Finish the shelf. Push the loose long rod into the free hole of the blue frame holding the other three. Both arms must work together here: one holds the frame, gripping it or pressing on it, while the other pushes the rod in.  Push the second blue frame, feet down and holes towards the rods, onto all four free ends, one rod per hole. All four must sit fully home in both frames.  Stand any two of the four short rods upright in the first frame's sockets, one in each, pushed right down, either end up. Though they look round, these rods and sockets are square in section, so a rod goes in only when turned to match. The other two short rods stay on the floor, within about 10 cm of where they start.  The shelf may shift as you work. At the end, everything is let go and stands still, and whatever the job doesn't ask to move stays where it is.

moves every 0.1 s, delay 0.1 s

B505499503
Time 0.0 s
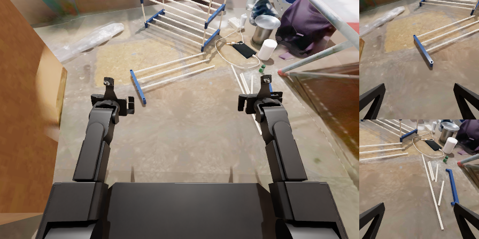C560 R571624350509551586599486498099e577604232 L435627349490553584599514503099e430605231

R500498501 L498498500 B510498502
R500498501 L498498500 B515497503
L499498500 B519497503
L499498500 B520496503
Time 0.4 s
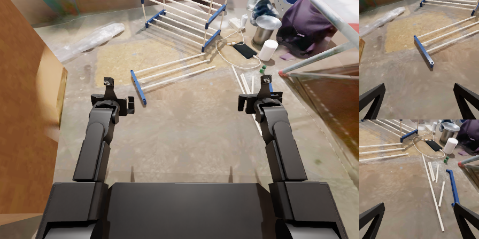C560 R572628353509551586599486498099e578608234 L435631350490553584599514503099e431608233

L498498500 B521496503
L499498500 B521496503
B520495503
B520495503
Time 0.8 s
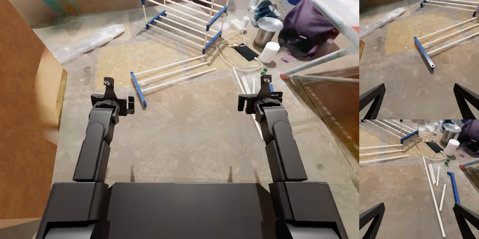C560 R579627356510551585599486497099e583607238 L443630356491553584599514502099e437608238

B520495503
B520495503
B521496502
B521496502
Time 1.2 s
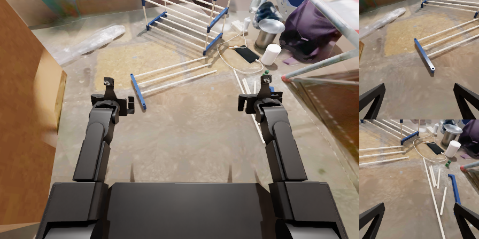C560 R573627354509551586599486498099e578607236 L437630352491553584599514502099e432607235

B521496503
B521495503
B520495503
B520495503
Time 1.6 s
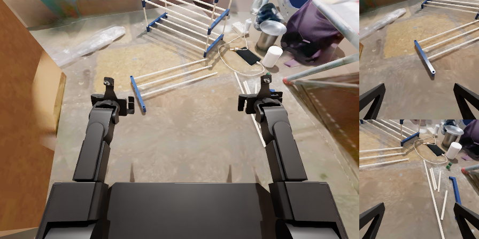C560 R571627352510551586599486497099e576607234 L435630351491553584599514502099e430607234

B520495503
B521496503
B521496502
B521496502
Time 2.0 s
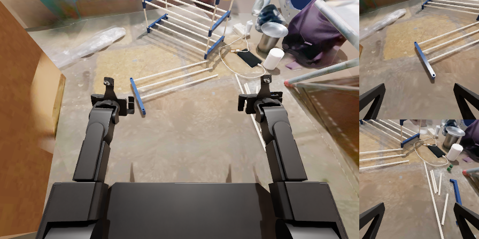C561 R577628351510551586599486497099e583608233 L441631350491553584599514502099e436609233

B521495503
B520495503
B520495503
B520495503
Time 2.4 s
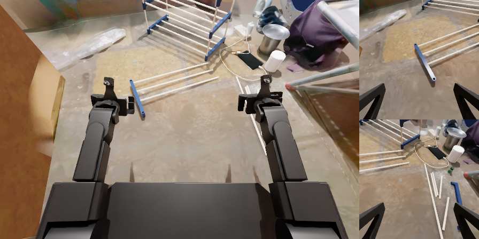C560 R570626352510551585599486497099e574606234 L434629352491553584599514502099e428606235

B520495503
B521495503
B521496503
B521496503
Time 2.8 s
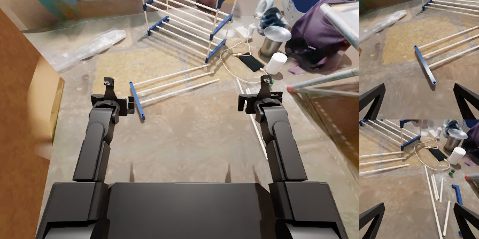C561 R576630353509551586599486498099e582610235 L440632352490553584599514503099e436610234

B521496503
B520495503
B520495503
B520495502
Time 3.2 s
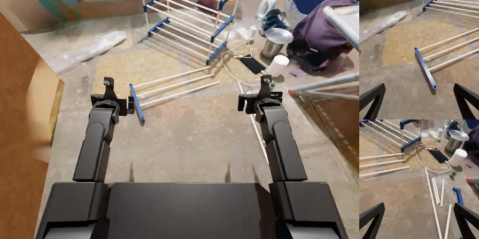C560 R572629357509551586599486498099e578609238 L436632355490553584599514503099e431610237

B520495502
B521496503
B521496503
B521496503
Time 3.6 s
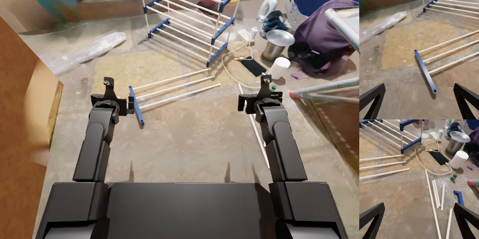C560 R575625351509551586599486498099e581605233 L439627349490553584599514503099e434605232

B521495503
B520495503
B520495503
B520495503
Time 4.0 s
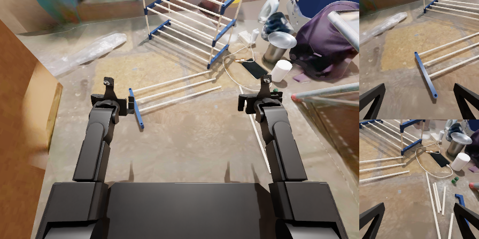C560 R572628351509551586599486498099e577608233 L436631350491553584599514502099e431608232

B520495503
B521495502
B521495502
B521496503
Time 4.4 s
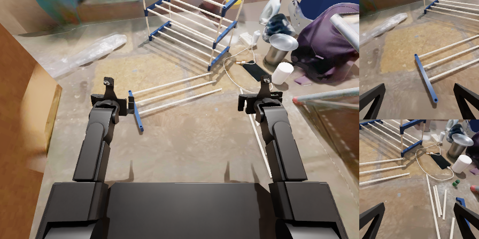C560 R576627353510551585599486497099e581607235 L440629353491553584599514502099e434607235

B521496503
B520496503
B520495503
B520495503
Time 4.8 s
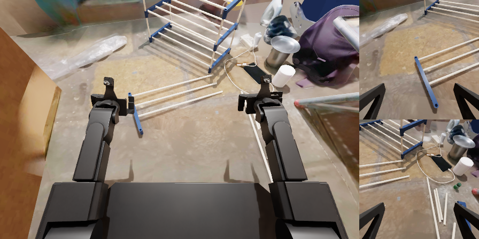C560 R575625355508551586599486499099e582605237 L438628352489553584599514504099e435606234

B520495503
B521495503
B521495503
B521495503
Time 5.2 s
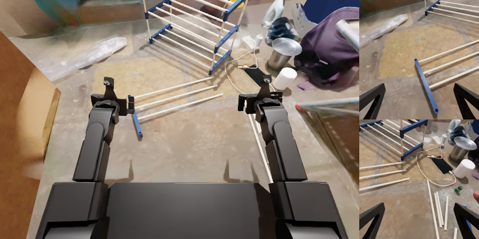C560 R577630350510551586599486497099e582610232 L441632349491553584599514502099e436610232

B521495503
B520496502
B520496502
B520496503
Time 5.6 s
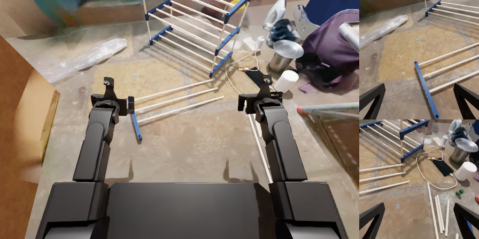C560 R574626354510551586599486497099e579606236 L438628353491553584599514502099e433606235

B520495503
B521495503
B521495503
B521495503
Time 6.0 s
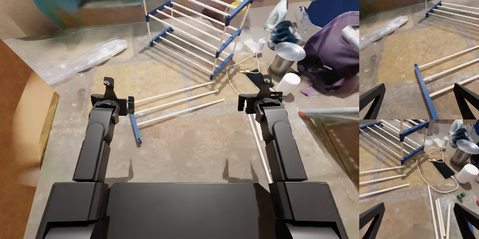C560 R571627354510551586599486497099e576607235 L435630352491553584599514502099e430607235

B521495503
B520495503
B520495502
B520496502
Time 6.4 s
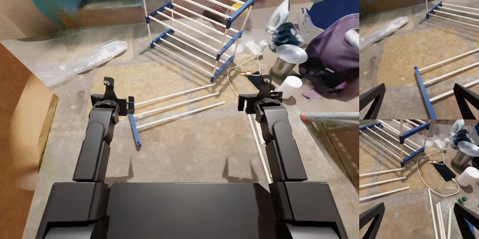C561 R575627349510551586599486497099e580607230 L439630348491553584599514502099e433607230

B520496503
B520496503
B521495503
B521495503
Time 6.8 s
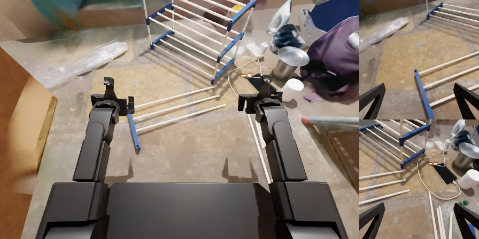C560 R574621354509551586599486498099e579602236 L437624353491553584599514502099e433602235

B521495503
B521495503
B520495503
B520495503
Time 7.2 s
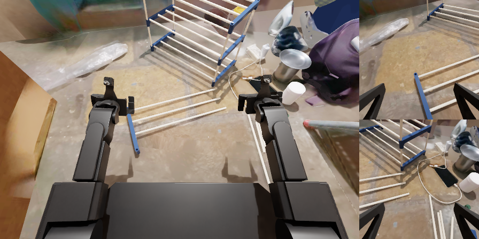C561 R572628348510551585599486496099e576609230 L436631349492553584599514501099e430609231

B520495502
B520495502
B520496503
B521496503
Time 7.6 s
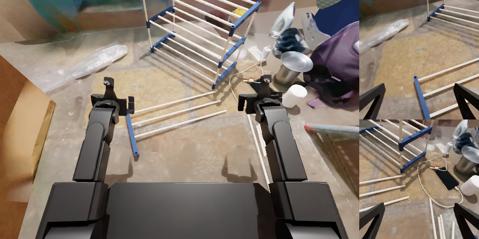C560 R573627349510551586599486497099e578607231 L437629348491553584599514502099e432607231

B521496503
B521495503
B521495503
B520495503
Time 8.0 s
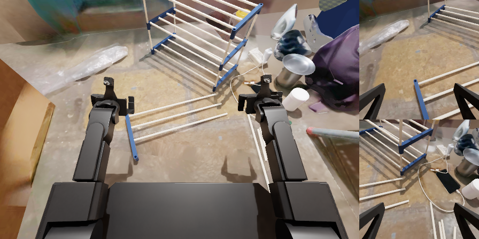C560 R572625354510551585599486497099e577606236 L436628354491553584599514502099e430606237

B520495503
B520495503
B520495503
B520495503
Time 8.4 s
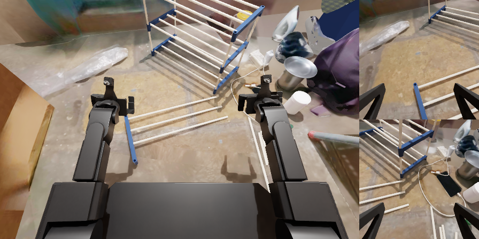C561 R574628352510551586599486497099e579608233 L438630351491553584599514502099e432608233

B521495502
B521495502
B521496503
B520496503
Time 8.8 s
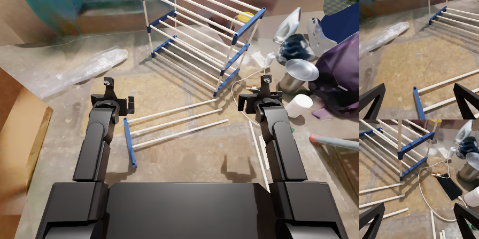C560 R572626354510551586599486497099e577607235 L436629353491553584599514502099e431607236

B515496502
B510497501
B506498501
hold
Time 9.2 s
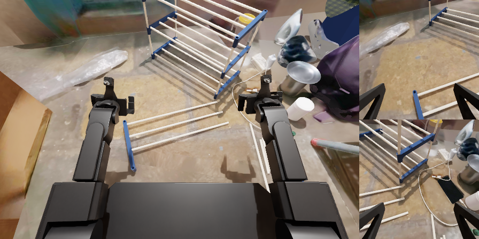C560 R576627351510551586599486497099e580608233 L439630351491553584599514502099e434608233

hold
hold
hold
R507509490498500501460 L498507501496503501460
R514518480497500502460 L497514502492506503460
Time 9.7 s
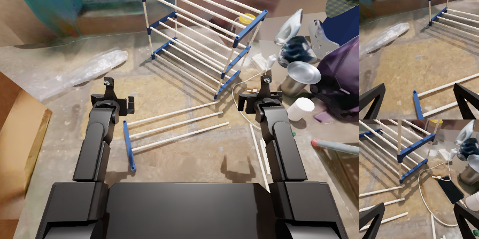C560 R577628352508551585599488498074e584608232 L442632351493556582599515499074e434607235

R523525472495500501460 L491516504490507504465
R519519479496501500466 L493510506494504502486
R518515483497501500482 L494507508495504502500
R517517480497500502495 L497514505491507502500
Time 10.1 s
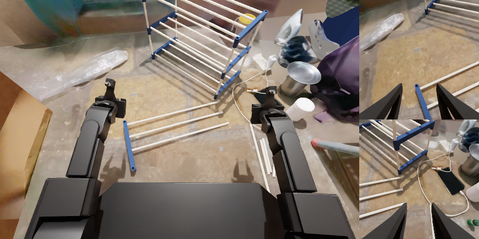C560 R582634346507554584599490499029e586607227 L440636352497563577598517491049e430606237

R525525472495500501500 L492517506490508504500
R520521478495501500500 L491509506494504503500
R518520481495501500500 L494510506493504502500
R517521479496500502500 L497515505491507502500
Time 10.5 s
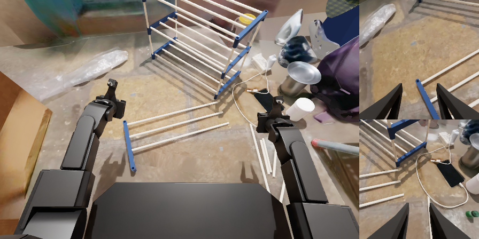C560 R587640339505558582600492500029e590606221 L439642352501572570596518480049e426603242

R525528471495501501500 L491516507490507504500
R521524476494502500500 L491510505494503503500
R517522478494501501500 L493510505494504502500
R517520479496500502500 L496516503491507502500
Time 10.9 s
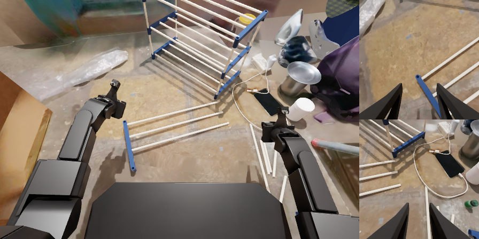C560 R592648331503561579600495500029e593604216 L438647353504579562593519470049e423601247

R526526472495501500500 L490516506489507504500
R520523476495501500500 L490509506493503503500
R517522477494500501500 L492510505494503502500
R519522477495500502500 L494515502491506502500
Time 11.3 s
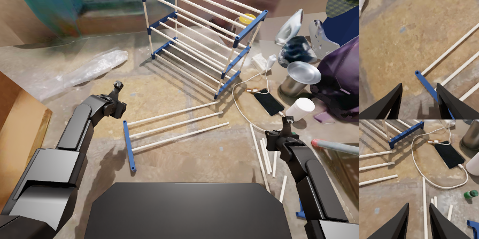C560 R598654324501564577600497501029e596602212 L437652354506585553590519460049e420597254

R528526471495501501500 L490517504489507503500
R521522475495501500500 L489508506494503503500
R518522476494501500500 L490510504493503503500
R518522476495500501500 L493516501490506503500
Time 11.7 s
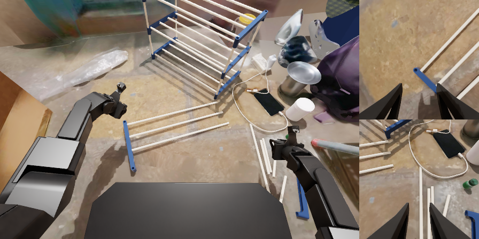C560 R604661317499567574600499502029e600600209 L436657354508590542585516450049e419594261

R526527470494501501500 L488517504489506504500
R521521475494502500500 L487508505494503504500
R511512485496502500500 L486514503491505505500
R503502496 L487522501486510506500
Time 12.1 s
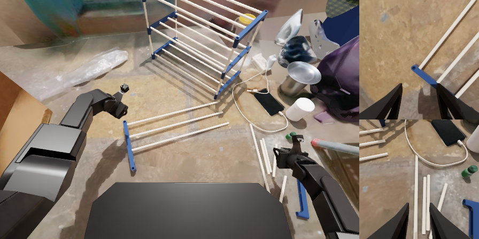C560 R609667310499570571600500501029e602599207 L435663355508595531579513440049e420587272

R504502497 L485522504485508506500
R504502497 L489518505487506505500
R504493496 L496511497487506503500
R503495497 L498508491490502502500
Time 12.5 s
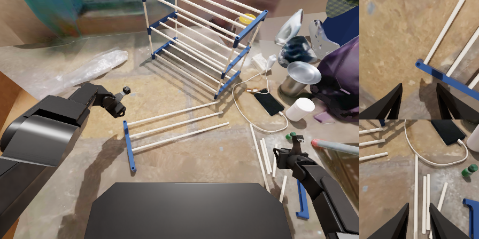C560 R610668309499572570600501500029e602599207 L431668358506599515570507429049e424576288

R501501499 L492511493495499503500e512489518
R501503501e502504499 L494511493496500502500e509495512
R500493501 L498504495495501502500
R500495501 L500501503497502502500
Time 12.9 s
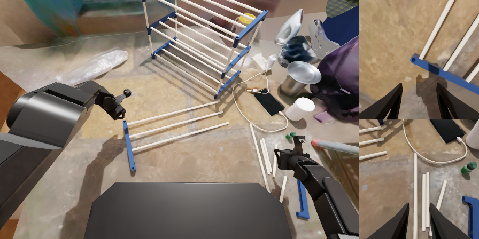C560 R610667309499572570600501500029e602599206 L429671355503599510570505429049e428570295

R499499501 L501502506
R501506501 L500508503
R501500500 L498506500497502502500
R501501500 L499507500497502501500
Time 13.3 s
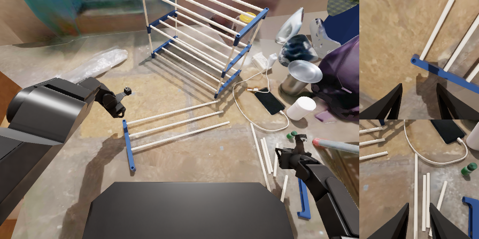C561 R602668302499572569600501500029e595601198 L422672348503600507568503427049e421571290

R501502502 L499507504e500509503
R501499502 L498503504498502502500e500507504
R501501501 L499505503
R501502502 L499505507
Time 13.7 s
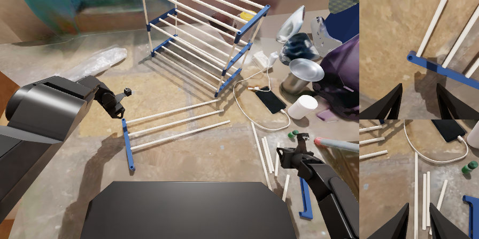C560 R606660307499571570600501500029e599597202 L425666353502600504567502426049e425566296

R501500501 L499501507500502500500
R501501500 L499502506
R501502502 L497503508
R501499501 L497500506499501502500
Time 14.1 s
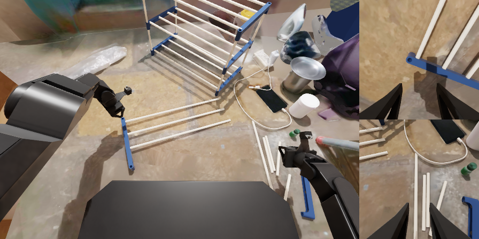C560 R605657311499571570600501500029e598596204 L424665357503600503566501425049e423565300

R500501500 L497502504
R501502501 L497502507
R501499501 L496500504498502502500
R501500500 L496503502498502502500
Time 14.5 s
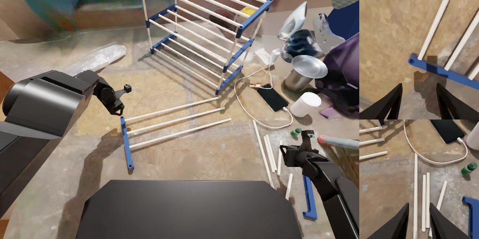C560 R608656307499572569600501500029e602597201 L427663354501600500565500424049e427565297

R501501502 L498504505
R500504501 L498507502499501501500
R500503500 L498505500
L499503500
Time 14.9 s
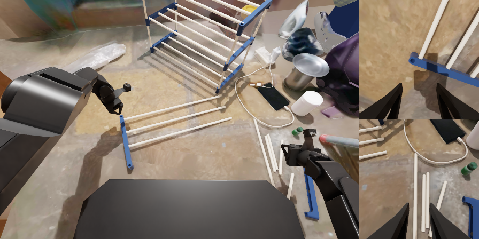C560 R606655307499571570600501501029e600597199 L424662354500600501564500423049e425564297

hold
hold
R498499502e502500501 L500501500500500501500
R493497506502498501500e504499504
R484495513503496503500e508499509
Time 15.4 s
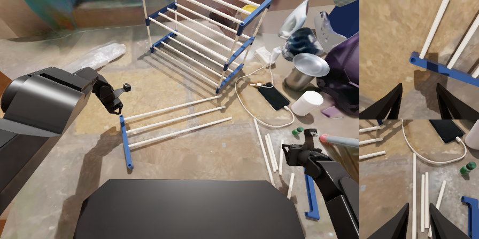C561 R606651301499570571600501500029e601593194 L424659348499600501564501423049e425561291

R476494520504494504500e510499515
R468491527505493504500e512498522
R465490529505493505500e515497526
R460491526504491506500e517495528
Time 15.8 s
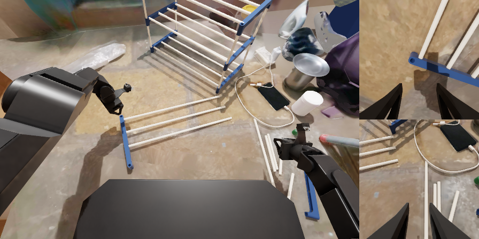C561 R595648309489566574599509507029e605592200 L424659348500600500564501423049e425561291

R458493523503491506500e518493531
R458495520503491506500e519491533
R458498515501491506500e519489534
R463503508499492505500e519487535
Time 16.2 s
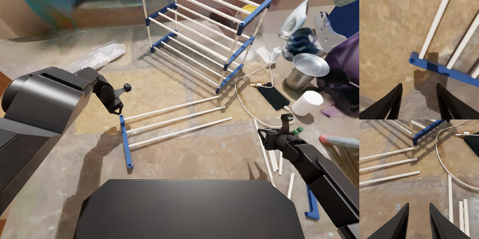C561 R579646317474561575597519517029e613588212 L424659348499600501564501423049e425561291

R468507502497493504500e519484535
R475513496495494502500e518482534
R483516490494494500500e517481533
R492520484492496499500e516479531
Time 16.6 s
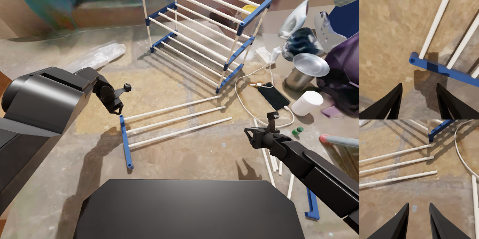C561 R568649316466563570594527522029e620581225 L424659348499600501564501423049e425561291

R503524479491498496500e516478529
R512526476490499494500e514477526
R520526472490500494500e513477523
R530525470490501492500e512477520
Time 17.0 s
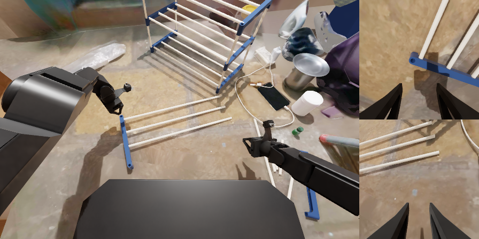C561 R573659305470575559595525517029e626571236 L424659348499600501564501423049e425561291

R539525468489503489500e511478517
R544522468490504489500e510479515
R544518469491503490500e509480513
R547515470492503489500e508482510
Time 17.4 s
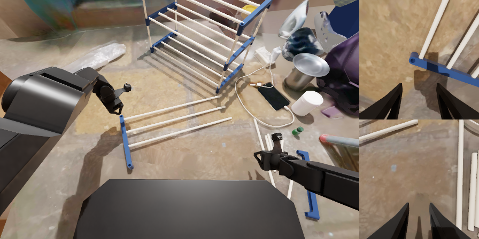C561 R586667293482584550598516509029e630564241 L424659348499600501564501423049e425561291

R547511473493504489500e507484508
R542508476494504490500e505487506
R534506481495503492500e504490505
R526504486497502494500e503493504
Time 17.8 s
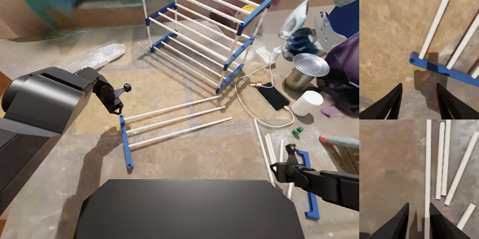C561 R601670282495590543600505502029e632558243 L424659348499600501564501423049e425561291

R518502493499501495500e502496503
R511501499499500497500e501498502
R505501503
R505500504
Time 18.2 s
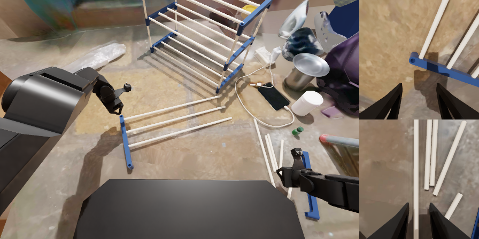C561 R605670280499591542600501501029e633557244 L424659348499600501564501423049e425561291

R505501503
R505501503
R505501503
R504501502
R502501501
hold
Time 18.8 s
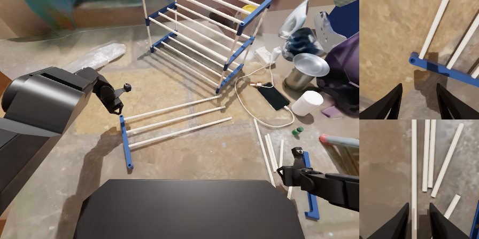C561 R606670280499591542600500501029e633557244 L424659348499600501564501423049e424562290

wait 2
R499508495 L502501494500508499500
R498516489 L504502488499516498500
R496521484 L504506488503519495500e480522476
R489525479 L497505483500519499500
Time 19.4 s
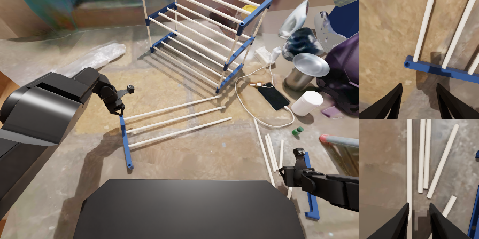C561 R608673279501590543600498501029e632559244 L427659344502600498549498413049e421566286

R488523482 L499503486501518499500
R491520484 L500504485501519499500
R493518485 L500505483500520499500
R492518485 L498505481499519500500
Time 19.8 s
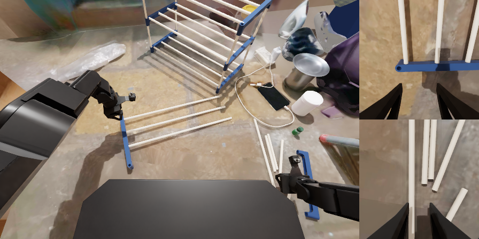C561 R606680274501590543600499501029e629564243 L429659339506600498520497402049e417568282

R492516486 L499505481499519500500
R491515487 L500506480500520499500
R492514488 L500506479499520499500
R491513489 L500506478499520499500
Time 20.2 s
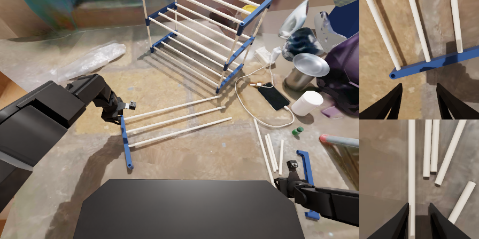C561 R606683272501590543600499501029e628566242 L430660334507600496496497400049e413567281

R492511490 L501505479499520499500
R492510490 L501506478499520499500
R492508492 L502507477498520499500
R492507492 L502506476498520499500
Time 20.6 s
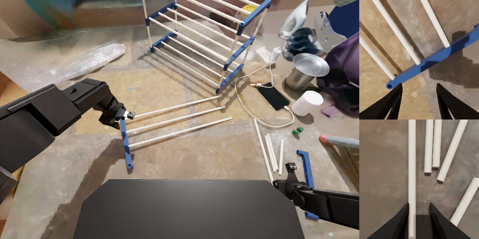C561 R606685270501590543600498501029e627568242 L432661328508599493469496405049e410565280

R491506493 L502505478499520499500
R491506493 L502503480499520499500
R492506494 L503504479498520499500
R492505494 L504501482499520498500
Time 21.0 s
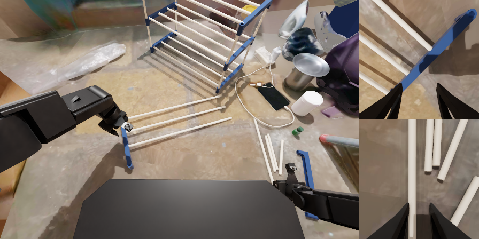C561 R605686270501590543600499501029e626569242 L433664320508599489444495417049e407563279

R493504496 L503499484500519498500
R496502498 L501500483499519498500
R498501499500500500471 L502501481499519498500
R498501499500500500471 L503501481499519498500
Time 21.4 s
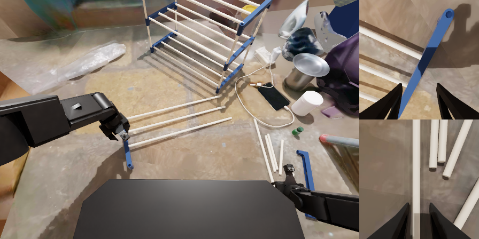C561 R604686269500591542600500501015e626569242 L435664315507599487423497436049e406561280

R498501499500500500486 L504500480498519498500
R499501499500500500493 L503501481499519499500
R498501499500500500493 L504501481499519498500
R499501499500500500493 L503501479498519497500
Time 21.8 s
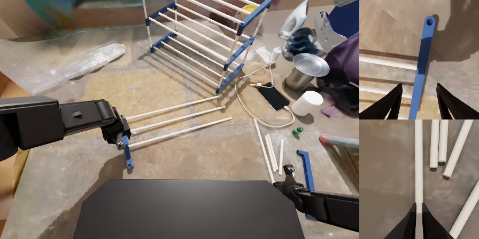C561 R604686269500591542600499501008e626569242 L438665309505599485408499460049e405559281

R499488501 L500500485498511499500
R500475503 L497499492
R499467512 L499498497
R503467524 L499499497
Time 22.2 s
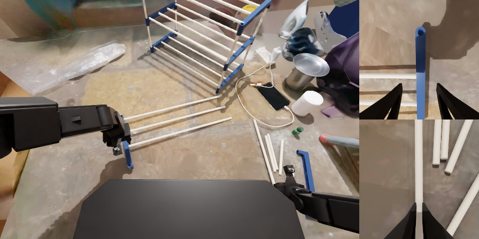C561 R603681267500592539600499501008e628566242 L438665307505598483405499469049e405558281

R500472535503500501493 L499499496
R498477535503500501493 L499500496
R502481531503500500493 L498500497
R504484528503500500493 L497500498
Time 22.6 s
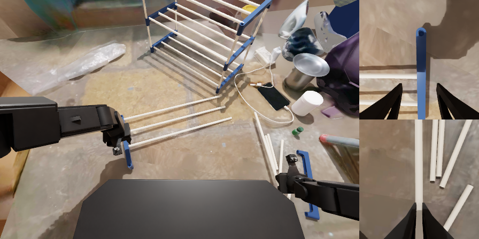C561 R602674276499592540600500501008e631561244 L438665306505598483405499469049e404557281

R505486525503500500493 L499501498
R505487523503500500493
R505488520503500499493
R506488519503500499493
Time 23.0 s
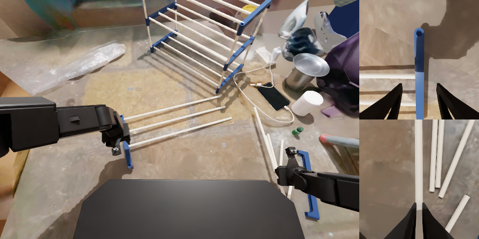C561 R602672281499592540600500501008e631559246 L437664306505598483405499469049e404557281

R504489518503500500493
R505489518503500499493
R506489518503500499493
R505489517503500500493
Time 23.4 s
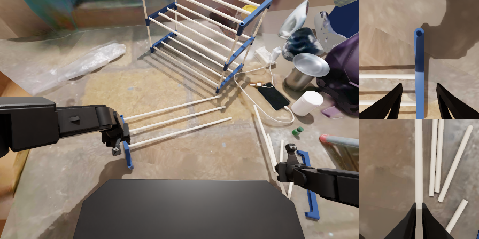C561 R602671284499592539600500501008e631558247 L437664306505598483405499469049e404557281

R505490514503500500493
R506491512503500499493
R506492510503500499493
R505492510503500500493
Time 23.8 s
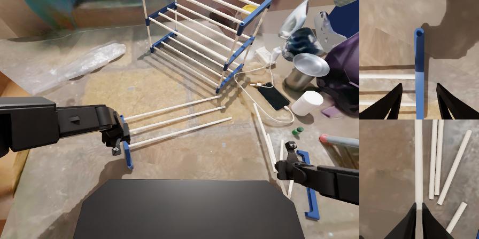C561 R602670285499592540600500501008e631558247 L437664306505598483405499469049e404557281

R505493509
R506493509
R504494508
R501497505
hold
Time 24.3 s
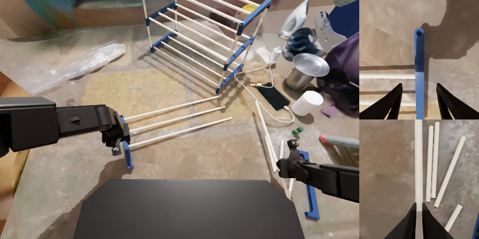C561 R603668287500591542600500501008e632557247 L437664306505598483405499469049e404557281

hold
hold
L500509498
L501518497
L499524494
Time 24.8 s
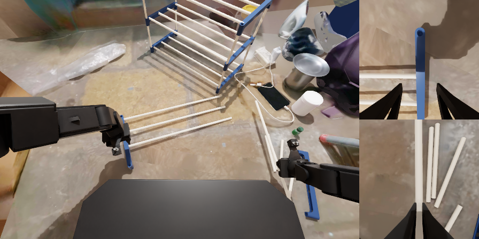C561 R603668287500591542600500501008e632557247 L438666306506598483405500470049e405559281

L499527492
L497524495
L496522497
L495520497
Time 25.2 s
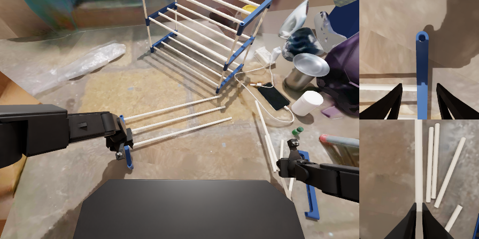C561 R603668287500591542600500501008e632557247 L439674304506598483405501469049e408563280

L496518496
L496513497
L496512498
L496512498
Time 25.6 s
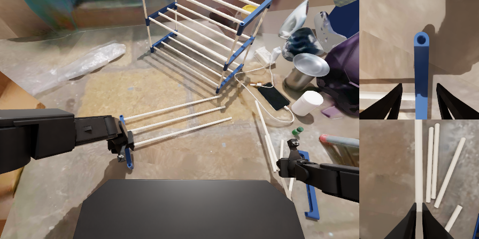C561 R603668287500591542600500501008e632557247 L439678304506598483405500469049e411566280

L497512497
L497512497
L497512498
L497509497
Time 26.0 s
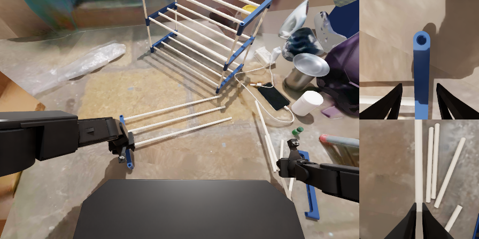C561 R603668287500591542600500501008e632557247 L439680303506598483405500469049e412568280

L497508497
L497509498
L497509497
L497508496
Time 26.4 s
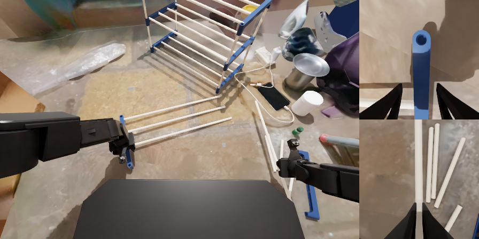C561 R603668287500591542600500501008e632557247 L439682303506598483405500469049e413569279

L497506497
L497505499
L498505499
L497505499
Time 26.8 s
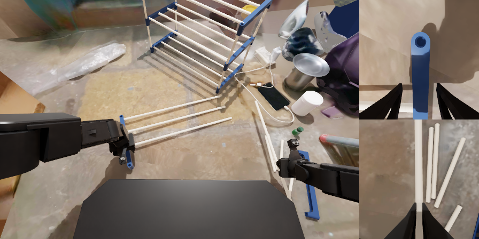C561 R603668287500591542600500501008e632557247 L438682303505598483405500469049e413569279

L498504498
L498502498
L500501500500499500460
L500501500500499500460
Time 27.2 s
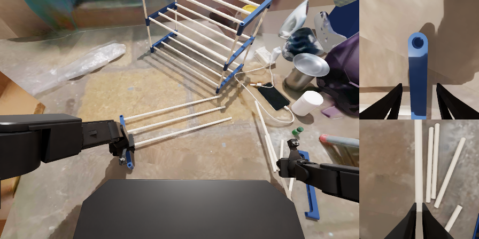C561 R603668287500591542600500501008e632557247 L438683302505598483405499469035e414570279

L500501500500500500465
L500501500500500500481
L500501500500499500481
L500501500500499500481
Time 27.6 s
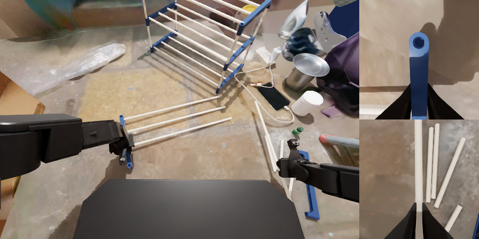C561 R603668287500591542600500501008e632556247 L438683302505598483405499469019e414570279

hold
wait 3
R487501501500493500493 L499498499
R474501502500485500493 L499496499
R463502500499482501493 L497494497
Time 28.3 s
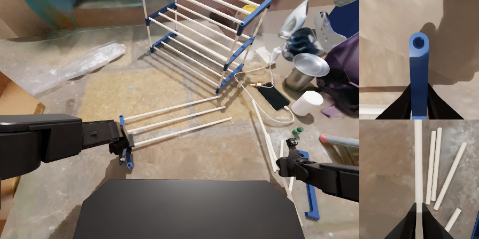C561 R601667290497590543599498511008e631557248 L438683302504598483405498468019e413569279

R458505496499481502493 L496493496500501499490
R455505496498480503493 L491493495
R459505496498481502493 L488494494501502499490
R461504499499482501493 L487495493
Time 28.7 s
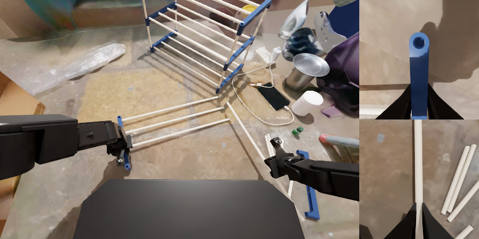C561 R586667290484590540591498541008e628557254 L434682300504598483405498469019e410568277

R460505497499481501493 L487497490
R458504497499481502493 L486497490500503499490
R460504497499481502493 L485497490500503499490
R461503498499481501493 L485496491
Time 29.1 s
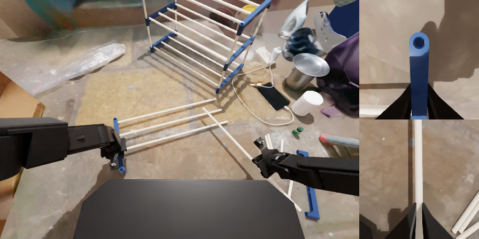C561 R574667290474590535579499562008e624559259 L430682296504598483405499470019e406567275

R463504499499482500493 L485496491500502499490
R462504499499481501493 L486496490500503499490
R464505499499481501493 L486496490
R467506501500481500493 L486497490500503500490
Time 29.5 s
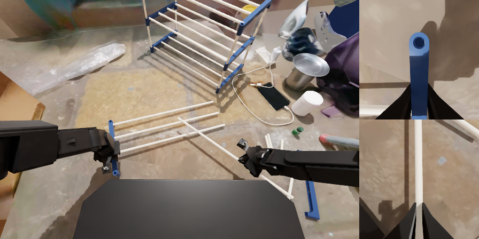C561 R557666290462589524556501583008e618560267 L423681292504598482404499472019e401565273

R470507502500482499493 L486497490501503500490
R470506502500482498493 L487496491
R469506502500482499493 L486496490500502499490
R468505503500482500493 L485496491
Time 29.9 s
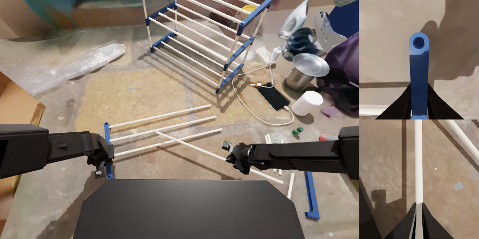C561 R546666290457589515535501594008e611561274 L418681289504598482404499473019e398564270

R470506503501482499493 L485496490500503499490
R470506504501482498493 L486497490500503499490
R469507503500481498493 L486497489
R468507504501482499493e471509514 L486497490500502500490
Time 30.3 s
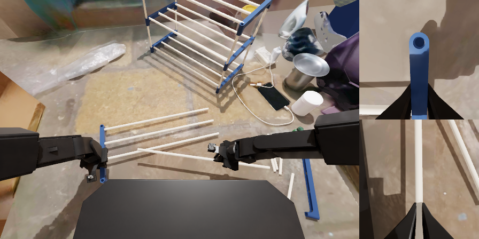C561 R533666290455589503508501600008e601562282 L413681285504598482403499475019e395563268

R470507505501483499493e472510511 L485496490
R470510506500488500493 L491496494
R470515505501489499493 L497496497
R473518506501492499493 L502497500
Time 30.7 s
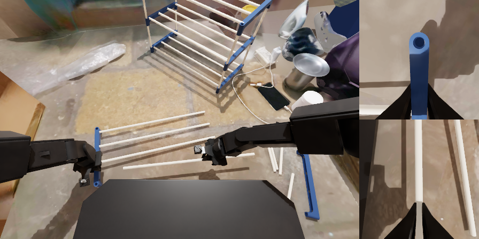C561 R520668291454589494487500599008e590564287 L408681282503598482403498475019e393562266

R481519506500495498493 L502497501
R488519506501497497493 L501497501
R494514503e489512496 L501497501
R494513499499498499493e491513495 L501497501
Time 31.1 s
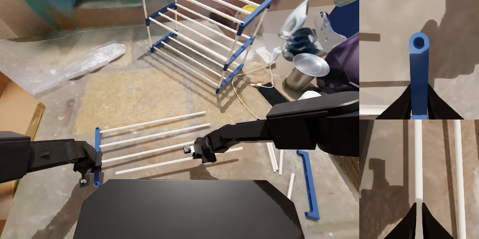C561 R514672295456590492480498598008e580567289 L409681282503598482403499476019e393562266

R491513498 L499498502
R491513501500499499493
R489510500 L500500502
R491510498 L500500502
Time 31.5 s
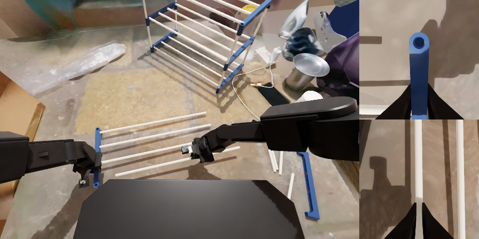C561 R512674295456589491479499598008e577569288 L409681282503598482403499476019e392562266

R493511497500499499493
R492511497 L500500502
R492510497 L500500502
R494508496
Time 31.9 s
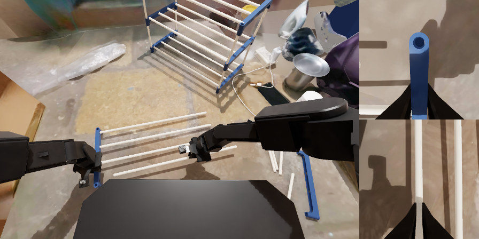C561 R509676296455589492479498598008e575570289 L409681282503598482403499477019e392562266

R498507495
R499507495
R499507495
R499507495
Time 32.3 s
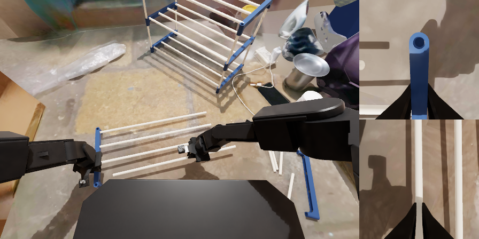C561 R509676296456589492479499598008e574570288 L409680282503598482403499477019e392562266

R498505495
R498503497
R499502499
hold
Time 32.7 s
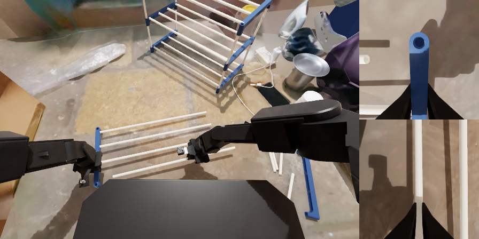C561 R509677295456589491478499598008e573571288 L409680282503598482403499477019e392561266

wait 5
R492498497
R483496495
R483495494
R481493493499499503493 L498501500
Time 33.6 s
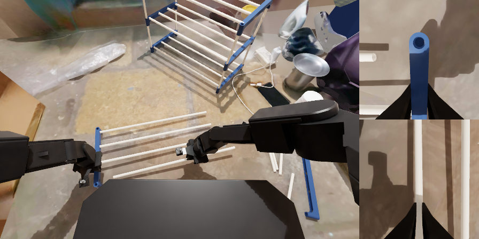C561 R506677294458590491478499598008e571571288 L409680282503598482403499477019e392561266

R482493494 L496501499
R483493494 L495502499
R482493493 L494502498
R485494493 L494502498
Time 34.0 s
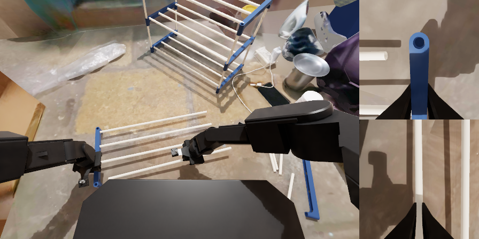C561 R503676293458590491478499598008e569572288 L409680282504598482403500477019e392561266

R486494495 L493502498
R485493495 L495502498
R485493495 L497502499
R487494495 L497502499
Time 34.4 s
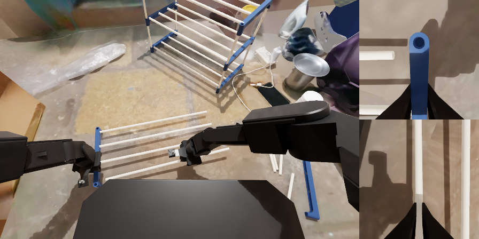C561 R500676292458590491478499598008e568572288 L408680282504598482403500477019e392561266

R490495496 L499502500
R491495496 L502501500
R492495497 L502501501
R492495496 L504502501
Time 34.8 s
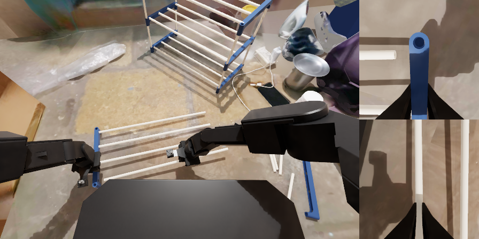C561 R499676292458590491478499598008e568572288 L408680282503598482403498476019e392561266

R492495496 L504502501
R493495497 L504502501
R493495497 L504502500
R495497498 L503502501
R497499499 L501501500
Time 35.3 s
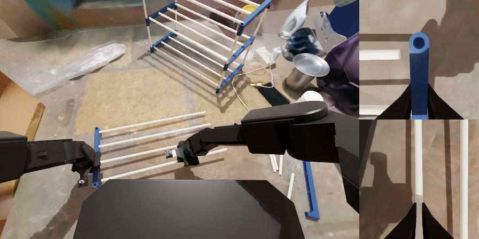C561 R498674291456589490478500597008e568572288 L408680282503598482403499477019e392561266

hold
hold
hold
L501501500
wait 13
L502501500
L504500500
L507500500
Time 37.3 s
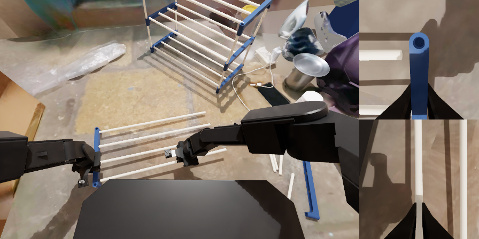C561 R497674291456589490478500597008e568572288 L408680282502598482403498476019e392561266

L508499500
L507499501
L505500501
L503500501
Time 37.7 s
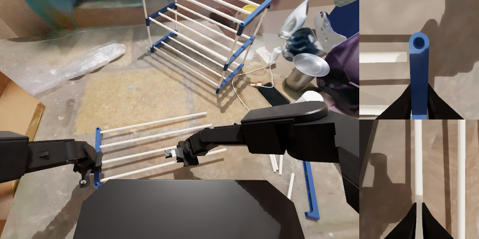C561 R497674291456589490478500597008e568572288 L409680282502598482403498477019e392561266

L503500501
L504500501
L506500501
L507501501
L507501501
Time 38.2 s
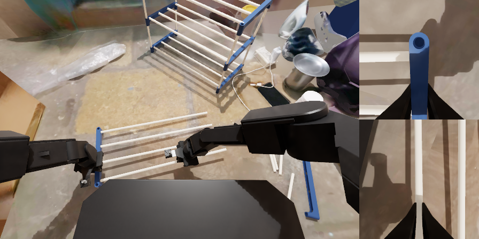C561 R497674291456589490478500597008e568572288 L410680282502598482403498477019e393561266

L506500501
L506500501
L504500501
L503501500
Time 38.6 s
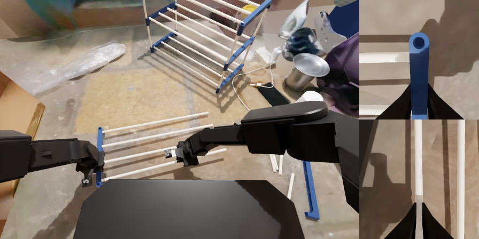C561 R497674291456589490478500597008e568572288 L412680282502598482403498477019e393562267

L502501500
hold
hold
hold
hold
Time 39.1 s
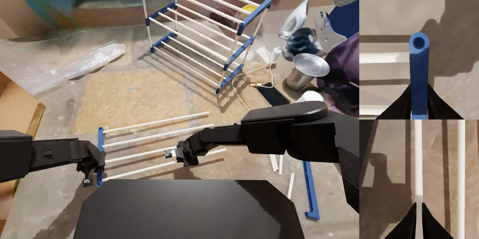C561 R497674291456589490478499597008e568572288 L412680282503598481403498477019e393562267

R498501500
R496501499
R495501499
R494501498
R492501498
R490501497
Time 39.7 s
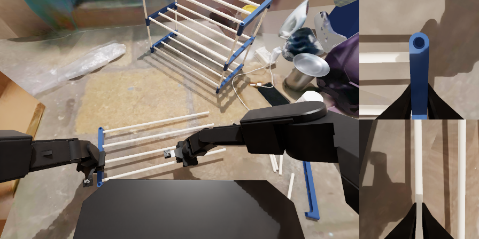C561 R497674291457590491478499597008e567572288 L412680282502598481403498477019e393562267

R500500500
R500500500500500500493
R501500501
hold
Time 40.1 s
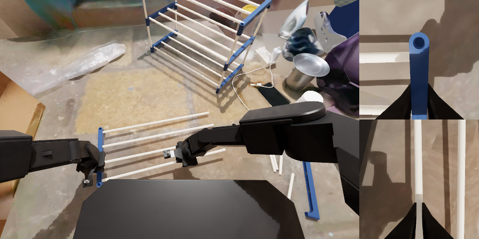C561 R497675291458590491478499598008e567573288 L412680282502598481403498477019e393562267

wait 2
R500504500 L501502501
R499508500500500502493 L501503501500501501490
R500513500499500502493 L501505501
R500516498499500501493 L503507500
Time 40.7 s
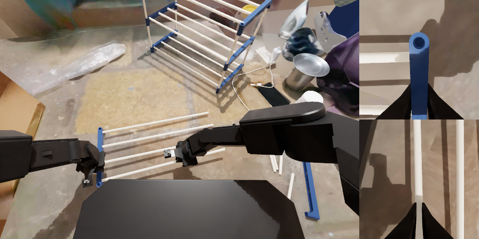C561 R496676291454589490479500598008e566573288 L412680282502598481403497477019e394562267

R499515500 L503507500500501501490
R499513499500499501493 L503507498
R499511498 L503507497499501501490
R499511498 L503507496
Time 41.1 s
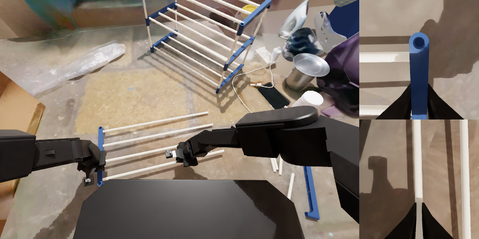C561 R497680292453588491479499598007e563576286 L412681284501598482403496477019e395563268

R497511497500499501493 L502508495
R497512496 L502508494499501502490
R504511498 L499507493
R512510504501501497500 L493505493
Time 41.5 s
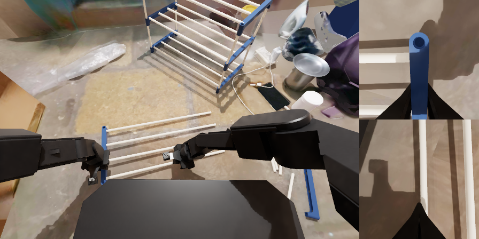C561 R492681290449585489478499597000e561577286 L415682284501598482403497478019e396564269

R513508506501501497540 L491504492498500502527
R513508506501500497540 L491504492498500502527
R512507506501500497532 L491504494499500502523
R512507505501501497512 L493504494499500502505
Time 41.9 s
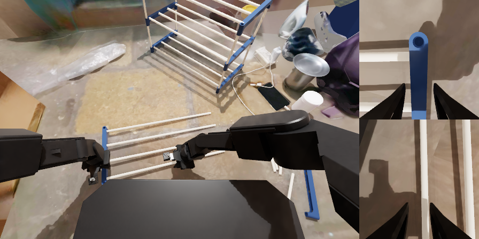C561 R494682290450586489478499597039e560577285 L415682284501598482403497477044e397564269

R508505504 L495503495
R505504502 L497502497
R505503501 L497501499
R502502500 L498501499
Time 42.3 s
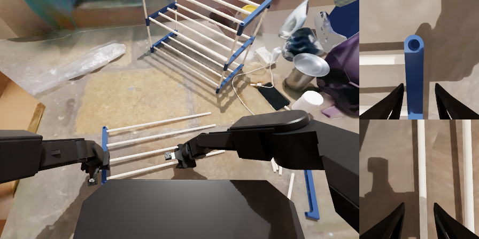C561 R495682291451586490478499598041e561577285 L414683283500598482403496477045e396564268

hold
hold
R502501499
R502501500
R501501499
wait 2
R500497499 L500488502
R500492499 L500475504
R499480499 L504464509
R495468501 L506460517503501497500
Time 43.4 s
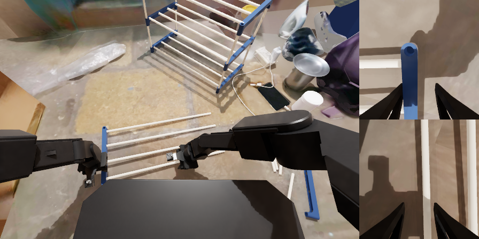C561 R498680289454588489478501598041e566574287 L412675283498598480403493477045e392559268

R502461507502497502508 L513460518504500497500
R510461508502495501508 L519461514504500498500
R522471506502493500505 L528464516506500497500
R527480506502493499500 L531467517506499496500
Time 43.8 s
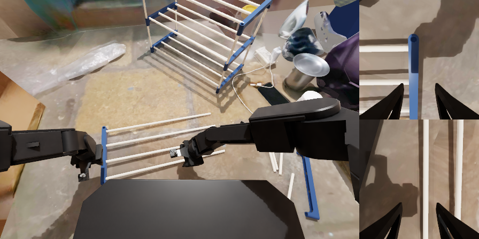C561 R504670292455589489474499597049e574568289 L414664286495599483403492476045e388552268

R529485505502493497500 L532469517506499496500
R530487505502492497500 L530469519507499497500
R530487506503492498500 L531469518507498497500
R531488507503493498500e523486500 L532469518508498497500
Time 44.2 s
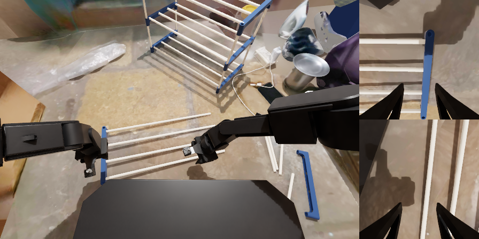C561 R518666294461591487464498593049e583562291 L423655289495599490404492473045e387549268

R521491504502495498500e518492498 L526476515506499496500
R518490506502496499500 L527475515506500496500
R520488506502493499500 L527472516506498498500
R529486509503493498500 L535468519507499496500
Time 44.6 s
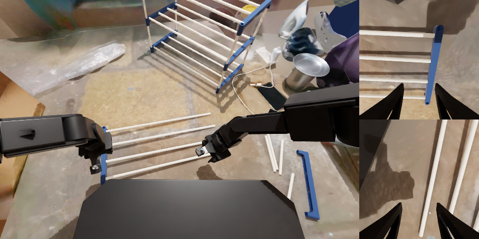C561 R529664294466593485456498590049e590558291 L428647292494600496405493469045e387548269

R524491509503496498500 L531475517506501496500
R522492504501496498500e517492495 L532476515506501496500
R524490503501492498500e518492495 L531473515507499497500
R528487509503495499500 L536469517508499496500
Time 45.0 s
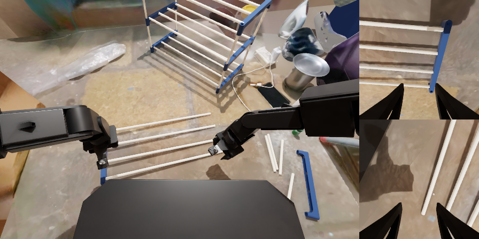C561 R542661296472595485448498586049e596553290 L435639297493600503406494466045e388548270

R520491506502497499500 L531477512505501495500
R519490507502495499500 L522487506502502495500
R523490506503492498500 L510494503
R532489507503493496500 L509494503
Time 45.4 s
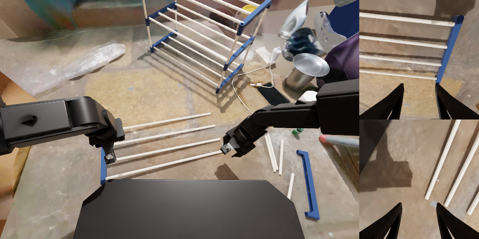C561 R553659298476596486442498582049e602549288 L440635299494600507406497466045e389548271

R523491506502496498500e516493493 L509494503
R520492505502495498500e515495491 L509494503
R521491505502495499500 L510494503
R528491503502494498500 L508495504
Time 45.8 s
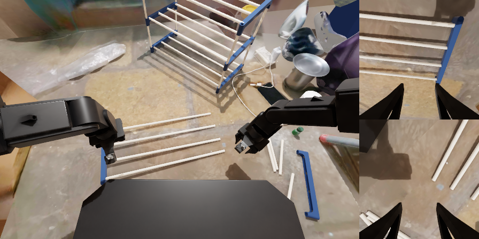C561 R565657299482598487436499577049e608545286 L441635299496600507406498466045e389548271

R521492505502495498500 L506497504
R520494502503495498500 L502498503
R524496498504492498500e517497487 Le501495504
R532496492503493498500e523496482 Le501495504
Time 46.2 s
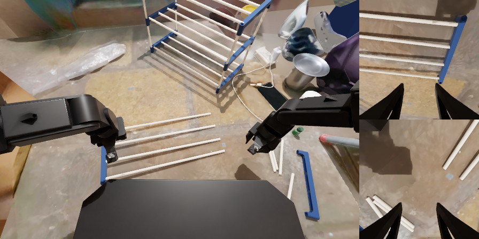C561 R578655300489599489428500569049e613541283 L443633300498600507406501466045e389548272

R529500488504495499500 L497501502
R524505482504492498500 L497504497
R522507477503492499500 L498504496
R514505483501495499500e515505482 L499503497
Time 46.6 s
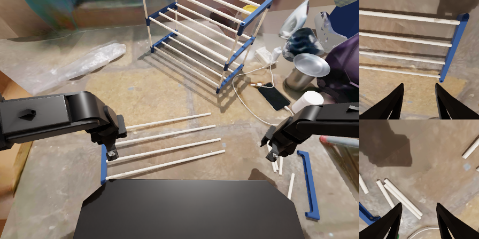C561 R593657294495600495422499562049e621540275 L443633301497600508406500467045e389547273

R517504483502496499500e516506480 L499503498
R514505485505495501500 L499502498
R523505480504493498500 L499502498
R517506483502495499500
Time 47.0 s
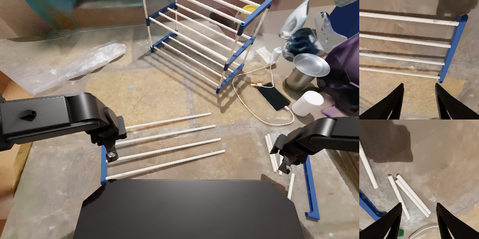C561 R601658290497600501417497556049e626541269 L443633300497600508406500467045e390547273

R516506481502495499500e512504481 Le501495504
R519507484504493499500e513505478 Le501495504
R524507478504495500500 L496499505
R518505487503496498500 L499499506
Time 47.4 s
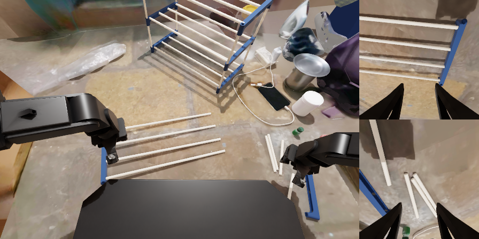C561 R610661282499600506412496548049e630541262 L444634299497600507405500467045e390546273

R519505487503497498500 L499499503
R522507487505493498500 L499500502
R535509478503494496500
R530507482502497496500e508503482
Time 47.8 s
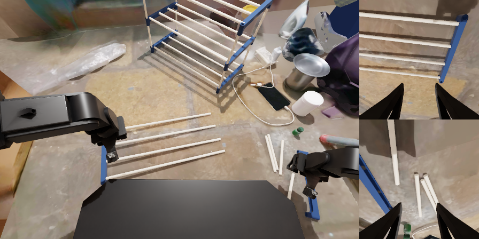C561 R620664275501599512408496539049e634542256 L443633300497600508406500467045e390546274

R527506487503497496500e508504482
R525507490506496498500
R532507487505495497500
R529505488503496496500 Le501495504
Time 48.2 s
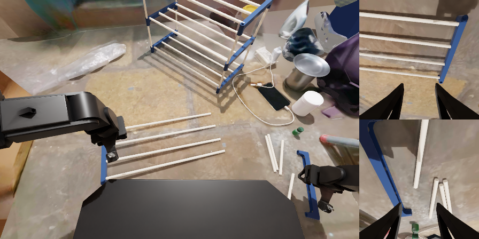C561 R627666270502598518406496533049e636543251 L443633300497600508406500467045e390545274

R526505489503497496500 Le501495504
R519505492503497498500 L497501502
R519505491502497497500 L499502500
R519504493502497497500 L500502498
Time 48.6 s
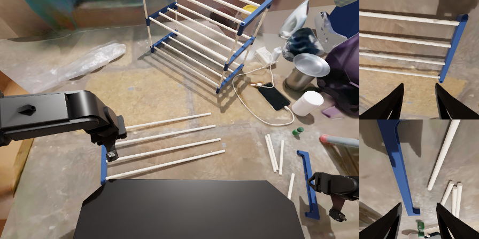C561 R634668266504597522404497528049e637544248 L443633300497600508406500467045e390544274

R515503494501498498500e502504491 L501502498
R512503495e502503491 L501502498
R510501499502500499500 L501502498
R508501503503499499500
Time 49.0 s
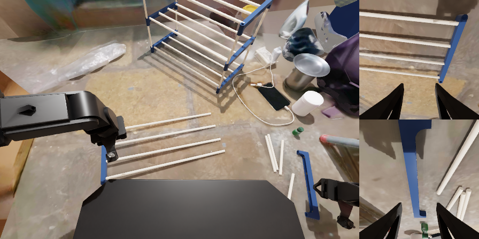C561 R639669262505597523403499525049e637545246 L443633300497600508406500467045e390544275

R509502502502499499500
R510502500502499498500
R508501502
R503501501
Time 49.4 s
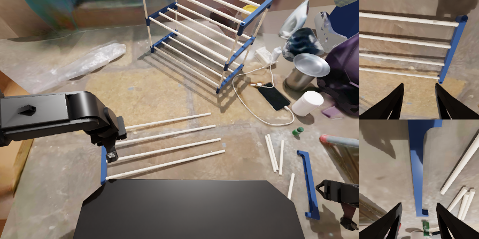C561 R641669261506597525403500524049e637545245 L443633300497600508406500467045e390544275

R502501503 Le501496503
R502501503 Le501496503
R502501503 L499499503
R501501503
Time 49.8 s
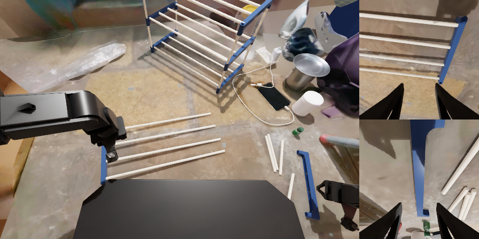C561 R641669261506597525403500524049e637545245 L443633300497600507406500466045e390543275

R500501502
R499501502
R499501502
R499501502
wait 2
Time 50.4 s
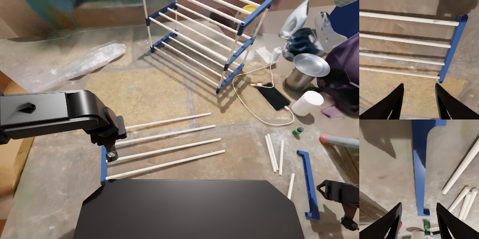C561 R642669262506597525403500524049e637546245 L443633300497600508406500467045e390543275

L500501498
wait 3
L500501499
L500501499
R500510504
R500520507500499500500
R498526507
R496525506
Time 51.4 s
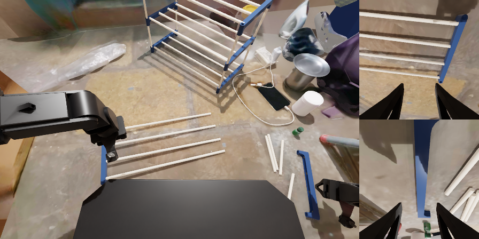C561 R642675264506596526403500523049e635550247 L443633300497600508406500467045e390543275

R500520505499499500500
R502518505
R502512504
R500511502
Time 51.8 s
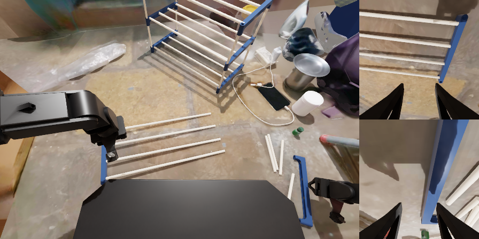C561 R642681267506597526402500521049e630558249 L443633300497600508406500467045e390543275

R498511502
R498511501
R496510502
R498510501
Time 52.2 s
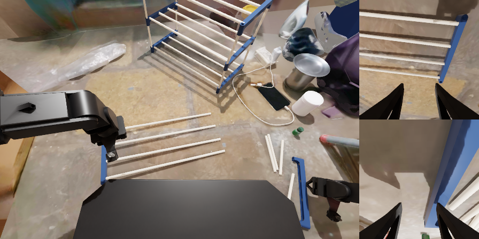C561 R642683267506597525402500521049e629560250 L443633300497600508406500467045e390543275

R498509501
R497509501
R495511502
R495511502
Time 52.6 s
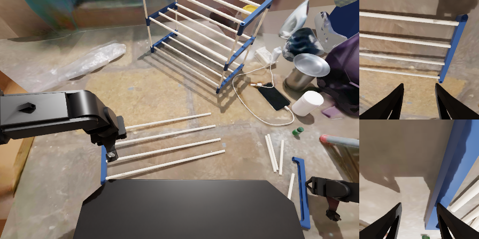C561 R643684268504597525402498522050e628562250 L443633300497600508406500467045e390543275

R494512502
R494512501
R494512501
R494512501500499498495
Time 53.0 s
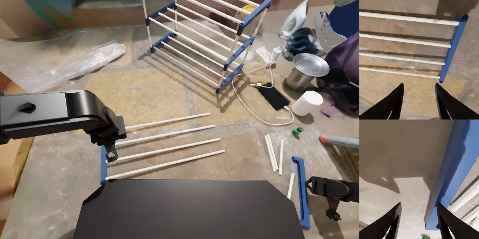C561 R642684268503597526402497522051e628562250 L443633300497600508406500467045e390543275

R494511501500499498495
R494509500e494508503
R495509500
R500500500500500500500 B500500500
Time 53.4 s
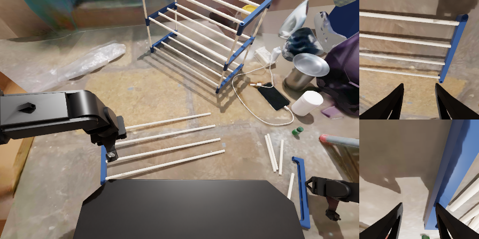C561 R642684268502596526402497521046e628562250 L443633300497600508406500467045e390543275

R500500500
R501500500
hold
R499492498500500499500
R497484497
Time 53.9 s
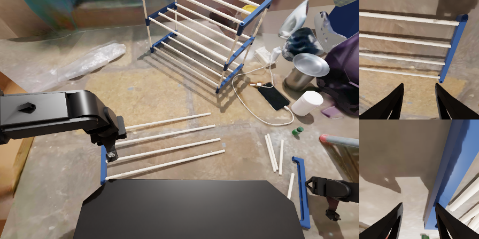C561 R643684268504596526402499521046e629560249 L443633300497600508406500467045e390543275

R489480491500502501500
R482483487
R471489481498501503500
R471492482498501503500
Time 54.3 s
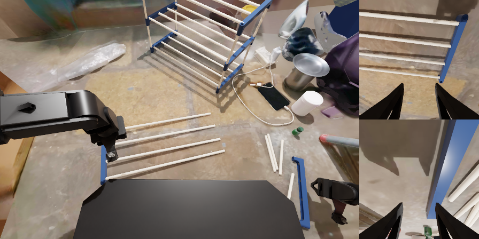C561 R641677264508596526403502524046e633554248 L443633300497600508406500467045e390543275

R475493486499501503500
R485496491
R488497491
R491496491500502501500
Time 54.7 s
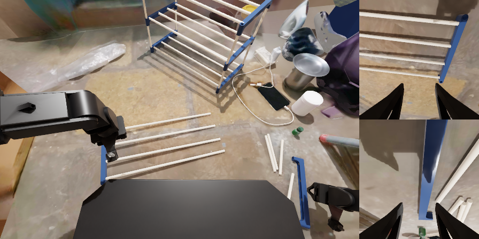C561 R635675261507596526403500524046e634551246 L443633300497600508406500467045e390543275

R490496489
R490497489
R490497489
R490497488498501501500
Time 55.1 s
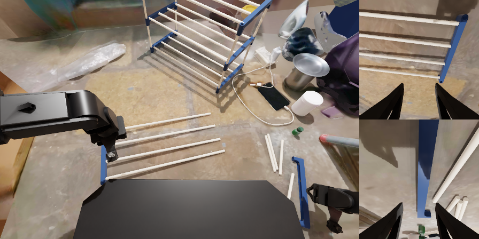C561 R633674260507596527403500526046e635550246 L443633300497600508406500467045e390543275

R491497487
R491498489
R494499491
R496500492
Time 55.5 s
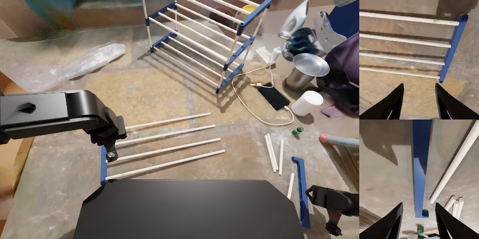C561 R631673258507596527403500526046e635550246 L443633300497600508406500467045e390543275

R497500492
R497500492
R497500492
R497500492
R498500494
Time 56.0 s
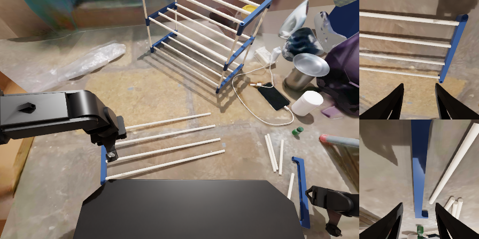C561 R631673257507596526403500526046e636550245 L443633300497600508406500467045e390543275

R499500496
R500501498
hold
hold
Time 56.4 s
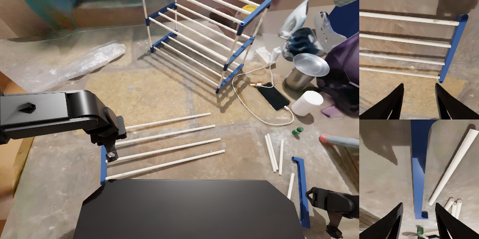C561 R630673256507596525404500526046e635550245 L443633300497600508406500467045e390543275

hold
R500510502
R500518504
R501523507
R499523511
R501515509
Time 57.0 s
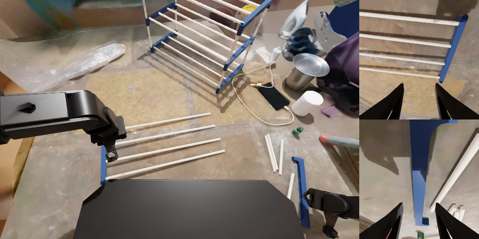C561 R630679256506597525404499526046e633555246 L443633300497600508406500467045e390543275

R503512509
R502512509
R499512509
R498511509
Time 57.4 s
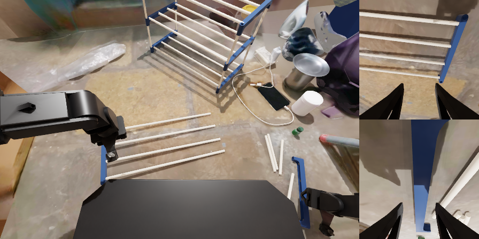C561 R631683257507597524404501526046e631558247 L443633300497600508406500467045e390543275

R499510509
R500510509
R498509509
R498509509
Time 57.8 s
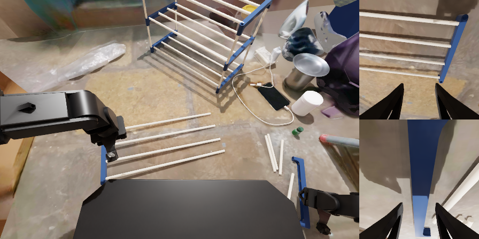C561 R631685258507597524404501526046e629561248 L443633300497600508406500467045e390543275

R498508508
R498507507
R498505507
R498504507
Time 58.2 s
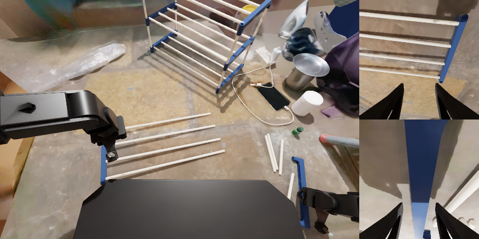C561 R631686258507597524404501526046e628562248 L443633300497600508406500467045e390543275

R497503507
R497503506
R497503505
R500502503
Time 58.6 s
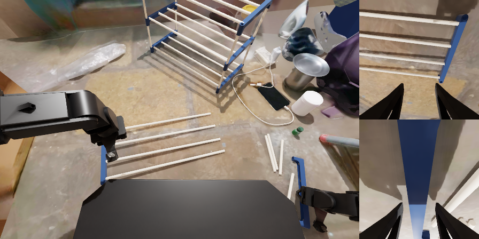C561 R631687259507597525404500526046e628563248 L443633300497600508406500467045e390543275

R501501502500501500460
R500501501500501500460
R500501501500500500470
R499501500500500500481
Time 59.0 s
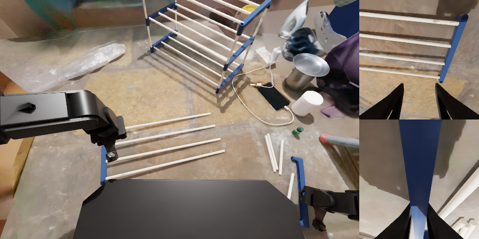C561 R631687260507597525404500527020e628563249 L443633300497600508406500467045e390543275

R500500500500500499481
R499501500500500500481
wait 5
R499487500 L515496498506500495500
R499474500 L529491497512501491500
R500474500 L530492490507501490500
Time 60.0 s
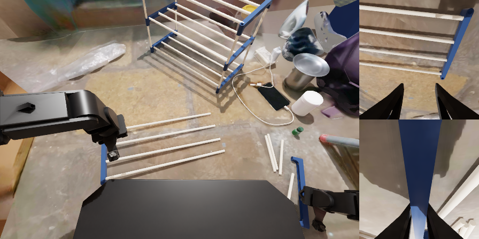C561 R629684259507597524404500527020e629560248 L448631302502598519406508467045e390545274

R501473504500502500490 L527493487506501491500
R495472505499503500490 L530489495512500490500
R491476507501502503490 L526492490508501491500
R488479513501505502490 L525493488506502491500
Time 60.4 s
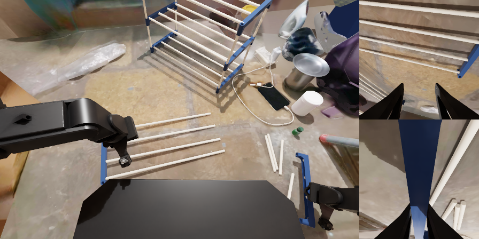C561 R629674262508597525404500529020e634552248 L458628299513595530407522470045e389550270

R485480518499509501490 L527490494510501491500
R479478527501509503490 L527490493509501491500
R478480530502509503490 L527492492508501491500
R479482525500510502490 L528490495509501491500
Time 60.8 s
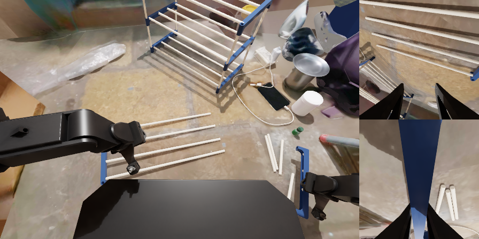C561 R623668269511597521409501542020e635547250 L466624299522588542410535474045e389555267

R477483528501510502490 L531490494509502491500
R480487524502506502490 L523493494506502494500
R476489524501506503490 L523493494506501493500
R475487524500510502490 L526490496509501492500
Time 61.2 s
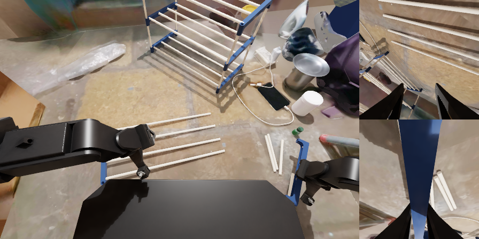C561 R616663276515598516417503556020e634546253 L476621298531579553414547480045e391560265

R472484534502509502490 L530491492509502491500
R475488528502505503490 L523494493506502493500
R478488525502506503490 L521496491505501494500
R480486522500510502490 L524493494508501492500
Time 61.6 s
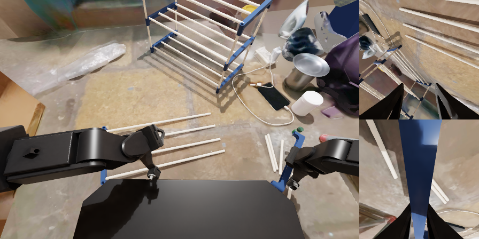C561 R609659284515598515424502565020e632546256 L482617299536570562418555486045e394565265

R474483533501509502490 L532493488507502491500
R477487529502505502490 L521496489505502495500
R479488527502506502490 L522496489505502494500
R483487522499510501490 L523493492508501492500
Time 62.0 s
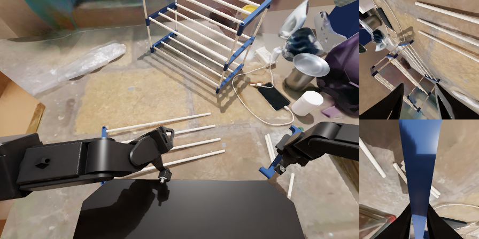C561 R601654292515598511433502574020e629547261 L491614298543558569423564494045e397570264

R478485533502510501490 L530494488507502491500
R485488530503507501490 L521500489504502495500
R488489526502509500490 L510503493
R488488524500513499490 L501504497
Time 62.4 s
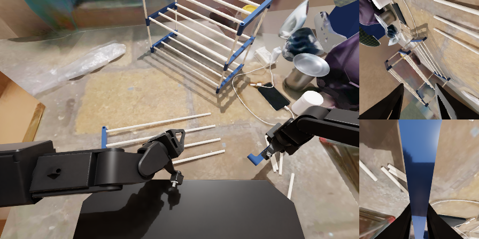C561 R593649300515598508443502582020e626549265 L499611295550549572429571501045e401573264

R481488530502512501490e487504516 L500505497
R477487529501515501490e486506516 L500505497
R481487526501518499490 L500504498
R478490524502520500490 L500503499
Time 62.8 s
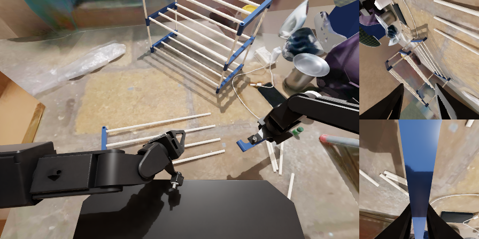C561 R583644310516598505461501592020e621552270 L499611295549549572429570501045e401574264

R477492517501520500490
R478496511500519499490
R478495511500519499490
R477494512500519500490
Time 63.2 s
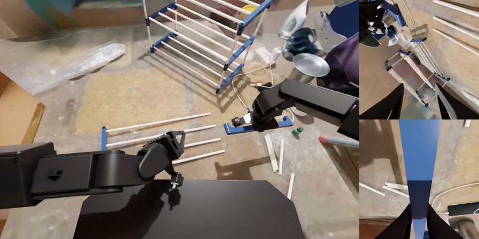C561 R572639316518598501490501599020e615556273 L499612295549549572429570501045e401574263

R477494513500519500490
R477494512500520500490
R475494512500519501490e485498515
R475494511500519501490e484494518
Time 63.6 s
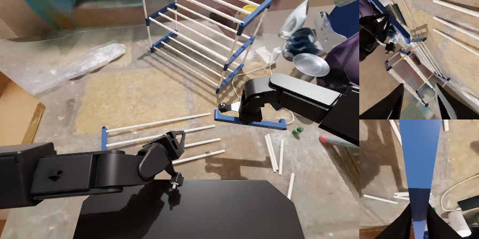C561 R561636320515599495520502598020e609559277 L499612295549549572429570501045e401574263

R480491515500517497490
R476490515500518500490
R474492514500518501490
R476492513497517504490e483489518
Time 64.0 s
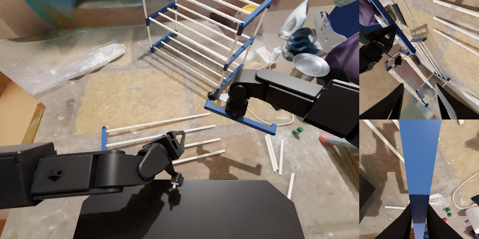C561 R551632325515598491545501589020e602558283 L499612295549549572429570501045e401574263

R477494512495517506490e485483520
R487491517496514503490
R482493513494515508490
R480495512493516509490e487493511
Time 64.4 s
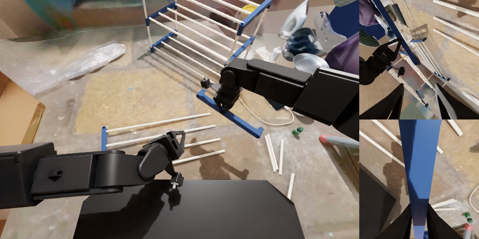C561 R540629329500598480562516577020e596556288 L499612295549549572429570501045e401574263

R480496511493516509490e487489513
R486494515494514505490
R483492515493515508490
R480494514493516509490
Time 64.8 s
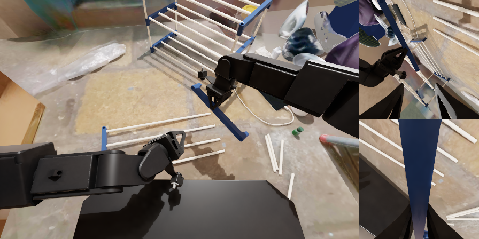C561 R530626332480594471573534559020e591554292 L499612295549549572429570501045e401574263

R480495513493516509490e489495508
R480497511493516510490e489493508
R486497513494514506490
R483493514493516508490
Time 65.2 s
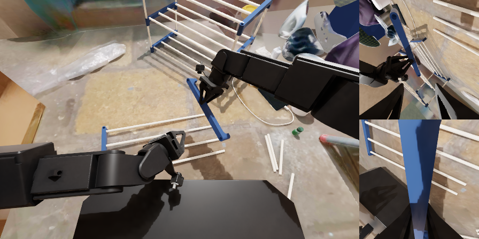C561 R519623336458584467578552534020e586555294 L499612295549549572429570501045e401574263

R479493514493516509490
R481495511494514509490
R485499507494512507490e492501503
R490500506494510506490e494498503
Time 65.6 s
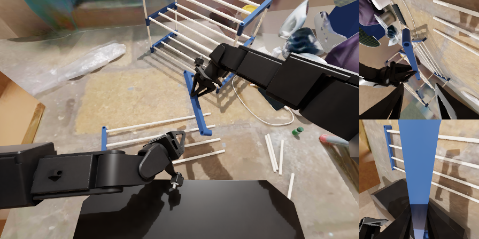C561 R510620339441575470574565516020e583556294 L499612295549549572429570501045e401574263

R499503505498505500490
R497499507498505501490
R495497506498505502490
R494496507498505503490
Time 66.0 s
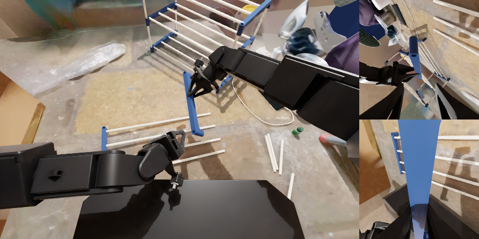C561 R508620340437572471574567508020e581556295 L499612295549549572429570501045e401574263

R495497505498505503490
R496499506498506503490
R495500504498505503490
R496502502497504502490
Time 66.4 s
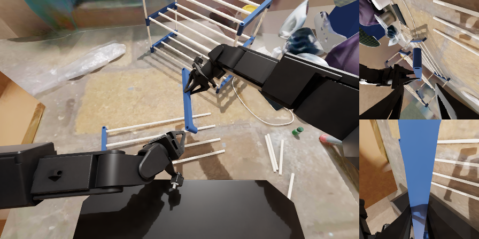C561 R505618342432569473571571502020e580557295 L499612295549549572429570501045e401574263

R499502501498502501490
R502502502
R503502502
R503502502
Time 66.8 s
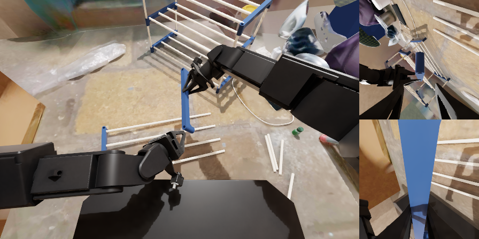C561 R504618342431568473570571501020e579557295 L499612295549549572429570501045e401574263

R503502502
R502502501
hold
R501502501
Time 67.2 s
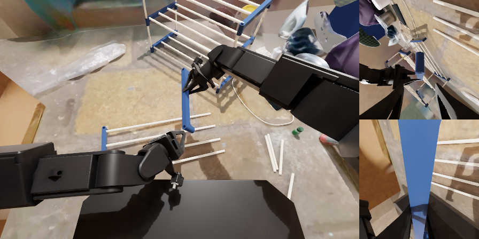C561 R504619342431568474570571500020e579557295 L499612295549549572429570501045e401574263

R501502500
hold
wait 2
L504505507
L508509515
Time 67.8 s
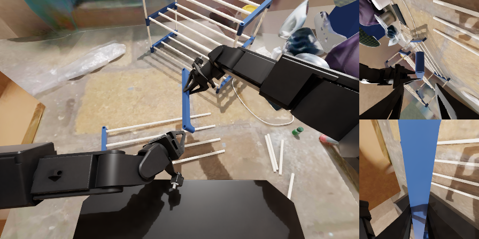C561 R505619342431568474570571500020e579557295 L499612295550549571429571500045e402574264

L510510519
L508508521
L506505522502498500500
L505504521
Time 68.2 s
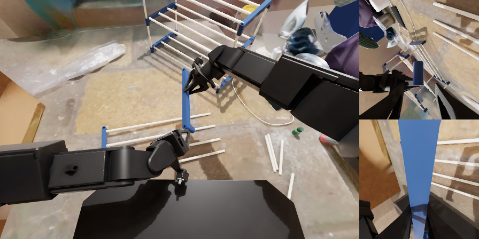C561 R505619342431568474570571500020e579557295 L503617300549550571429571499045e405576266

L503501515
L503499515
L503498515
L503497515
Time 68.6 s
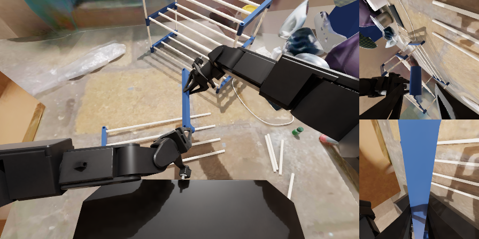C561 R505619342431568474570571500020e579557295 L505620302549551571429570499045e408577267

L502498513
L502498514
L503497513
L503496512
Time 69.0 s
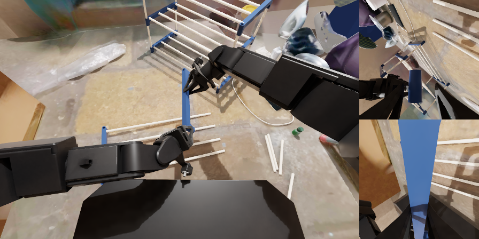C561 R505619342431568474570571500020e579557295 L506621304549551571429570499045e409577268

L502496512
L501496512
L500495511
L501494509
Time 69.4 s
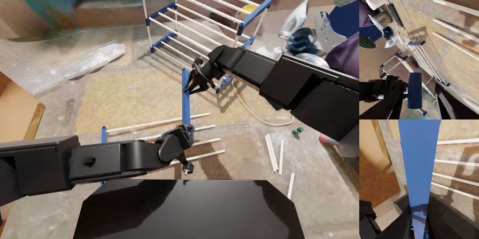C561 R505619342431568474570571500020e579557295 L507622305549551571429570498045e410577268

L500494508
L500493508
L500493509
L500494508
L500495506
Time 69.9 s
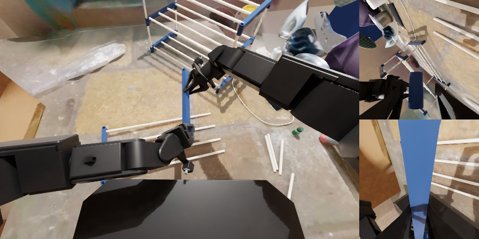C561 R505619342431568474570571500020e579557295 L507621306549550571429570499045e410577269

L500498504501499499460
L500498503501499499460
L500499502500500500470
L500500501500500500482
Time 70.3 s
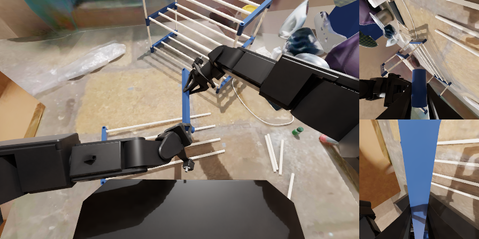C561 R505619342431568474570571500020e579557295 L507621307549549572429571500019e410577269

L500500501500500500482
L499500501500500500482
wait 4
R500500500500500500531
R500500500500500500531
R500500500500500500526
R500500500500500500507 L500503498
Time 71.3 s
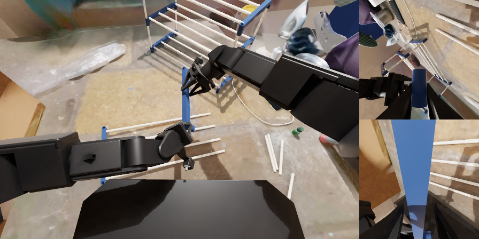C561 R505619342431568474570571500049e579557295 L507620308549549572429571500019e410577269

L500503497
L500503497
L500503498
R502499501 L500503498
R504496502 L500503498
R511490505 L500503498
R519485508 L500502498
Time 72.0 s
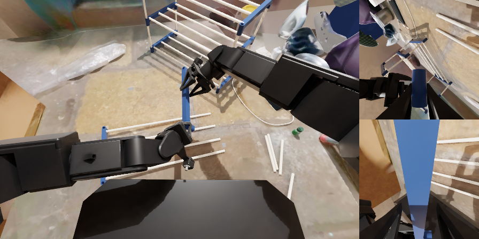C561 R505618341431567472570572499050e581556295 L507620308549549572429571500019e410577269

R526479513502502499500 L501502499500500501490
R527476515503503498500 L501503500500501502490
R521482510505504496500 L504504501501503505490
R516488506507505494500 L505506503502504508490
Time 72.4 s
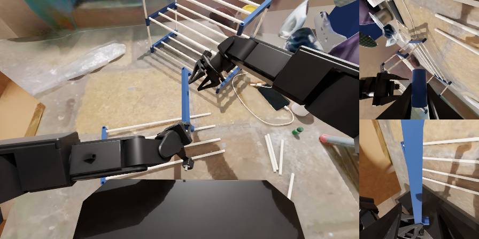C561 R515611346433571479573568497050e588553294 L506622308547552571426567500019e412576271

R510496500509505491500 L508504506503505510490
R507501498511506488500 L509504508504506512490
R504502494511506488500 L509504508504506512490
R502503493510506488500 L508505507503506512490
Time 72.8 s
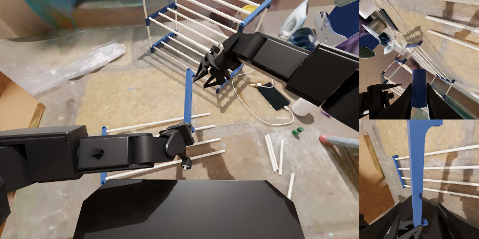C561 R517611346443582495582557496050e593551292 L508624309544557570417555507019e416574276

R503505493510506488500 L508505506503506511490
R503507492510506488500 L508505507504506512490
R504509491510507488500 L508506507504506512490
R504510491510507488500 L509505507504506512490
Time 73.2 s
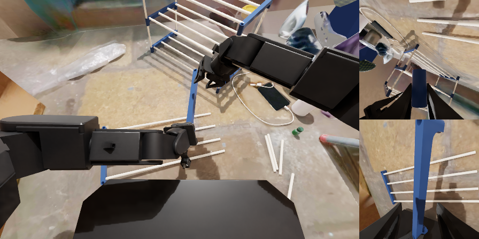C561 R519613346459590516590542492050e594552291 L510627311539562568410541515019e422571283

R502509490509506488500 L507506508504506512490
R500509491509506488500 L508505508503506512490
R495508491509506489500 L507505508504506513490
R492509490509505489500 L508505508504506512490
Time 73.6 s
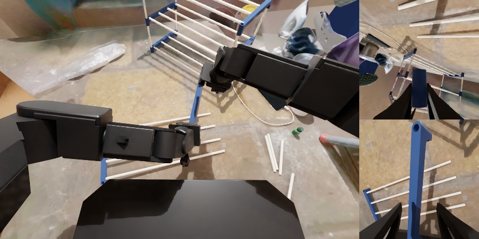C561 R524616345481592533595526483050e592555291 L512630312533567567406524523019e431568289

R494509491509505489500 L507506508504506512490
R495509492509506489500 L506505509504506512490
R494507493505503494500 L505502507503504507490
R492507493503502495500 L505501507504503506490
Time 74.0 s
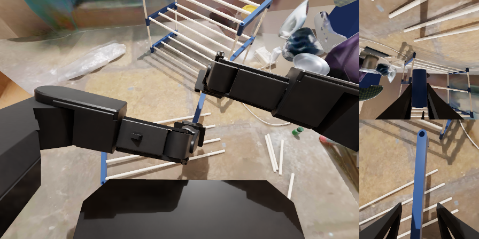C561 R524618343498589545596514477050e585561291 L515632314529570566405510530019e439564294

R500505497507505491500 L503504506503504509490
R496507496506504492500 L506503506503505508490
R495511493505504492500 L505497508504503504490
R501511496508507489500 L501498506502500502490
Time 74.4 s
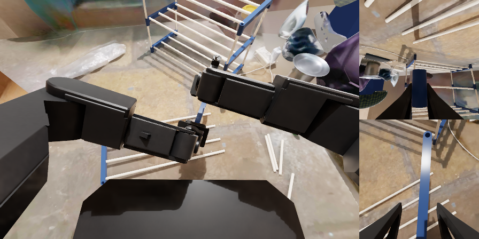C561 R524618342512584554595506470050e580565290 L516634315525571566406501535019e444562296

R500509496504505493500 L499500504
R499511494499502497500 L501498502
R504499502 L502496500
R504497504 L503497499
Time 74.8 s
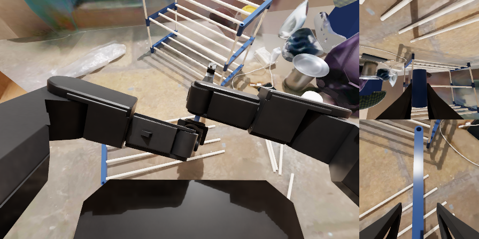C560 R524625346518581556594502467050e576573294 L515637322524570567406500533019e445565302

R503499503 L503498499
R503500502 L503499499
R502501501 L503499499
R501503500e500496502 L503499499
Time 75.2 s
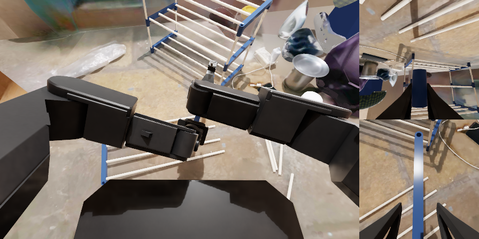C560 R525624347519580557594501467050e576573294 L515638322524570567406500534019e445565302

R501504500e500495503 L502499499
Re500494504
R502493506
R501494505
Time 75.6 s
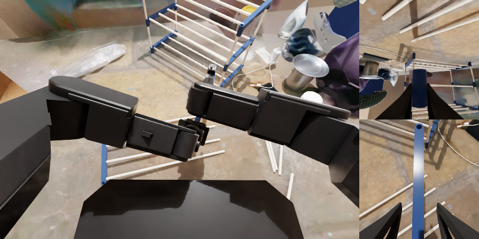C560 R525626346519581556594500466050e576573294 L516638322524570567406500534019e445565302

R500497502
hold
hold
Re502496502
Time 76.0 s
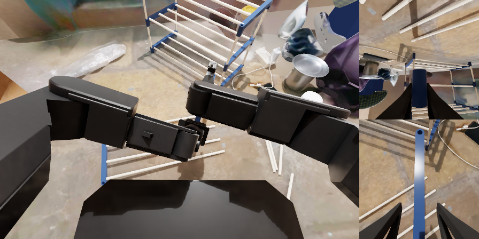C560 R525625347520580556594501466050e575573294 L516638322524570567406500534019e445565302

Re502496502
R500501498e502496502
Re502496502
Re502495502
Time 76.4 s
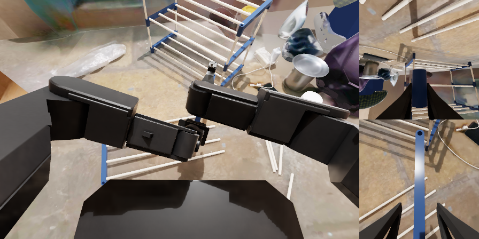C560 R525625347520580556594500466050e575573294 L516638322524570567406500534019e445565302

Re502494503
Re502494503
Re502494503
Re502494503
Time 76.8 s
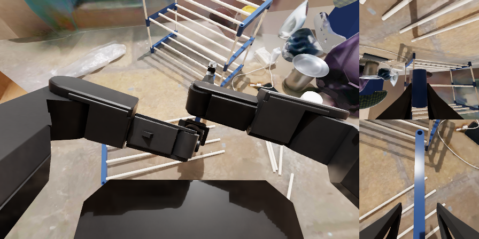C560 R525625347520580556594500466050e575574294 L516638322524570567406500534019e445565302

R503507505
R505513510
R507512507
R507509507499502499500
R503508509
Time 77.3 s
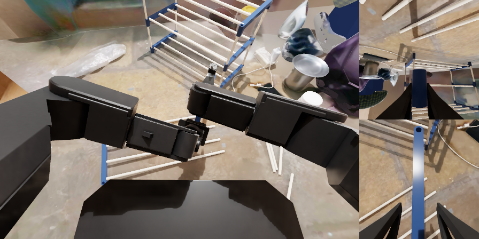C560 R526630350520581556594500466050e575575293 L516638322524570567406500534019e445565302

R504507507
R505507504499501500500
R504506504
R504506505
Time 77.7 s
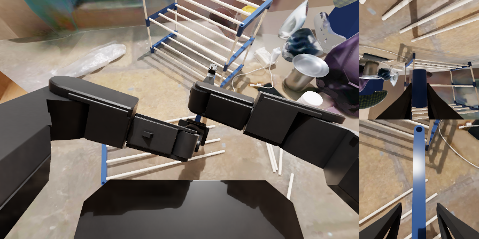C560 R527633352520581555594500466050e574576293 L516638322524570567406500534019e445565302

R502504503
R502504502
R501504504499500500500
R502503503
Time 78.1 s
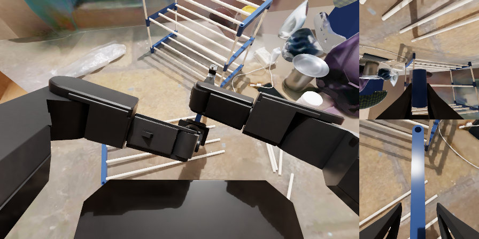C560 R528635354520581555594500466050e574576292 L516638322524570567406500534019e445565302

R502501502e499503497
R500500502e499503497
R499502499
hold
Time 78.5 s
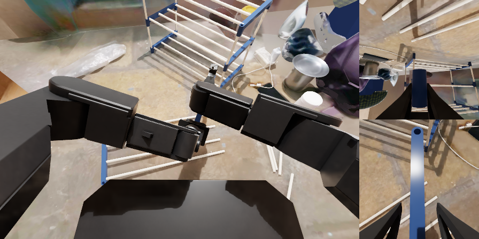C560 R528635354521581555594500465050e573577292 L516638322524570567406500534019e445565302

hold
hold
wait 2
R500500500500499500460
R500499500500499500460
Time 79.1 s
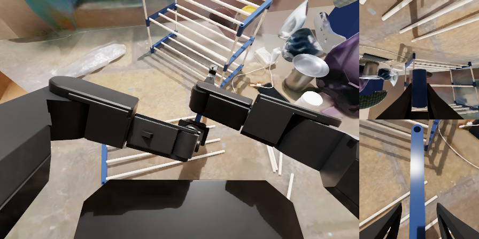C560 R528635354520581555594500466035e573577292 L516638322524570567406500534019e446565302

R502499500500500500465
R502499501500500500482
R501499500500500500482
R501499500500500500482
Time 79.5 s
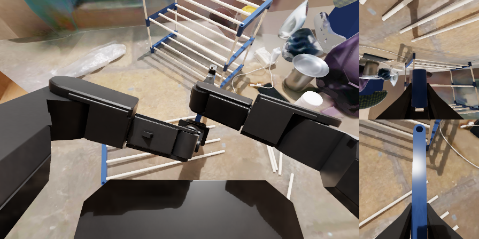C560 R528635355520581555594500466019e573577292 L516638322524570567406500534019e446565302

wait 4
L500499501500500500527
L500499500500500500527
L500499501501500500523
R501499501 L500499500500500500505
hold
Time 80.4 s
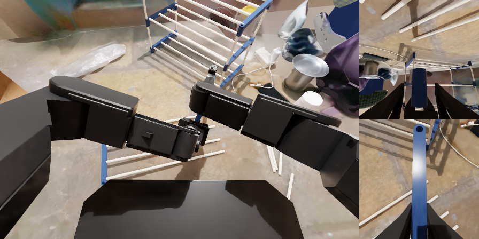C560 R528636354520581555594500466019e573577292 L516638322524570567406500534045e446565302

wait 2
L499496497
L498494495
L497487487
L496480480
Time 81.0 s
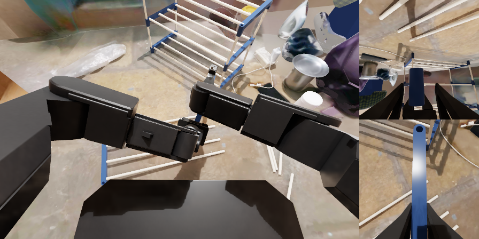C560 R528636354520581555594500466019e573577292 L515636321522569569406497534045e445565302

R501499500 L495479476497500497500
R501500500 L492479478496497497500
R505505499500499500490 L490487483493493496493
R508510497500497500490 L493493488491490495493
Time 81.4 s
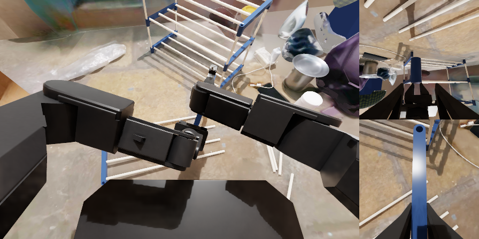C560 R528636355519581555594501467019e575578291 L512630313521572566405500530042e442567300

R517521494499496499490 L490500496490486496500
R522527492499494499490 L491503501489484495500e489512489
R526530491500494499490 L489506504488483496500e490511489
R528532491500494499490 L487504512491483497500
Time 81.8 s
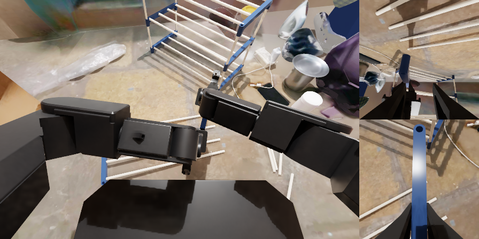C560 R534644353513581558597502476019e580580287 L510632311513581557401508511038e439573295

R521523492499497498490 L490503508494488498500
R520521494499497498490 L490506503493489498500
R517523496500493500490 L490507503490486497500
R520521494500496498490 L492504504493488498500
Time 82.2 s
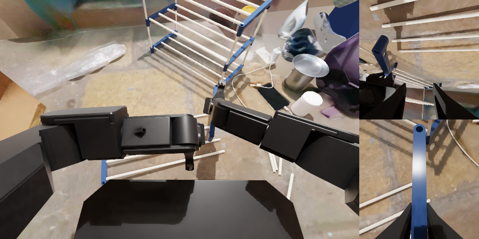C560 R539652352506580559599504485019e587582282 L507634312506587550401511492038e437578291

R527527490499497497490 L492504504493488498500
R521528492499494499490 L494505504490487497500e498502497
R519521493499497498490 L495502508494489498500
R525524493499497497490 L494504506493489498500
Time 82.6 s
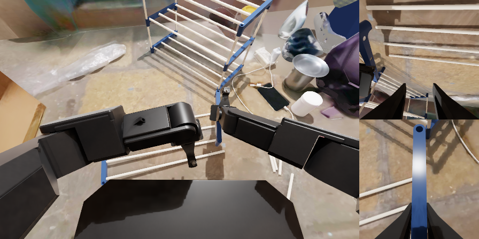C560 R548662350504581559600502490019e591583279 L504636313501591541404512476038e436581288

R522527494500494499490 L494505504491486497500
R522523493499497498490 L494504505494489498500
R527525490498497497490 L493504506494489498500
R522526493500494499490 L493504504492486497500
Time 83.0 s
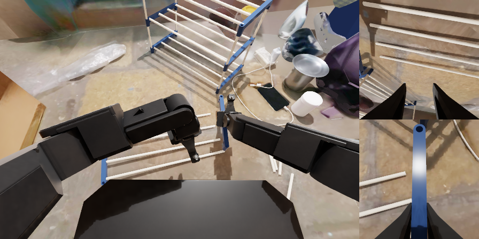C560 R553670348498580560600503499019e593584277 L502638313498595531408511462038e436582287

R521522493500496498490 L495504505493488498500
R524522491498498496490 L495505504493490498500e499498501
R519519494499497498490 L496503503494491498500e497495503
R517518495500497498490 L492501508496491499500
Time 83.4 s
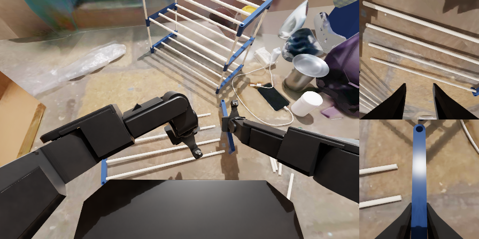C560 R560678347495580560600502506019e594584275 L501642312497598519415508447038e435583286

R515517494499498498490 L493500509496492499500
R509513494499498499490 L495498508498494499500
R503507496 L495500506495491498500e494486510
R498503497 L496501503492489497500e492483512
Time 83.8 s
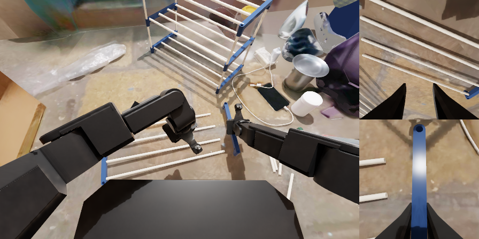C560 R565681346495580560600501507019e594584275 L502642311501599510422507438038e435582286

R496502497 L482502514497491503500
R496502497 L482503512495488500500
R496502497 L487503508493488499500e491485509
R496502497 L488502508493488499500e491482512
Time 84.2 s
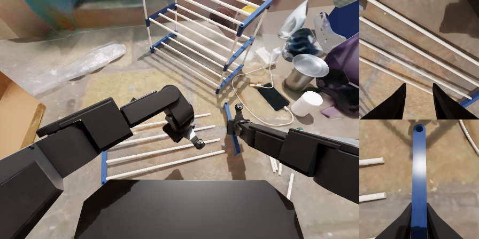C560 R565681346495580560600501507019e594585275 L500644312502600500432502427038e434579289

R496502497 L483500513499494503500
R496501499 L488498510500496502500
R496500500 L493498505
R497499500 L495497504
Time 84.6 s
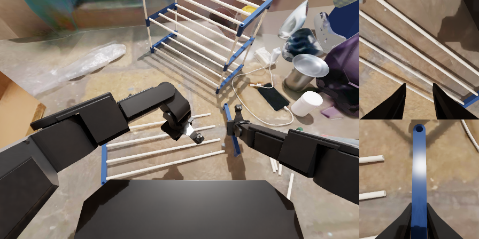C560 R564682345495580560600501508019e594585275 L498645314500600499435499424038e433577290

L495497505
L495497504
L495497505
L496497504
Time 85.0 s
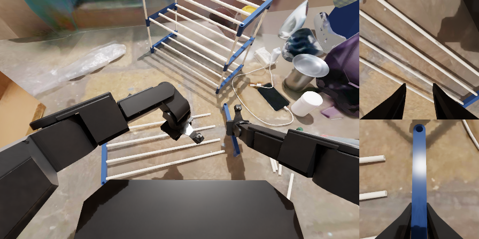C560 R564682345495580560600501508019e593585275 L497645315500600499435499424038e432577291

L499498503
hold
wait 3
L502500498499500499500e499499500
L507504492497497496500e499500499
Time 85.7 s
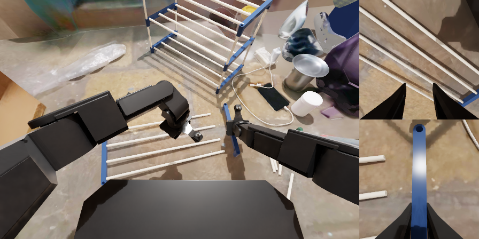C560 R564682345495580560600501508019e593585275 L497645315500600499436499424038e432576291

L512511485494494493500e500501499
L515517477490492491500e500501498
L518522471488489490500e501503497
L521525470487486488500e501504496
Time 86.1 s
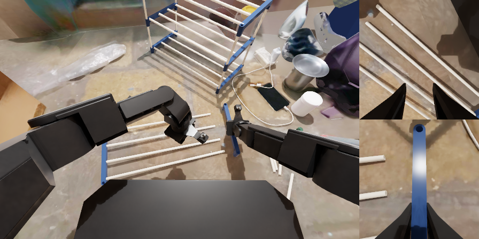C560 R564682345495580560600501508019e593585275 L506649308517598489447500415038e432577291

L522527468486484487500e501506495
L519530469487483487500e501508493
L517532472488482486500e501508492
L513532478490480487500e500508492
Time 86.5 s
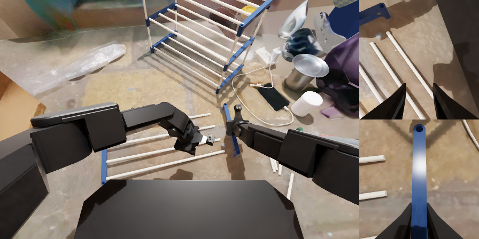C560 R564682345495580560600501508019e593585275 L518657300546587481471494405038e433578290

L507532485494480489500e501508493
L502530489496480489500e500508492
L495529492498482490500e500508492
L490528495501484492500e500508492
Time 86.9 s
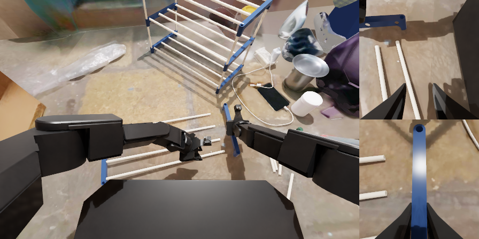C560 R564682345495580560600501508019e593585275 L522668301568573498503495400038e434580288

L487526497502485494500e500508492
L486522496502488495500e500507492
L486519495503491496500e500506493
L487515495502493498500e500505494
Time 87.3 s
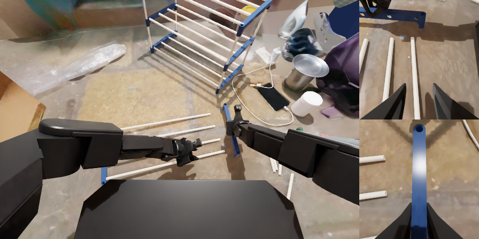C560 R564682345495580560600501508019e593585275 L518673304573567514519500402038e434581287

L491511493500496500500e499504495
L496506492e499503496
L499504491
L500504491
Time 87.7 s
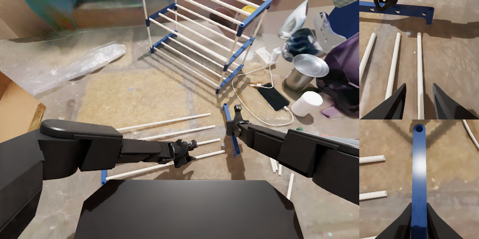C560 R564682345495580560600501508019e593585275 L516675304572567518523501403038e434582287

L500504491
L500504491
L500503492
L500501496
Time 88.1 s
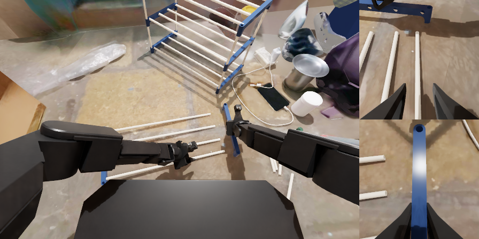C560 R564682345495580560600501508019e593585275 L516676302572567517523500403038e434583286

hold
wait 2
L507506502
L513512505
L519516506
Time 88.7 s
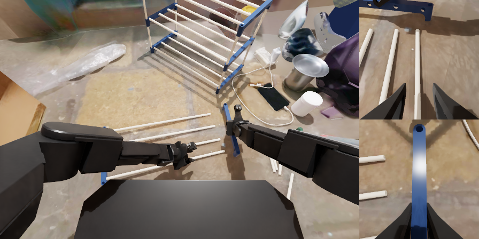C560 R564682345495580560600501508019e593585275 L515679304572567518524500403038e437584286

L525513504
L520512504
L515513505
L514511505500499501500
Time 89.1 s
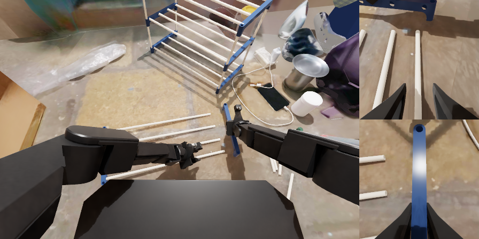C560 R564682345495580560600501508019e593585275 L522684305572567517524500403038e447587285

L515510504
L512504501
L510504502
L510504502
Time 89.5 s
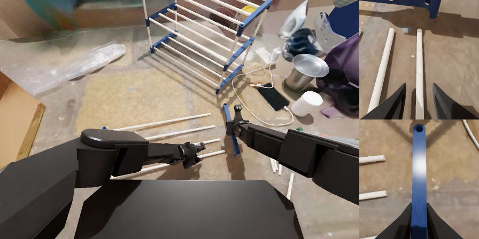C560 R564682345495580560600501508019e593585275 L525687307572567518525500403038e454589284

L511503501
L513502499
L511503500
L509502500
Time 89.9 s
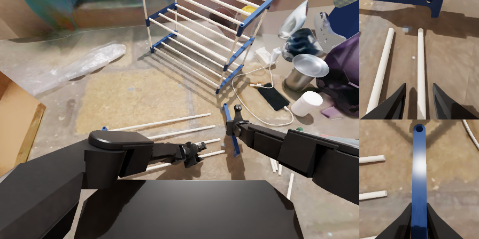C560 R564682345495580560600501508019e593585275 L527690308572567518525500403038e458589283

L509500500
L509500499
L510500499
L511499497
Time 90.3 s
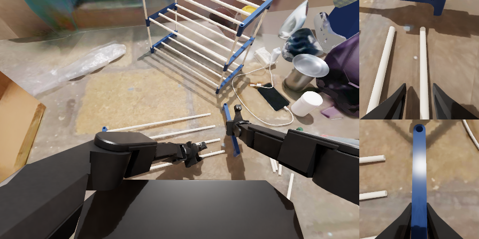C560 R564682345495580560600501508019e593585275 L527691308571568519525500403038e460590282

L509499497
L507498498
L507498498
L508497497
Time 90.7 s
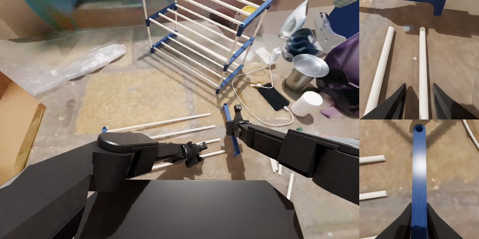C560 R564682345495580560600501508019e593585275 L527691308571568519525500403038e462590282

L508497498
L508497498
L504498498500500499462
L500499499500499500462
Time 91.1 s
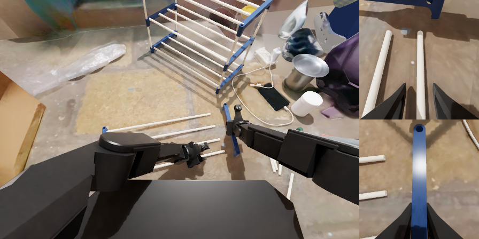C560 R564682345495580560600501508019e593585275 L530690308572567518524500403022e463590282

L499500499500500500477
L500499500500500499491
L499499500500500500491
L498500501500500501491
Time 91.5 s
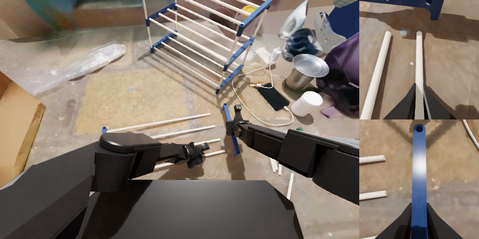C560 R564682345495580560600501508019e593585275 L530690307572567518524500403010e463590282

L500499500
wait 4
L498499500
L497499500
L497498499
L496498499
L495497499
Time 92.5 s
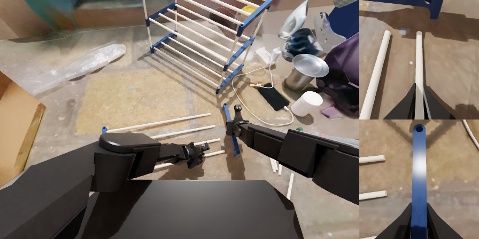C560 R564682345495580560600501508020e593585275 L529691307572567518524500403010e462590282

L495495499501500499491
L496493498501501498491
L497491498500501497491
L498490499501502498491
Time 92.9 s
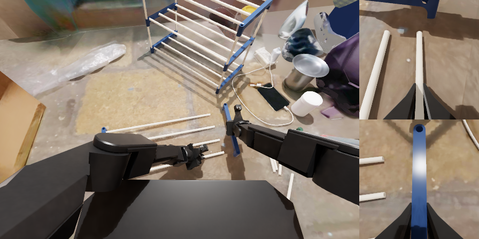C560 R564682345495580560600501508020e593585275 L528690305573566517524499403010e458590282

L499489499501502498491
L499488501501502498491
L498488503502502498491
L498488503502502498491
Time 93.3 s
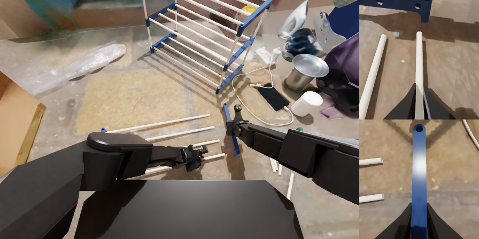C560 R564682345495580560600501508020e593585275 L529687302575564516522498403010e455590282

L497488502502502498491
L497488503502502498491
L497488503502502498491
R496499499499502499490 L497489504503501498491
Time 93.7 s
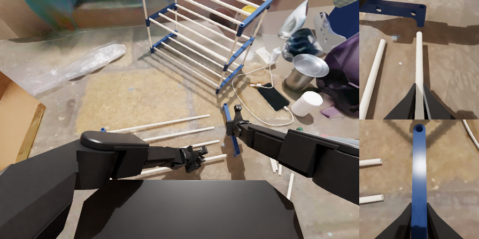C560 R565682345496580560600500507020e593585275 L528684301577562515521498402010e451589283

R493499498499504499490 L497490504502501499491
R486499497500504501490 L497491504
R483500497500502502490 L498492506502501499491
R484499497499503502490 L497493507
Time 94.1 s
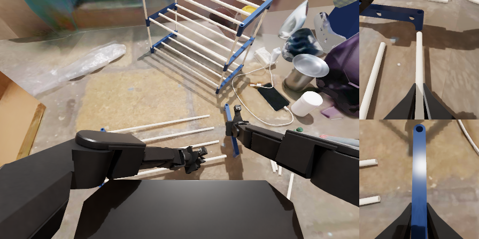C560 R563682344499581559600499504019e592586275 L528683300578561515520498402010e449589283

R489498499500504501490 L496493507
R489498499500503502490 L496493506
R489499498499502502490 L496494507
R490499499 L495494507
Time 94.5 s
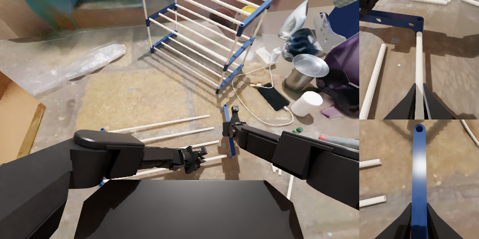C560 R561682343502581559600498499019e591587274 L528682299578561515520498402010e449588283

R492498501 L495495507
R493498501 L496495507
R494498501 L497495508
R495498501 L497495507
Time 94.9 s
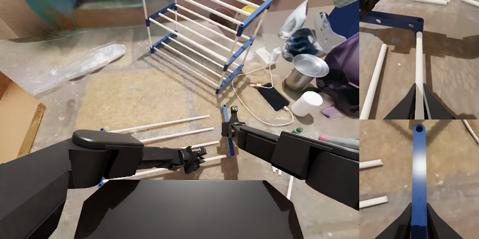C560 R560682343502581559600498499020e590587274 L528682299578561515520498402010e448588283

R496499500 L497495507
R497499500 L498496507
L499497504
L500498502
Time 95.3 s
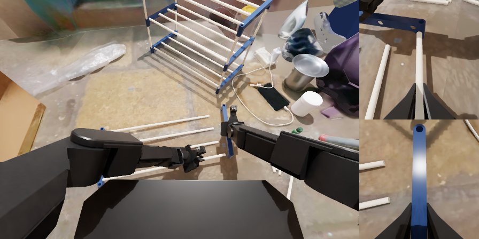C560 R559682344501581559600499499020e590587275 L527681301578561515520499402010e447588284

L500498501
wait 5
R499501500
R498502500
R499504500
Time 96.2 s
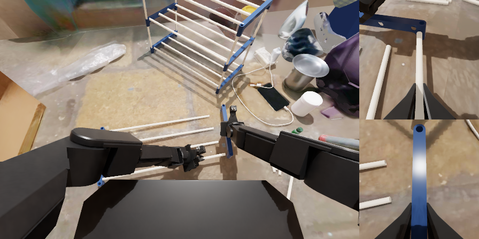C560 R558682344500581559600500499020e589587275 L527681301578561515520500402010e447588284

R502505500
R506504498
R507501496
R505499495
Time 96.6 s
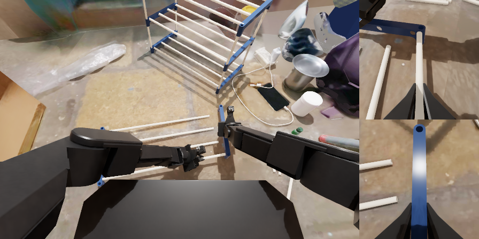C560 R556683343501581559600500499020e588588274 L527681301578561515520500402010e447588284

R501497495
R501496496
R502496496
R503497497
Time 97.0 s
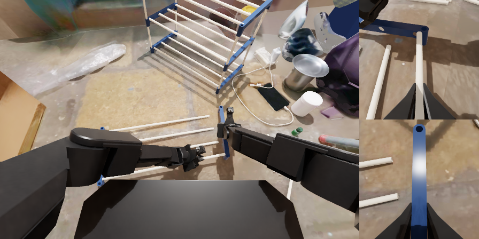C560 R555682341502581559600500498019e589588274 L526681301578561515520500402010e447588284

R503498498
R503498499
R504499499
R504499499
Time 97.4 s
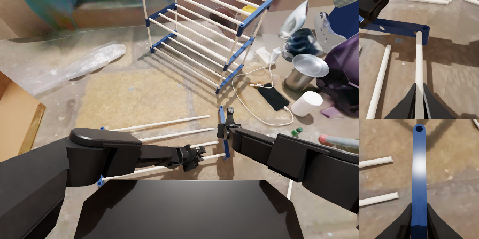C560 R555682341501581559600500498019e589588273 L526681301578561515520500402010e447587284

R503499500
R503499500
R504499500
R504499500
R504499500
R503499500
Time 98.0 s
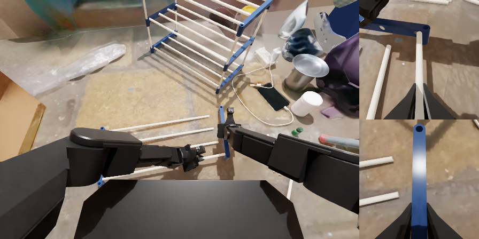C560 R555682341501581559600500498019e590588273 L526681301578561515520500402010e447587284

R502500500
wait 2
R501499498
R500498496
R498498495
R497497496
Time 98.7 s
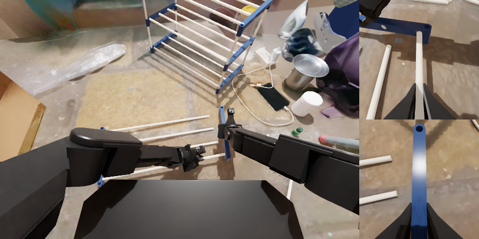C560 R556682340501581559600499498019e590588273 L526681301578561515520500402010e447587284

R496497498
R495498499
R494499499
R493499499
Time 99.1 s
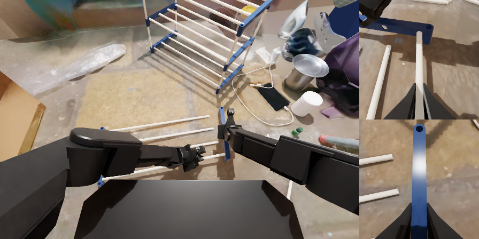C560 R555681339502581559600499498019e591588272 L526681301578561515520500402010e447587284

R492499499
R493499500
R493499500
R493499500
R494499500
R493499500
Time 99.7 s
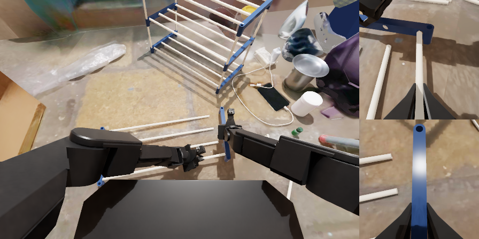C560 R555681339502581559600499498019e590589272 L526681301578561515520500402010e447587284

R495499500
R497499500
R498499500
R498499500
R498499500
R498499500
R498499500
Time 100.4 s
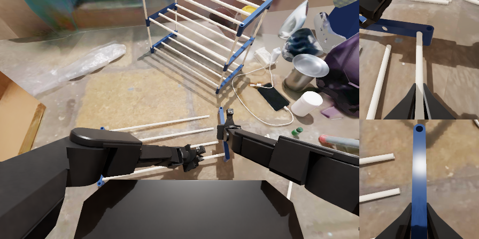C560 R554681339502581559600499498019e590589272 L526681301578561515520500402010e447587284

hold
hold
hold
R498498500
R498498500
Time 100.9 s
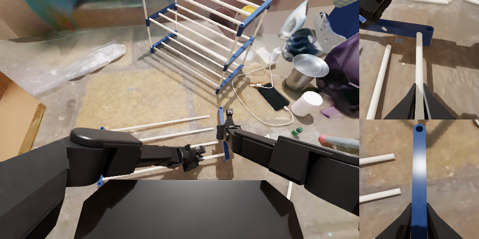C560 R553681339501581559600500499019e590589272 L526681301578561515520500402010e447587284

hold
hold
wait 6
L500499500500500500533
L500500500500500500533
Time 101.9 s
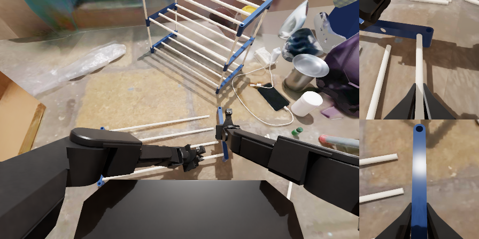C560 R553681339501581559600500499019e590589273 L526681301578561515520500402016e447587284

L500499500500500500525
L500500500500500500506
hold
hold
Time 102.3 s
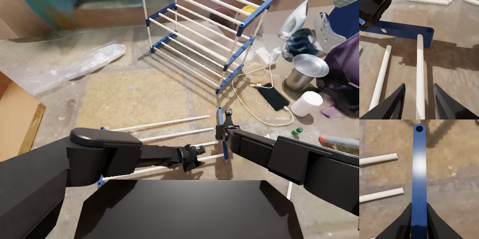C560 R553681339501581559600500499019e590589273 L526681301578561516520500402041e446587284

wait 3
L499497500
L498494500
L497486499
L495479499
L490474500500502500500
L490470500500503500500
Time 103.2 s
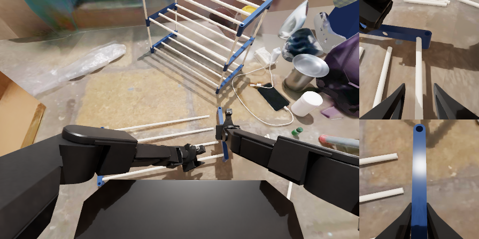C560 R553681339501581559600500499019e590589273 L524676300577562514518500402041e441584286

L487473501502506502505
L482479500503510504505
L475486502504513506500
L469492502505515509500
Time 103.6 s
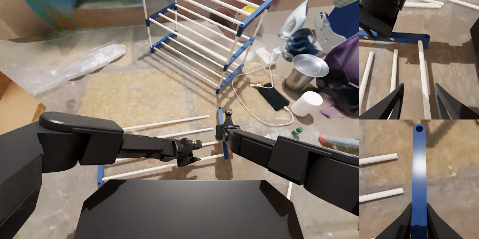C560 R553681339501581559600500499019e590589273 L518668302575565508506505400045e434577291

L467496504506515510500
L468495504505516509500
L468495503505516510500
L467495504506515510500e486483505
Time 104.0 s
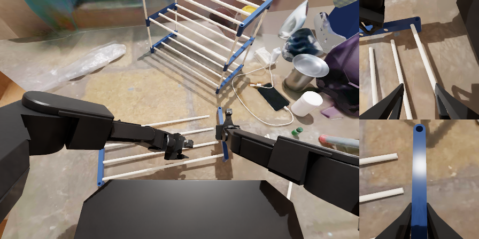C560 R553681339501581559600500499019e590589273 L504667305564577496478514404045e430567297

L467495503505515510500e484485502
L469494506504512508500
L473492508505514508500
L471491509506516509500
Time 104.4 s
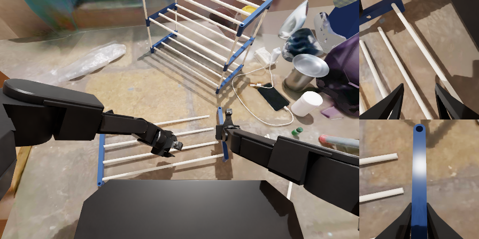C560 R553681339501581559600500499019e590589273 L494665307553584491459516410045e426562299

L467495504505516510500e487487501
L466496501504515510500e484491497
L472494504504511507500
L473495501505515508500
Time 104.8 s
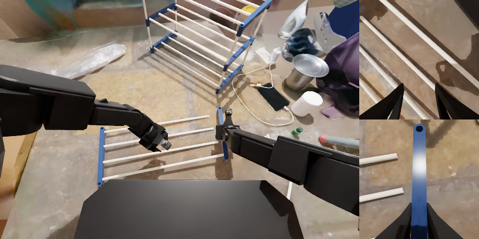C560 R553681339501581559600500499020e590589273 L480665309538592487438515423045e424555301

L473492505506516509500
L469493503504515510500e488490498
L467495501504515510500e485494495
L473494502504511506500
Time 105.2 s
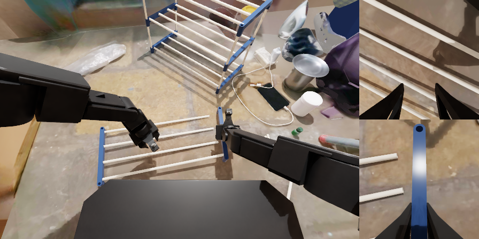C560 R553681339501581559600500499020e590589273 L468662313520597489420510441045e423550302

L473495499504515508500
L471493502504516509500
L468494503504515510500e487494496
L466495501504515510500e483498492
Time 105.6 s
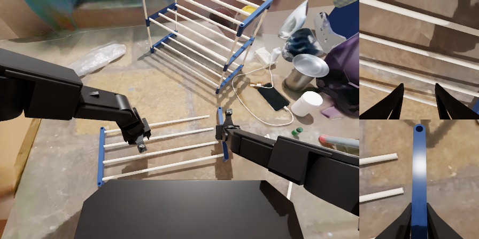C560 R553681339501581559600500499020e590589273 L455661316502600494407500465045e420547302

L470499495502509505500
L468503490502510505500
L477503490500506504500
L473503490499502502500e478505485
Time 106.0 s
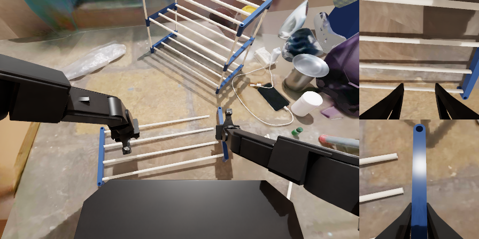C560 R553681339501581559600500499020e590589273 L444661315496600497403495475045e414547299

L470505493501502501500e473508481
L465510485499498500500
L463514480
L463513484e478509480
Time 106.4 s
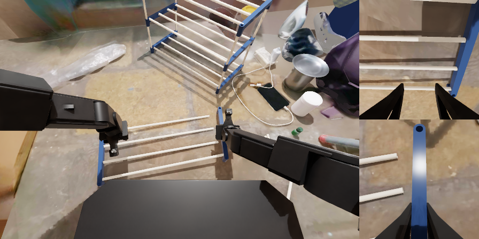C560 R553681339501581559600500499020e590589273 L433663314496600499402496481045e405548293

L458513486e475510477
L468511486499495501500
L476507493
L482505497
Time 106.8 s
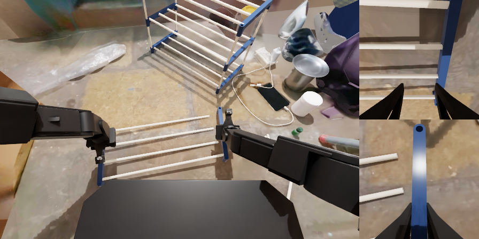C560 R553681339501581559600500499020e590589273 L423666310495600498402495479045e400550288

L478506494e487506485
L476507490e486508483
L482507489499496500500
L486505494
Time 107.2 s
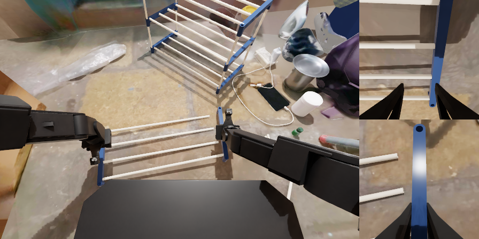C560 R553681339501581559600500499020e590589273 L417668309495600498402495479045e397552285

L488503497
L486503495
L485504493
L485504493
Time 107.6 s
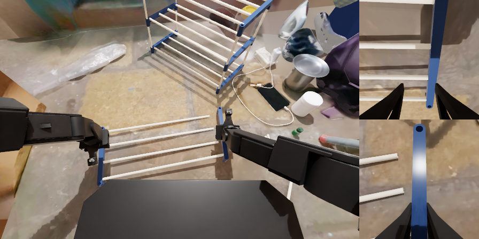C560 R553681339501581559600500499020e590589273 L415669309496600499402495478045e396552284

L488504494
L490503494e494504492
L492502494e495504492
L494502494
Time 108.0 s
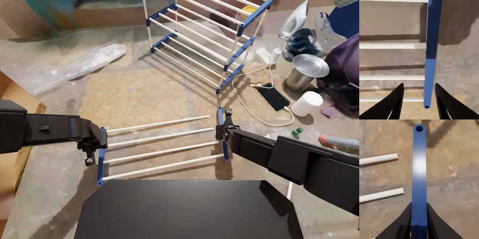C560 R553681339501581559600500499020e590589273 L414669309495600499402495479045e395552283

L494501495
L495501496
L495501495
L496501497
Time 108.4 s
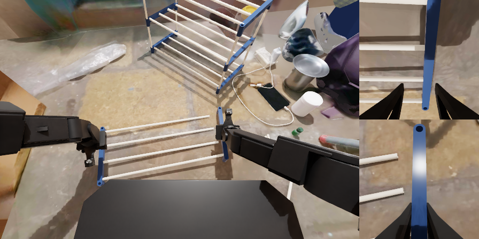C560 R553681339501581559600500499020e590589273 L413670308495600498403495478045e395553282

L498500500
hold
hold
hold
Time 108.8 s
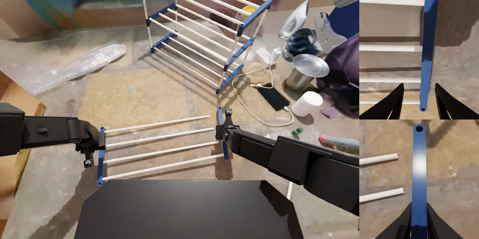C560 R553681339501581559600500499020e590589273 L412670308495600498403494478045e395554282

hold
L499508500
L496518501
L494523500499501501500
L499522503
L500518505500502501500
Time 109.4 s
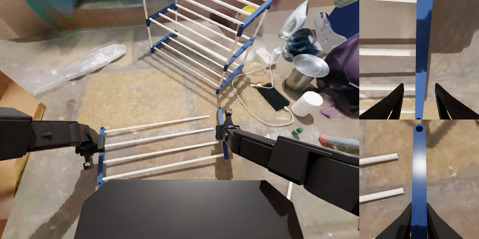C560 R553681339501581559600500499020e590589273 L409677307495600497403495478045e397558282

L498516503
L500510501
L501509501
L503509503
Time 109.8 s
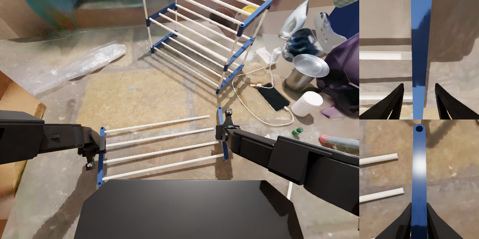C560 R553681339501581559600500499020e590589273 L407682308494600498403493478045e401562282

L503508502
L504508501500502500500
L504507502
L504506502
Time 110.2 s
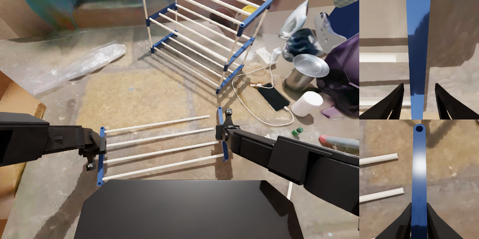C560 R553681339501581559600500499020e590589273 L407685308493600498403493478045e402565282

L505506502
L504506502
L505505501
L505503501
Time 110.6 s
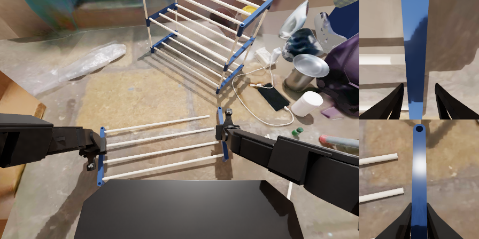C560 R553681339501581559600500499020e590589273 L406687308493600498403493478045e404566282

L506502502
L507501502
L508501502
L508501501
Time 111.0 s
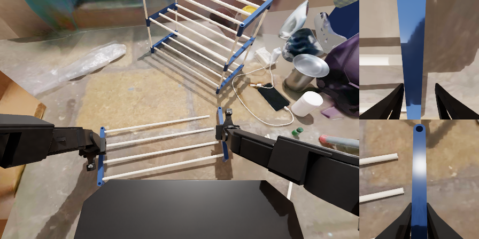C560 R553681339501581559600500499020e590589273 L406687308493600498403493479045e405567282

L508501501
L506501501
L503500500500501499460
L501499500500501500460
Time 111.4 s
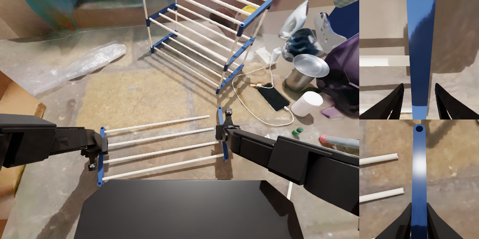C560 R553681339501581559600500499020e590589273 L408687308494600498402494480030e405567283

L499499500500500500470
L501499500500500500481
L500499500500500500481
L501499500500500500481
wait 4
L500499500
hold
L499499500
L498499500500501500490
L498499500
L498499500
L498498500501501499490
L498498500501501498490
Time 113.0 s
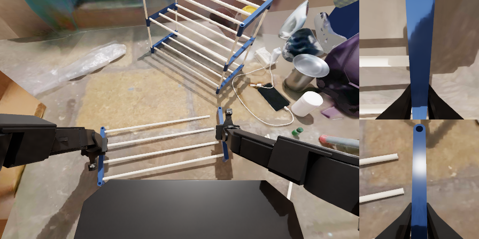C560 R553681339502581559600499498019e590589273 L408687309494600498402494480019e405567282

L498498500501500497490
L498498500
L498498499500500498490
L498497499500500497490
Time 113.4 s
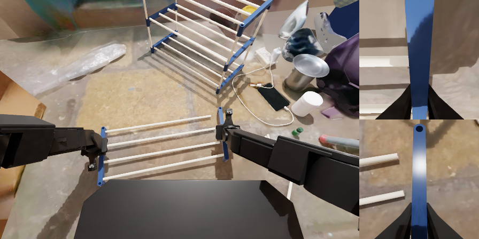C560 R553681339502581559600499498019e590589273 L408687308497600499402497482019e404567282

L498497500501499497490
L497497500
L497497500501499497490
L497497500501499496490
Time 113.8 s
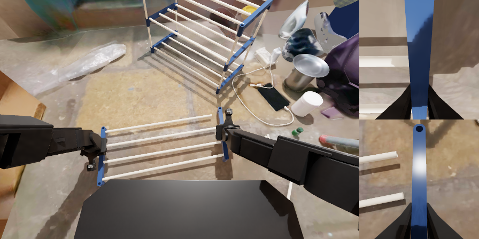C560 R553681339501581559600499498019e590589273 L408687308500600499402500483019e404567282

L497497500501498497490
L496497501
L497497502
L497497501
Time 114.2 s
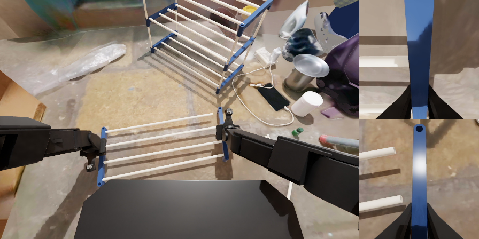C560 R553681339501581559600499498019e590589273 L408687308502600500402502482019e403566281

L497497501
L498497501
L499498500
hold
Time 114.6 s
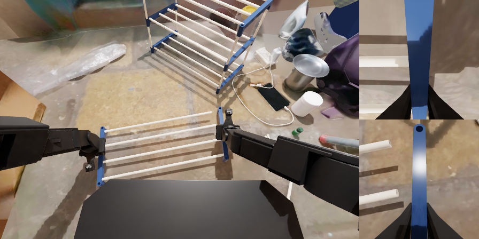C560 R553681339501581559600499498019e590589273 L408686308502600500402502481019e402566281

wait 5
R500499500500502500490
R501498501501503500490
R500498501
R499498499500503501490
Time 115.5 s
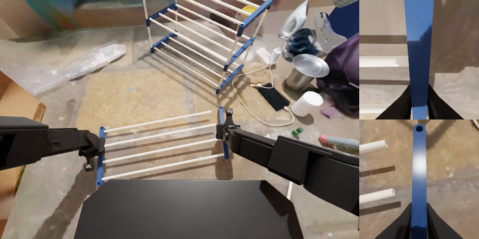C560 R554681340503580559600499497020e590589272 L407686308502600500402502481019e402566281

R499498498500503501490
R496498499500503502490
R493498498500500502490
R490498499500497501490
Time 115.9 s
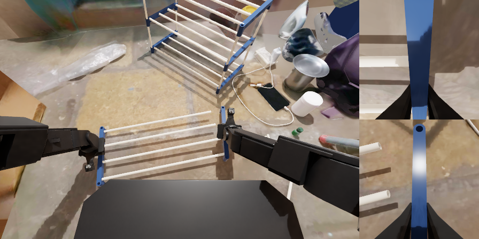C560 R555681340505580559600499493020e590589272 L407686308502600500402502481019e402566281

R489499498500496501490
R490499499501495501490
R491498499501496501490
R495498499500497500490
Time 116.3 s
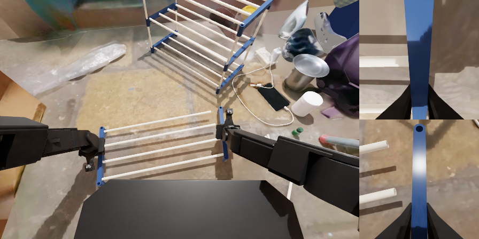C560 R553681339501580559600500498020e590589272 L407686308502600500402502481019e402566281

R495498500
R496497500
R497497501
R496497501
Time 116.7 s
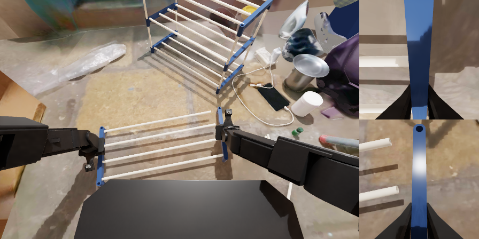C560 R552681339501580559600500499020e590589272 L407686308502600500402502481019e402566281

R497497501
R497497501
R497497501
R498497501
R498498501
R499498501
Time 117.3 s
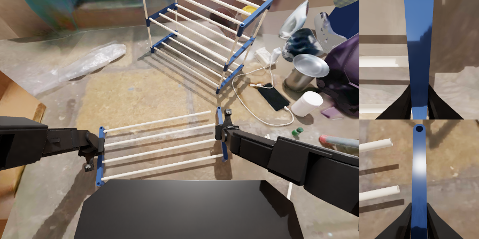C560 R552681339500580560600500499019e590589272 L407686308502600500402502481019e402566281

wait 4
R498500500500498500490
R497500500500496500490
R498500500500496500490
R499500500
R499500500500498499490
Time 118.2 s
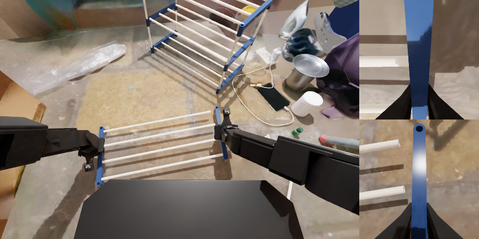C560 R550681339497580560600501505019e590588273 L407686308502600500402502481019e402566281

R498500500500497499490
R499500500500497499490
R499500500499498500490
R499501499499498500490
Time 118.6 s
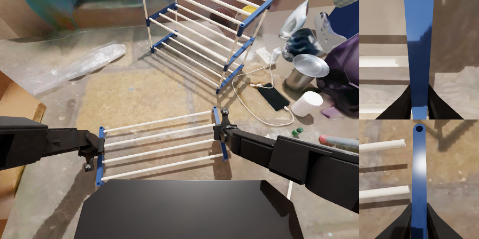C560 R548681339494580559600500509019e590588273 L407686308502600500402502481019e402566281

R499500500500497499490
hold
R502500501
R502500501
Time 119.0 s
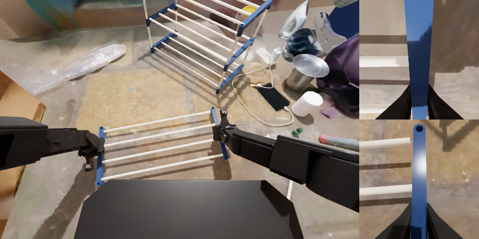C560 R547681339493580559599500512019e590588274 L407686308502600500402502481019e402566281

R503500501
R504500501
R503500501
R503500501
R502500501
R502500500
R502500500
R502500500
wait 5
R499500500
hold
R498500500
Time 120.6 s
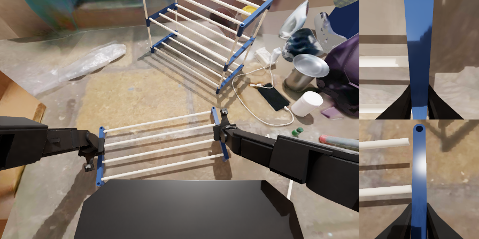C560 R548681339493580559599500512019e590588274 L407686308502600500402502481019e402566281

R495499500500499501490
R495499500500498501490
R495499499
R496499500500498500490
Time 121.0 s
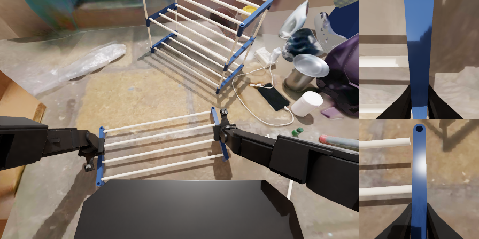C560 R548681339492580559599500513020e590588274 L407686308502600500402502481019e402566281

R495499500
R496499500500498500490
R496499500
R497499500
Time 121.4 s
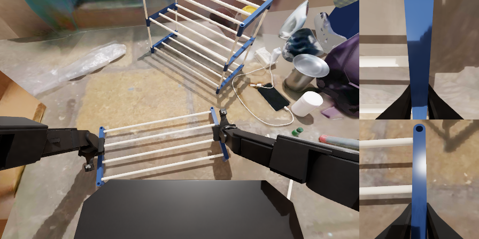C560 R547681339491580559599500515020e590588274 L407686308502600500402502481019e402566281

R497499500
R497499500
R497499500
R497499500
R497499500
R498499500
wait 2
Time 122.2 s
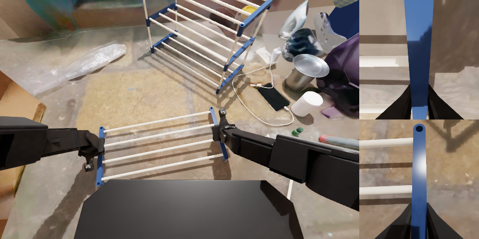C560 R546681339491580559599500515020e589588274 L407686308502600500402502481019e402566281

R499499500
R498499499
R497499500
R496499499
R496499499
R497499499
R496499499
R496499499
R497499499
R497499499
R497499499
R497499499
R498499499
R498499499
R498499499
R498499499
R498499499
R498499499
R498499499
R498499500
R498499500
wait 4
R498499500500498500490
R498499500500497500490
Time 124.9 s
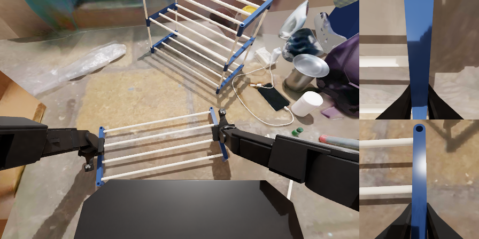C560 R546681339491580559599499516019e589588275 L407686308502600500402502480019e402566280

R499499500500496500490
R500499502501497500490 L502500501
R502500502 L503501501
R504502501 L504501501
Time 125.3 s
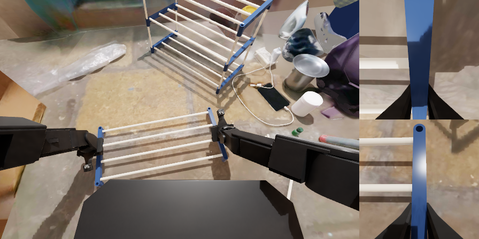C560 R544681339488580559598500519019e589588275 L405686308502600500402502480019e401566280

R504505500 L505501500
R505506500 L506502501
R505506499 L506502500
R505506500 L506502500499501500490
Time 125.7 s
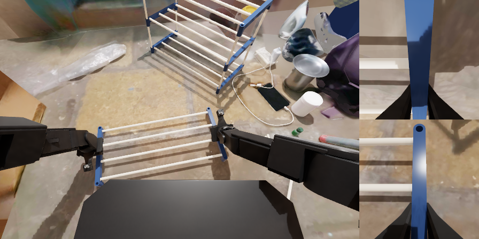C560 R545682339488580559598500520019e588588275 L406687308501600500402501480019e402566281

R504506500 L504501500
R502507499 L503501500
R502506499 L502501500500501501490
R502507498 L503501499
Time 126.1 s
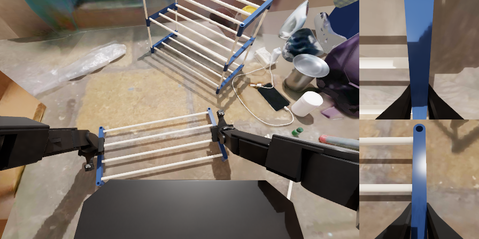C560 R545684340488580559598500520019e587588275 L406687309501600500402501480019e403567281

R503505498 L503501499
R502504497 L502501499
R501503497499499500522 L501500499499500500521
R501503497499499500522 L502500499499501500521
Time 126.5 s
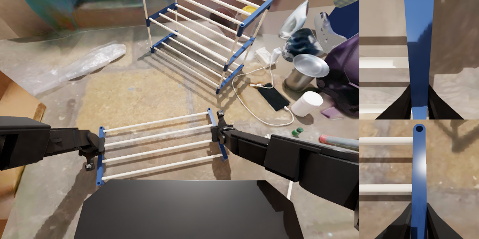C560 R545685340488580559598500520021e586588275 L407687309501600500402501480021e403567281

R502502497499500500518 L501500499500501501518
R509502499 L494499498
R509502499 L494498498
R509502499 L494498499
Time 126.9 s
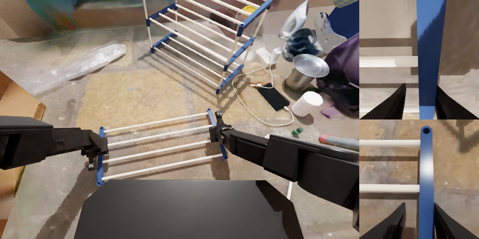C560 R543685339486580559598501521039e585589276 L409687309502600500402502481039e404567281

R508501499 L495498499
R508501499 L495498499
R506501499 L497498500
R506501500 L497499500
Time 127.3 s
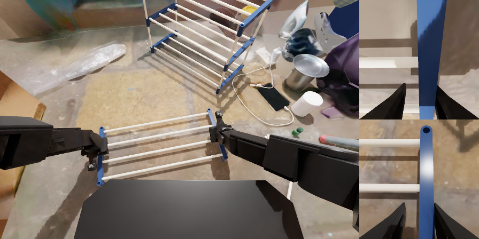C560 R543685339486580559598501521039e585589275 L409688309501600500402501481039e404567281

R506500500 L497499500
R505499501 L497499500
R503499501 L497499500
L497499500
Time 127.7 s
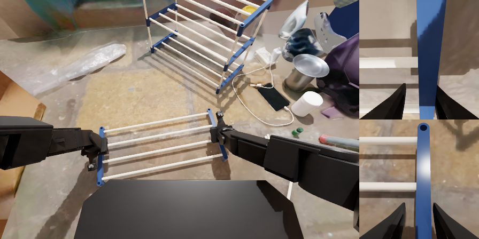C560 R544685339487580559598501521039e586589275 L409688309501600500402501481039e404567281

L497499500
L497499500
L497499500
L498499500
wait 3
R497499500 L503499501
R494499499 L505499501
R492499499 L506499501
R490499498 L510500501
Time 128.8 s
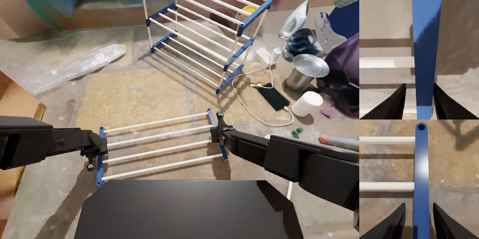C560 R545685339488580559598500520039e586589275 L408687309500600500402500481039e404567281

R487499498 L514500501
R485498498 L514499502
R482498497 L516499502
R481499496 L517499504
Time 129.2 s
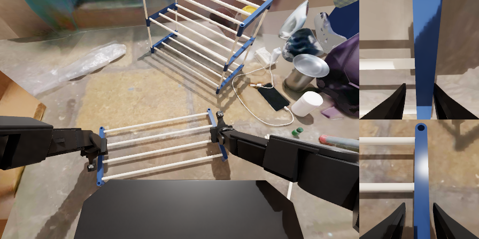C560 R545685339489580559598499519039e585589275 L408688308499600499402499480039e404567281

R482499496 L517499505
R480499496 L520499506
R481498496 L521499506
R481498496 L520498506501500497500
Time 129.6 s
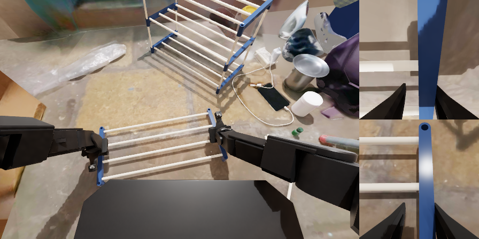C560 R543685339490580559598499518039e584589275 L409688308498600499402498480039e404567282

R478498495500497502500 L522498507501501497500
R477498495500497502500 L524498507500501497500
R476498495500497502500 L525498507500501496500
R473498494500497502500 L527498508501501496500
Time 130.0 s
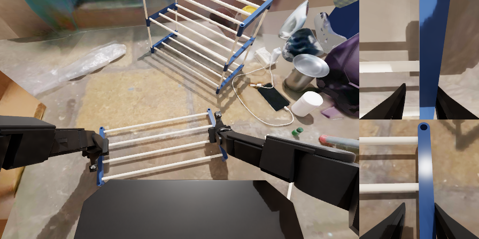C560 R543685339491580559598498517040e583590275 L409688308496600499402496480039e405567282

R470498494500497503500 L530498509501501496500
R470498493500496504500 L530498508500501495500
R470498494500496504500 L530498508501502494500
R471498493500496504500 L530498509501502494500
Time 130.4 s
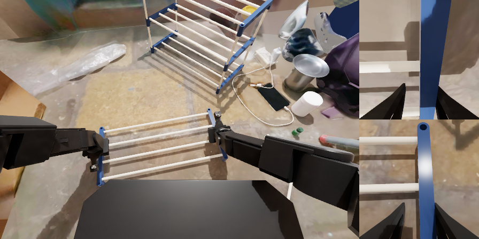C560 R543686339493580560599497517040e583590275 L409688308495600499402495479040e405568282

R471498493500496504500 L530498508501502494500
R500500500500500500500 L500500500500500500500
hold
R497499500 L503499502
R496499499 L506500502
R496499499 L506500502
R496499500500499500522 L504499502500500499522
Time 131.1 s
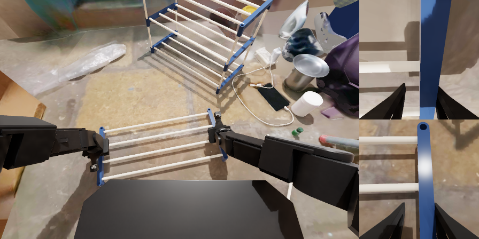C560 R543686339493580559599497517040e583590275 L409688308495600499402495479040e405568282

R497499500500499500522 L503499502500500499522
R499499500500500500512 L500499501500500500512
R500499501 L499499501
R500495501 L498496501
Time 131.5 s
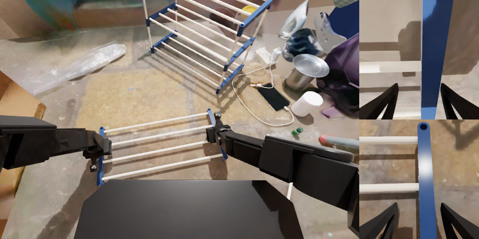C560 R543686339492580559598497517061e583590275 L410688308496600499402496480061e404567282

R501491501 L498493501
R499480501 L500483502
R497471502 L500475502
R498463501502497503500 L504467502500499498500
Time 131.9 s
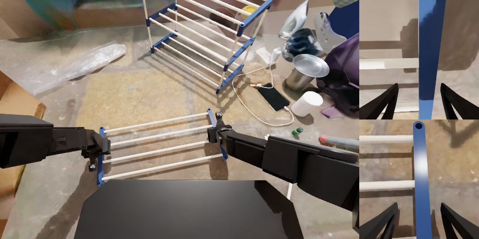C560 R546682337495581558599495515061e588588275 L408683308495600499402495479061e402563282

R499457502503497503500 L509464501500499497500
R510462496503498502468 L518469500498496494477
R515469491503498503468 L524475500497494493477
R513479490502498502482 L521483502498496495488
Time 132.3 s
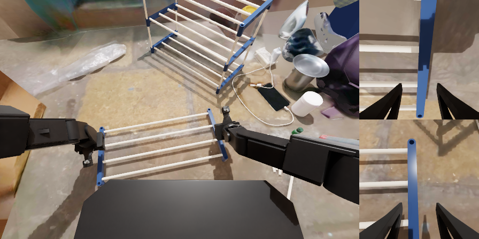C560 R552669335493580560599496516028e601583272 L412672307498600495404497473036e395555282

R517486487 L523484505498494493500
R520488483501498503500 L523484507498491493500
R528488481 L524484507498491493500
R522491487 L519488507499494494500
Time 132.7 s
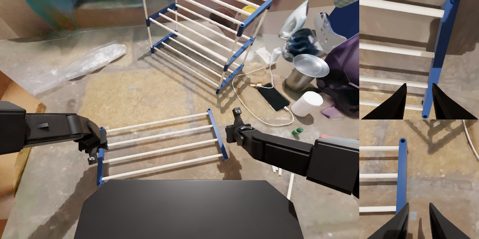C560 R562666330492579561598497517029e609579267 L418668307506599491407502463036e395553282

R516490488501500502500 L519488507498494495500
R515487486502499504500 L522487506497491494500
R527488481 L528485509498491492500
R524491487 L522488508499495494500
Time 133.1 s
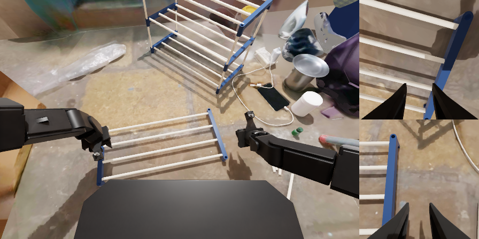C560 R571664324490578561598498518029e618575262 L424665308513598487413506452036e394553282

R519490488 L522488508499495494500
R515488486502499503500 L527486507497492493500
R526488480 L532485508497492492500
R522492486 L526489508499495494500
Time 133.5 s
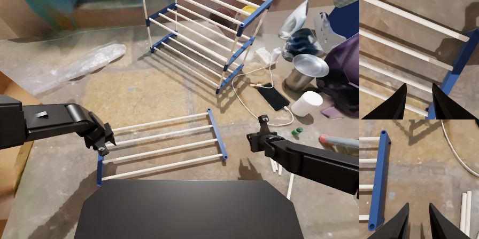C560 R584661318491578562599498517029e626569255 L430662309522596484419509442036e394552282

R517494485501502501500 L527488508499495494500
R512494480502503503500 L531486505497492492500
R518497471500503502500 L533485507497492491500
R519500469500506501500 L533486505496492492500
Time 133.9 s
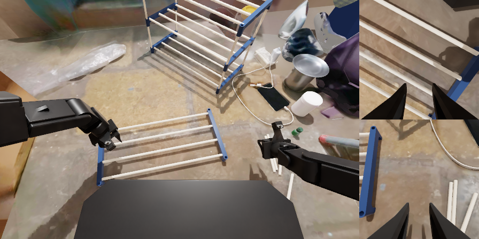C560 R592661310494576564599498511029e630566248 L438657310531594483428511431036e394552282

R513502470501508501500 L532487505496491492500
R505505466501508502500 L533487504497491491500
R500502478500504502500 L523493500498496494500
R504501480500504501500 L523494497497496495500e504502502
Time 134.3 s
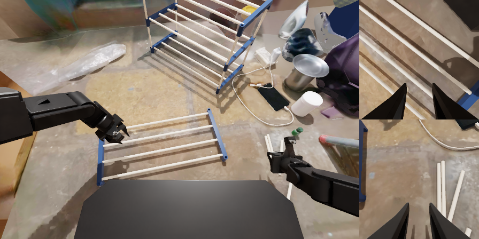C560 R595665298499577564600499502029e632567242 L445654313539591484437514424036e395553282

R509501479503508500500 L527492498495493494500
R510508465500509501500 L530489500496493492500
R503507473499505501500 L524490503498495493500
R504503480501505501500 L522492499497496495500
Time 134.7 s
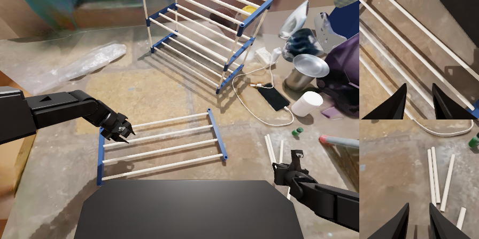C560 R600668287507576565600498492029e633568236 L452651314547587485446515417036e395554282

R506502479503508501500 L526492497495493494500
R508508467500509501500 L531490499496492492500
R503508472499506501500 L524492499497495494500
R503506477501507501500 L523492498497495494500
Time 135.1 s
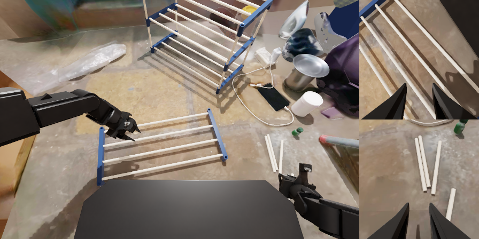C560 R604670277514574566598498481029e633569230 L458648314553583486456513411036e396556281

R505507476502509501500 L528489499496492492500
R507513465500509501500 L530488499496492492500
R503511474499506501500 L523492497497496494500
R504508478500507500500 L524491498497496493500
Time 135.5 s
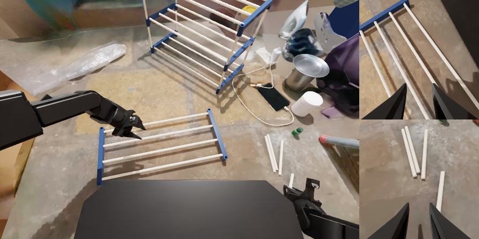C560 R608673266521573565595499470029e632571224 L465645315561579489467512406036e396558280

R506507477502510500500 L527489498496493493500
R507513465500510500500 L530488499496492492500
R503511473499506501500e495505491 L523491497497496493500
R504509477500507500500e496505492 L523491498497495494500
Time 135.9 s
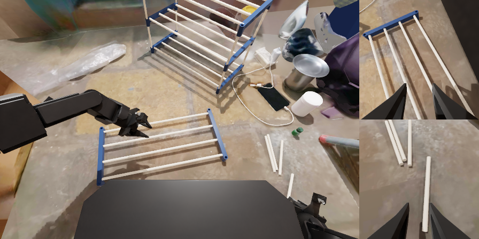C560 R611676255529572563591499458029e630573218 L472642315567574491478509403036e396560279

R506507480502507500500 L525489499496493493500
R505510474500507501500 L526489498497495493500
R504510473499507500500 L523491497497495494500
R502505486500505500500 L518492497498497495500
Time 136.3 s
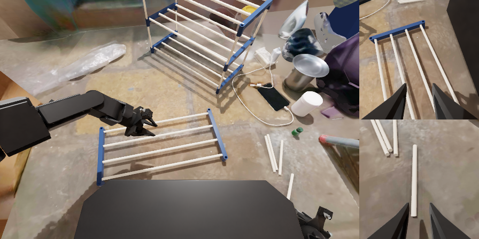C560 R614679246536571561586499450029e629575214 L478639316572569496489505401036e397563278

R498503496 L517492496498498495500
R497501500 L519491498498496494500
R497501500 L520491498498496494500
R497501500 L518492495498498495500
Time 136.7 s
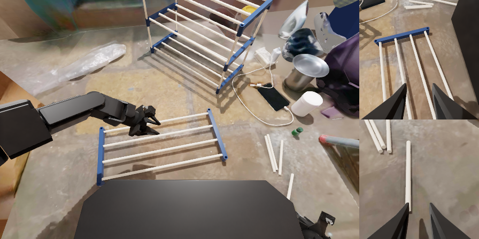C560 R614679246536571560586499449029e628575213 L482637317575566499495503400036e397564277

R497501500 L516493496498498496500
R498500500 L516492498498498495500
L517492497498498495500
L517492497498497496500
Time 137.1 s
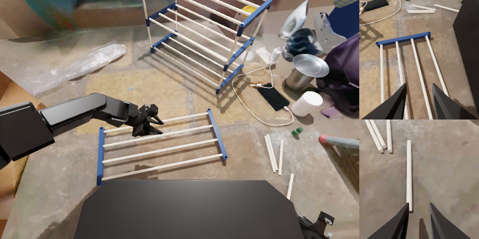C560 R614680246536571560586500448029e628575213 L484636317577564500500501400036e397565277

L513494496499499496500
L511494496499501496500
L508496497e502499503
L508496498
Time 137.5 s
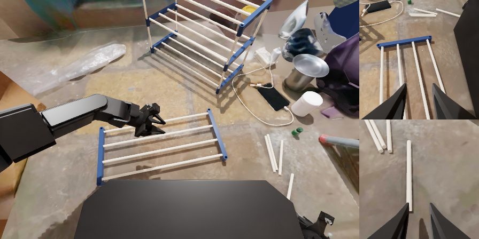C560 R614680246536571560586500448029e628575213 L486635317578563501501501400036e398566276

L507497497
L506495499
L506495500
L505496500
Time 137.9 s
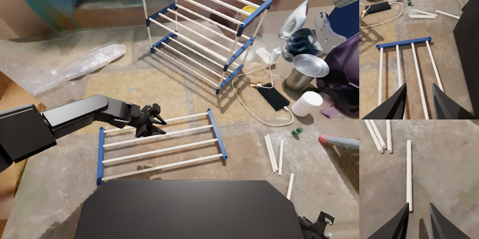C560 R614680246536571560586500448029e628575213 L487635316578562501501500400036e398566277

L503497500
L501497500
hold
hold
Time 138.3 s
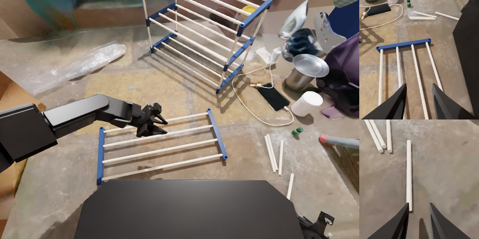C560 R614680246536571560586500448029e628576213 L488635316579562501501500400036e398566277

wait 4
R498507506500499500500
R496513511500498500500
R499510511
R501508512
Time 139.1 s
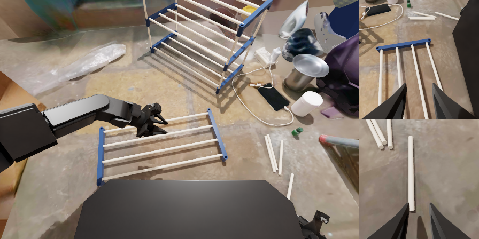C560 R612683248535571561586501448029e626578214 L488635316579562500501500400036e398566277

R503509510500497498500
R500508510500497499500
R500506509
R501505508
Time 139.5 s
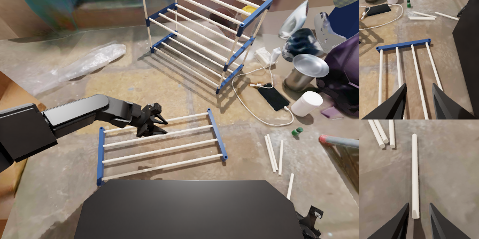C560 R612686250535572561587501450029e624581215 L488635316579562500501500400036e398566277

R501506508
R500504508
R501503507501498498500
R501504508501497499500
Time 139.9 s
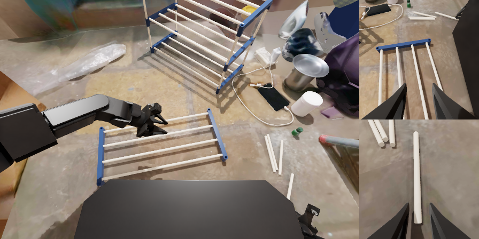C560 R612688252535571561587500451029e623582216 L488635316579562500501500400036e398566277

R500503506
R502501506
R502501505
R501500505
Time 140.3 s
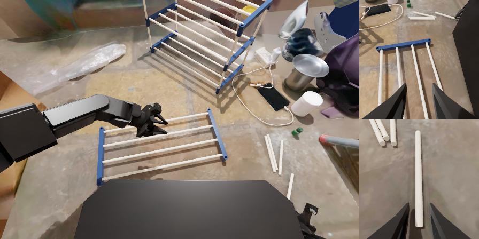C560 R612690253534571561587500451029e622583217 L488635316579562500501500400036e398566277

R500499505
R500499504
R500499504
R500499504
R501499503
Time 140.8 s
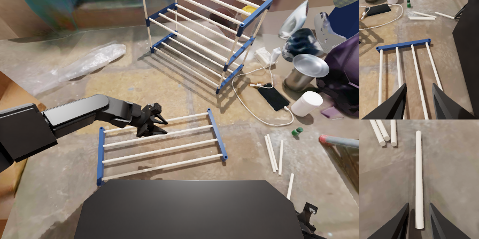C560 R611690253534571562588501452029e622583217 L488635316579562500501500400036e398566277

R501499502500499499471
R501499500500500499471
R500499501500500500486
R500500500500500500492
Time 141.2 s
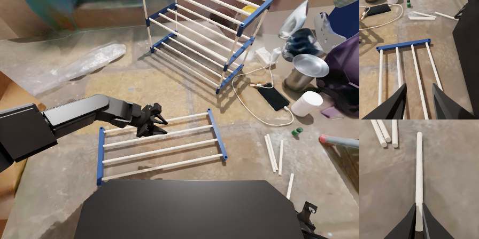C560 R611690254533571562588500452009e623583218 L488635316579562500501500400036e398566277

R500499501500500500492
R500499500500500500492
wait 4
R502484502 L498499499
R504470503500498500492 L495500497500501501500
R502471504 L495500497
R498473506500494501492 L495500499
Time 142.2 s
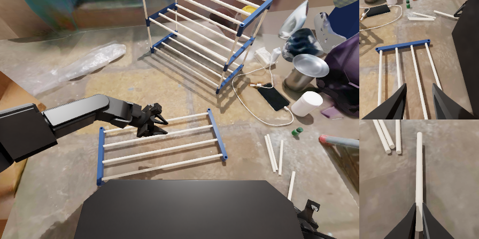C560 R613683256533570563589499454009e626579219 L488634315579561500500500400036e398566277

R488472511500491501492 L495500500
R480471521501485502492 L496500500
R479474527501482502492 L495501500
R486482521501489501492 L495501501
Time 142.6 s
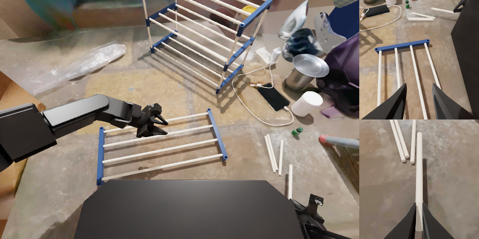C560 R607675262520571567596499472009e631573222 L488634315579561500500500400036e398566277

R486483519501489501492 L496501501
R481482520499484501492 L498501500
R488483517500489501492
R489481521502489501492
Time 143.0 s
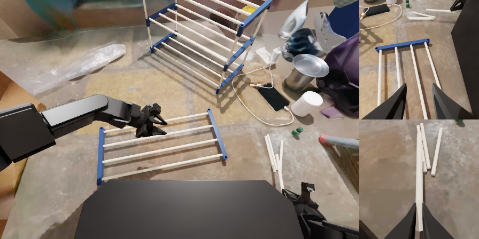C560 R602670271509571570599500488009e633569228 L487634315579562500500500400036e398566277

R483482520500484500492
R487483516501489501492
R487481520502489501492
R483482519499484500492
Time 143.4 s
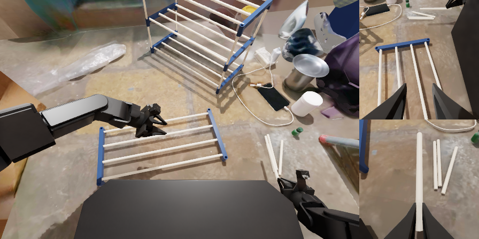C560 R596666277496571570600499507009e634566233 L487634315579562500500500400036e398566277

R488483517500490501492
R490480521502489501492
R484481520500484500492
R491483516501490500492
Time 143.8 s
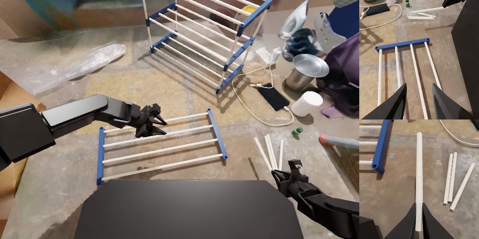C560 R589661285481572567596499527009e636562238 L487634315579562500500500400036e398566277

R490481519502490501492
R484482518499484500492
R491483518501489500492
R489482519502490501492
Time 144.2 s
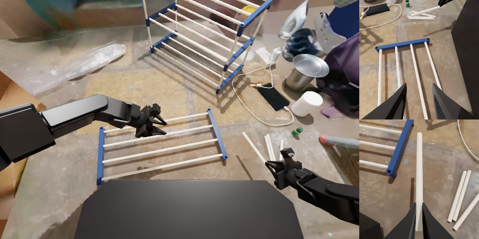C560 R584655295470570564590499543009e636558243 L487634315579562500500500400036e398566277

R480487513499485500492
R487488513501490500492
R483489514502491500492
R472494508500486500492
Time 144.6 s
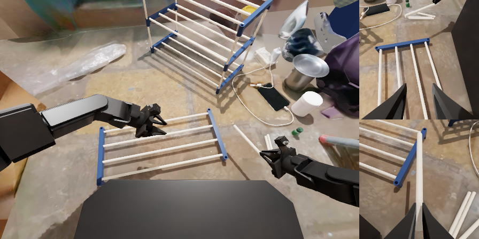C560 R576652298458572556579499561009e636556248 L487634315579562500500500400036e398566277

R471493510501489502492
R471493512501490501492
R470496507500486499492
R470495509500488501492
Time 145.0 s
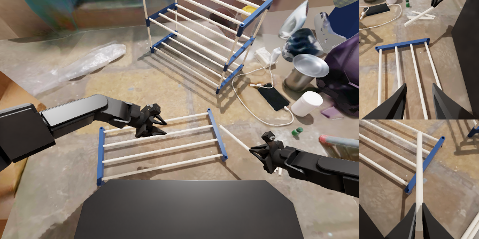C560 R565650302449571548568499573009e633558253 L487634315579562500500500400036e398566277

R470495510500489501492
R470497508500487500492
R472497509501488500492
R471496510501488500492
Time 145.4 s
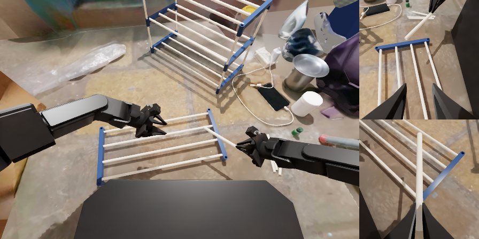C560 R552648306440570539554500584009e629560260 L487634315579562500500500400036e398566277

R470497509500487500492
R472497510501489500492
R471496510501489500492
R470497508500486499492e480499527
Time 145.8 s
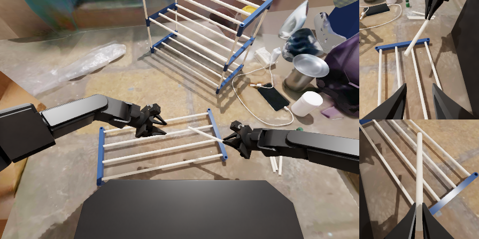C560 R540647308434570527538500592008e622562269 L487634315579562500500500400036e398566277

R473497510500488500492e480499526
R472496512501488500492
R474499509500489499492
R474499509500490499492
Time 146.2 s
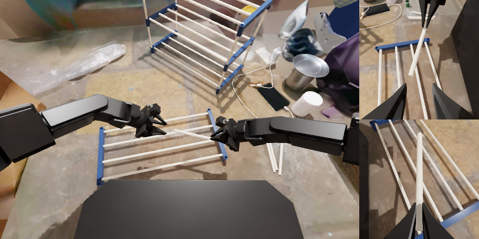C560 R527645312431571514520500598009e615562278 L487634315579562500500500400036e398566277

R484498506501494500492
R490499505501495500492
R491501502499494499492
R487499506500495499492
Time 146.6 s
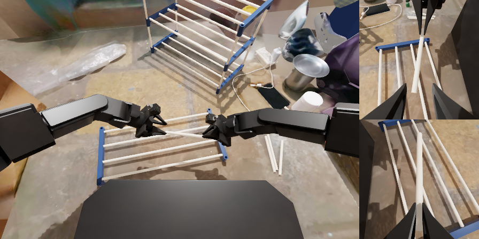C560 R522645313430571507511500599009e609562283 L487634315579562500500500400036e398566277

R486497506501495500492
R492499502500496500492
R495501502500497500492
R494500502500497500492
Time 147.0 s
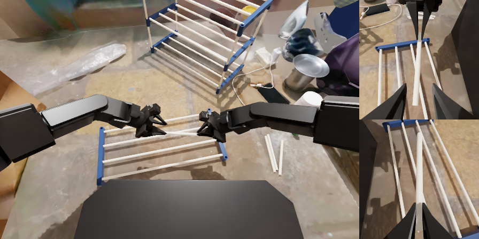C560 R517644315429570504505500600009e605562287 L487634315579562500500500400036e398566277

R493500502
R493499502500497500492
R496499500
R499500502
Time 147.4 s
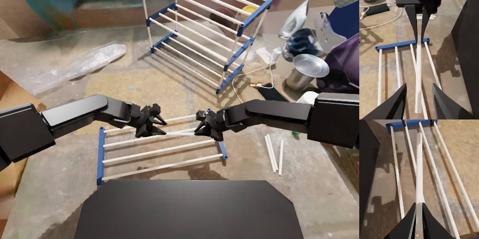C560 R514644316429571501501500600009e603562289 L487634315579562500500500400036e398566277

hold
hold
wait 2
L507505501
L513512502
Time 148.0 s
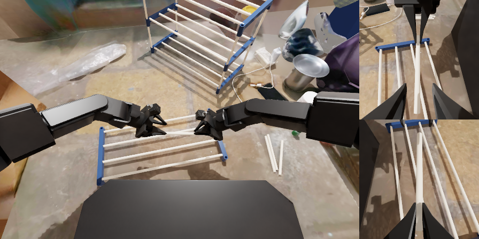C560 R514644316429571501501500600009e602562289 L487635316578562500500501400036e399567277

L518516502
L522517499
L519517497
L514516497
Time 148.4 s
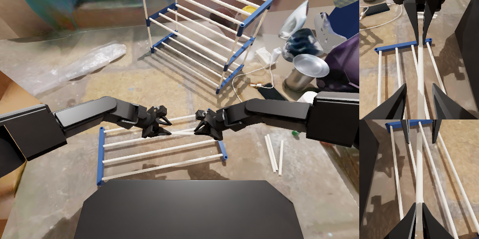C560 R514644316429571501501500600009e602562289 L493640317578562500499501400036e403569279

L510511498
L510509498
L510509498
L511509497
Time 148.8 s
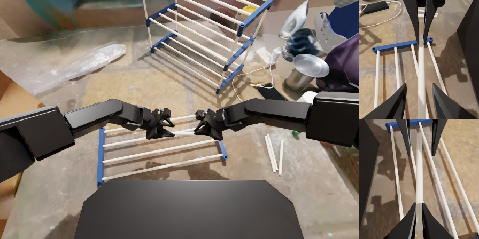C560 R514644316429571501501500600009e602562289 L495643317578562501500501400036e406571280

L510508497
L509508497
L508508497
L509507496498501500500
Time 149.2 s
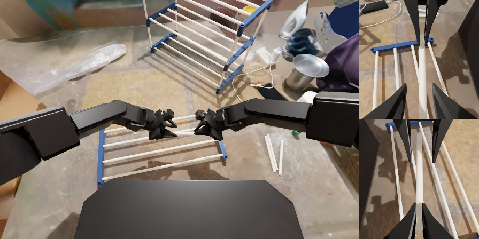C560 R514644316429571501501500600009e602562289 L497645317578562500500501400036e408572281

L509507496
L508505498
L507504498
L505503498
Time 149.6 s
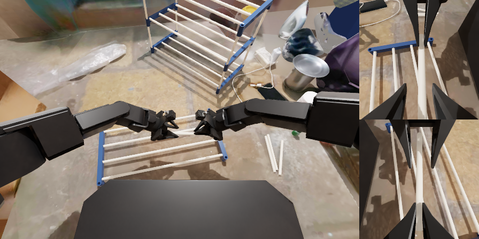C560 R514644316429571501501500600009e602562289 L498646317578562500499500400036e410573281

L505502498
L505502498
L506502498
L505501497500501499463
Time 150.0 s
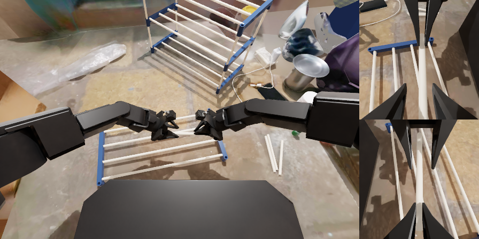C560 R514644316429571501501500600009e602562289 L499647317578562500499500400036e410573281

L502501498500500500463
L500501498499500500478
L500499500499500500492
R499498499 L499499500500499500492
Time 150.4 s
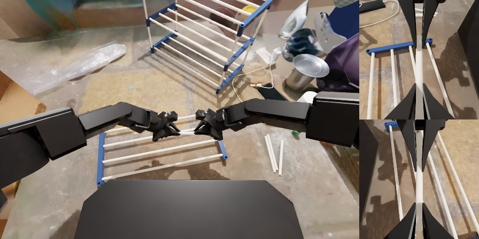C560 R515644316429571501501500600010e602562289 L500647316578562499499500400008e411574281

L499499501500499500492
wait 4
R501498500500500500522 L499499500
R502497500500500500522 L498498500
R510491500500501500517 L489495500
R518486499 L480492501501501500492
R532484500500506500500 L468491503503502503492
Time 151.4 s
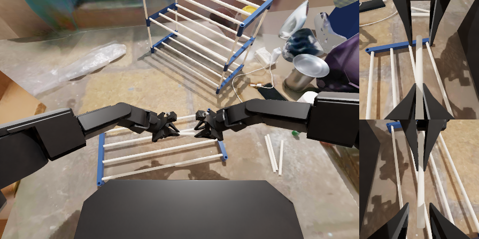C560 R516643314429571500500501600029e605561287 L496647316578562499499499400008e409573281

R539485502501511500500 L465489505505504505492
R529489499501508500500 L478488506505505504492
R526498493499509501500 L481488510508506505492
R528503491499513501500 L479490509509509507492
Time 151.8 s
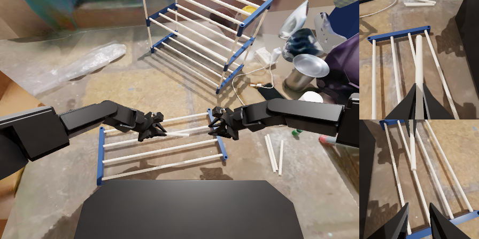C560 R528639316430571510513499599029e615557281 L485647317573568498494504400009e403568279

R531505490499512500500 L479491506507507506492
R534505491499513500500 L477492510508506508492
R532503494500515501500 L477492508509509509492
R529503491499511501500 L482491508508508507492
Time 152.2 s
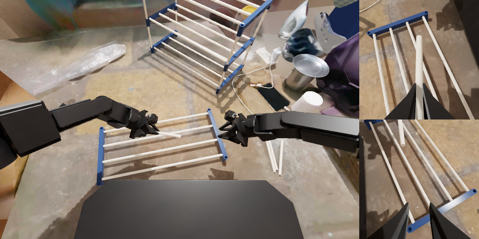C560 R540642314433570524532499595029e622557273 L476647318565576498483511402009e400564280

R533506491498512500500 L480491509508507507492
R534504495500516500500 L477493507510509509492
R531504492500513499500 L480491507508507508492
R532505489498512500500 L480490508508507507492
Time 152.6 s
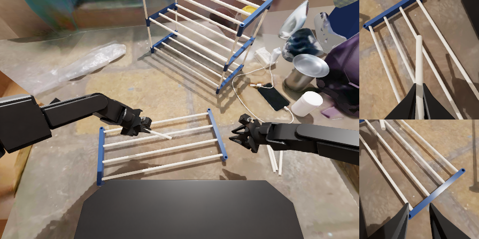C560 R553645312439571535549499587029e628557265 L468647319556583500473518405009e397560281

R532503494499515501500 L479492510509510509492
R531504495500512499500 L481492507507507507492
R533505492499512499500 L480491508508507507492
R535505494500515500500 L476493507509509509492
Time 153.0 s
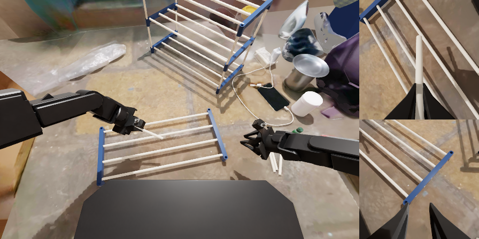C560 R563648310446570546564500577029e632556258 L459648321546589503461523411009e395556281

R533504493500512499500 L481491508507507507492
R534506491499513499500 L481490509508507508492
R536505494500516500500 L478492510510509509492
R532506492499512499500 L481491507507507507492
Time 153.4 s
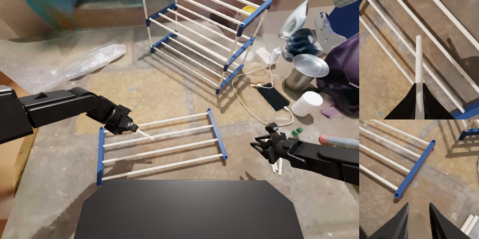C560 R575650308455570556578500562029e634556253 L451648323535593509449527419008e393552281

R533509489499513498495 L478492507508508508492e494482502
R536511490500518499495 L475492510511511510492
R528510489499512498500 L481491506506507507492
R528513485498512497500 L480492506506506508492
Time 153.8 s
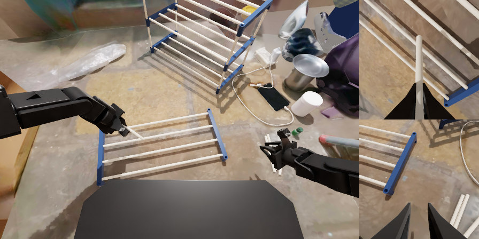C560 R584655303465570562588502548024e635557248 L441648325525596515438527426009e391548281

R532515486500518498500 L476493509510510511492
R533522478499519498500 L471491510511511511492
R531525475498519499500 L467492509510510512492
R526523480499520499500 L469492508510510512492
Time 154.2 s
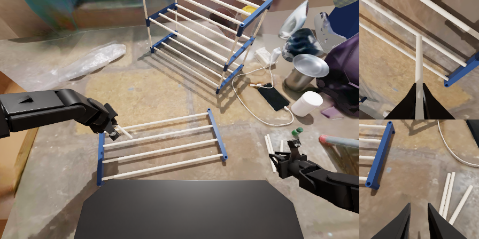C560 R597662296487570570598501518024e635561243 L428648328510596527422524442009e389545279

R525522481499519499500 L472492509511510511492
R525523479499519499500 L471492509511510511492
R529523478499520498500 L469493508510510512492
R527523479499519499500 L468493508510510512492
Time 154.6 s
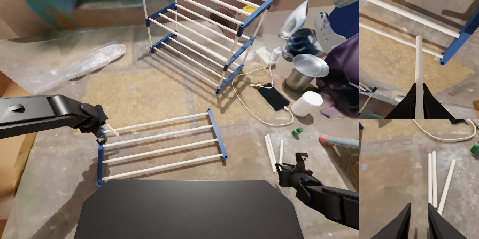C560 R605670289504570571600501494024e633567238 L418648330500592539413519455009e387543278

R527522479499519499500 L469493509510510512492
R520514487499512498500 L478493507506505508492
R518512489499509498500 L479493508505504507492
R519511490500512499500 L478491512507505508492
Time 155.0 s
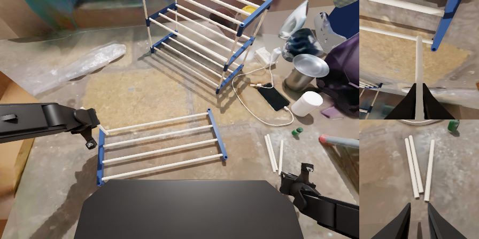C560 R611676284517571569597501475024e630572234 L411648331495588548406512468009e385542276

R519514486499512498500 L474492509507504508492
R513511487499508498500 L479493508505503506492
R509505494499504499500 L481494506504502505492
R507501498 L484494507505504506492
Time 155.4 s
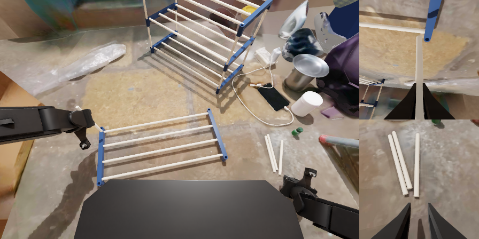C560 R615680280525571566593501465024e629575232 L405647333491583554404507474009e385542275

R507499499 L483495505503503505492
R507499498 L484496503503502505492
R507499498 L484495504503502505492
R506500498 L486495504503502504492
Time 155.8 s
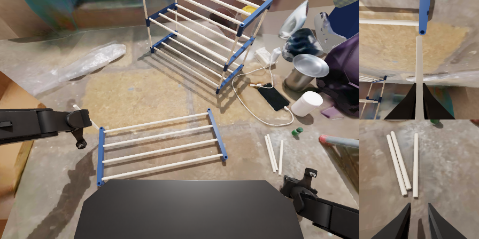C560 R615679281525571566593501464024e629575232 L401647335490581558403504478009e384542275

R504500498 L484495504503502505492
R503499498 L486496503502501504492
L490496502
L493496501
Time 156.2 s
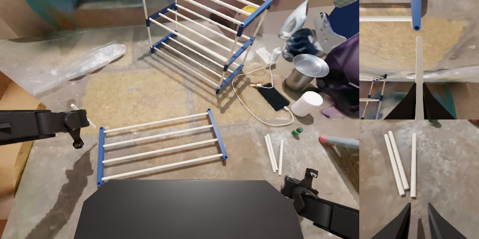C560 R616680280526571566593500464024e629575232 L399647336488579561402501479009e384542275

L494496501
L494496501
L494496501
L495497501
L497497501
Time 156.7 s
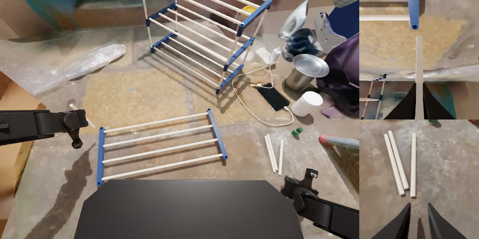C560 R616680280526571566593500463024e629575232 L398646335488578561402500479009e384542275

L499498501
hold
hold
hold
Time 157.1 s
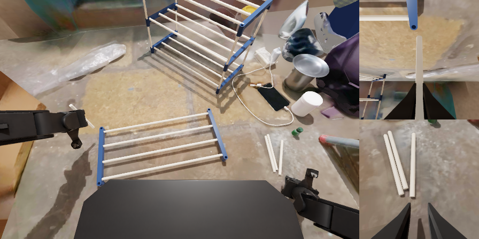C560 R616680280526571566593500463024e629575232 L398646335487578561402500480009e384542275

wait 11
L503506501499500500492
L506513501497500500492
L507517501496500500492
L514518502497501498492
L512516498497501498492
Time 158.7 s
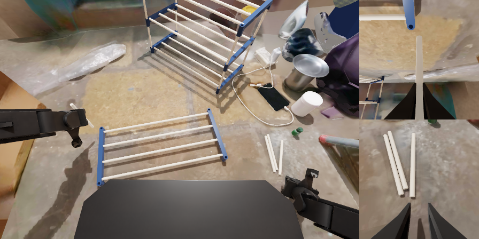C560 R616680280526571566593500463024e629575232 L398649338487579560402499480009e386543277

L506515497
L505513500
L508514500
L509513500
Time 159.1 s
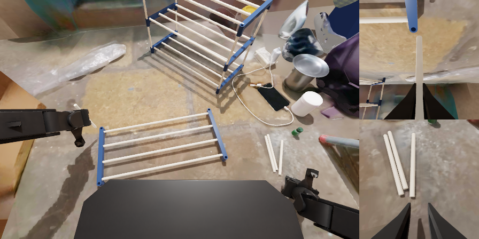C560 R616680280526571566593500463024e629575232 L398652339487580559402498480009e388545278

L508513500
L507512501
L507510499
L508508498
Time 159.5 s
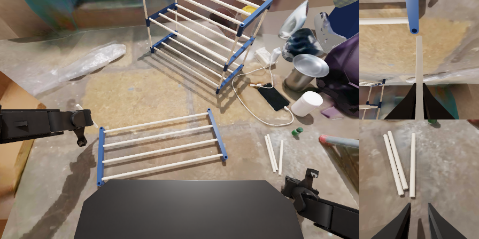C560 R616680280526571566593500463024e629575232 L398654340487580559402498481009e390547280

L508507497
L508507497
L509507496
L509507496
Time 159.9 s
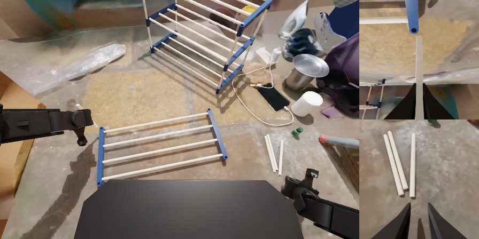C560 R616680280526571566593500463024e629575232 L399655339487581558402498480009e390548280

L507504497
L504501500
hold
hold
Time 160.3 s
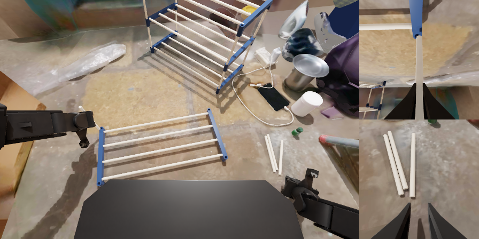C560 R616680280526571566593500463024e629575232 L400656339488581557402499480009e391548280

hold
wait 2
L500501501
L500503503
L501503504
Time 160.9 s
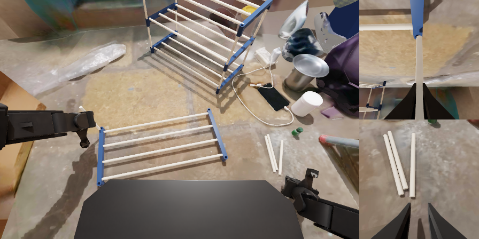C560 R616680280526571566593500463024e629575232 L400657339488581557402499480009e391549280

L500503504
L500503504
L499503505
L499501504
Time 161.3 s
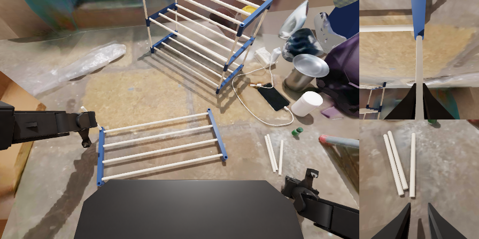C560 R616680280526571566593500463024e629575232 L400659340488581557402499481009e393550281

L499499503
L499498501
L499498501
L499498501
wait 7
L499500502
L498502503
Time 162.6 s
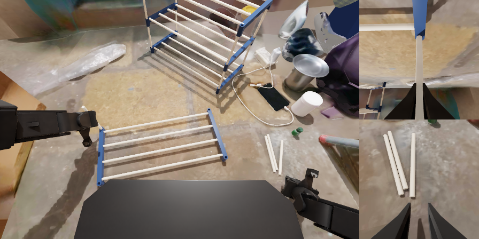C560 R616680280526571566593500463024e629575232 L400659341488581557402499480009e393551282

L498503504
L502505503
L504504502
L504503502
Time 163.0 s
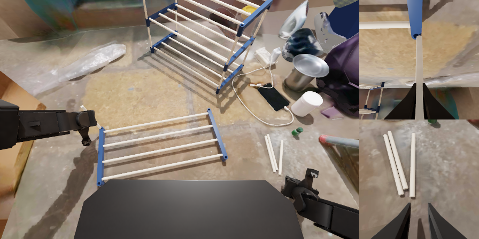C560 R616680280526571566593500463024e629575232 L399660342487581557402499480009e394552282

L504503501
L504504501
L504504500
L504504499
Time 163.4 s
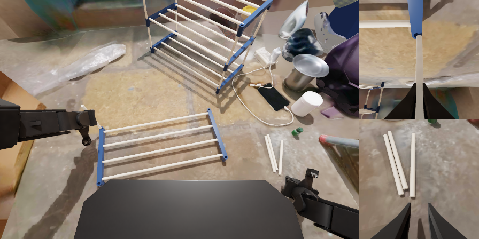C560 R616680280526571566593500463024e629575232 L399660343487581557402499480009e394552282

L505504498
L505504498
L505504498
L505504498
L505504498
L505504498
L505499498
L505494498
L505489497
L506485495
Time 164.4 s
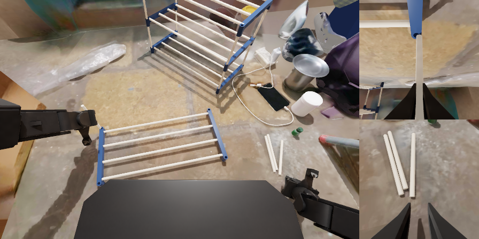C560 R616680280526571566593500463024e629575232 L400659342487581557402499480009e393551281

L502482493
L500481491
L502485489
L504489490
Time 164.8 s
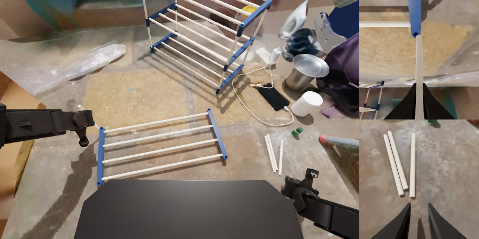C560 R616680280526571566593500463024e629575232 L399654338487581557402499479009e390548279

L505492494
L504496499
L502499502
L501501504
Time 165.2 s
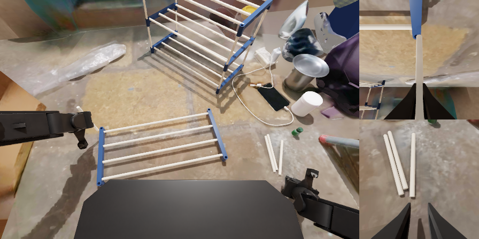C560 R616680280526571566593500463024e629575232 L400654337488581557402500479009e389547278

L500503505
L501504507
L504504506
L504503502
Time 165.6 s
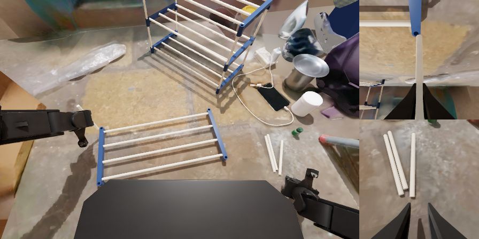C560 R616680280526571566593500463024e629575232 L399654340488581558402500479009e389547279

L502502499
L502502498
L502502498
L502502498
L502502499
L501501498
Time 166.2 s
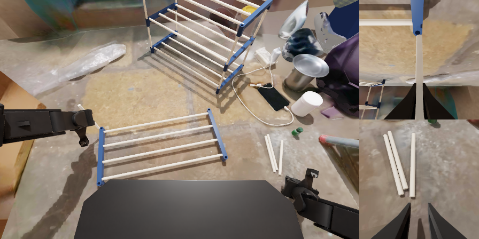C560 R616680280526571566593500463024e629575232 L400655340488581558402500479009e390548280

hold
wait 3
L501501501
L501504502
L500505504
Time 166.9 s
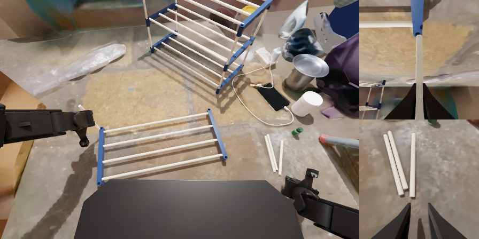C560 R616680280526571566593500463024e629575232 L400656339488581557402500480009e391548280

L500505505
L499504506
L499505505
L499503503
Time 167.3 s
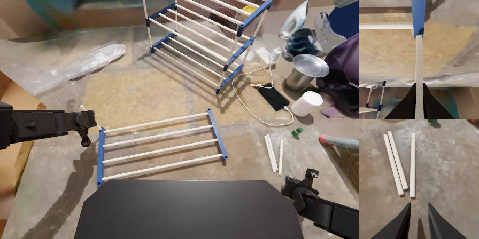C560 R616680280526571566593500463024e629575232 L400658341488581557402500480009e392550281

L499500503
L499498503
L499498503
L500498503
L500498503
L501498502
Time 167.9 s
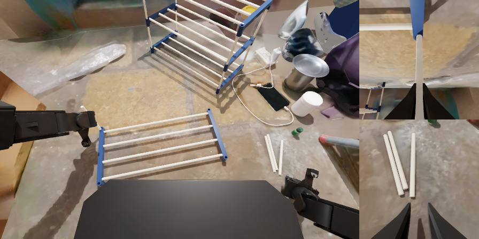C560 R616680280526571566593500463024e629575232 L399659341488581557402499480009e393551281

L501498502
L501498501
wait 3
L502493496
L503487492
L506483489
L500478491
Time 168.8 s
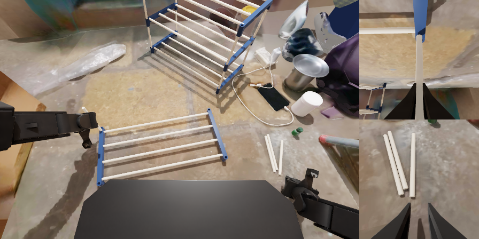C560 R616680280526571566593500463024e629575232 L402657338488582556402499480009e392549281

L498487499
L499499504
L498501504
L496503505
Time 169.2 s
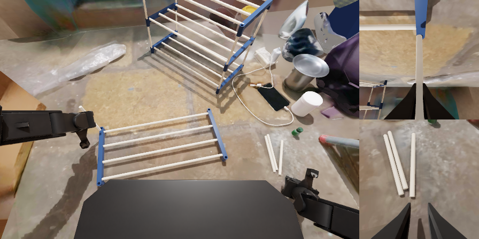C560 R616680280526571566593500463024e629575232 L401654338488581557402500480009e390547280

L497503505
L496505505
L497506504
L496508503
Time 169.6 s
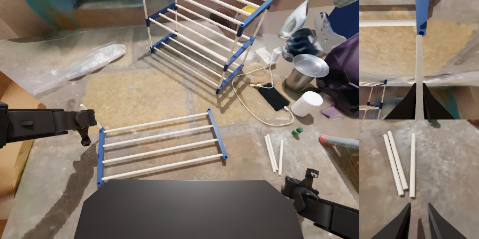C560 R616680280526571566593500463024e629575232 L401656341488581558402500480009e391549281

L496507503
L496505501
L496502499
L497502498
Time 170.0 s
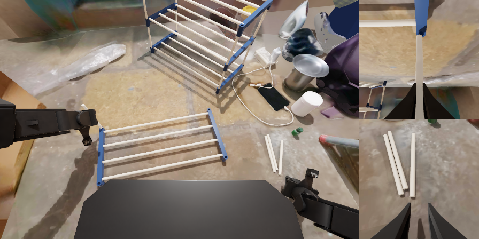C560 R616680280526571566593500463024e629575232 L401657342488581558402499480009e393550282

L498502498
L498502497
L498501497
L499501498
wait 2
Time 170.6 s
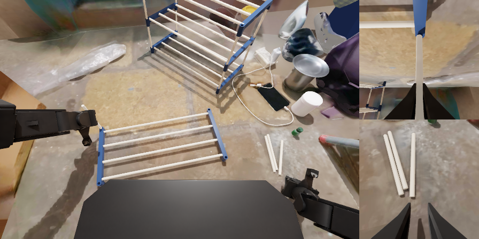C560 R616680280526571566593500463024e629575232 L400658341488581557402499480009e393551282

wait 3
L498501502
L498504503
L498503502
L501503502
L501502503
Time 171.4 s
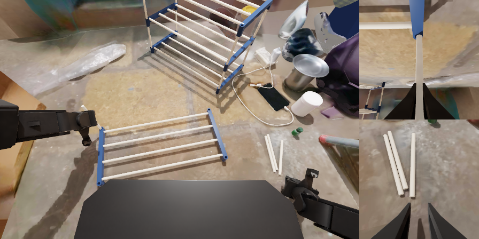C560 R616680280526571566593500463024e629575232 L399659342488581557402499480009e394551282

L501503503
L501503502
L501503501
L501504500
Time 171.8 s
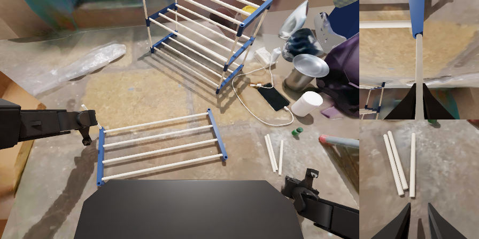C560 R616680280526571566593500463024e629575232 L399660343488581558402499480009e395552282

L502504499
L502504498
L502504497
L502504497
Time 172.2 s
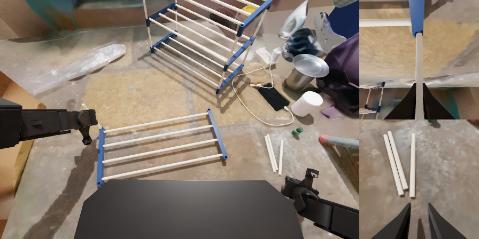C560 R616680280526571566593500463024e629575232 L399660344488581558402499480009e394552282

L502504497
L502504497
L502503497
L502503497
L502498497
L502493497
L502488496
L503484496
L501481495
L499479494
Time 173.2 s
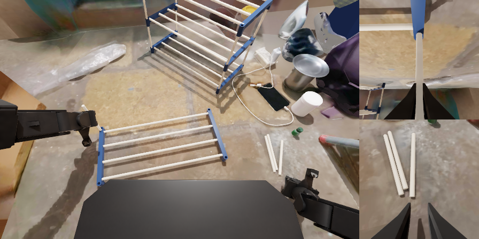C560 R616680280526571566593500463024e629575232 L399657340487581557402499479009e392550281

L500483492502500499492
L501487492
L503491496
L503495501
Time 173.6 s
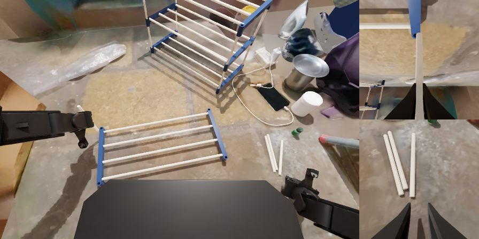C560 R616680280526571566593500463024e629575232 L399655337487581557402499479009e389547279

L501497504
L500499506
L499501507
L500502509
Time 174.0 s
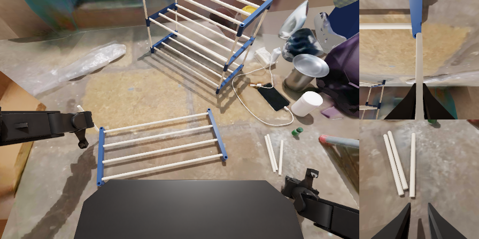C560 R616680280526571566593500463024e629575232 L399655339487581558402500479009e390547279

L503502507
L502501503
hold
hold
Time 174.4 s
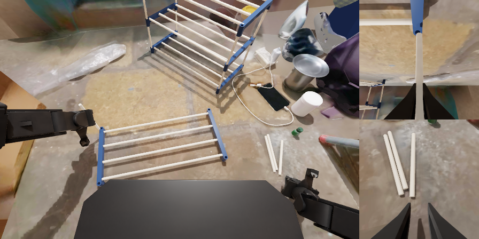C560 R616680280526571566593500463024e629575232 L399655340487580558402499480009e391548280

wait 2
L501502501
L501503502
L501505503
L501504504
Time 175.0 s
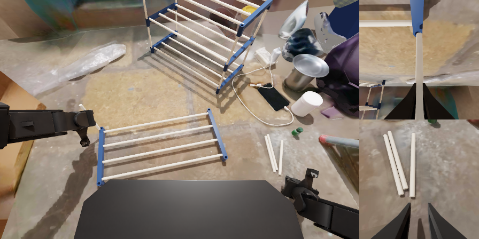C560 R616680280526571566593500463024e629575232 L400657341488580558402500480009e392549281

L500504504
L500504504
L499503502
hold
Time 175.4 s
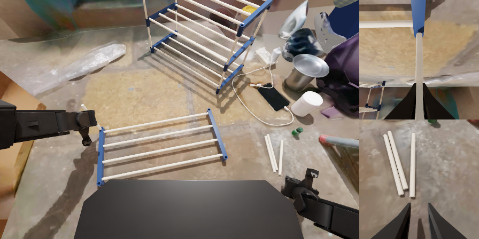C560 R616680280526571566593500463024e629575232 L400659342488581558402499480009e393551282

hold
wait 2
L501493496
L502487491
L506482489
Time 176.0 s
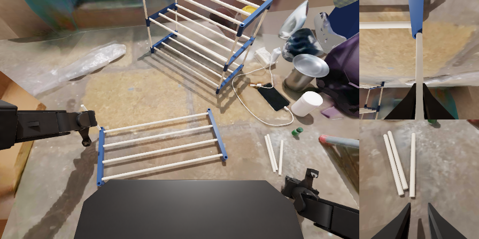C560 R616680280526571566593500463024e629575232 L400658340487581557402498480009e392550281

L503478490
L502485502
L503496508
L500499507
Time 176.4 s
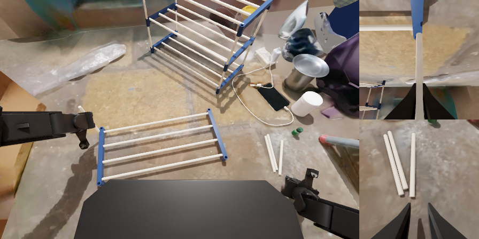C560 R616680280526571566593500463024e629575232 L401655338488581557402500480009e390548279

L499501508
L499501508
L499503508
L499504506
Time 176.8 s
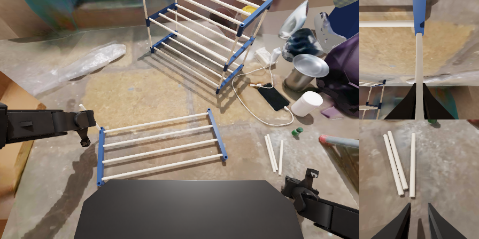C560 R616680280526571566593500463024e629575232 L400656341488580558402500480009e391549281

L498505505
L499505505
L499503503
hold
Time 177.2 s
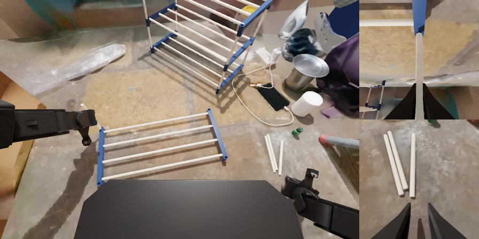C560 R616680280526571566593500463024e629575232 L400658342487580558402499480009e393550282

hold
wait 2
L499502502
L499505504
L499505504
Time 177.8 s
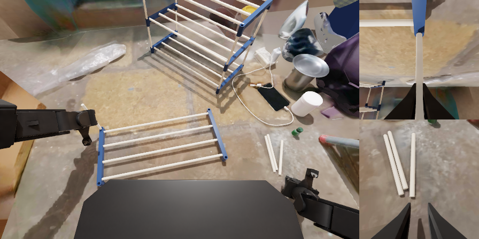C560 R616680280526571566593500463024e629575232 L400659343488581558402499480009e394551282

L500503503
L499502504
L499502503
L501502502
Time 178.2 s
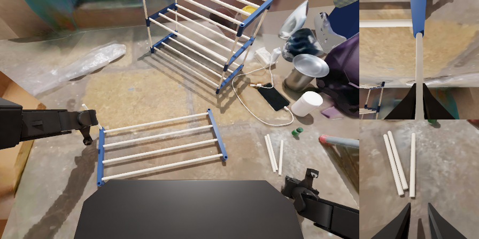C560 R616680280526571566593500463024e629575232 L399660344487581558402499480009e395553283

L501502501
hold
hold
hold
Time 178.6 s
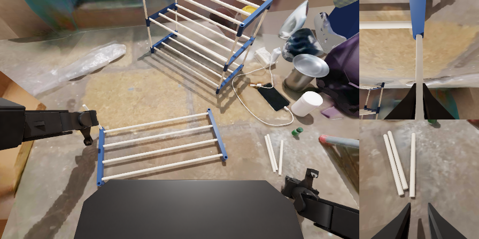C560 R616680280526571566593500463024e629575232 L399661343487581558402499480009e396553283

L501499501
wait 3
L501502501
L501504501
L500505500
L499505500
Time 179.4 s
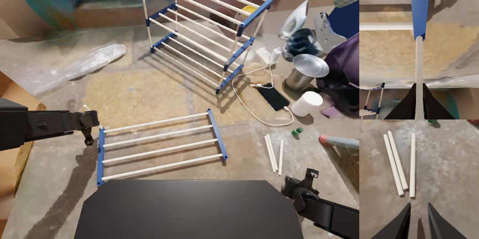C560 R616680280526571566593500463024e629575232 L400663344488581558402499480009e397555283

L498504500
L499505501
L500505501
L500505500
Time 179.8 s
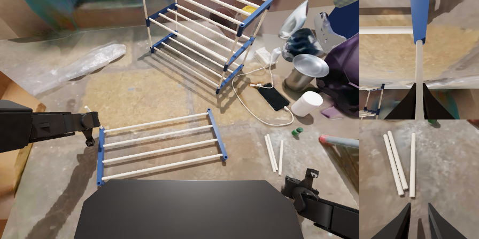C560 R616680280526571566593500463024e629575232 L400664344488581558402500480009e398556283

L500505499
L501504498
L501504497
L501503497
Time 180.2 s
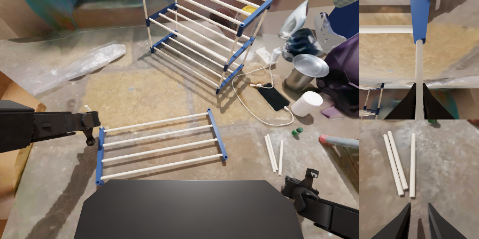C560 R616680280526571566593500463024e628575232 L399665345488580558402500480009e398557284

L501503497
L501503497
L501503497
L501503497
L501503497
L501503497
R498508504 L501503497500500500537
R497517507 L501503497500500500537
R496521509 L502500494499500500528
R494519511 L501495495500500500508
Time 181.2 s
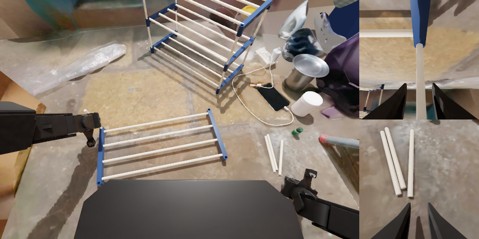C560 R616684281526571565593500463024e626577233 L399666343487581558402499479043e398557283

R496514508 L504490489
R499511506 L504486482
R498508505 L502482475
R497505505 L504479476
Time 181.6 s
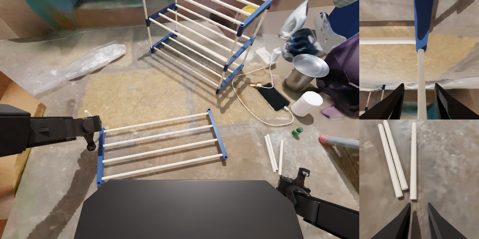C560 R616689282527571565593499463024e623581234 L401664336486581558402498479043e395555281

R496503505 L507482486
R498502510 L507489496
R499502515 L502492501
R501501519 L499493502
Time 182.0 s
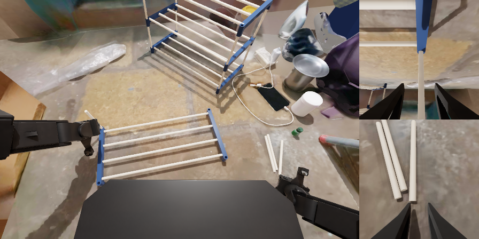C560 R616689284526571565593499463024e622582236 L403661332488581557402500479043e391552278

R502501517 L498493502
R501502511 L498493502
R499502510 L498493502
R498502510 L497495501
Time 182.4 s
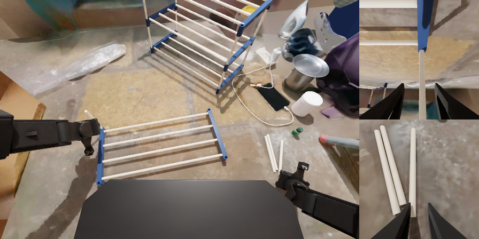C560 R618689288527571565593499463024e621582238 L403660333488580558402500480043e391552278

R498501511 L497497499
R497502510 L498499499
R497502510
R498502510
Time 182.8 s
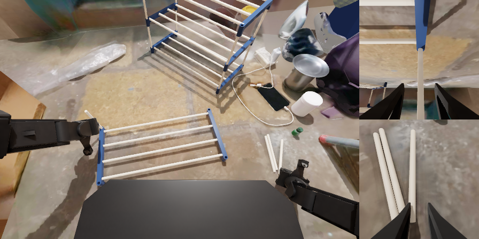C560 R619689291527571565593499463024e621582239 L403660333488580558402500480043e390551278

R498502510
R497502507
R496502504
R495501503
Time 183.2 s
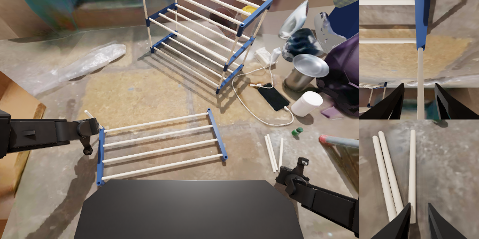C560 R620689293527571565593500463024e621582240 L403660333488580558402500480043e390551278

R495502503
R494501503
R495501503
R494501503500500501476
R495501503500500501476
R498501501500500500490
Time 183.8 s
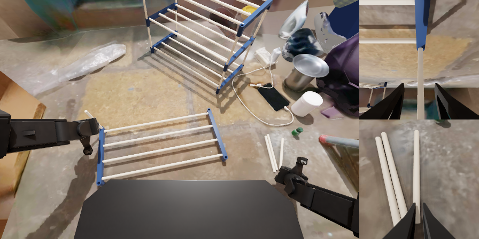C560 R619689294526571566593501463000e620583240 L403660333488580558402500480043e390551278

hold
R499502499
hold
hold
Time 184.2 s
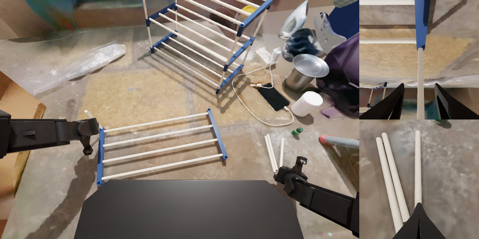C560 R619690294526570566593500463000e620583240 L403660333488580558402500480043e390551278

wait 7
R499500498499500500528
R499500497499500500528
R496496492500500501521
R491492488500499502505
R489485478
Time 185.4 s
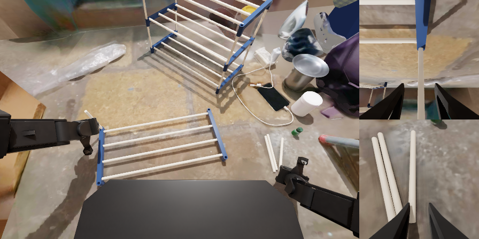C560 R618689291527571565593499463027e622581239 L403660333488580558402500480043e390551278

R496478474
R497475471
R492475472
R491482485
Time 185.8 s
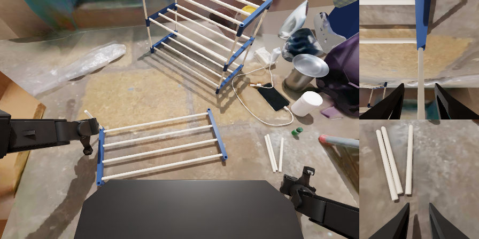C560 R618682279528571565593498463027e626577233 L403660333488580558402500480043e390551278

R493491497
R498494504
R499494505
R499494505
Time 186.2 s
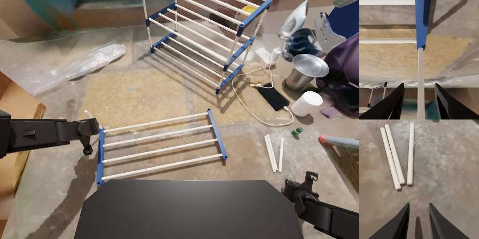C560 R617681277526572564593499464027e628575231 L403660333488580558402500480043e390551278

R499494505
R500495503
R502496502
R501498501
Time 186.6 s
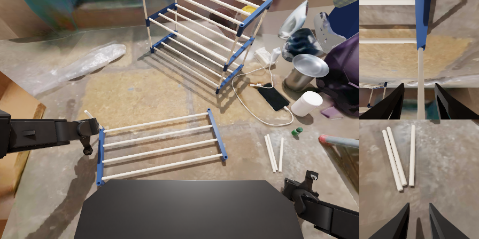C560 R616680278526572565593500463027e629575231 L403660333488580558402500480043e390551278

hold
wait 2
R499506507
R499513513
R500517517
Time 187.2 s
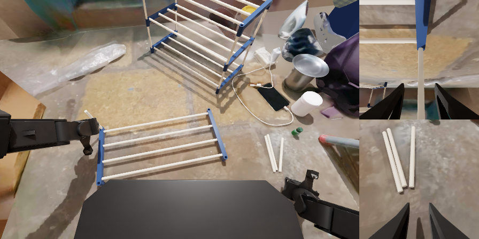C560 R617681281525571565593501463027e628576232 L403660333488580558402500480043e390551278

R498518513
R499516508
R500515507
R500513505
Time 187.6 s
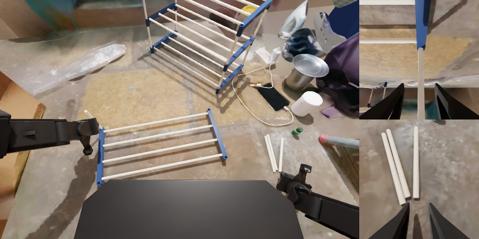C560 R616686286526571566593501463027e624580235 L403660333488580558402500480043e390551278

R499511504
R498508501
R498507501
R499506505
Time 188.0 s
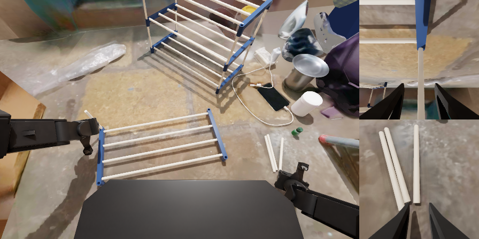C560 R616688288526571566593501462027e622581237 L403660333488580558402500480043e390551278

R501505510
R503504513
R504504512
R502505506
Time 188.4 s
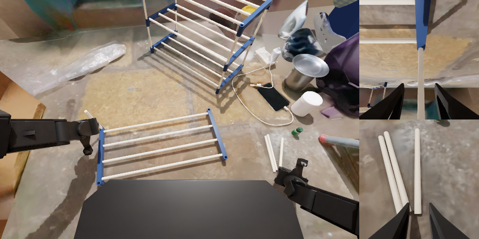C560 R618688293526571566593501462027e621582239 L403660333488580558402500480043e390551278

R501505504
R500506504
R500505506
R499504505
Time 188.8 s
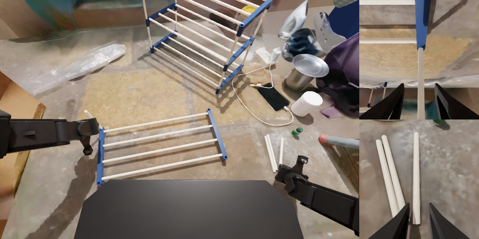C560 R619688295526571566593501462027e621582241 L403660333488580558402500480043e390551278

R499504504
R499505504
R499505504
R499504502
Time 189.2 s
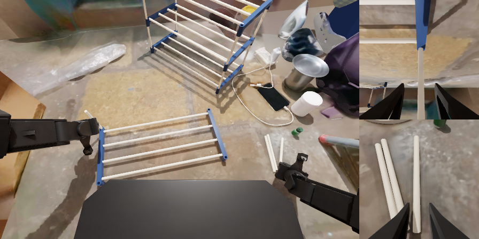C560 R620689297526571566593501462027e620582242 L403660333488580558402500480043e390551278

R498504500
R498504498
R497504498
R497504498
R497504498
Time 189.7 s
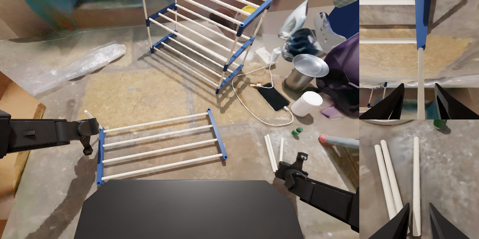C560 R620689298526571566593500463027e620582242 L403660333488580558402500480043e390551278

R498503499500500499472
R499502500500500499473
R499501500500500500487
R500500500500500500492
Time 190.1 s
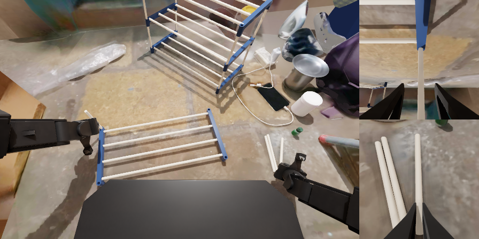C560 R619690297526571566593500463008e619583242 L403660333488580558402500480043e390551278

R500500500500500500493
R501500500500500499493
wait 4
R498485500 L511496497496496495494
R497470501500498500493 L522493495492492490494
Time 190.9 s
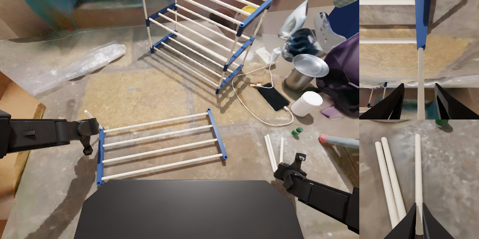C560 R620687298528571565593497463008e621581242 L404661331488584553403502475040e390551279

R493470503501497503493 L522491500495495492500
R491471503501494502493 L526487504496495491500
R484471504500490502493 L529488498493491488500
R476470508500484503493 L537486499493491486500
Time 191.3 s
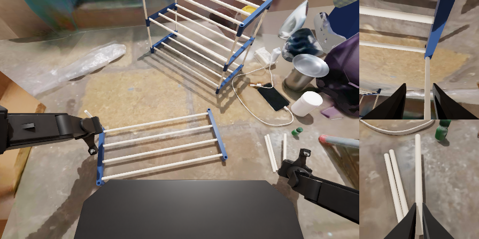C560 R617679299522571567595498470008e626575242 L411658329493590544407510465038e390549279

R476471511501481502493 L536486499492490486500
R475472513501481502493 L535486500492490486500
R474474511501481501493 L537486500492491486500
R475474510501480501493 L537486500492491486500
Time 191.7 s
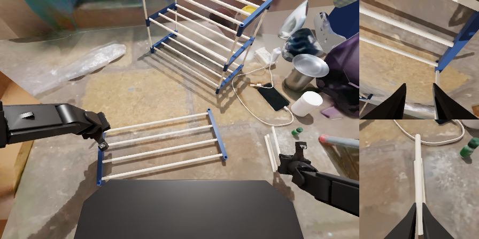C560 R607670304503571571600498497008e631568244 L422655326503595530417519447038e390547279

R475474509500481502493 L539486501493492486500
R478473510500481501493 L541486501492492486500
R477473510500481501493 L540486500492491486500
R477474510501482501493 L540486501493491486500
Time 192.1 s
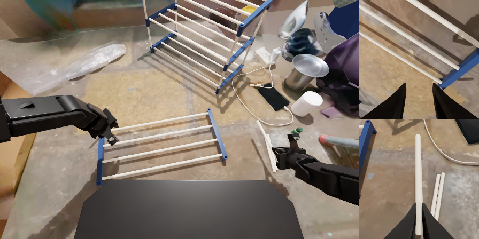C560 R597662308482571568597499526008e633561248 L434651324517597518431525432038e390547280

R477474509501482501493 L539487499492491486500
R474476507500481501493 L539489496491492487500
R471477507500481501493 L538490495491492487500
R467482505500483501493 L534493494491492487500
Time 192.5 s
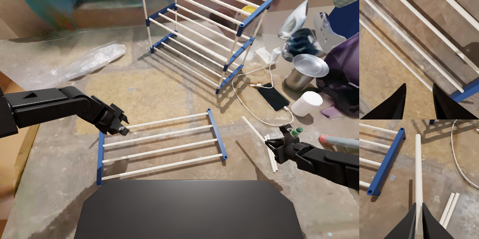C560 R586654312464571560585499552008e634557252 L448645323533594510446528420038e391548281

R464486503501485501493 L529496493491492489500
R467490500500488502493 L521498495493493492500
R460492498500487503493 L521498497494494492500
R458492499500486502493 L523497495492492491500e505505503
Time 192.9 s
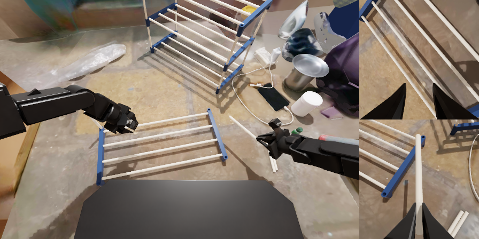C560 R574651314453572551572498569008e632556258 L458642321547588504461524411038e393550281

R460492499500487503493 L522498495493493492500e506505503
R458490500501486503493 L521498496494495493500
R459491499500486502493 L522496496493493491500
R461491500500487502493 L522498495493493492500
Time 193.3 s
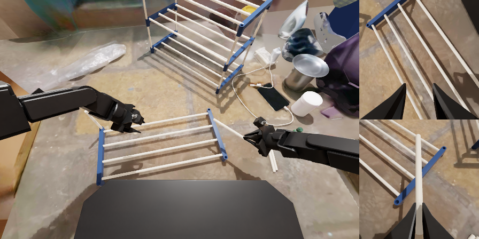C560 R562650315445572543560499580008e629558263 L465640319555583501470520407038e394552282

R460491500500487502493 L522498495493493491500
R460492499500486502493 L524497495492493490500
R464493499500487502493 L522497496493493492500
R466494501500487501493 L522497496493493492500
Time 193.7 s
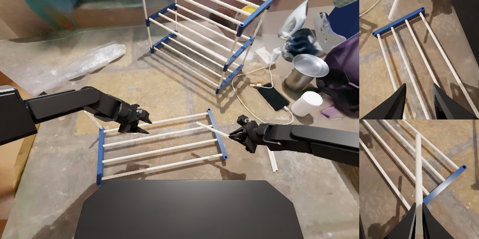C560 R545647314436570531543500590008e623560270 L473638318564577499482514403038e395555281

R468496502500487499493 L524495495492492490500
R469495503500489500493 L522498495493493491500
R466494502500488501493 L523498495493493491500
R469496501500487500493 L523496495493493491500
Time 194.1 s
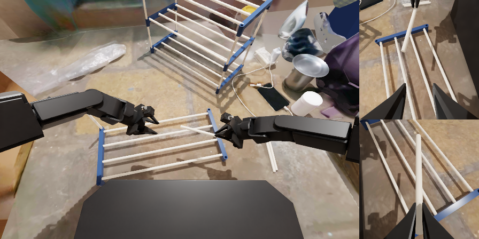C560 R532646315431571518526500597008e616561278 L481635316574568499494505400038e396559280

R471497503501489500493 L521497496494494492500
R483497503501494500493 L515498496495496495500
R488499500500495500493e489497512 L509500497498499498500
R489500499499494500493 L505500499
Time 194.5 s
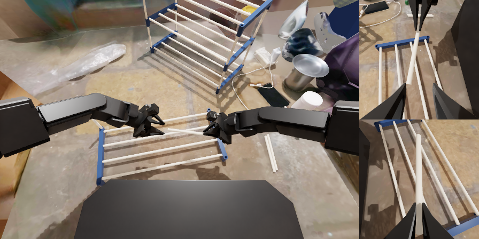C560 R523645315430571510514499599008e609561284 L485635315577563499499500400038e397561280

R485497501500494500493 L504500499
R485496501500495500493 L505500499
R491498499499496500493 L504500499
R493499500500497500493 L504501498
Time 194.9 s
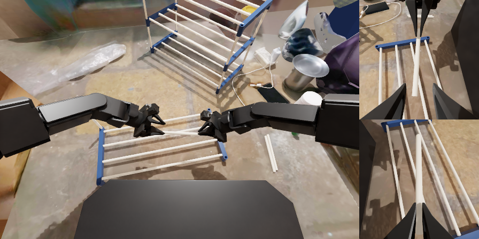C560 R518644316429571504506500600008e605561288 L486634315578563499499500400038e397561279

R494499500500497500493 L502501499
R493498499500497500493
R492498500500497500493
R494498499
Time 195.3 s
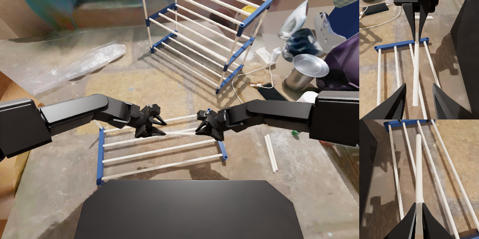C560 R515644316429571502502500600008e602561290 L487634315578562499499500400038e398562279

R498499500
hold
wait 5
L507506500
L514513501
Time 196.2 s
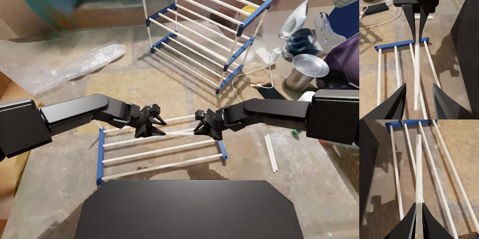C560 R514644316429571501501500600008e601561290 L487635315578562500500500400038e399563280

L518517499
L516518499
L511517500
L509515500
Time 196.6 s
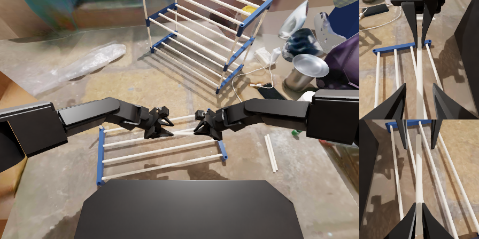C560 R514644316429571501501500600008e601561290 L495640317579561500500501400038e404567282

L504511498
L503511496499501501500
L503511496
L504510496
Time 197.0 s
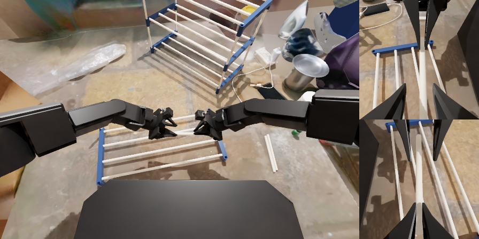C560 R514644316429571501501500600008e601561290 L497643318579561501501500400038e408569283

L504509495
L503509496
L502509496
L503508495
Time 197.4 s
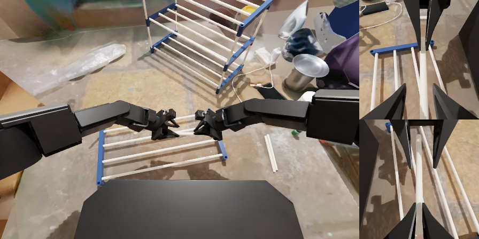C560 R514644316429571501501500600008e601561290 L499645317579561500500500400038e410571284

L502508496
L501507496
L500506496
L499505496
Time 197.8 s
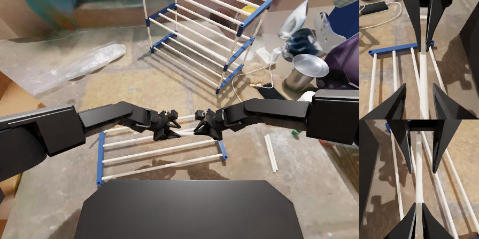C560 R514644316429571501501500600008e601561290 L501646318579561500500500400038e411571284

L499505495
L499504495
L499504495
L499504495500502501462
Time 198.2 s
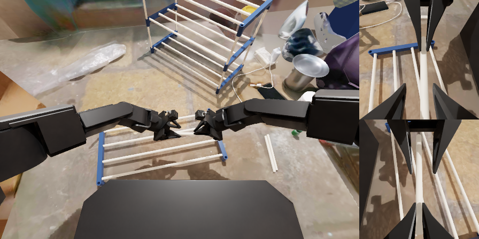C560 R514644316429571501501500600008e601561290 L501647318579561501501500400038e412572284

L499504495500502501462
L499502497499501500478
L498500501500500500492
L498500501500500500492
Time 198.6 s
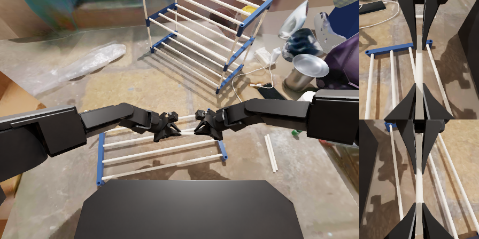C560 R515644316430571501502500600008e602561290 L501647316579561499499500400008e412572284

L498500501500500500492
L498500501
L498500501
L498500501
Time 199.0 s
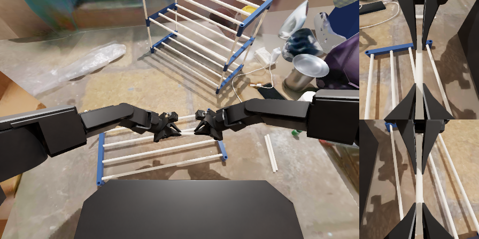C560 R515644316430571501501500600008e602561290 L501647316580560499499500400008e412572284

hold
L498500501
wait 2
R500499499500500500523 L498499501
R500498500500500500523 L496499501
R507493499500500501517 L488495499500500501492
R514487500 L481491497500499501492
R527484502 L473487494498497502492
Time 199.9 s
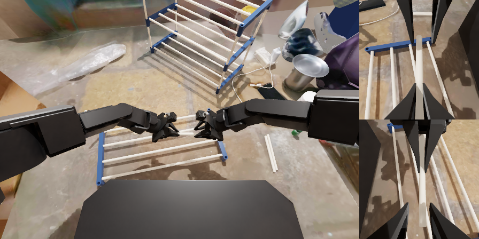C560 R516643314429570500500501600029e604559289 L495649317577564500500500400008e409571283

R533481505 L475483491497496502492
R526485505 L487482491498497500492
R527489504 L493483489497496501492
R530489502 L494485486495494503492
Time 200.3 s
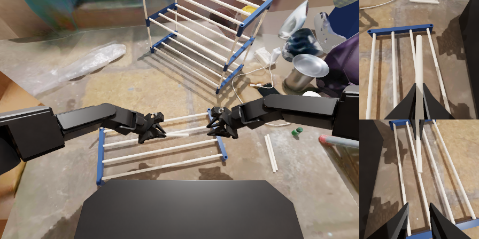C560 R527638315429570500500501600029e612553286 L485647315571570502508495400008e401567279

R536491503 L493485483495494503492
R538493505 L492486483495493504492
R536494503 L493485483495493504492
R537495504 L496484482496494503492
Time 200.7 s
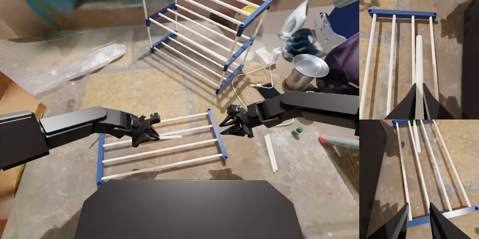C560 R540634314428569500500500600029e619549282 L478646310561579504520490403008e395564274

R526498505 L492484480494491505492
R514502506501502497500 L488484477492490507492
R505502504 L487483476493490507492
R503501504 L487483476493490507492
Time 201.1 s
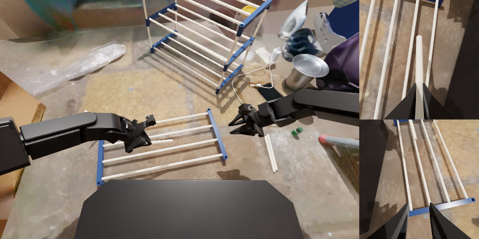C560 R546634315428570500500500600029e621546280 L469644304547588506538486409008e389562269

R503501504 L489482474492490507492
R503500504 L489483476493490508492
R503501503 L489483477493490507492
R502500503 L489483476492490507492
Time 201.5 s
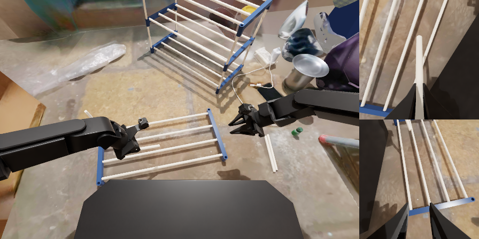C560 R546634315429570500500500600029e621546280 L460642296530596502556484419008e384559264

L487484476493490508492
L488484476493489508492
L488485475492489508492
L488485476492490507492
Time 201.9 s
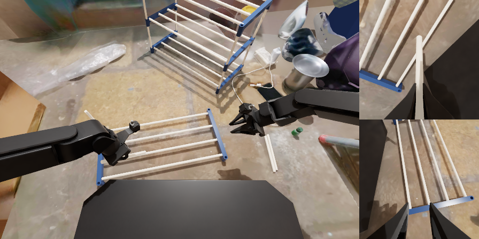C560 R547634316429571501501499600029e621546280 L450639288511599495573489432008e381557261

L487486476492490508492
L485487477492490508492
L487488476492490508492
L485489476492489509492e496490502
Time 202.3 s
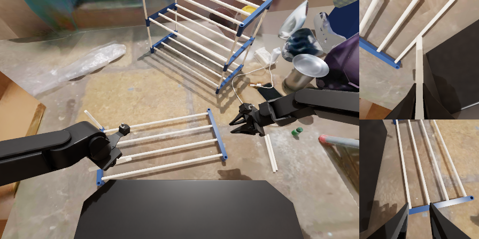C560 R547634316429571501501499600029e621546280 L441636282496599485585496448008e380555259

L485492479492489507492e497488503
L483493485491490506492
L481497496492487503492
L479503501491485501492
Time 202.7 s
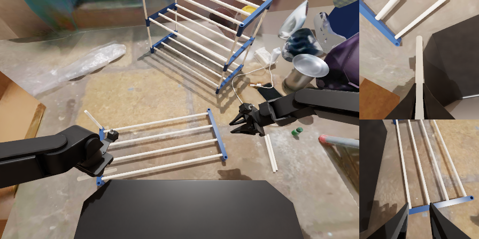C560 R547634316429571501501499600029e621546280 L434636273491595469593497463009e379553259

L472507508492483503492e496487501
L472509508491482502492e497487503
L471508511492484503492
L471509509491483503492
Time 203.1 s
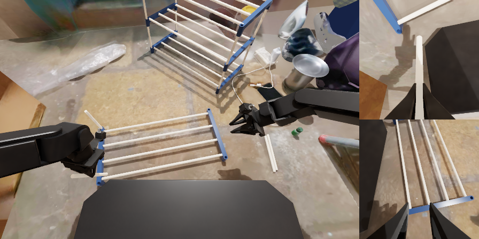C560 R547634316429571501501499600029e621546280 L424640275497589455599497486008e378551259

L483504506495489501492
L485503508497490501492
L488503505495489499492e501493506
L485505506495489500492e501493508
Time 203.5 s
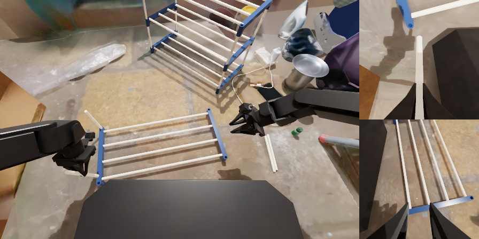C560 R547634316429571501501499600029e621546280 L417644275504584446600497503008e378550260

L489501507498495501492
L495500505498495500492
L497500502497495499492
L496501504498494499492
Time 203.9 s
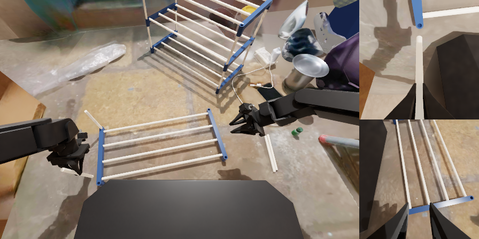C560 R547634316429571501501499600029e621546280 L411645277506582443599501511008e378549262

L499501504498495498492e503495509
L500501503497495498492e504495511
L497501506498497500492
L500501505498496499492
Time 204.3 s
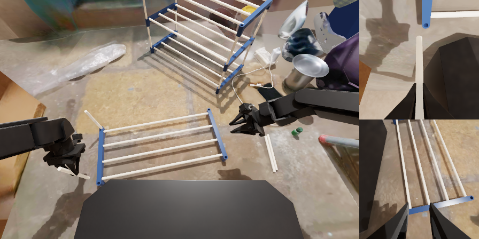C560 R547634316429571501501499600029e621546280 L408646277509580441598502518008e379548263

L504500503499497498492
L507499503
L509498502
L509498502
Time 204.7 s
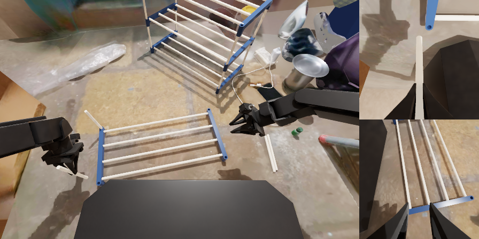C560 R547634316429571501501499600029e621546280 L407647277511579440598502520008e379548264

L509498502
L509498502
L507498502
L506498501
L503498501
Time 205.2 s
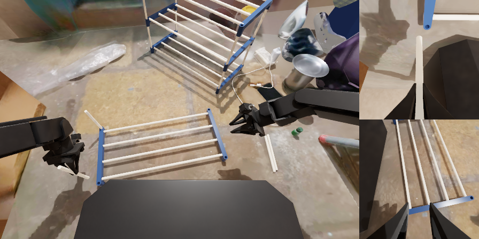C560 R547634316429571501501499600029e621546280 L408647277512579440598501521008e379548264

L503498501
L503499501
L502499501
L501499500
hold
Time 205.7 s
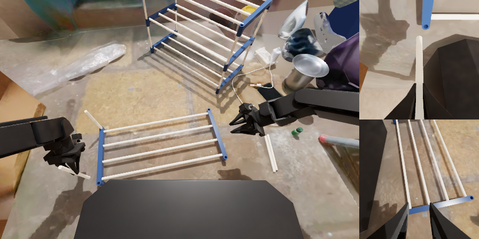C560 R547634316429571501501499600029e621546280 L409647277512579440598501520008e379549264

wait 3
L502505497501500501492
L505512494502500501492
L505510493
L506511489
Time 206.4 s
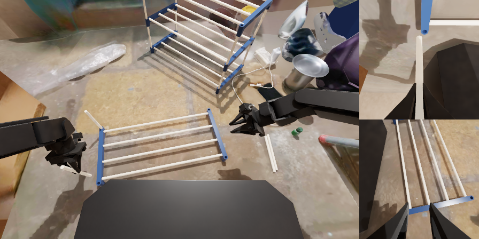C560 R547634316429571501501499600029e621546280 L410649278511581442598500520008e380549264

L504512490500500500492
L503511490e504503504
L502509491e504502505
L498508494
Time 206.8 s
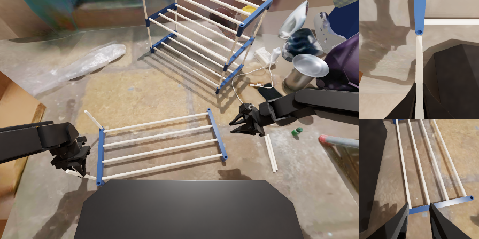C560 R547634316429571501501499600029e621546280 L412652275513581442598499520008e381551265

L500508499
L499509498
L498510496
L497509495
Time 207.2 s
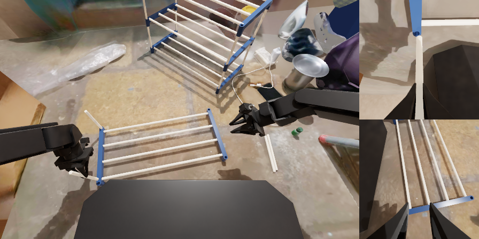C560 R547634316429571501501499600029e621546280 L414654276512582444598498519008e382552266

L496507493
L495505492
L495505492
L495505493
L495505493
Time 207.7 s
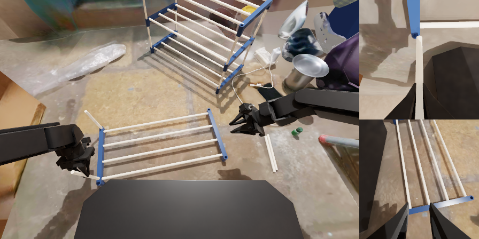C560 R547634316429571501501499600029e621546280 L414655276512582444598499520008e382553266

L497503494
L499501496
hold
hold
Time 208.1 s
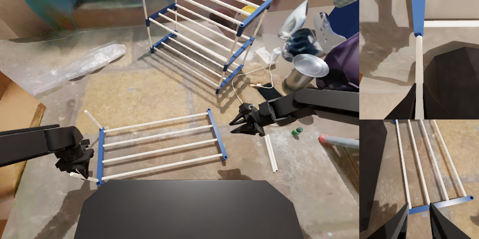C560 R547634316429571501501499600029e621546280 L413656275512581443598500520008e383554266

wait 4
L500501499
L500503499
L499504498
L499504498
L499504498
L499504498
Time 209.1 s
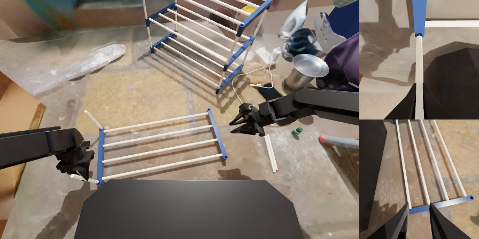C560 R547634316429571501501499600029e621546280 L413658274512581443598500520008e383555266

L500502499
hold
hold
hold
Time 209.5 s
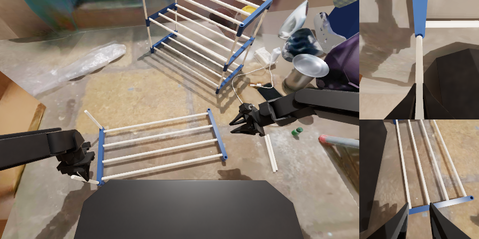C560 R547634316429571501501499600029e621546280 L413658273512581443598500520008e383555266

L499501501
L500503502
L500504501
L501504499
L500503499
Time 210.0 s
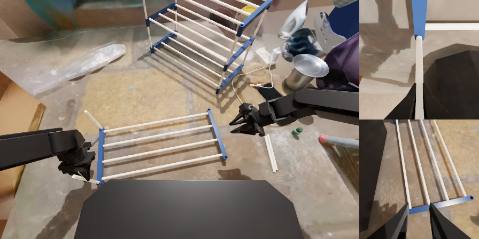C560 R547634316429571501501499600029e621546280 L413660274512581443598500520008e384556266

L500502499
L500503499
L500504499
L500504498
L500503498
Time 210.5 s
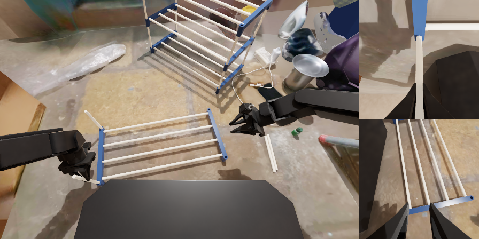C560 R547634316429571501501499600029e621546280 L413660274512581443598500520008e384556266

L500503498
L500503498
L500503498
L500503498
L500503498
L500503498
L500498498
L500493498
L500489499
L500485500
L495482502
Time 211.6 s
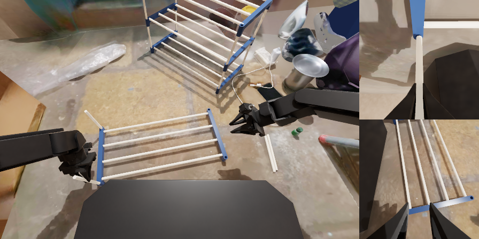C560 R547634316429571501501499600029e621546280 L414659272512580442598500520008e383555266

L493482506
L493485509
L494488509
L496493506
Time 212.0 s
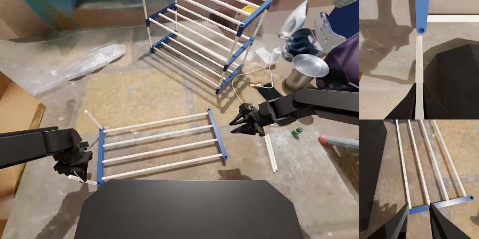C560 R547634316429571501501499600029e621546280 L412655273512580441598500521008e382553265

L498496506
L500499505
L501501504
L501502502
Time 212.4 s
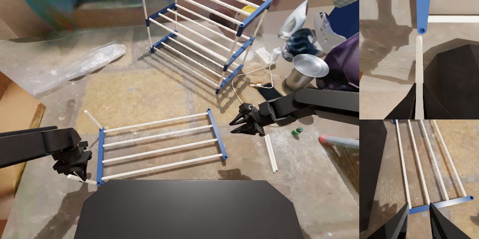C560 R547634316429571501501499600029e621546280 L412655273512581442598500521008e382553265

L501501503
L500500502
L499499502
L498499502
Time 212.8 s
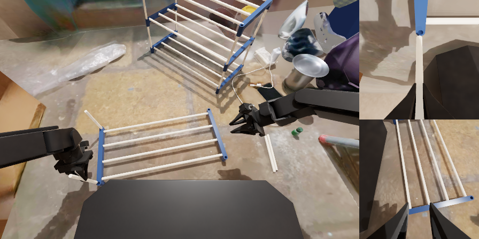C560 R547634316429571501501499600029e621546280 L412656274512581442598500520008e382553265

L499499502
L499499502
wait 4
L500501501
L500503500
L501504500
L502504499
L502505498
L502505497
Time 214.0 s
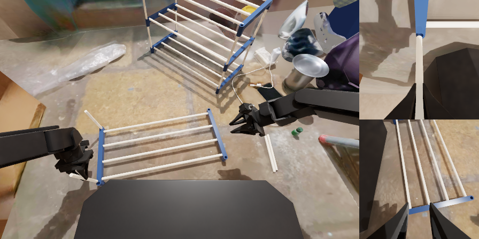C560 R547634316429571501501499600029e621546280 L413657275512581443598500520008e383554266

L502504496
L501502496
L501501497
L501501497
L501501497
L501501497
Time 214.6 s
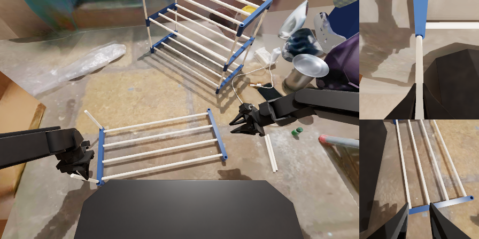C560 R547634316429571501501499600029e621546280 L413658274512581443598500520008e383555266

hold
hold
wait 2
L501502499
L502505499
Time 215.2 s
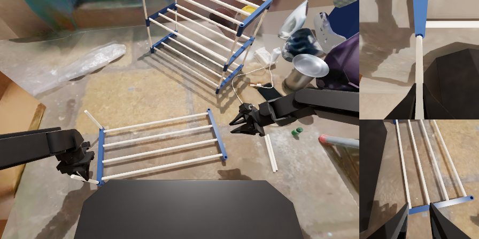C560 R547634316429571501501499600029e621546280 L413658274512581443598500520008e383555266

L502505499
L501504499
L499502500
L499502500
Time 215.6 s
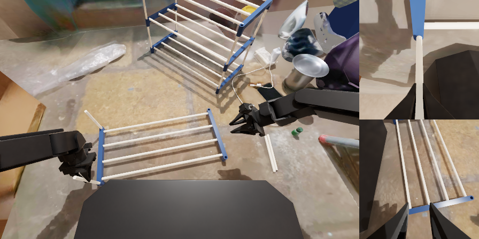C560 R547634316429571501501499600029e621546280 L414660273512581443598500520008e384557266

L500502500
L500502500
hold
hold
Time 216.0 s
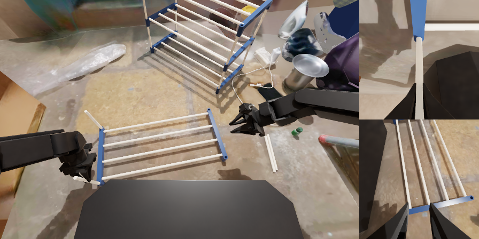C560 R547634316429571501501499600029e621546280 L414661273512581443598500520008e385557266

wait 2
L500502500
L500504500
L500505500
L500505500
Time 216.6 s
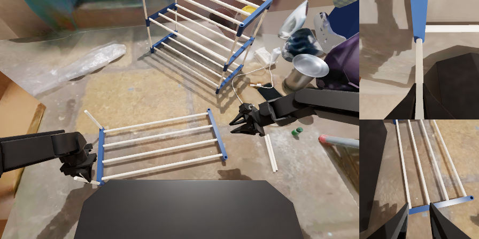C560 R547634316429571501501499600029e621546280 L414663273512581443598500520008e385558266

L500505500
L499506500
L500506500
L499505500
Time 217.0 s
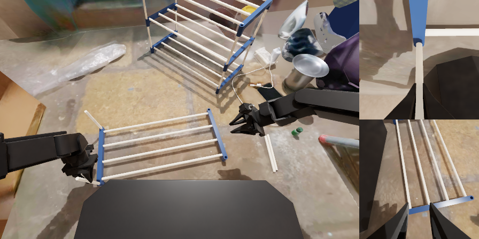C560 R547634316429571501501499600029e621546280 L414665273512581443598500520008e386559267

L500503500
L500502500
hold
L500502499
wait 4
L500502500500500501537
L500502499500500501537
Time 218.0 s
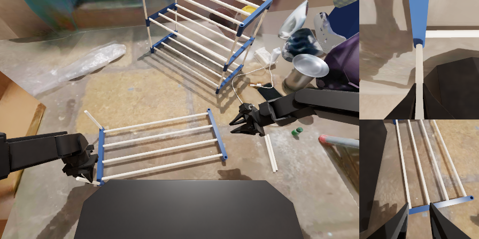C560 R547634316429571501501499600029e621546280 L414666273512581443598500520026e387560267

L500501499500500500528
L499499499500500500508
L498498500
L498498500
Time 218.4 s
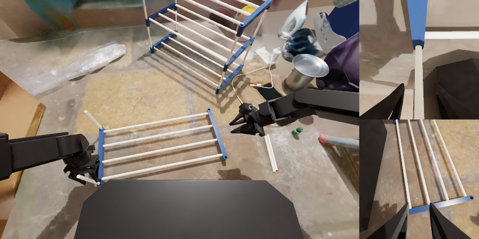C560 R547634316429571501501499600029e621546280 L414666273512581442598500520043e387560267

hold
L499498503
L500497505
L497493512
L494490517
L492484527
L491479531
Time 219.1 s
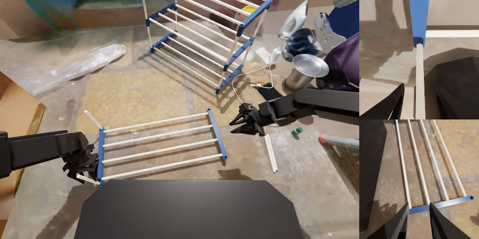C560 R547634316429571501501499600029e621546280 L413663276512580441598500520043e386558268

L487471526
L482464520
L476454511
L478448507
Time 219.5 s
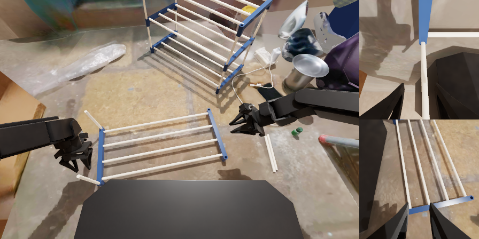C560 R547634316429571501501499600029e621546280 L405648283512580441598501521043e382550268

L490466504e487469495
L499486504e497485502
L506496500
L507497501
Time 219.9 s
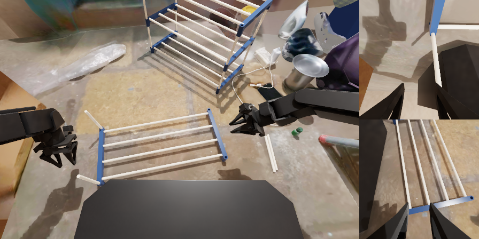C560 R547634316429571501501499600029e621546280 L402643283511581443598502521043e379543266

L507497501
L507498501
L504498502
L504498503
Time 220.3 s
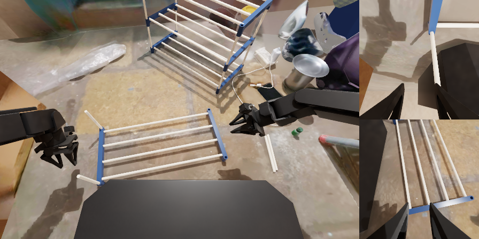C560 R547634316429571501501499600029e621546280 L403643283511581442598501520043e379543266

L503498503
L502499501
hold
hold
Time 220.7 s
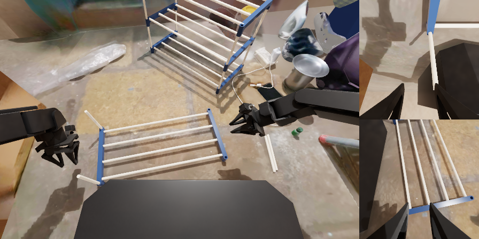C560 R547634316429571501501499600029e621546280 L403642284511581443598501520043e379543267

hold
hold
hold
hold
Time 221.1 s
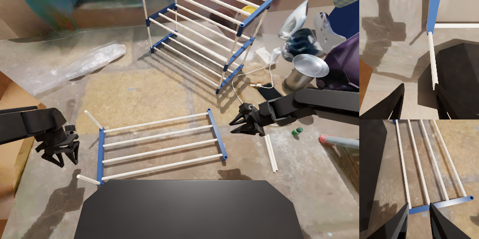C560 R547634316429571501501499600029e621546280 L403642284511581443598500520043e379543267

hold
hold
hold
hold
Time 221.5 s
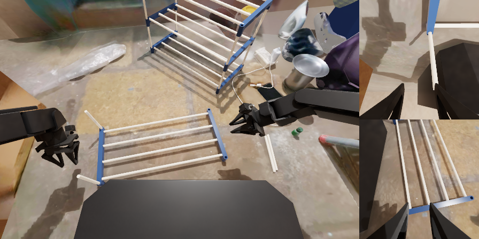C560 R547634316429571501501499600029e621546280 L403642284511581443598500520043e379543267

hold
hold
hold
hold
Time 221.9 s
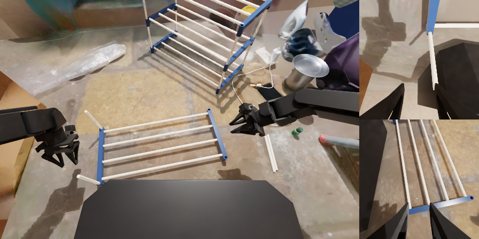C560 R547634316429571501501499600029e621546280 L403642284511581443598500520043e379543267

done
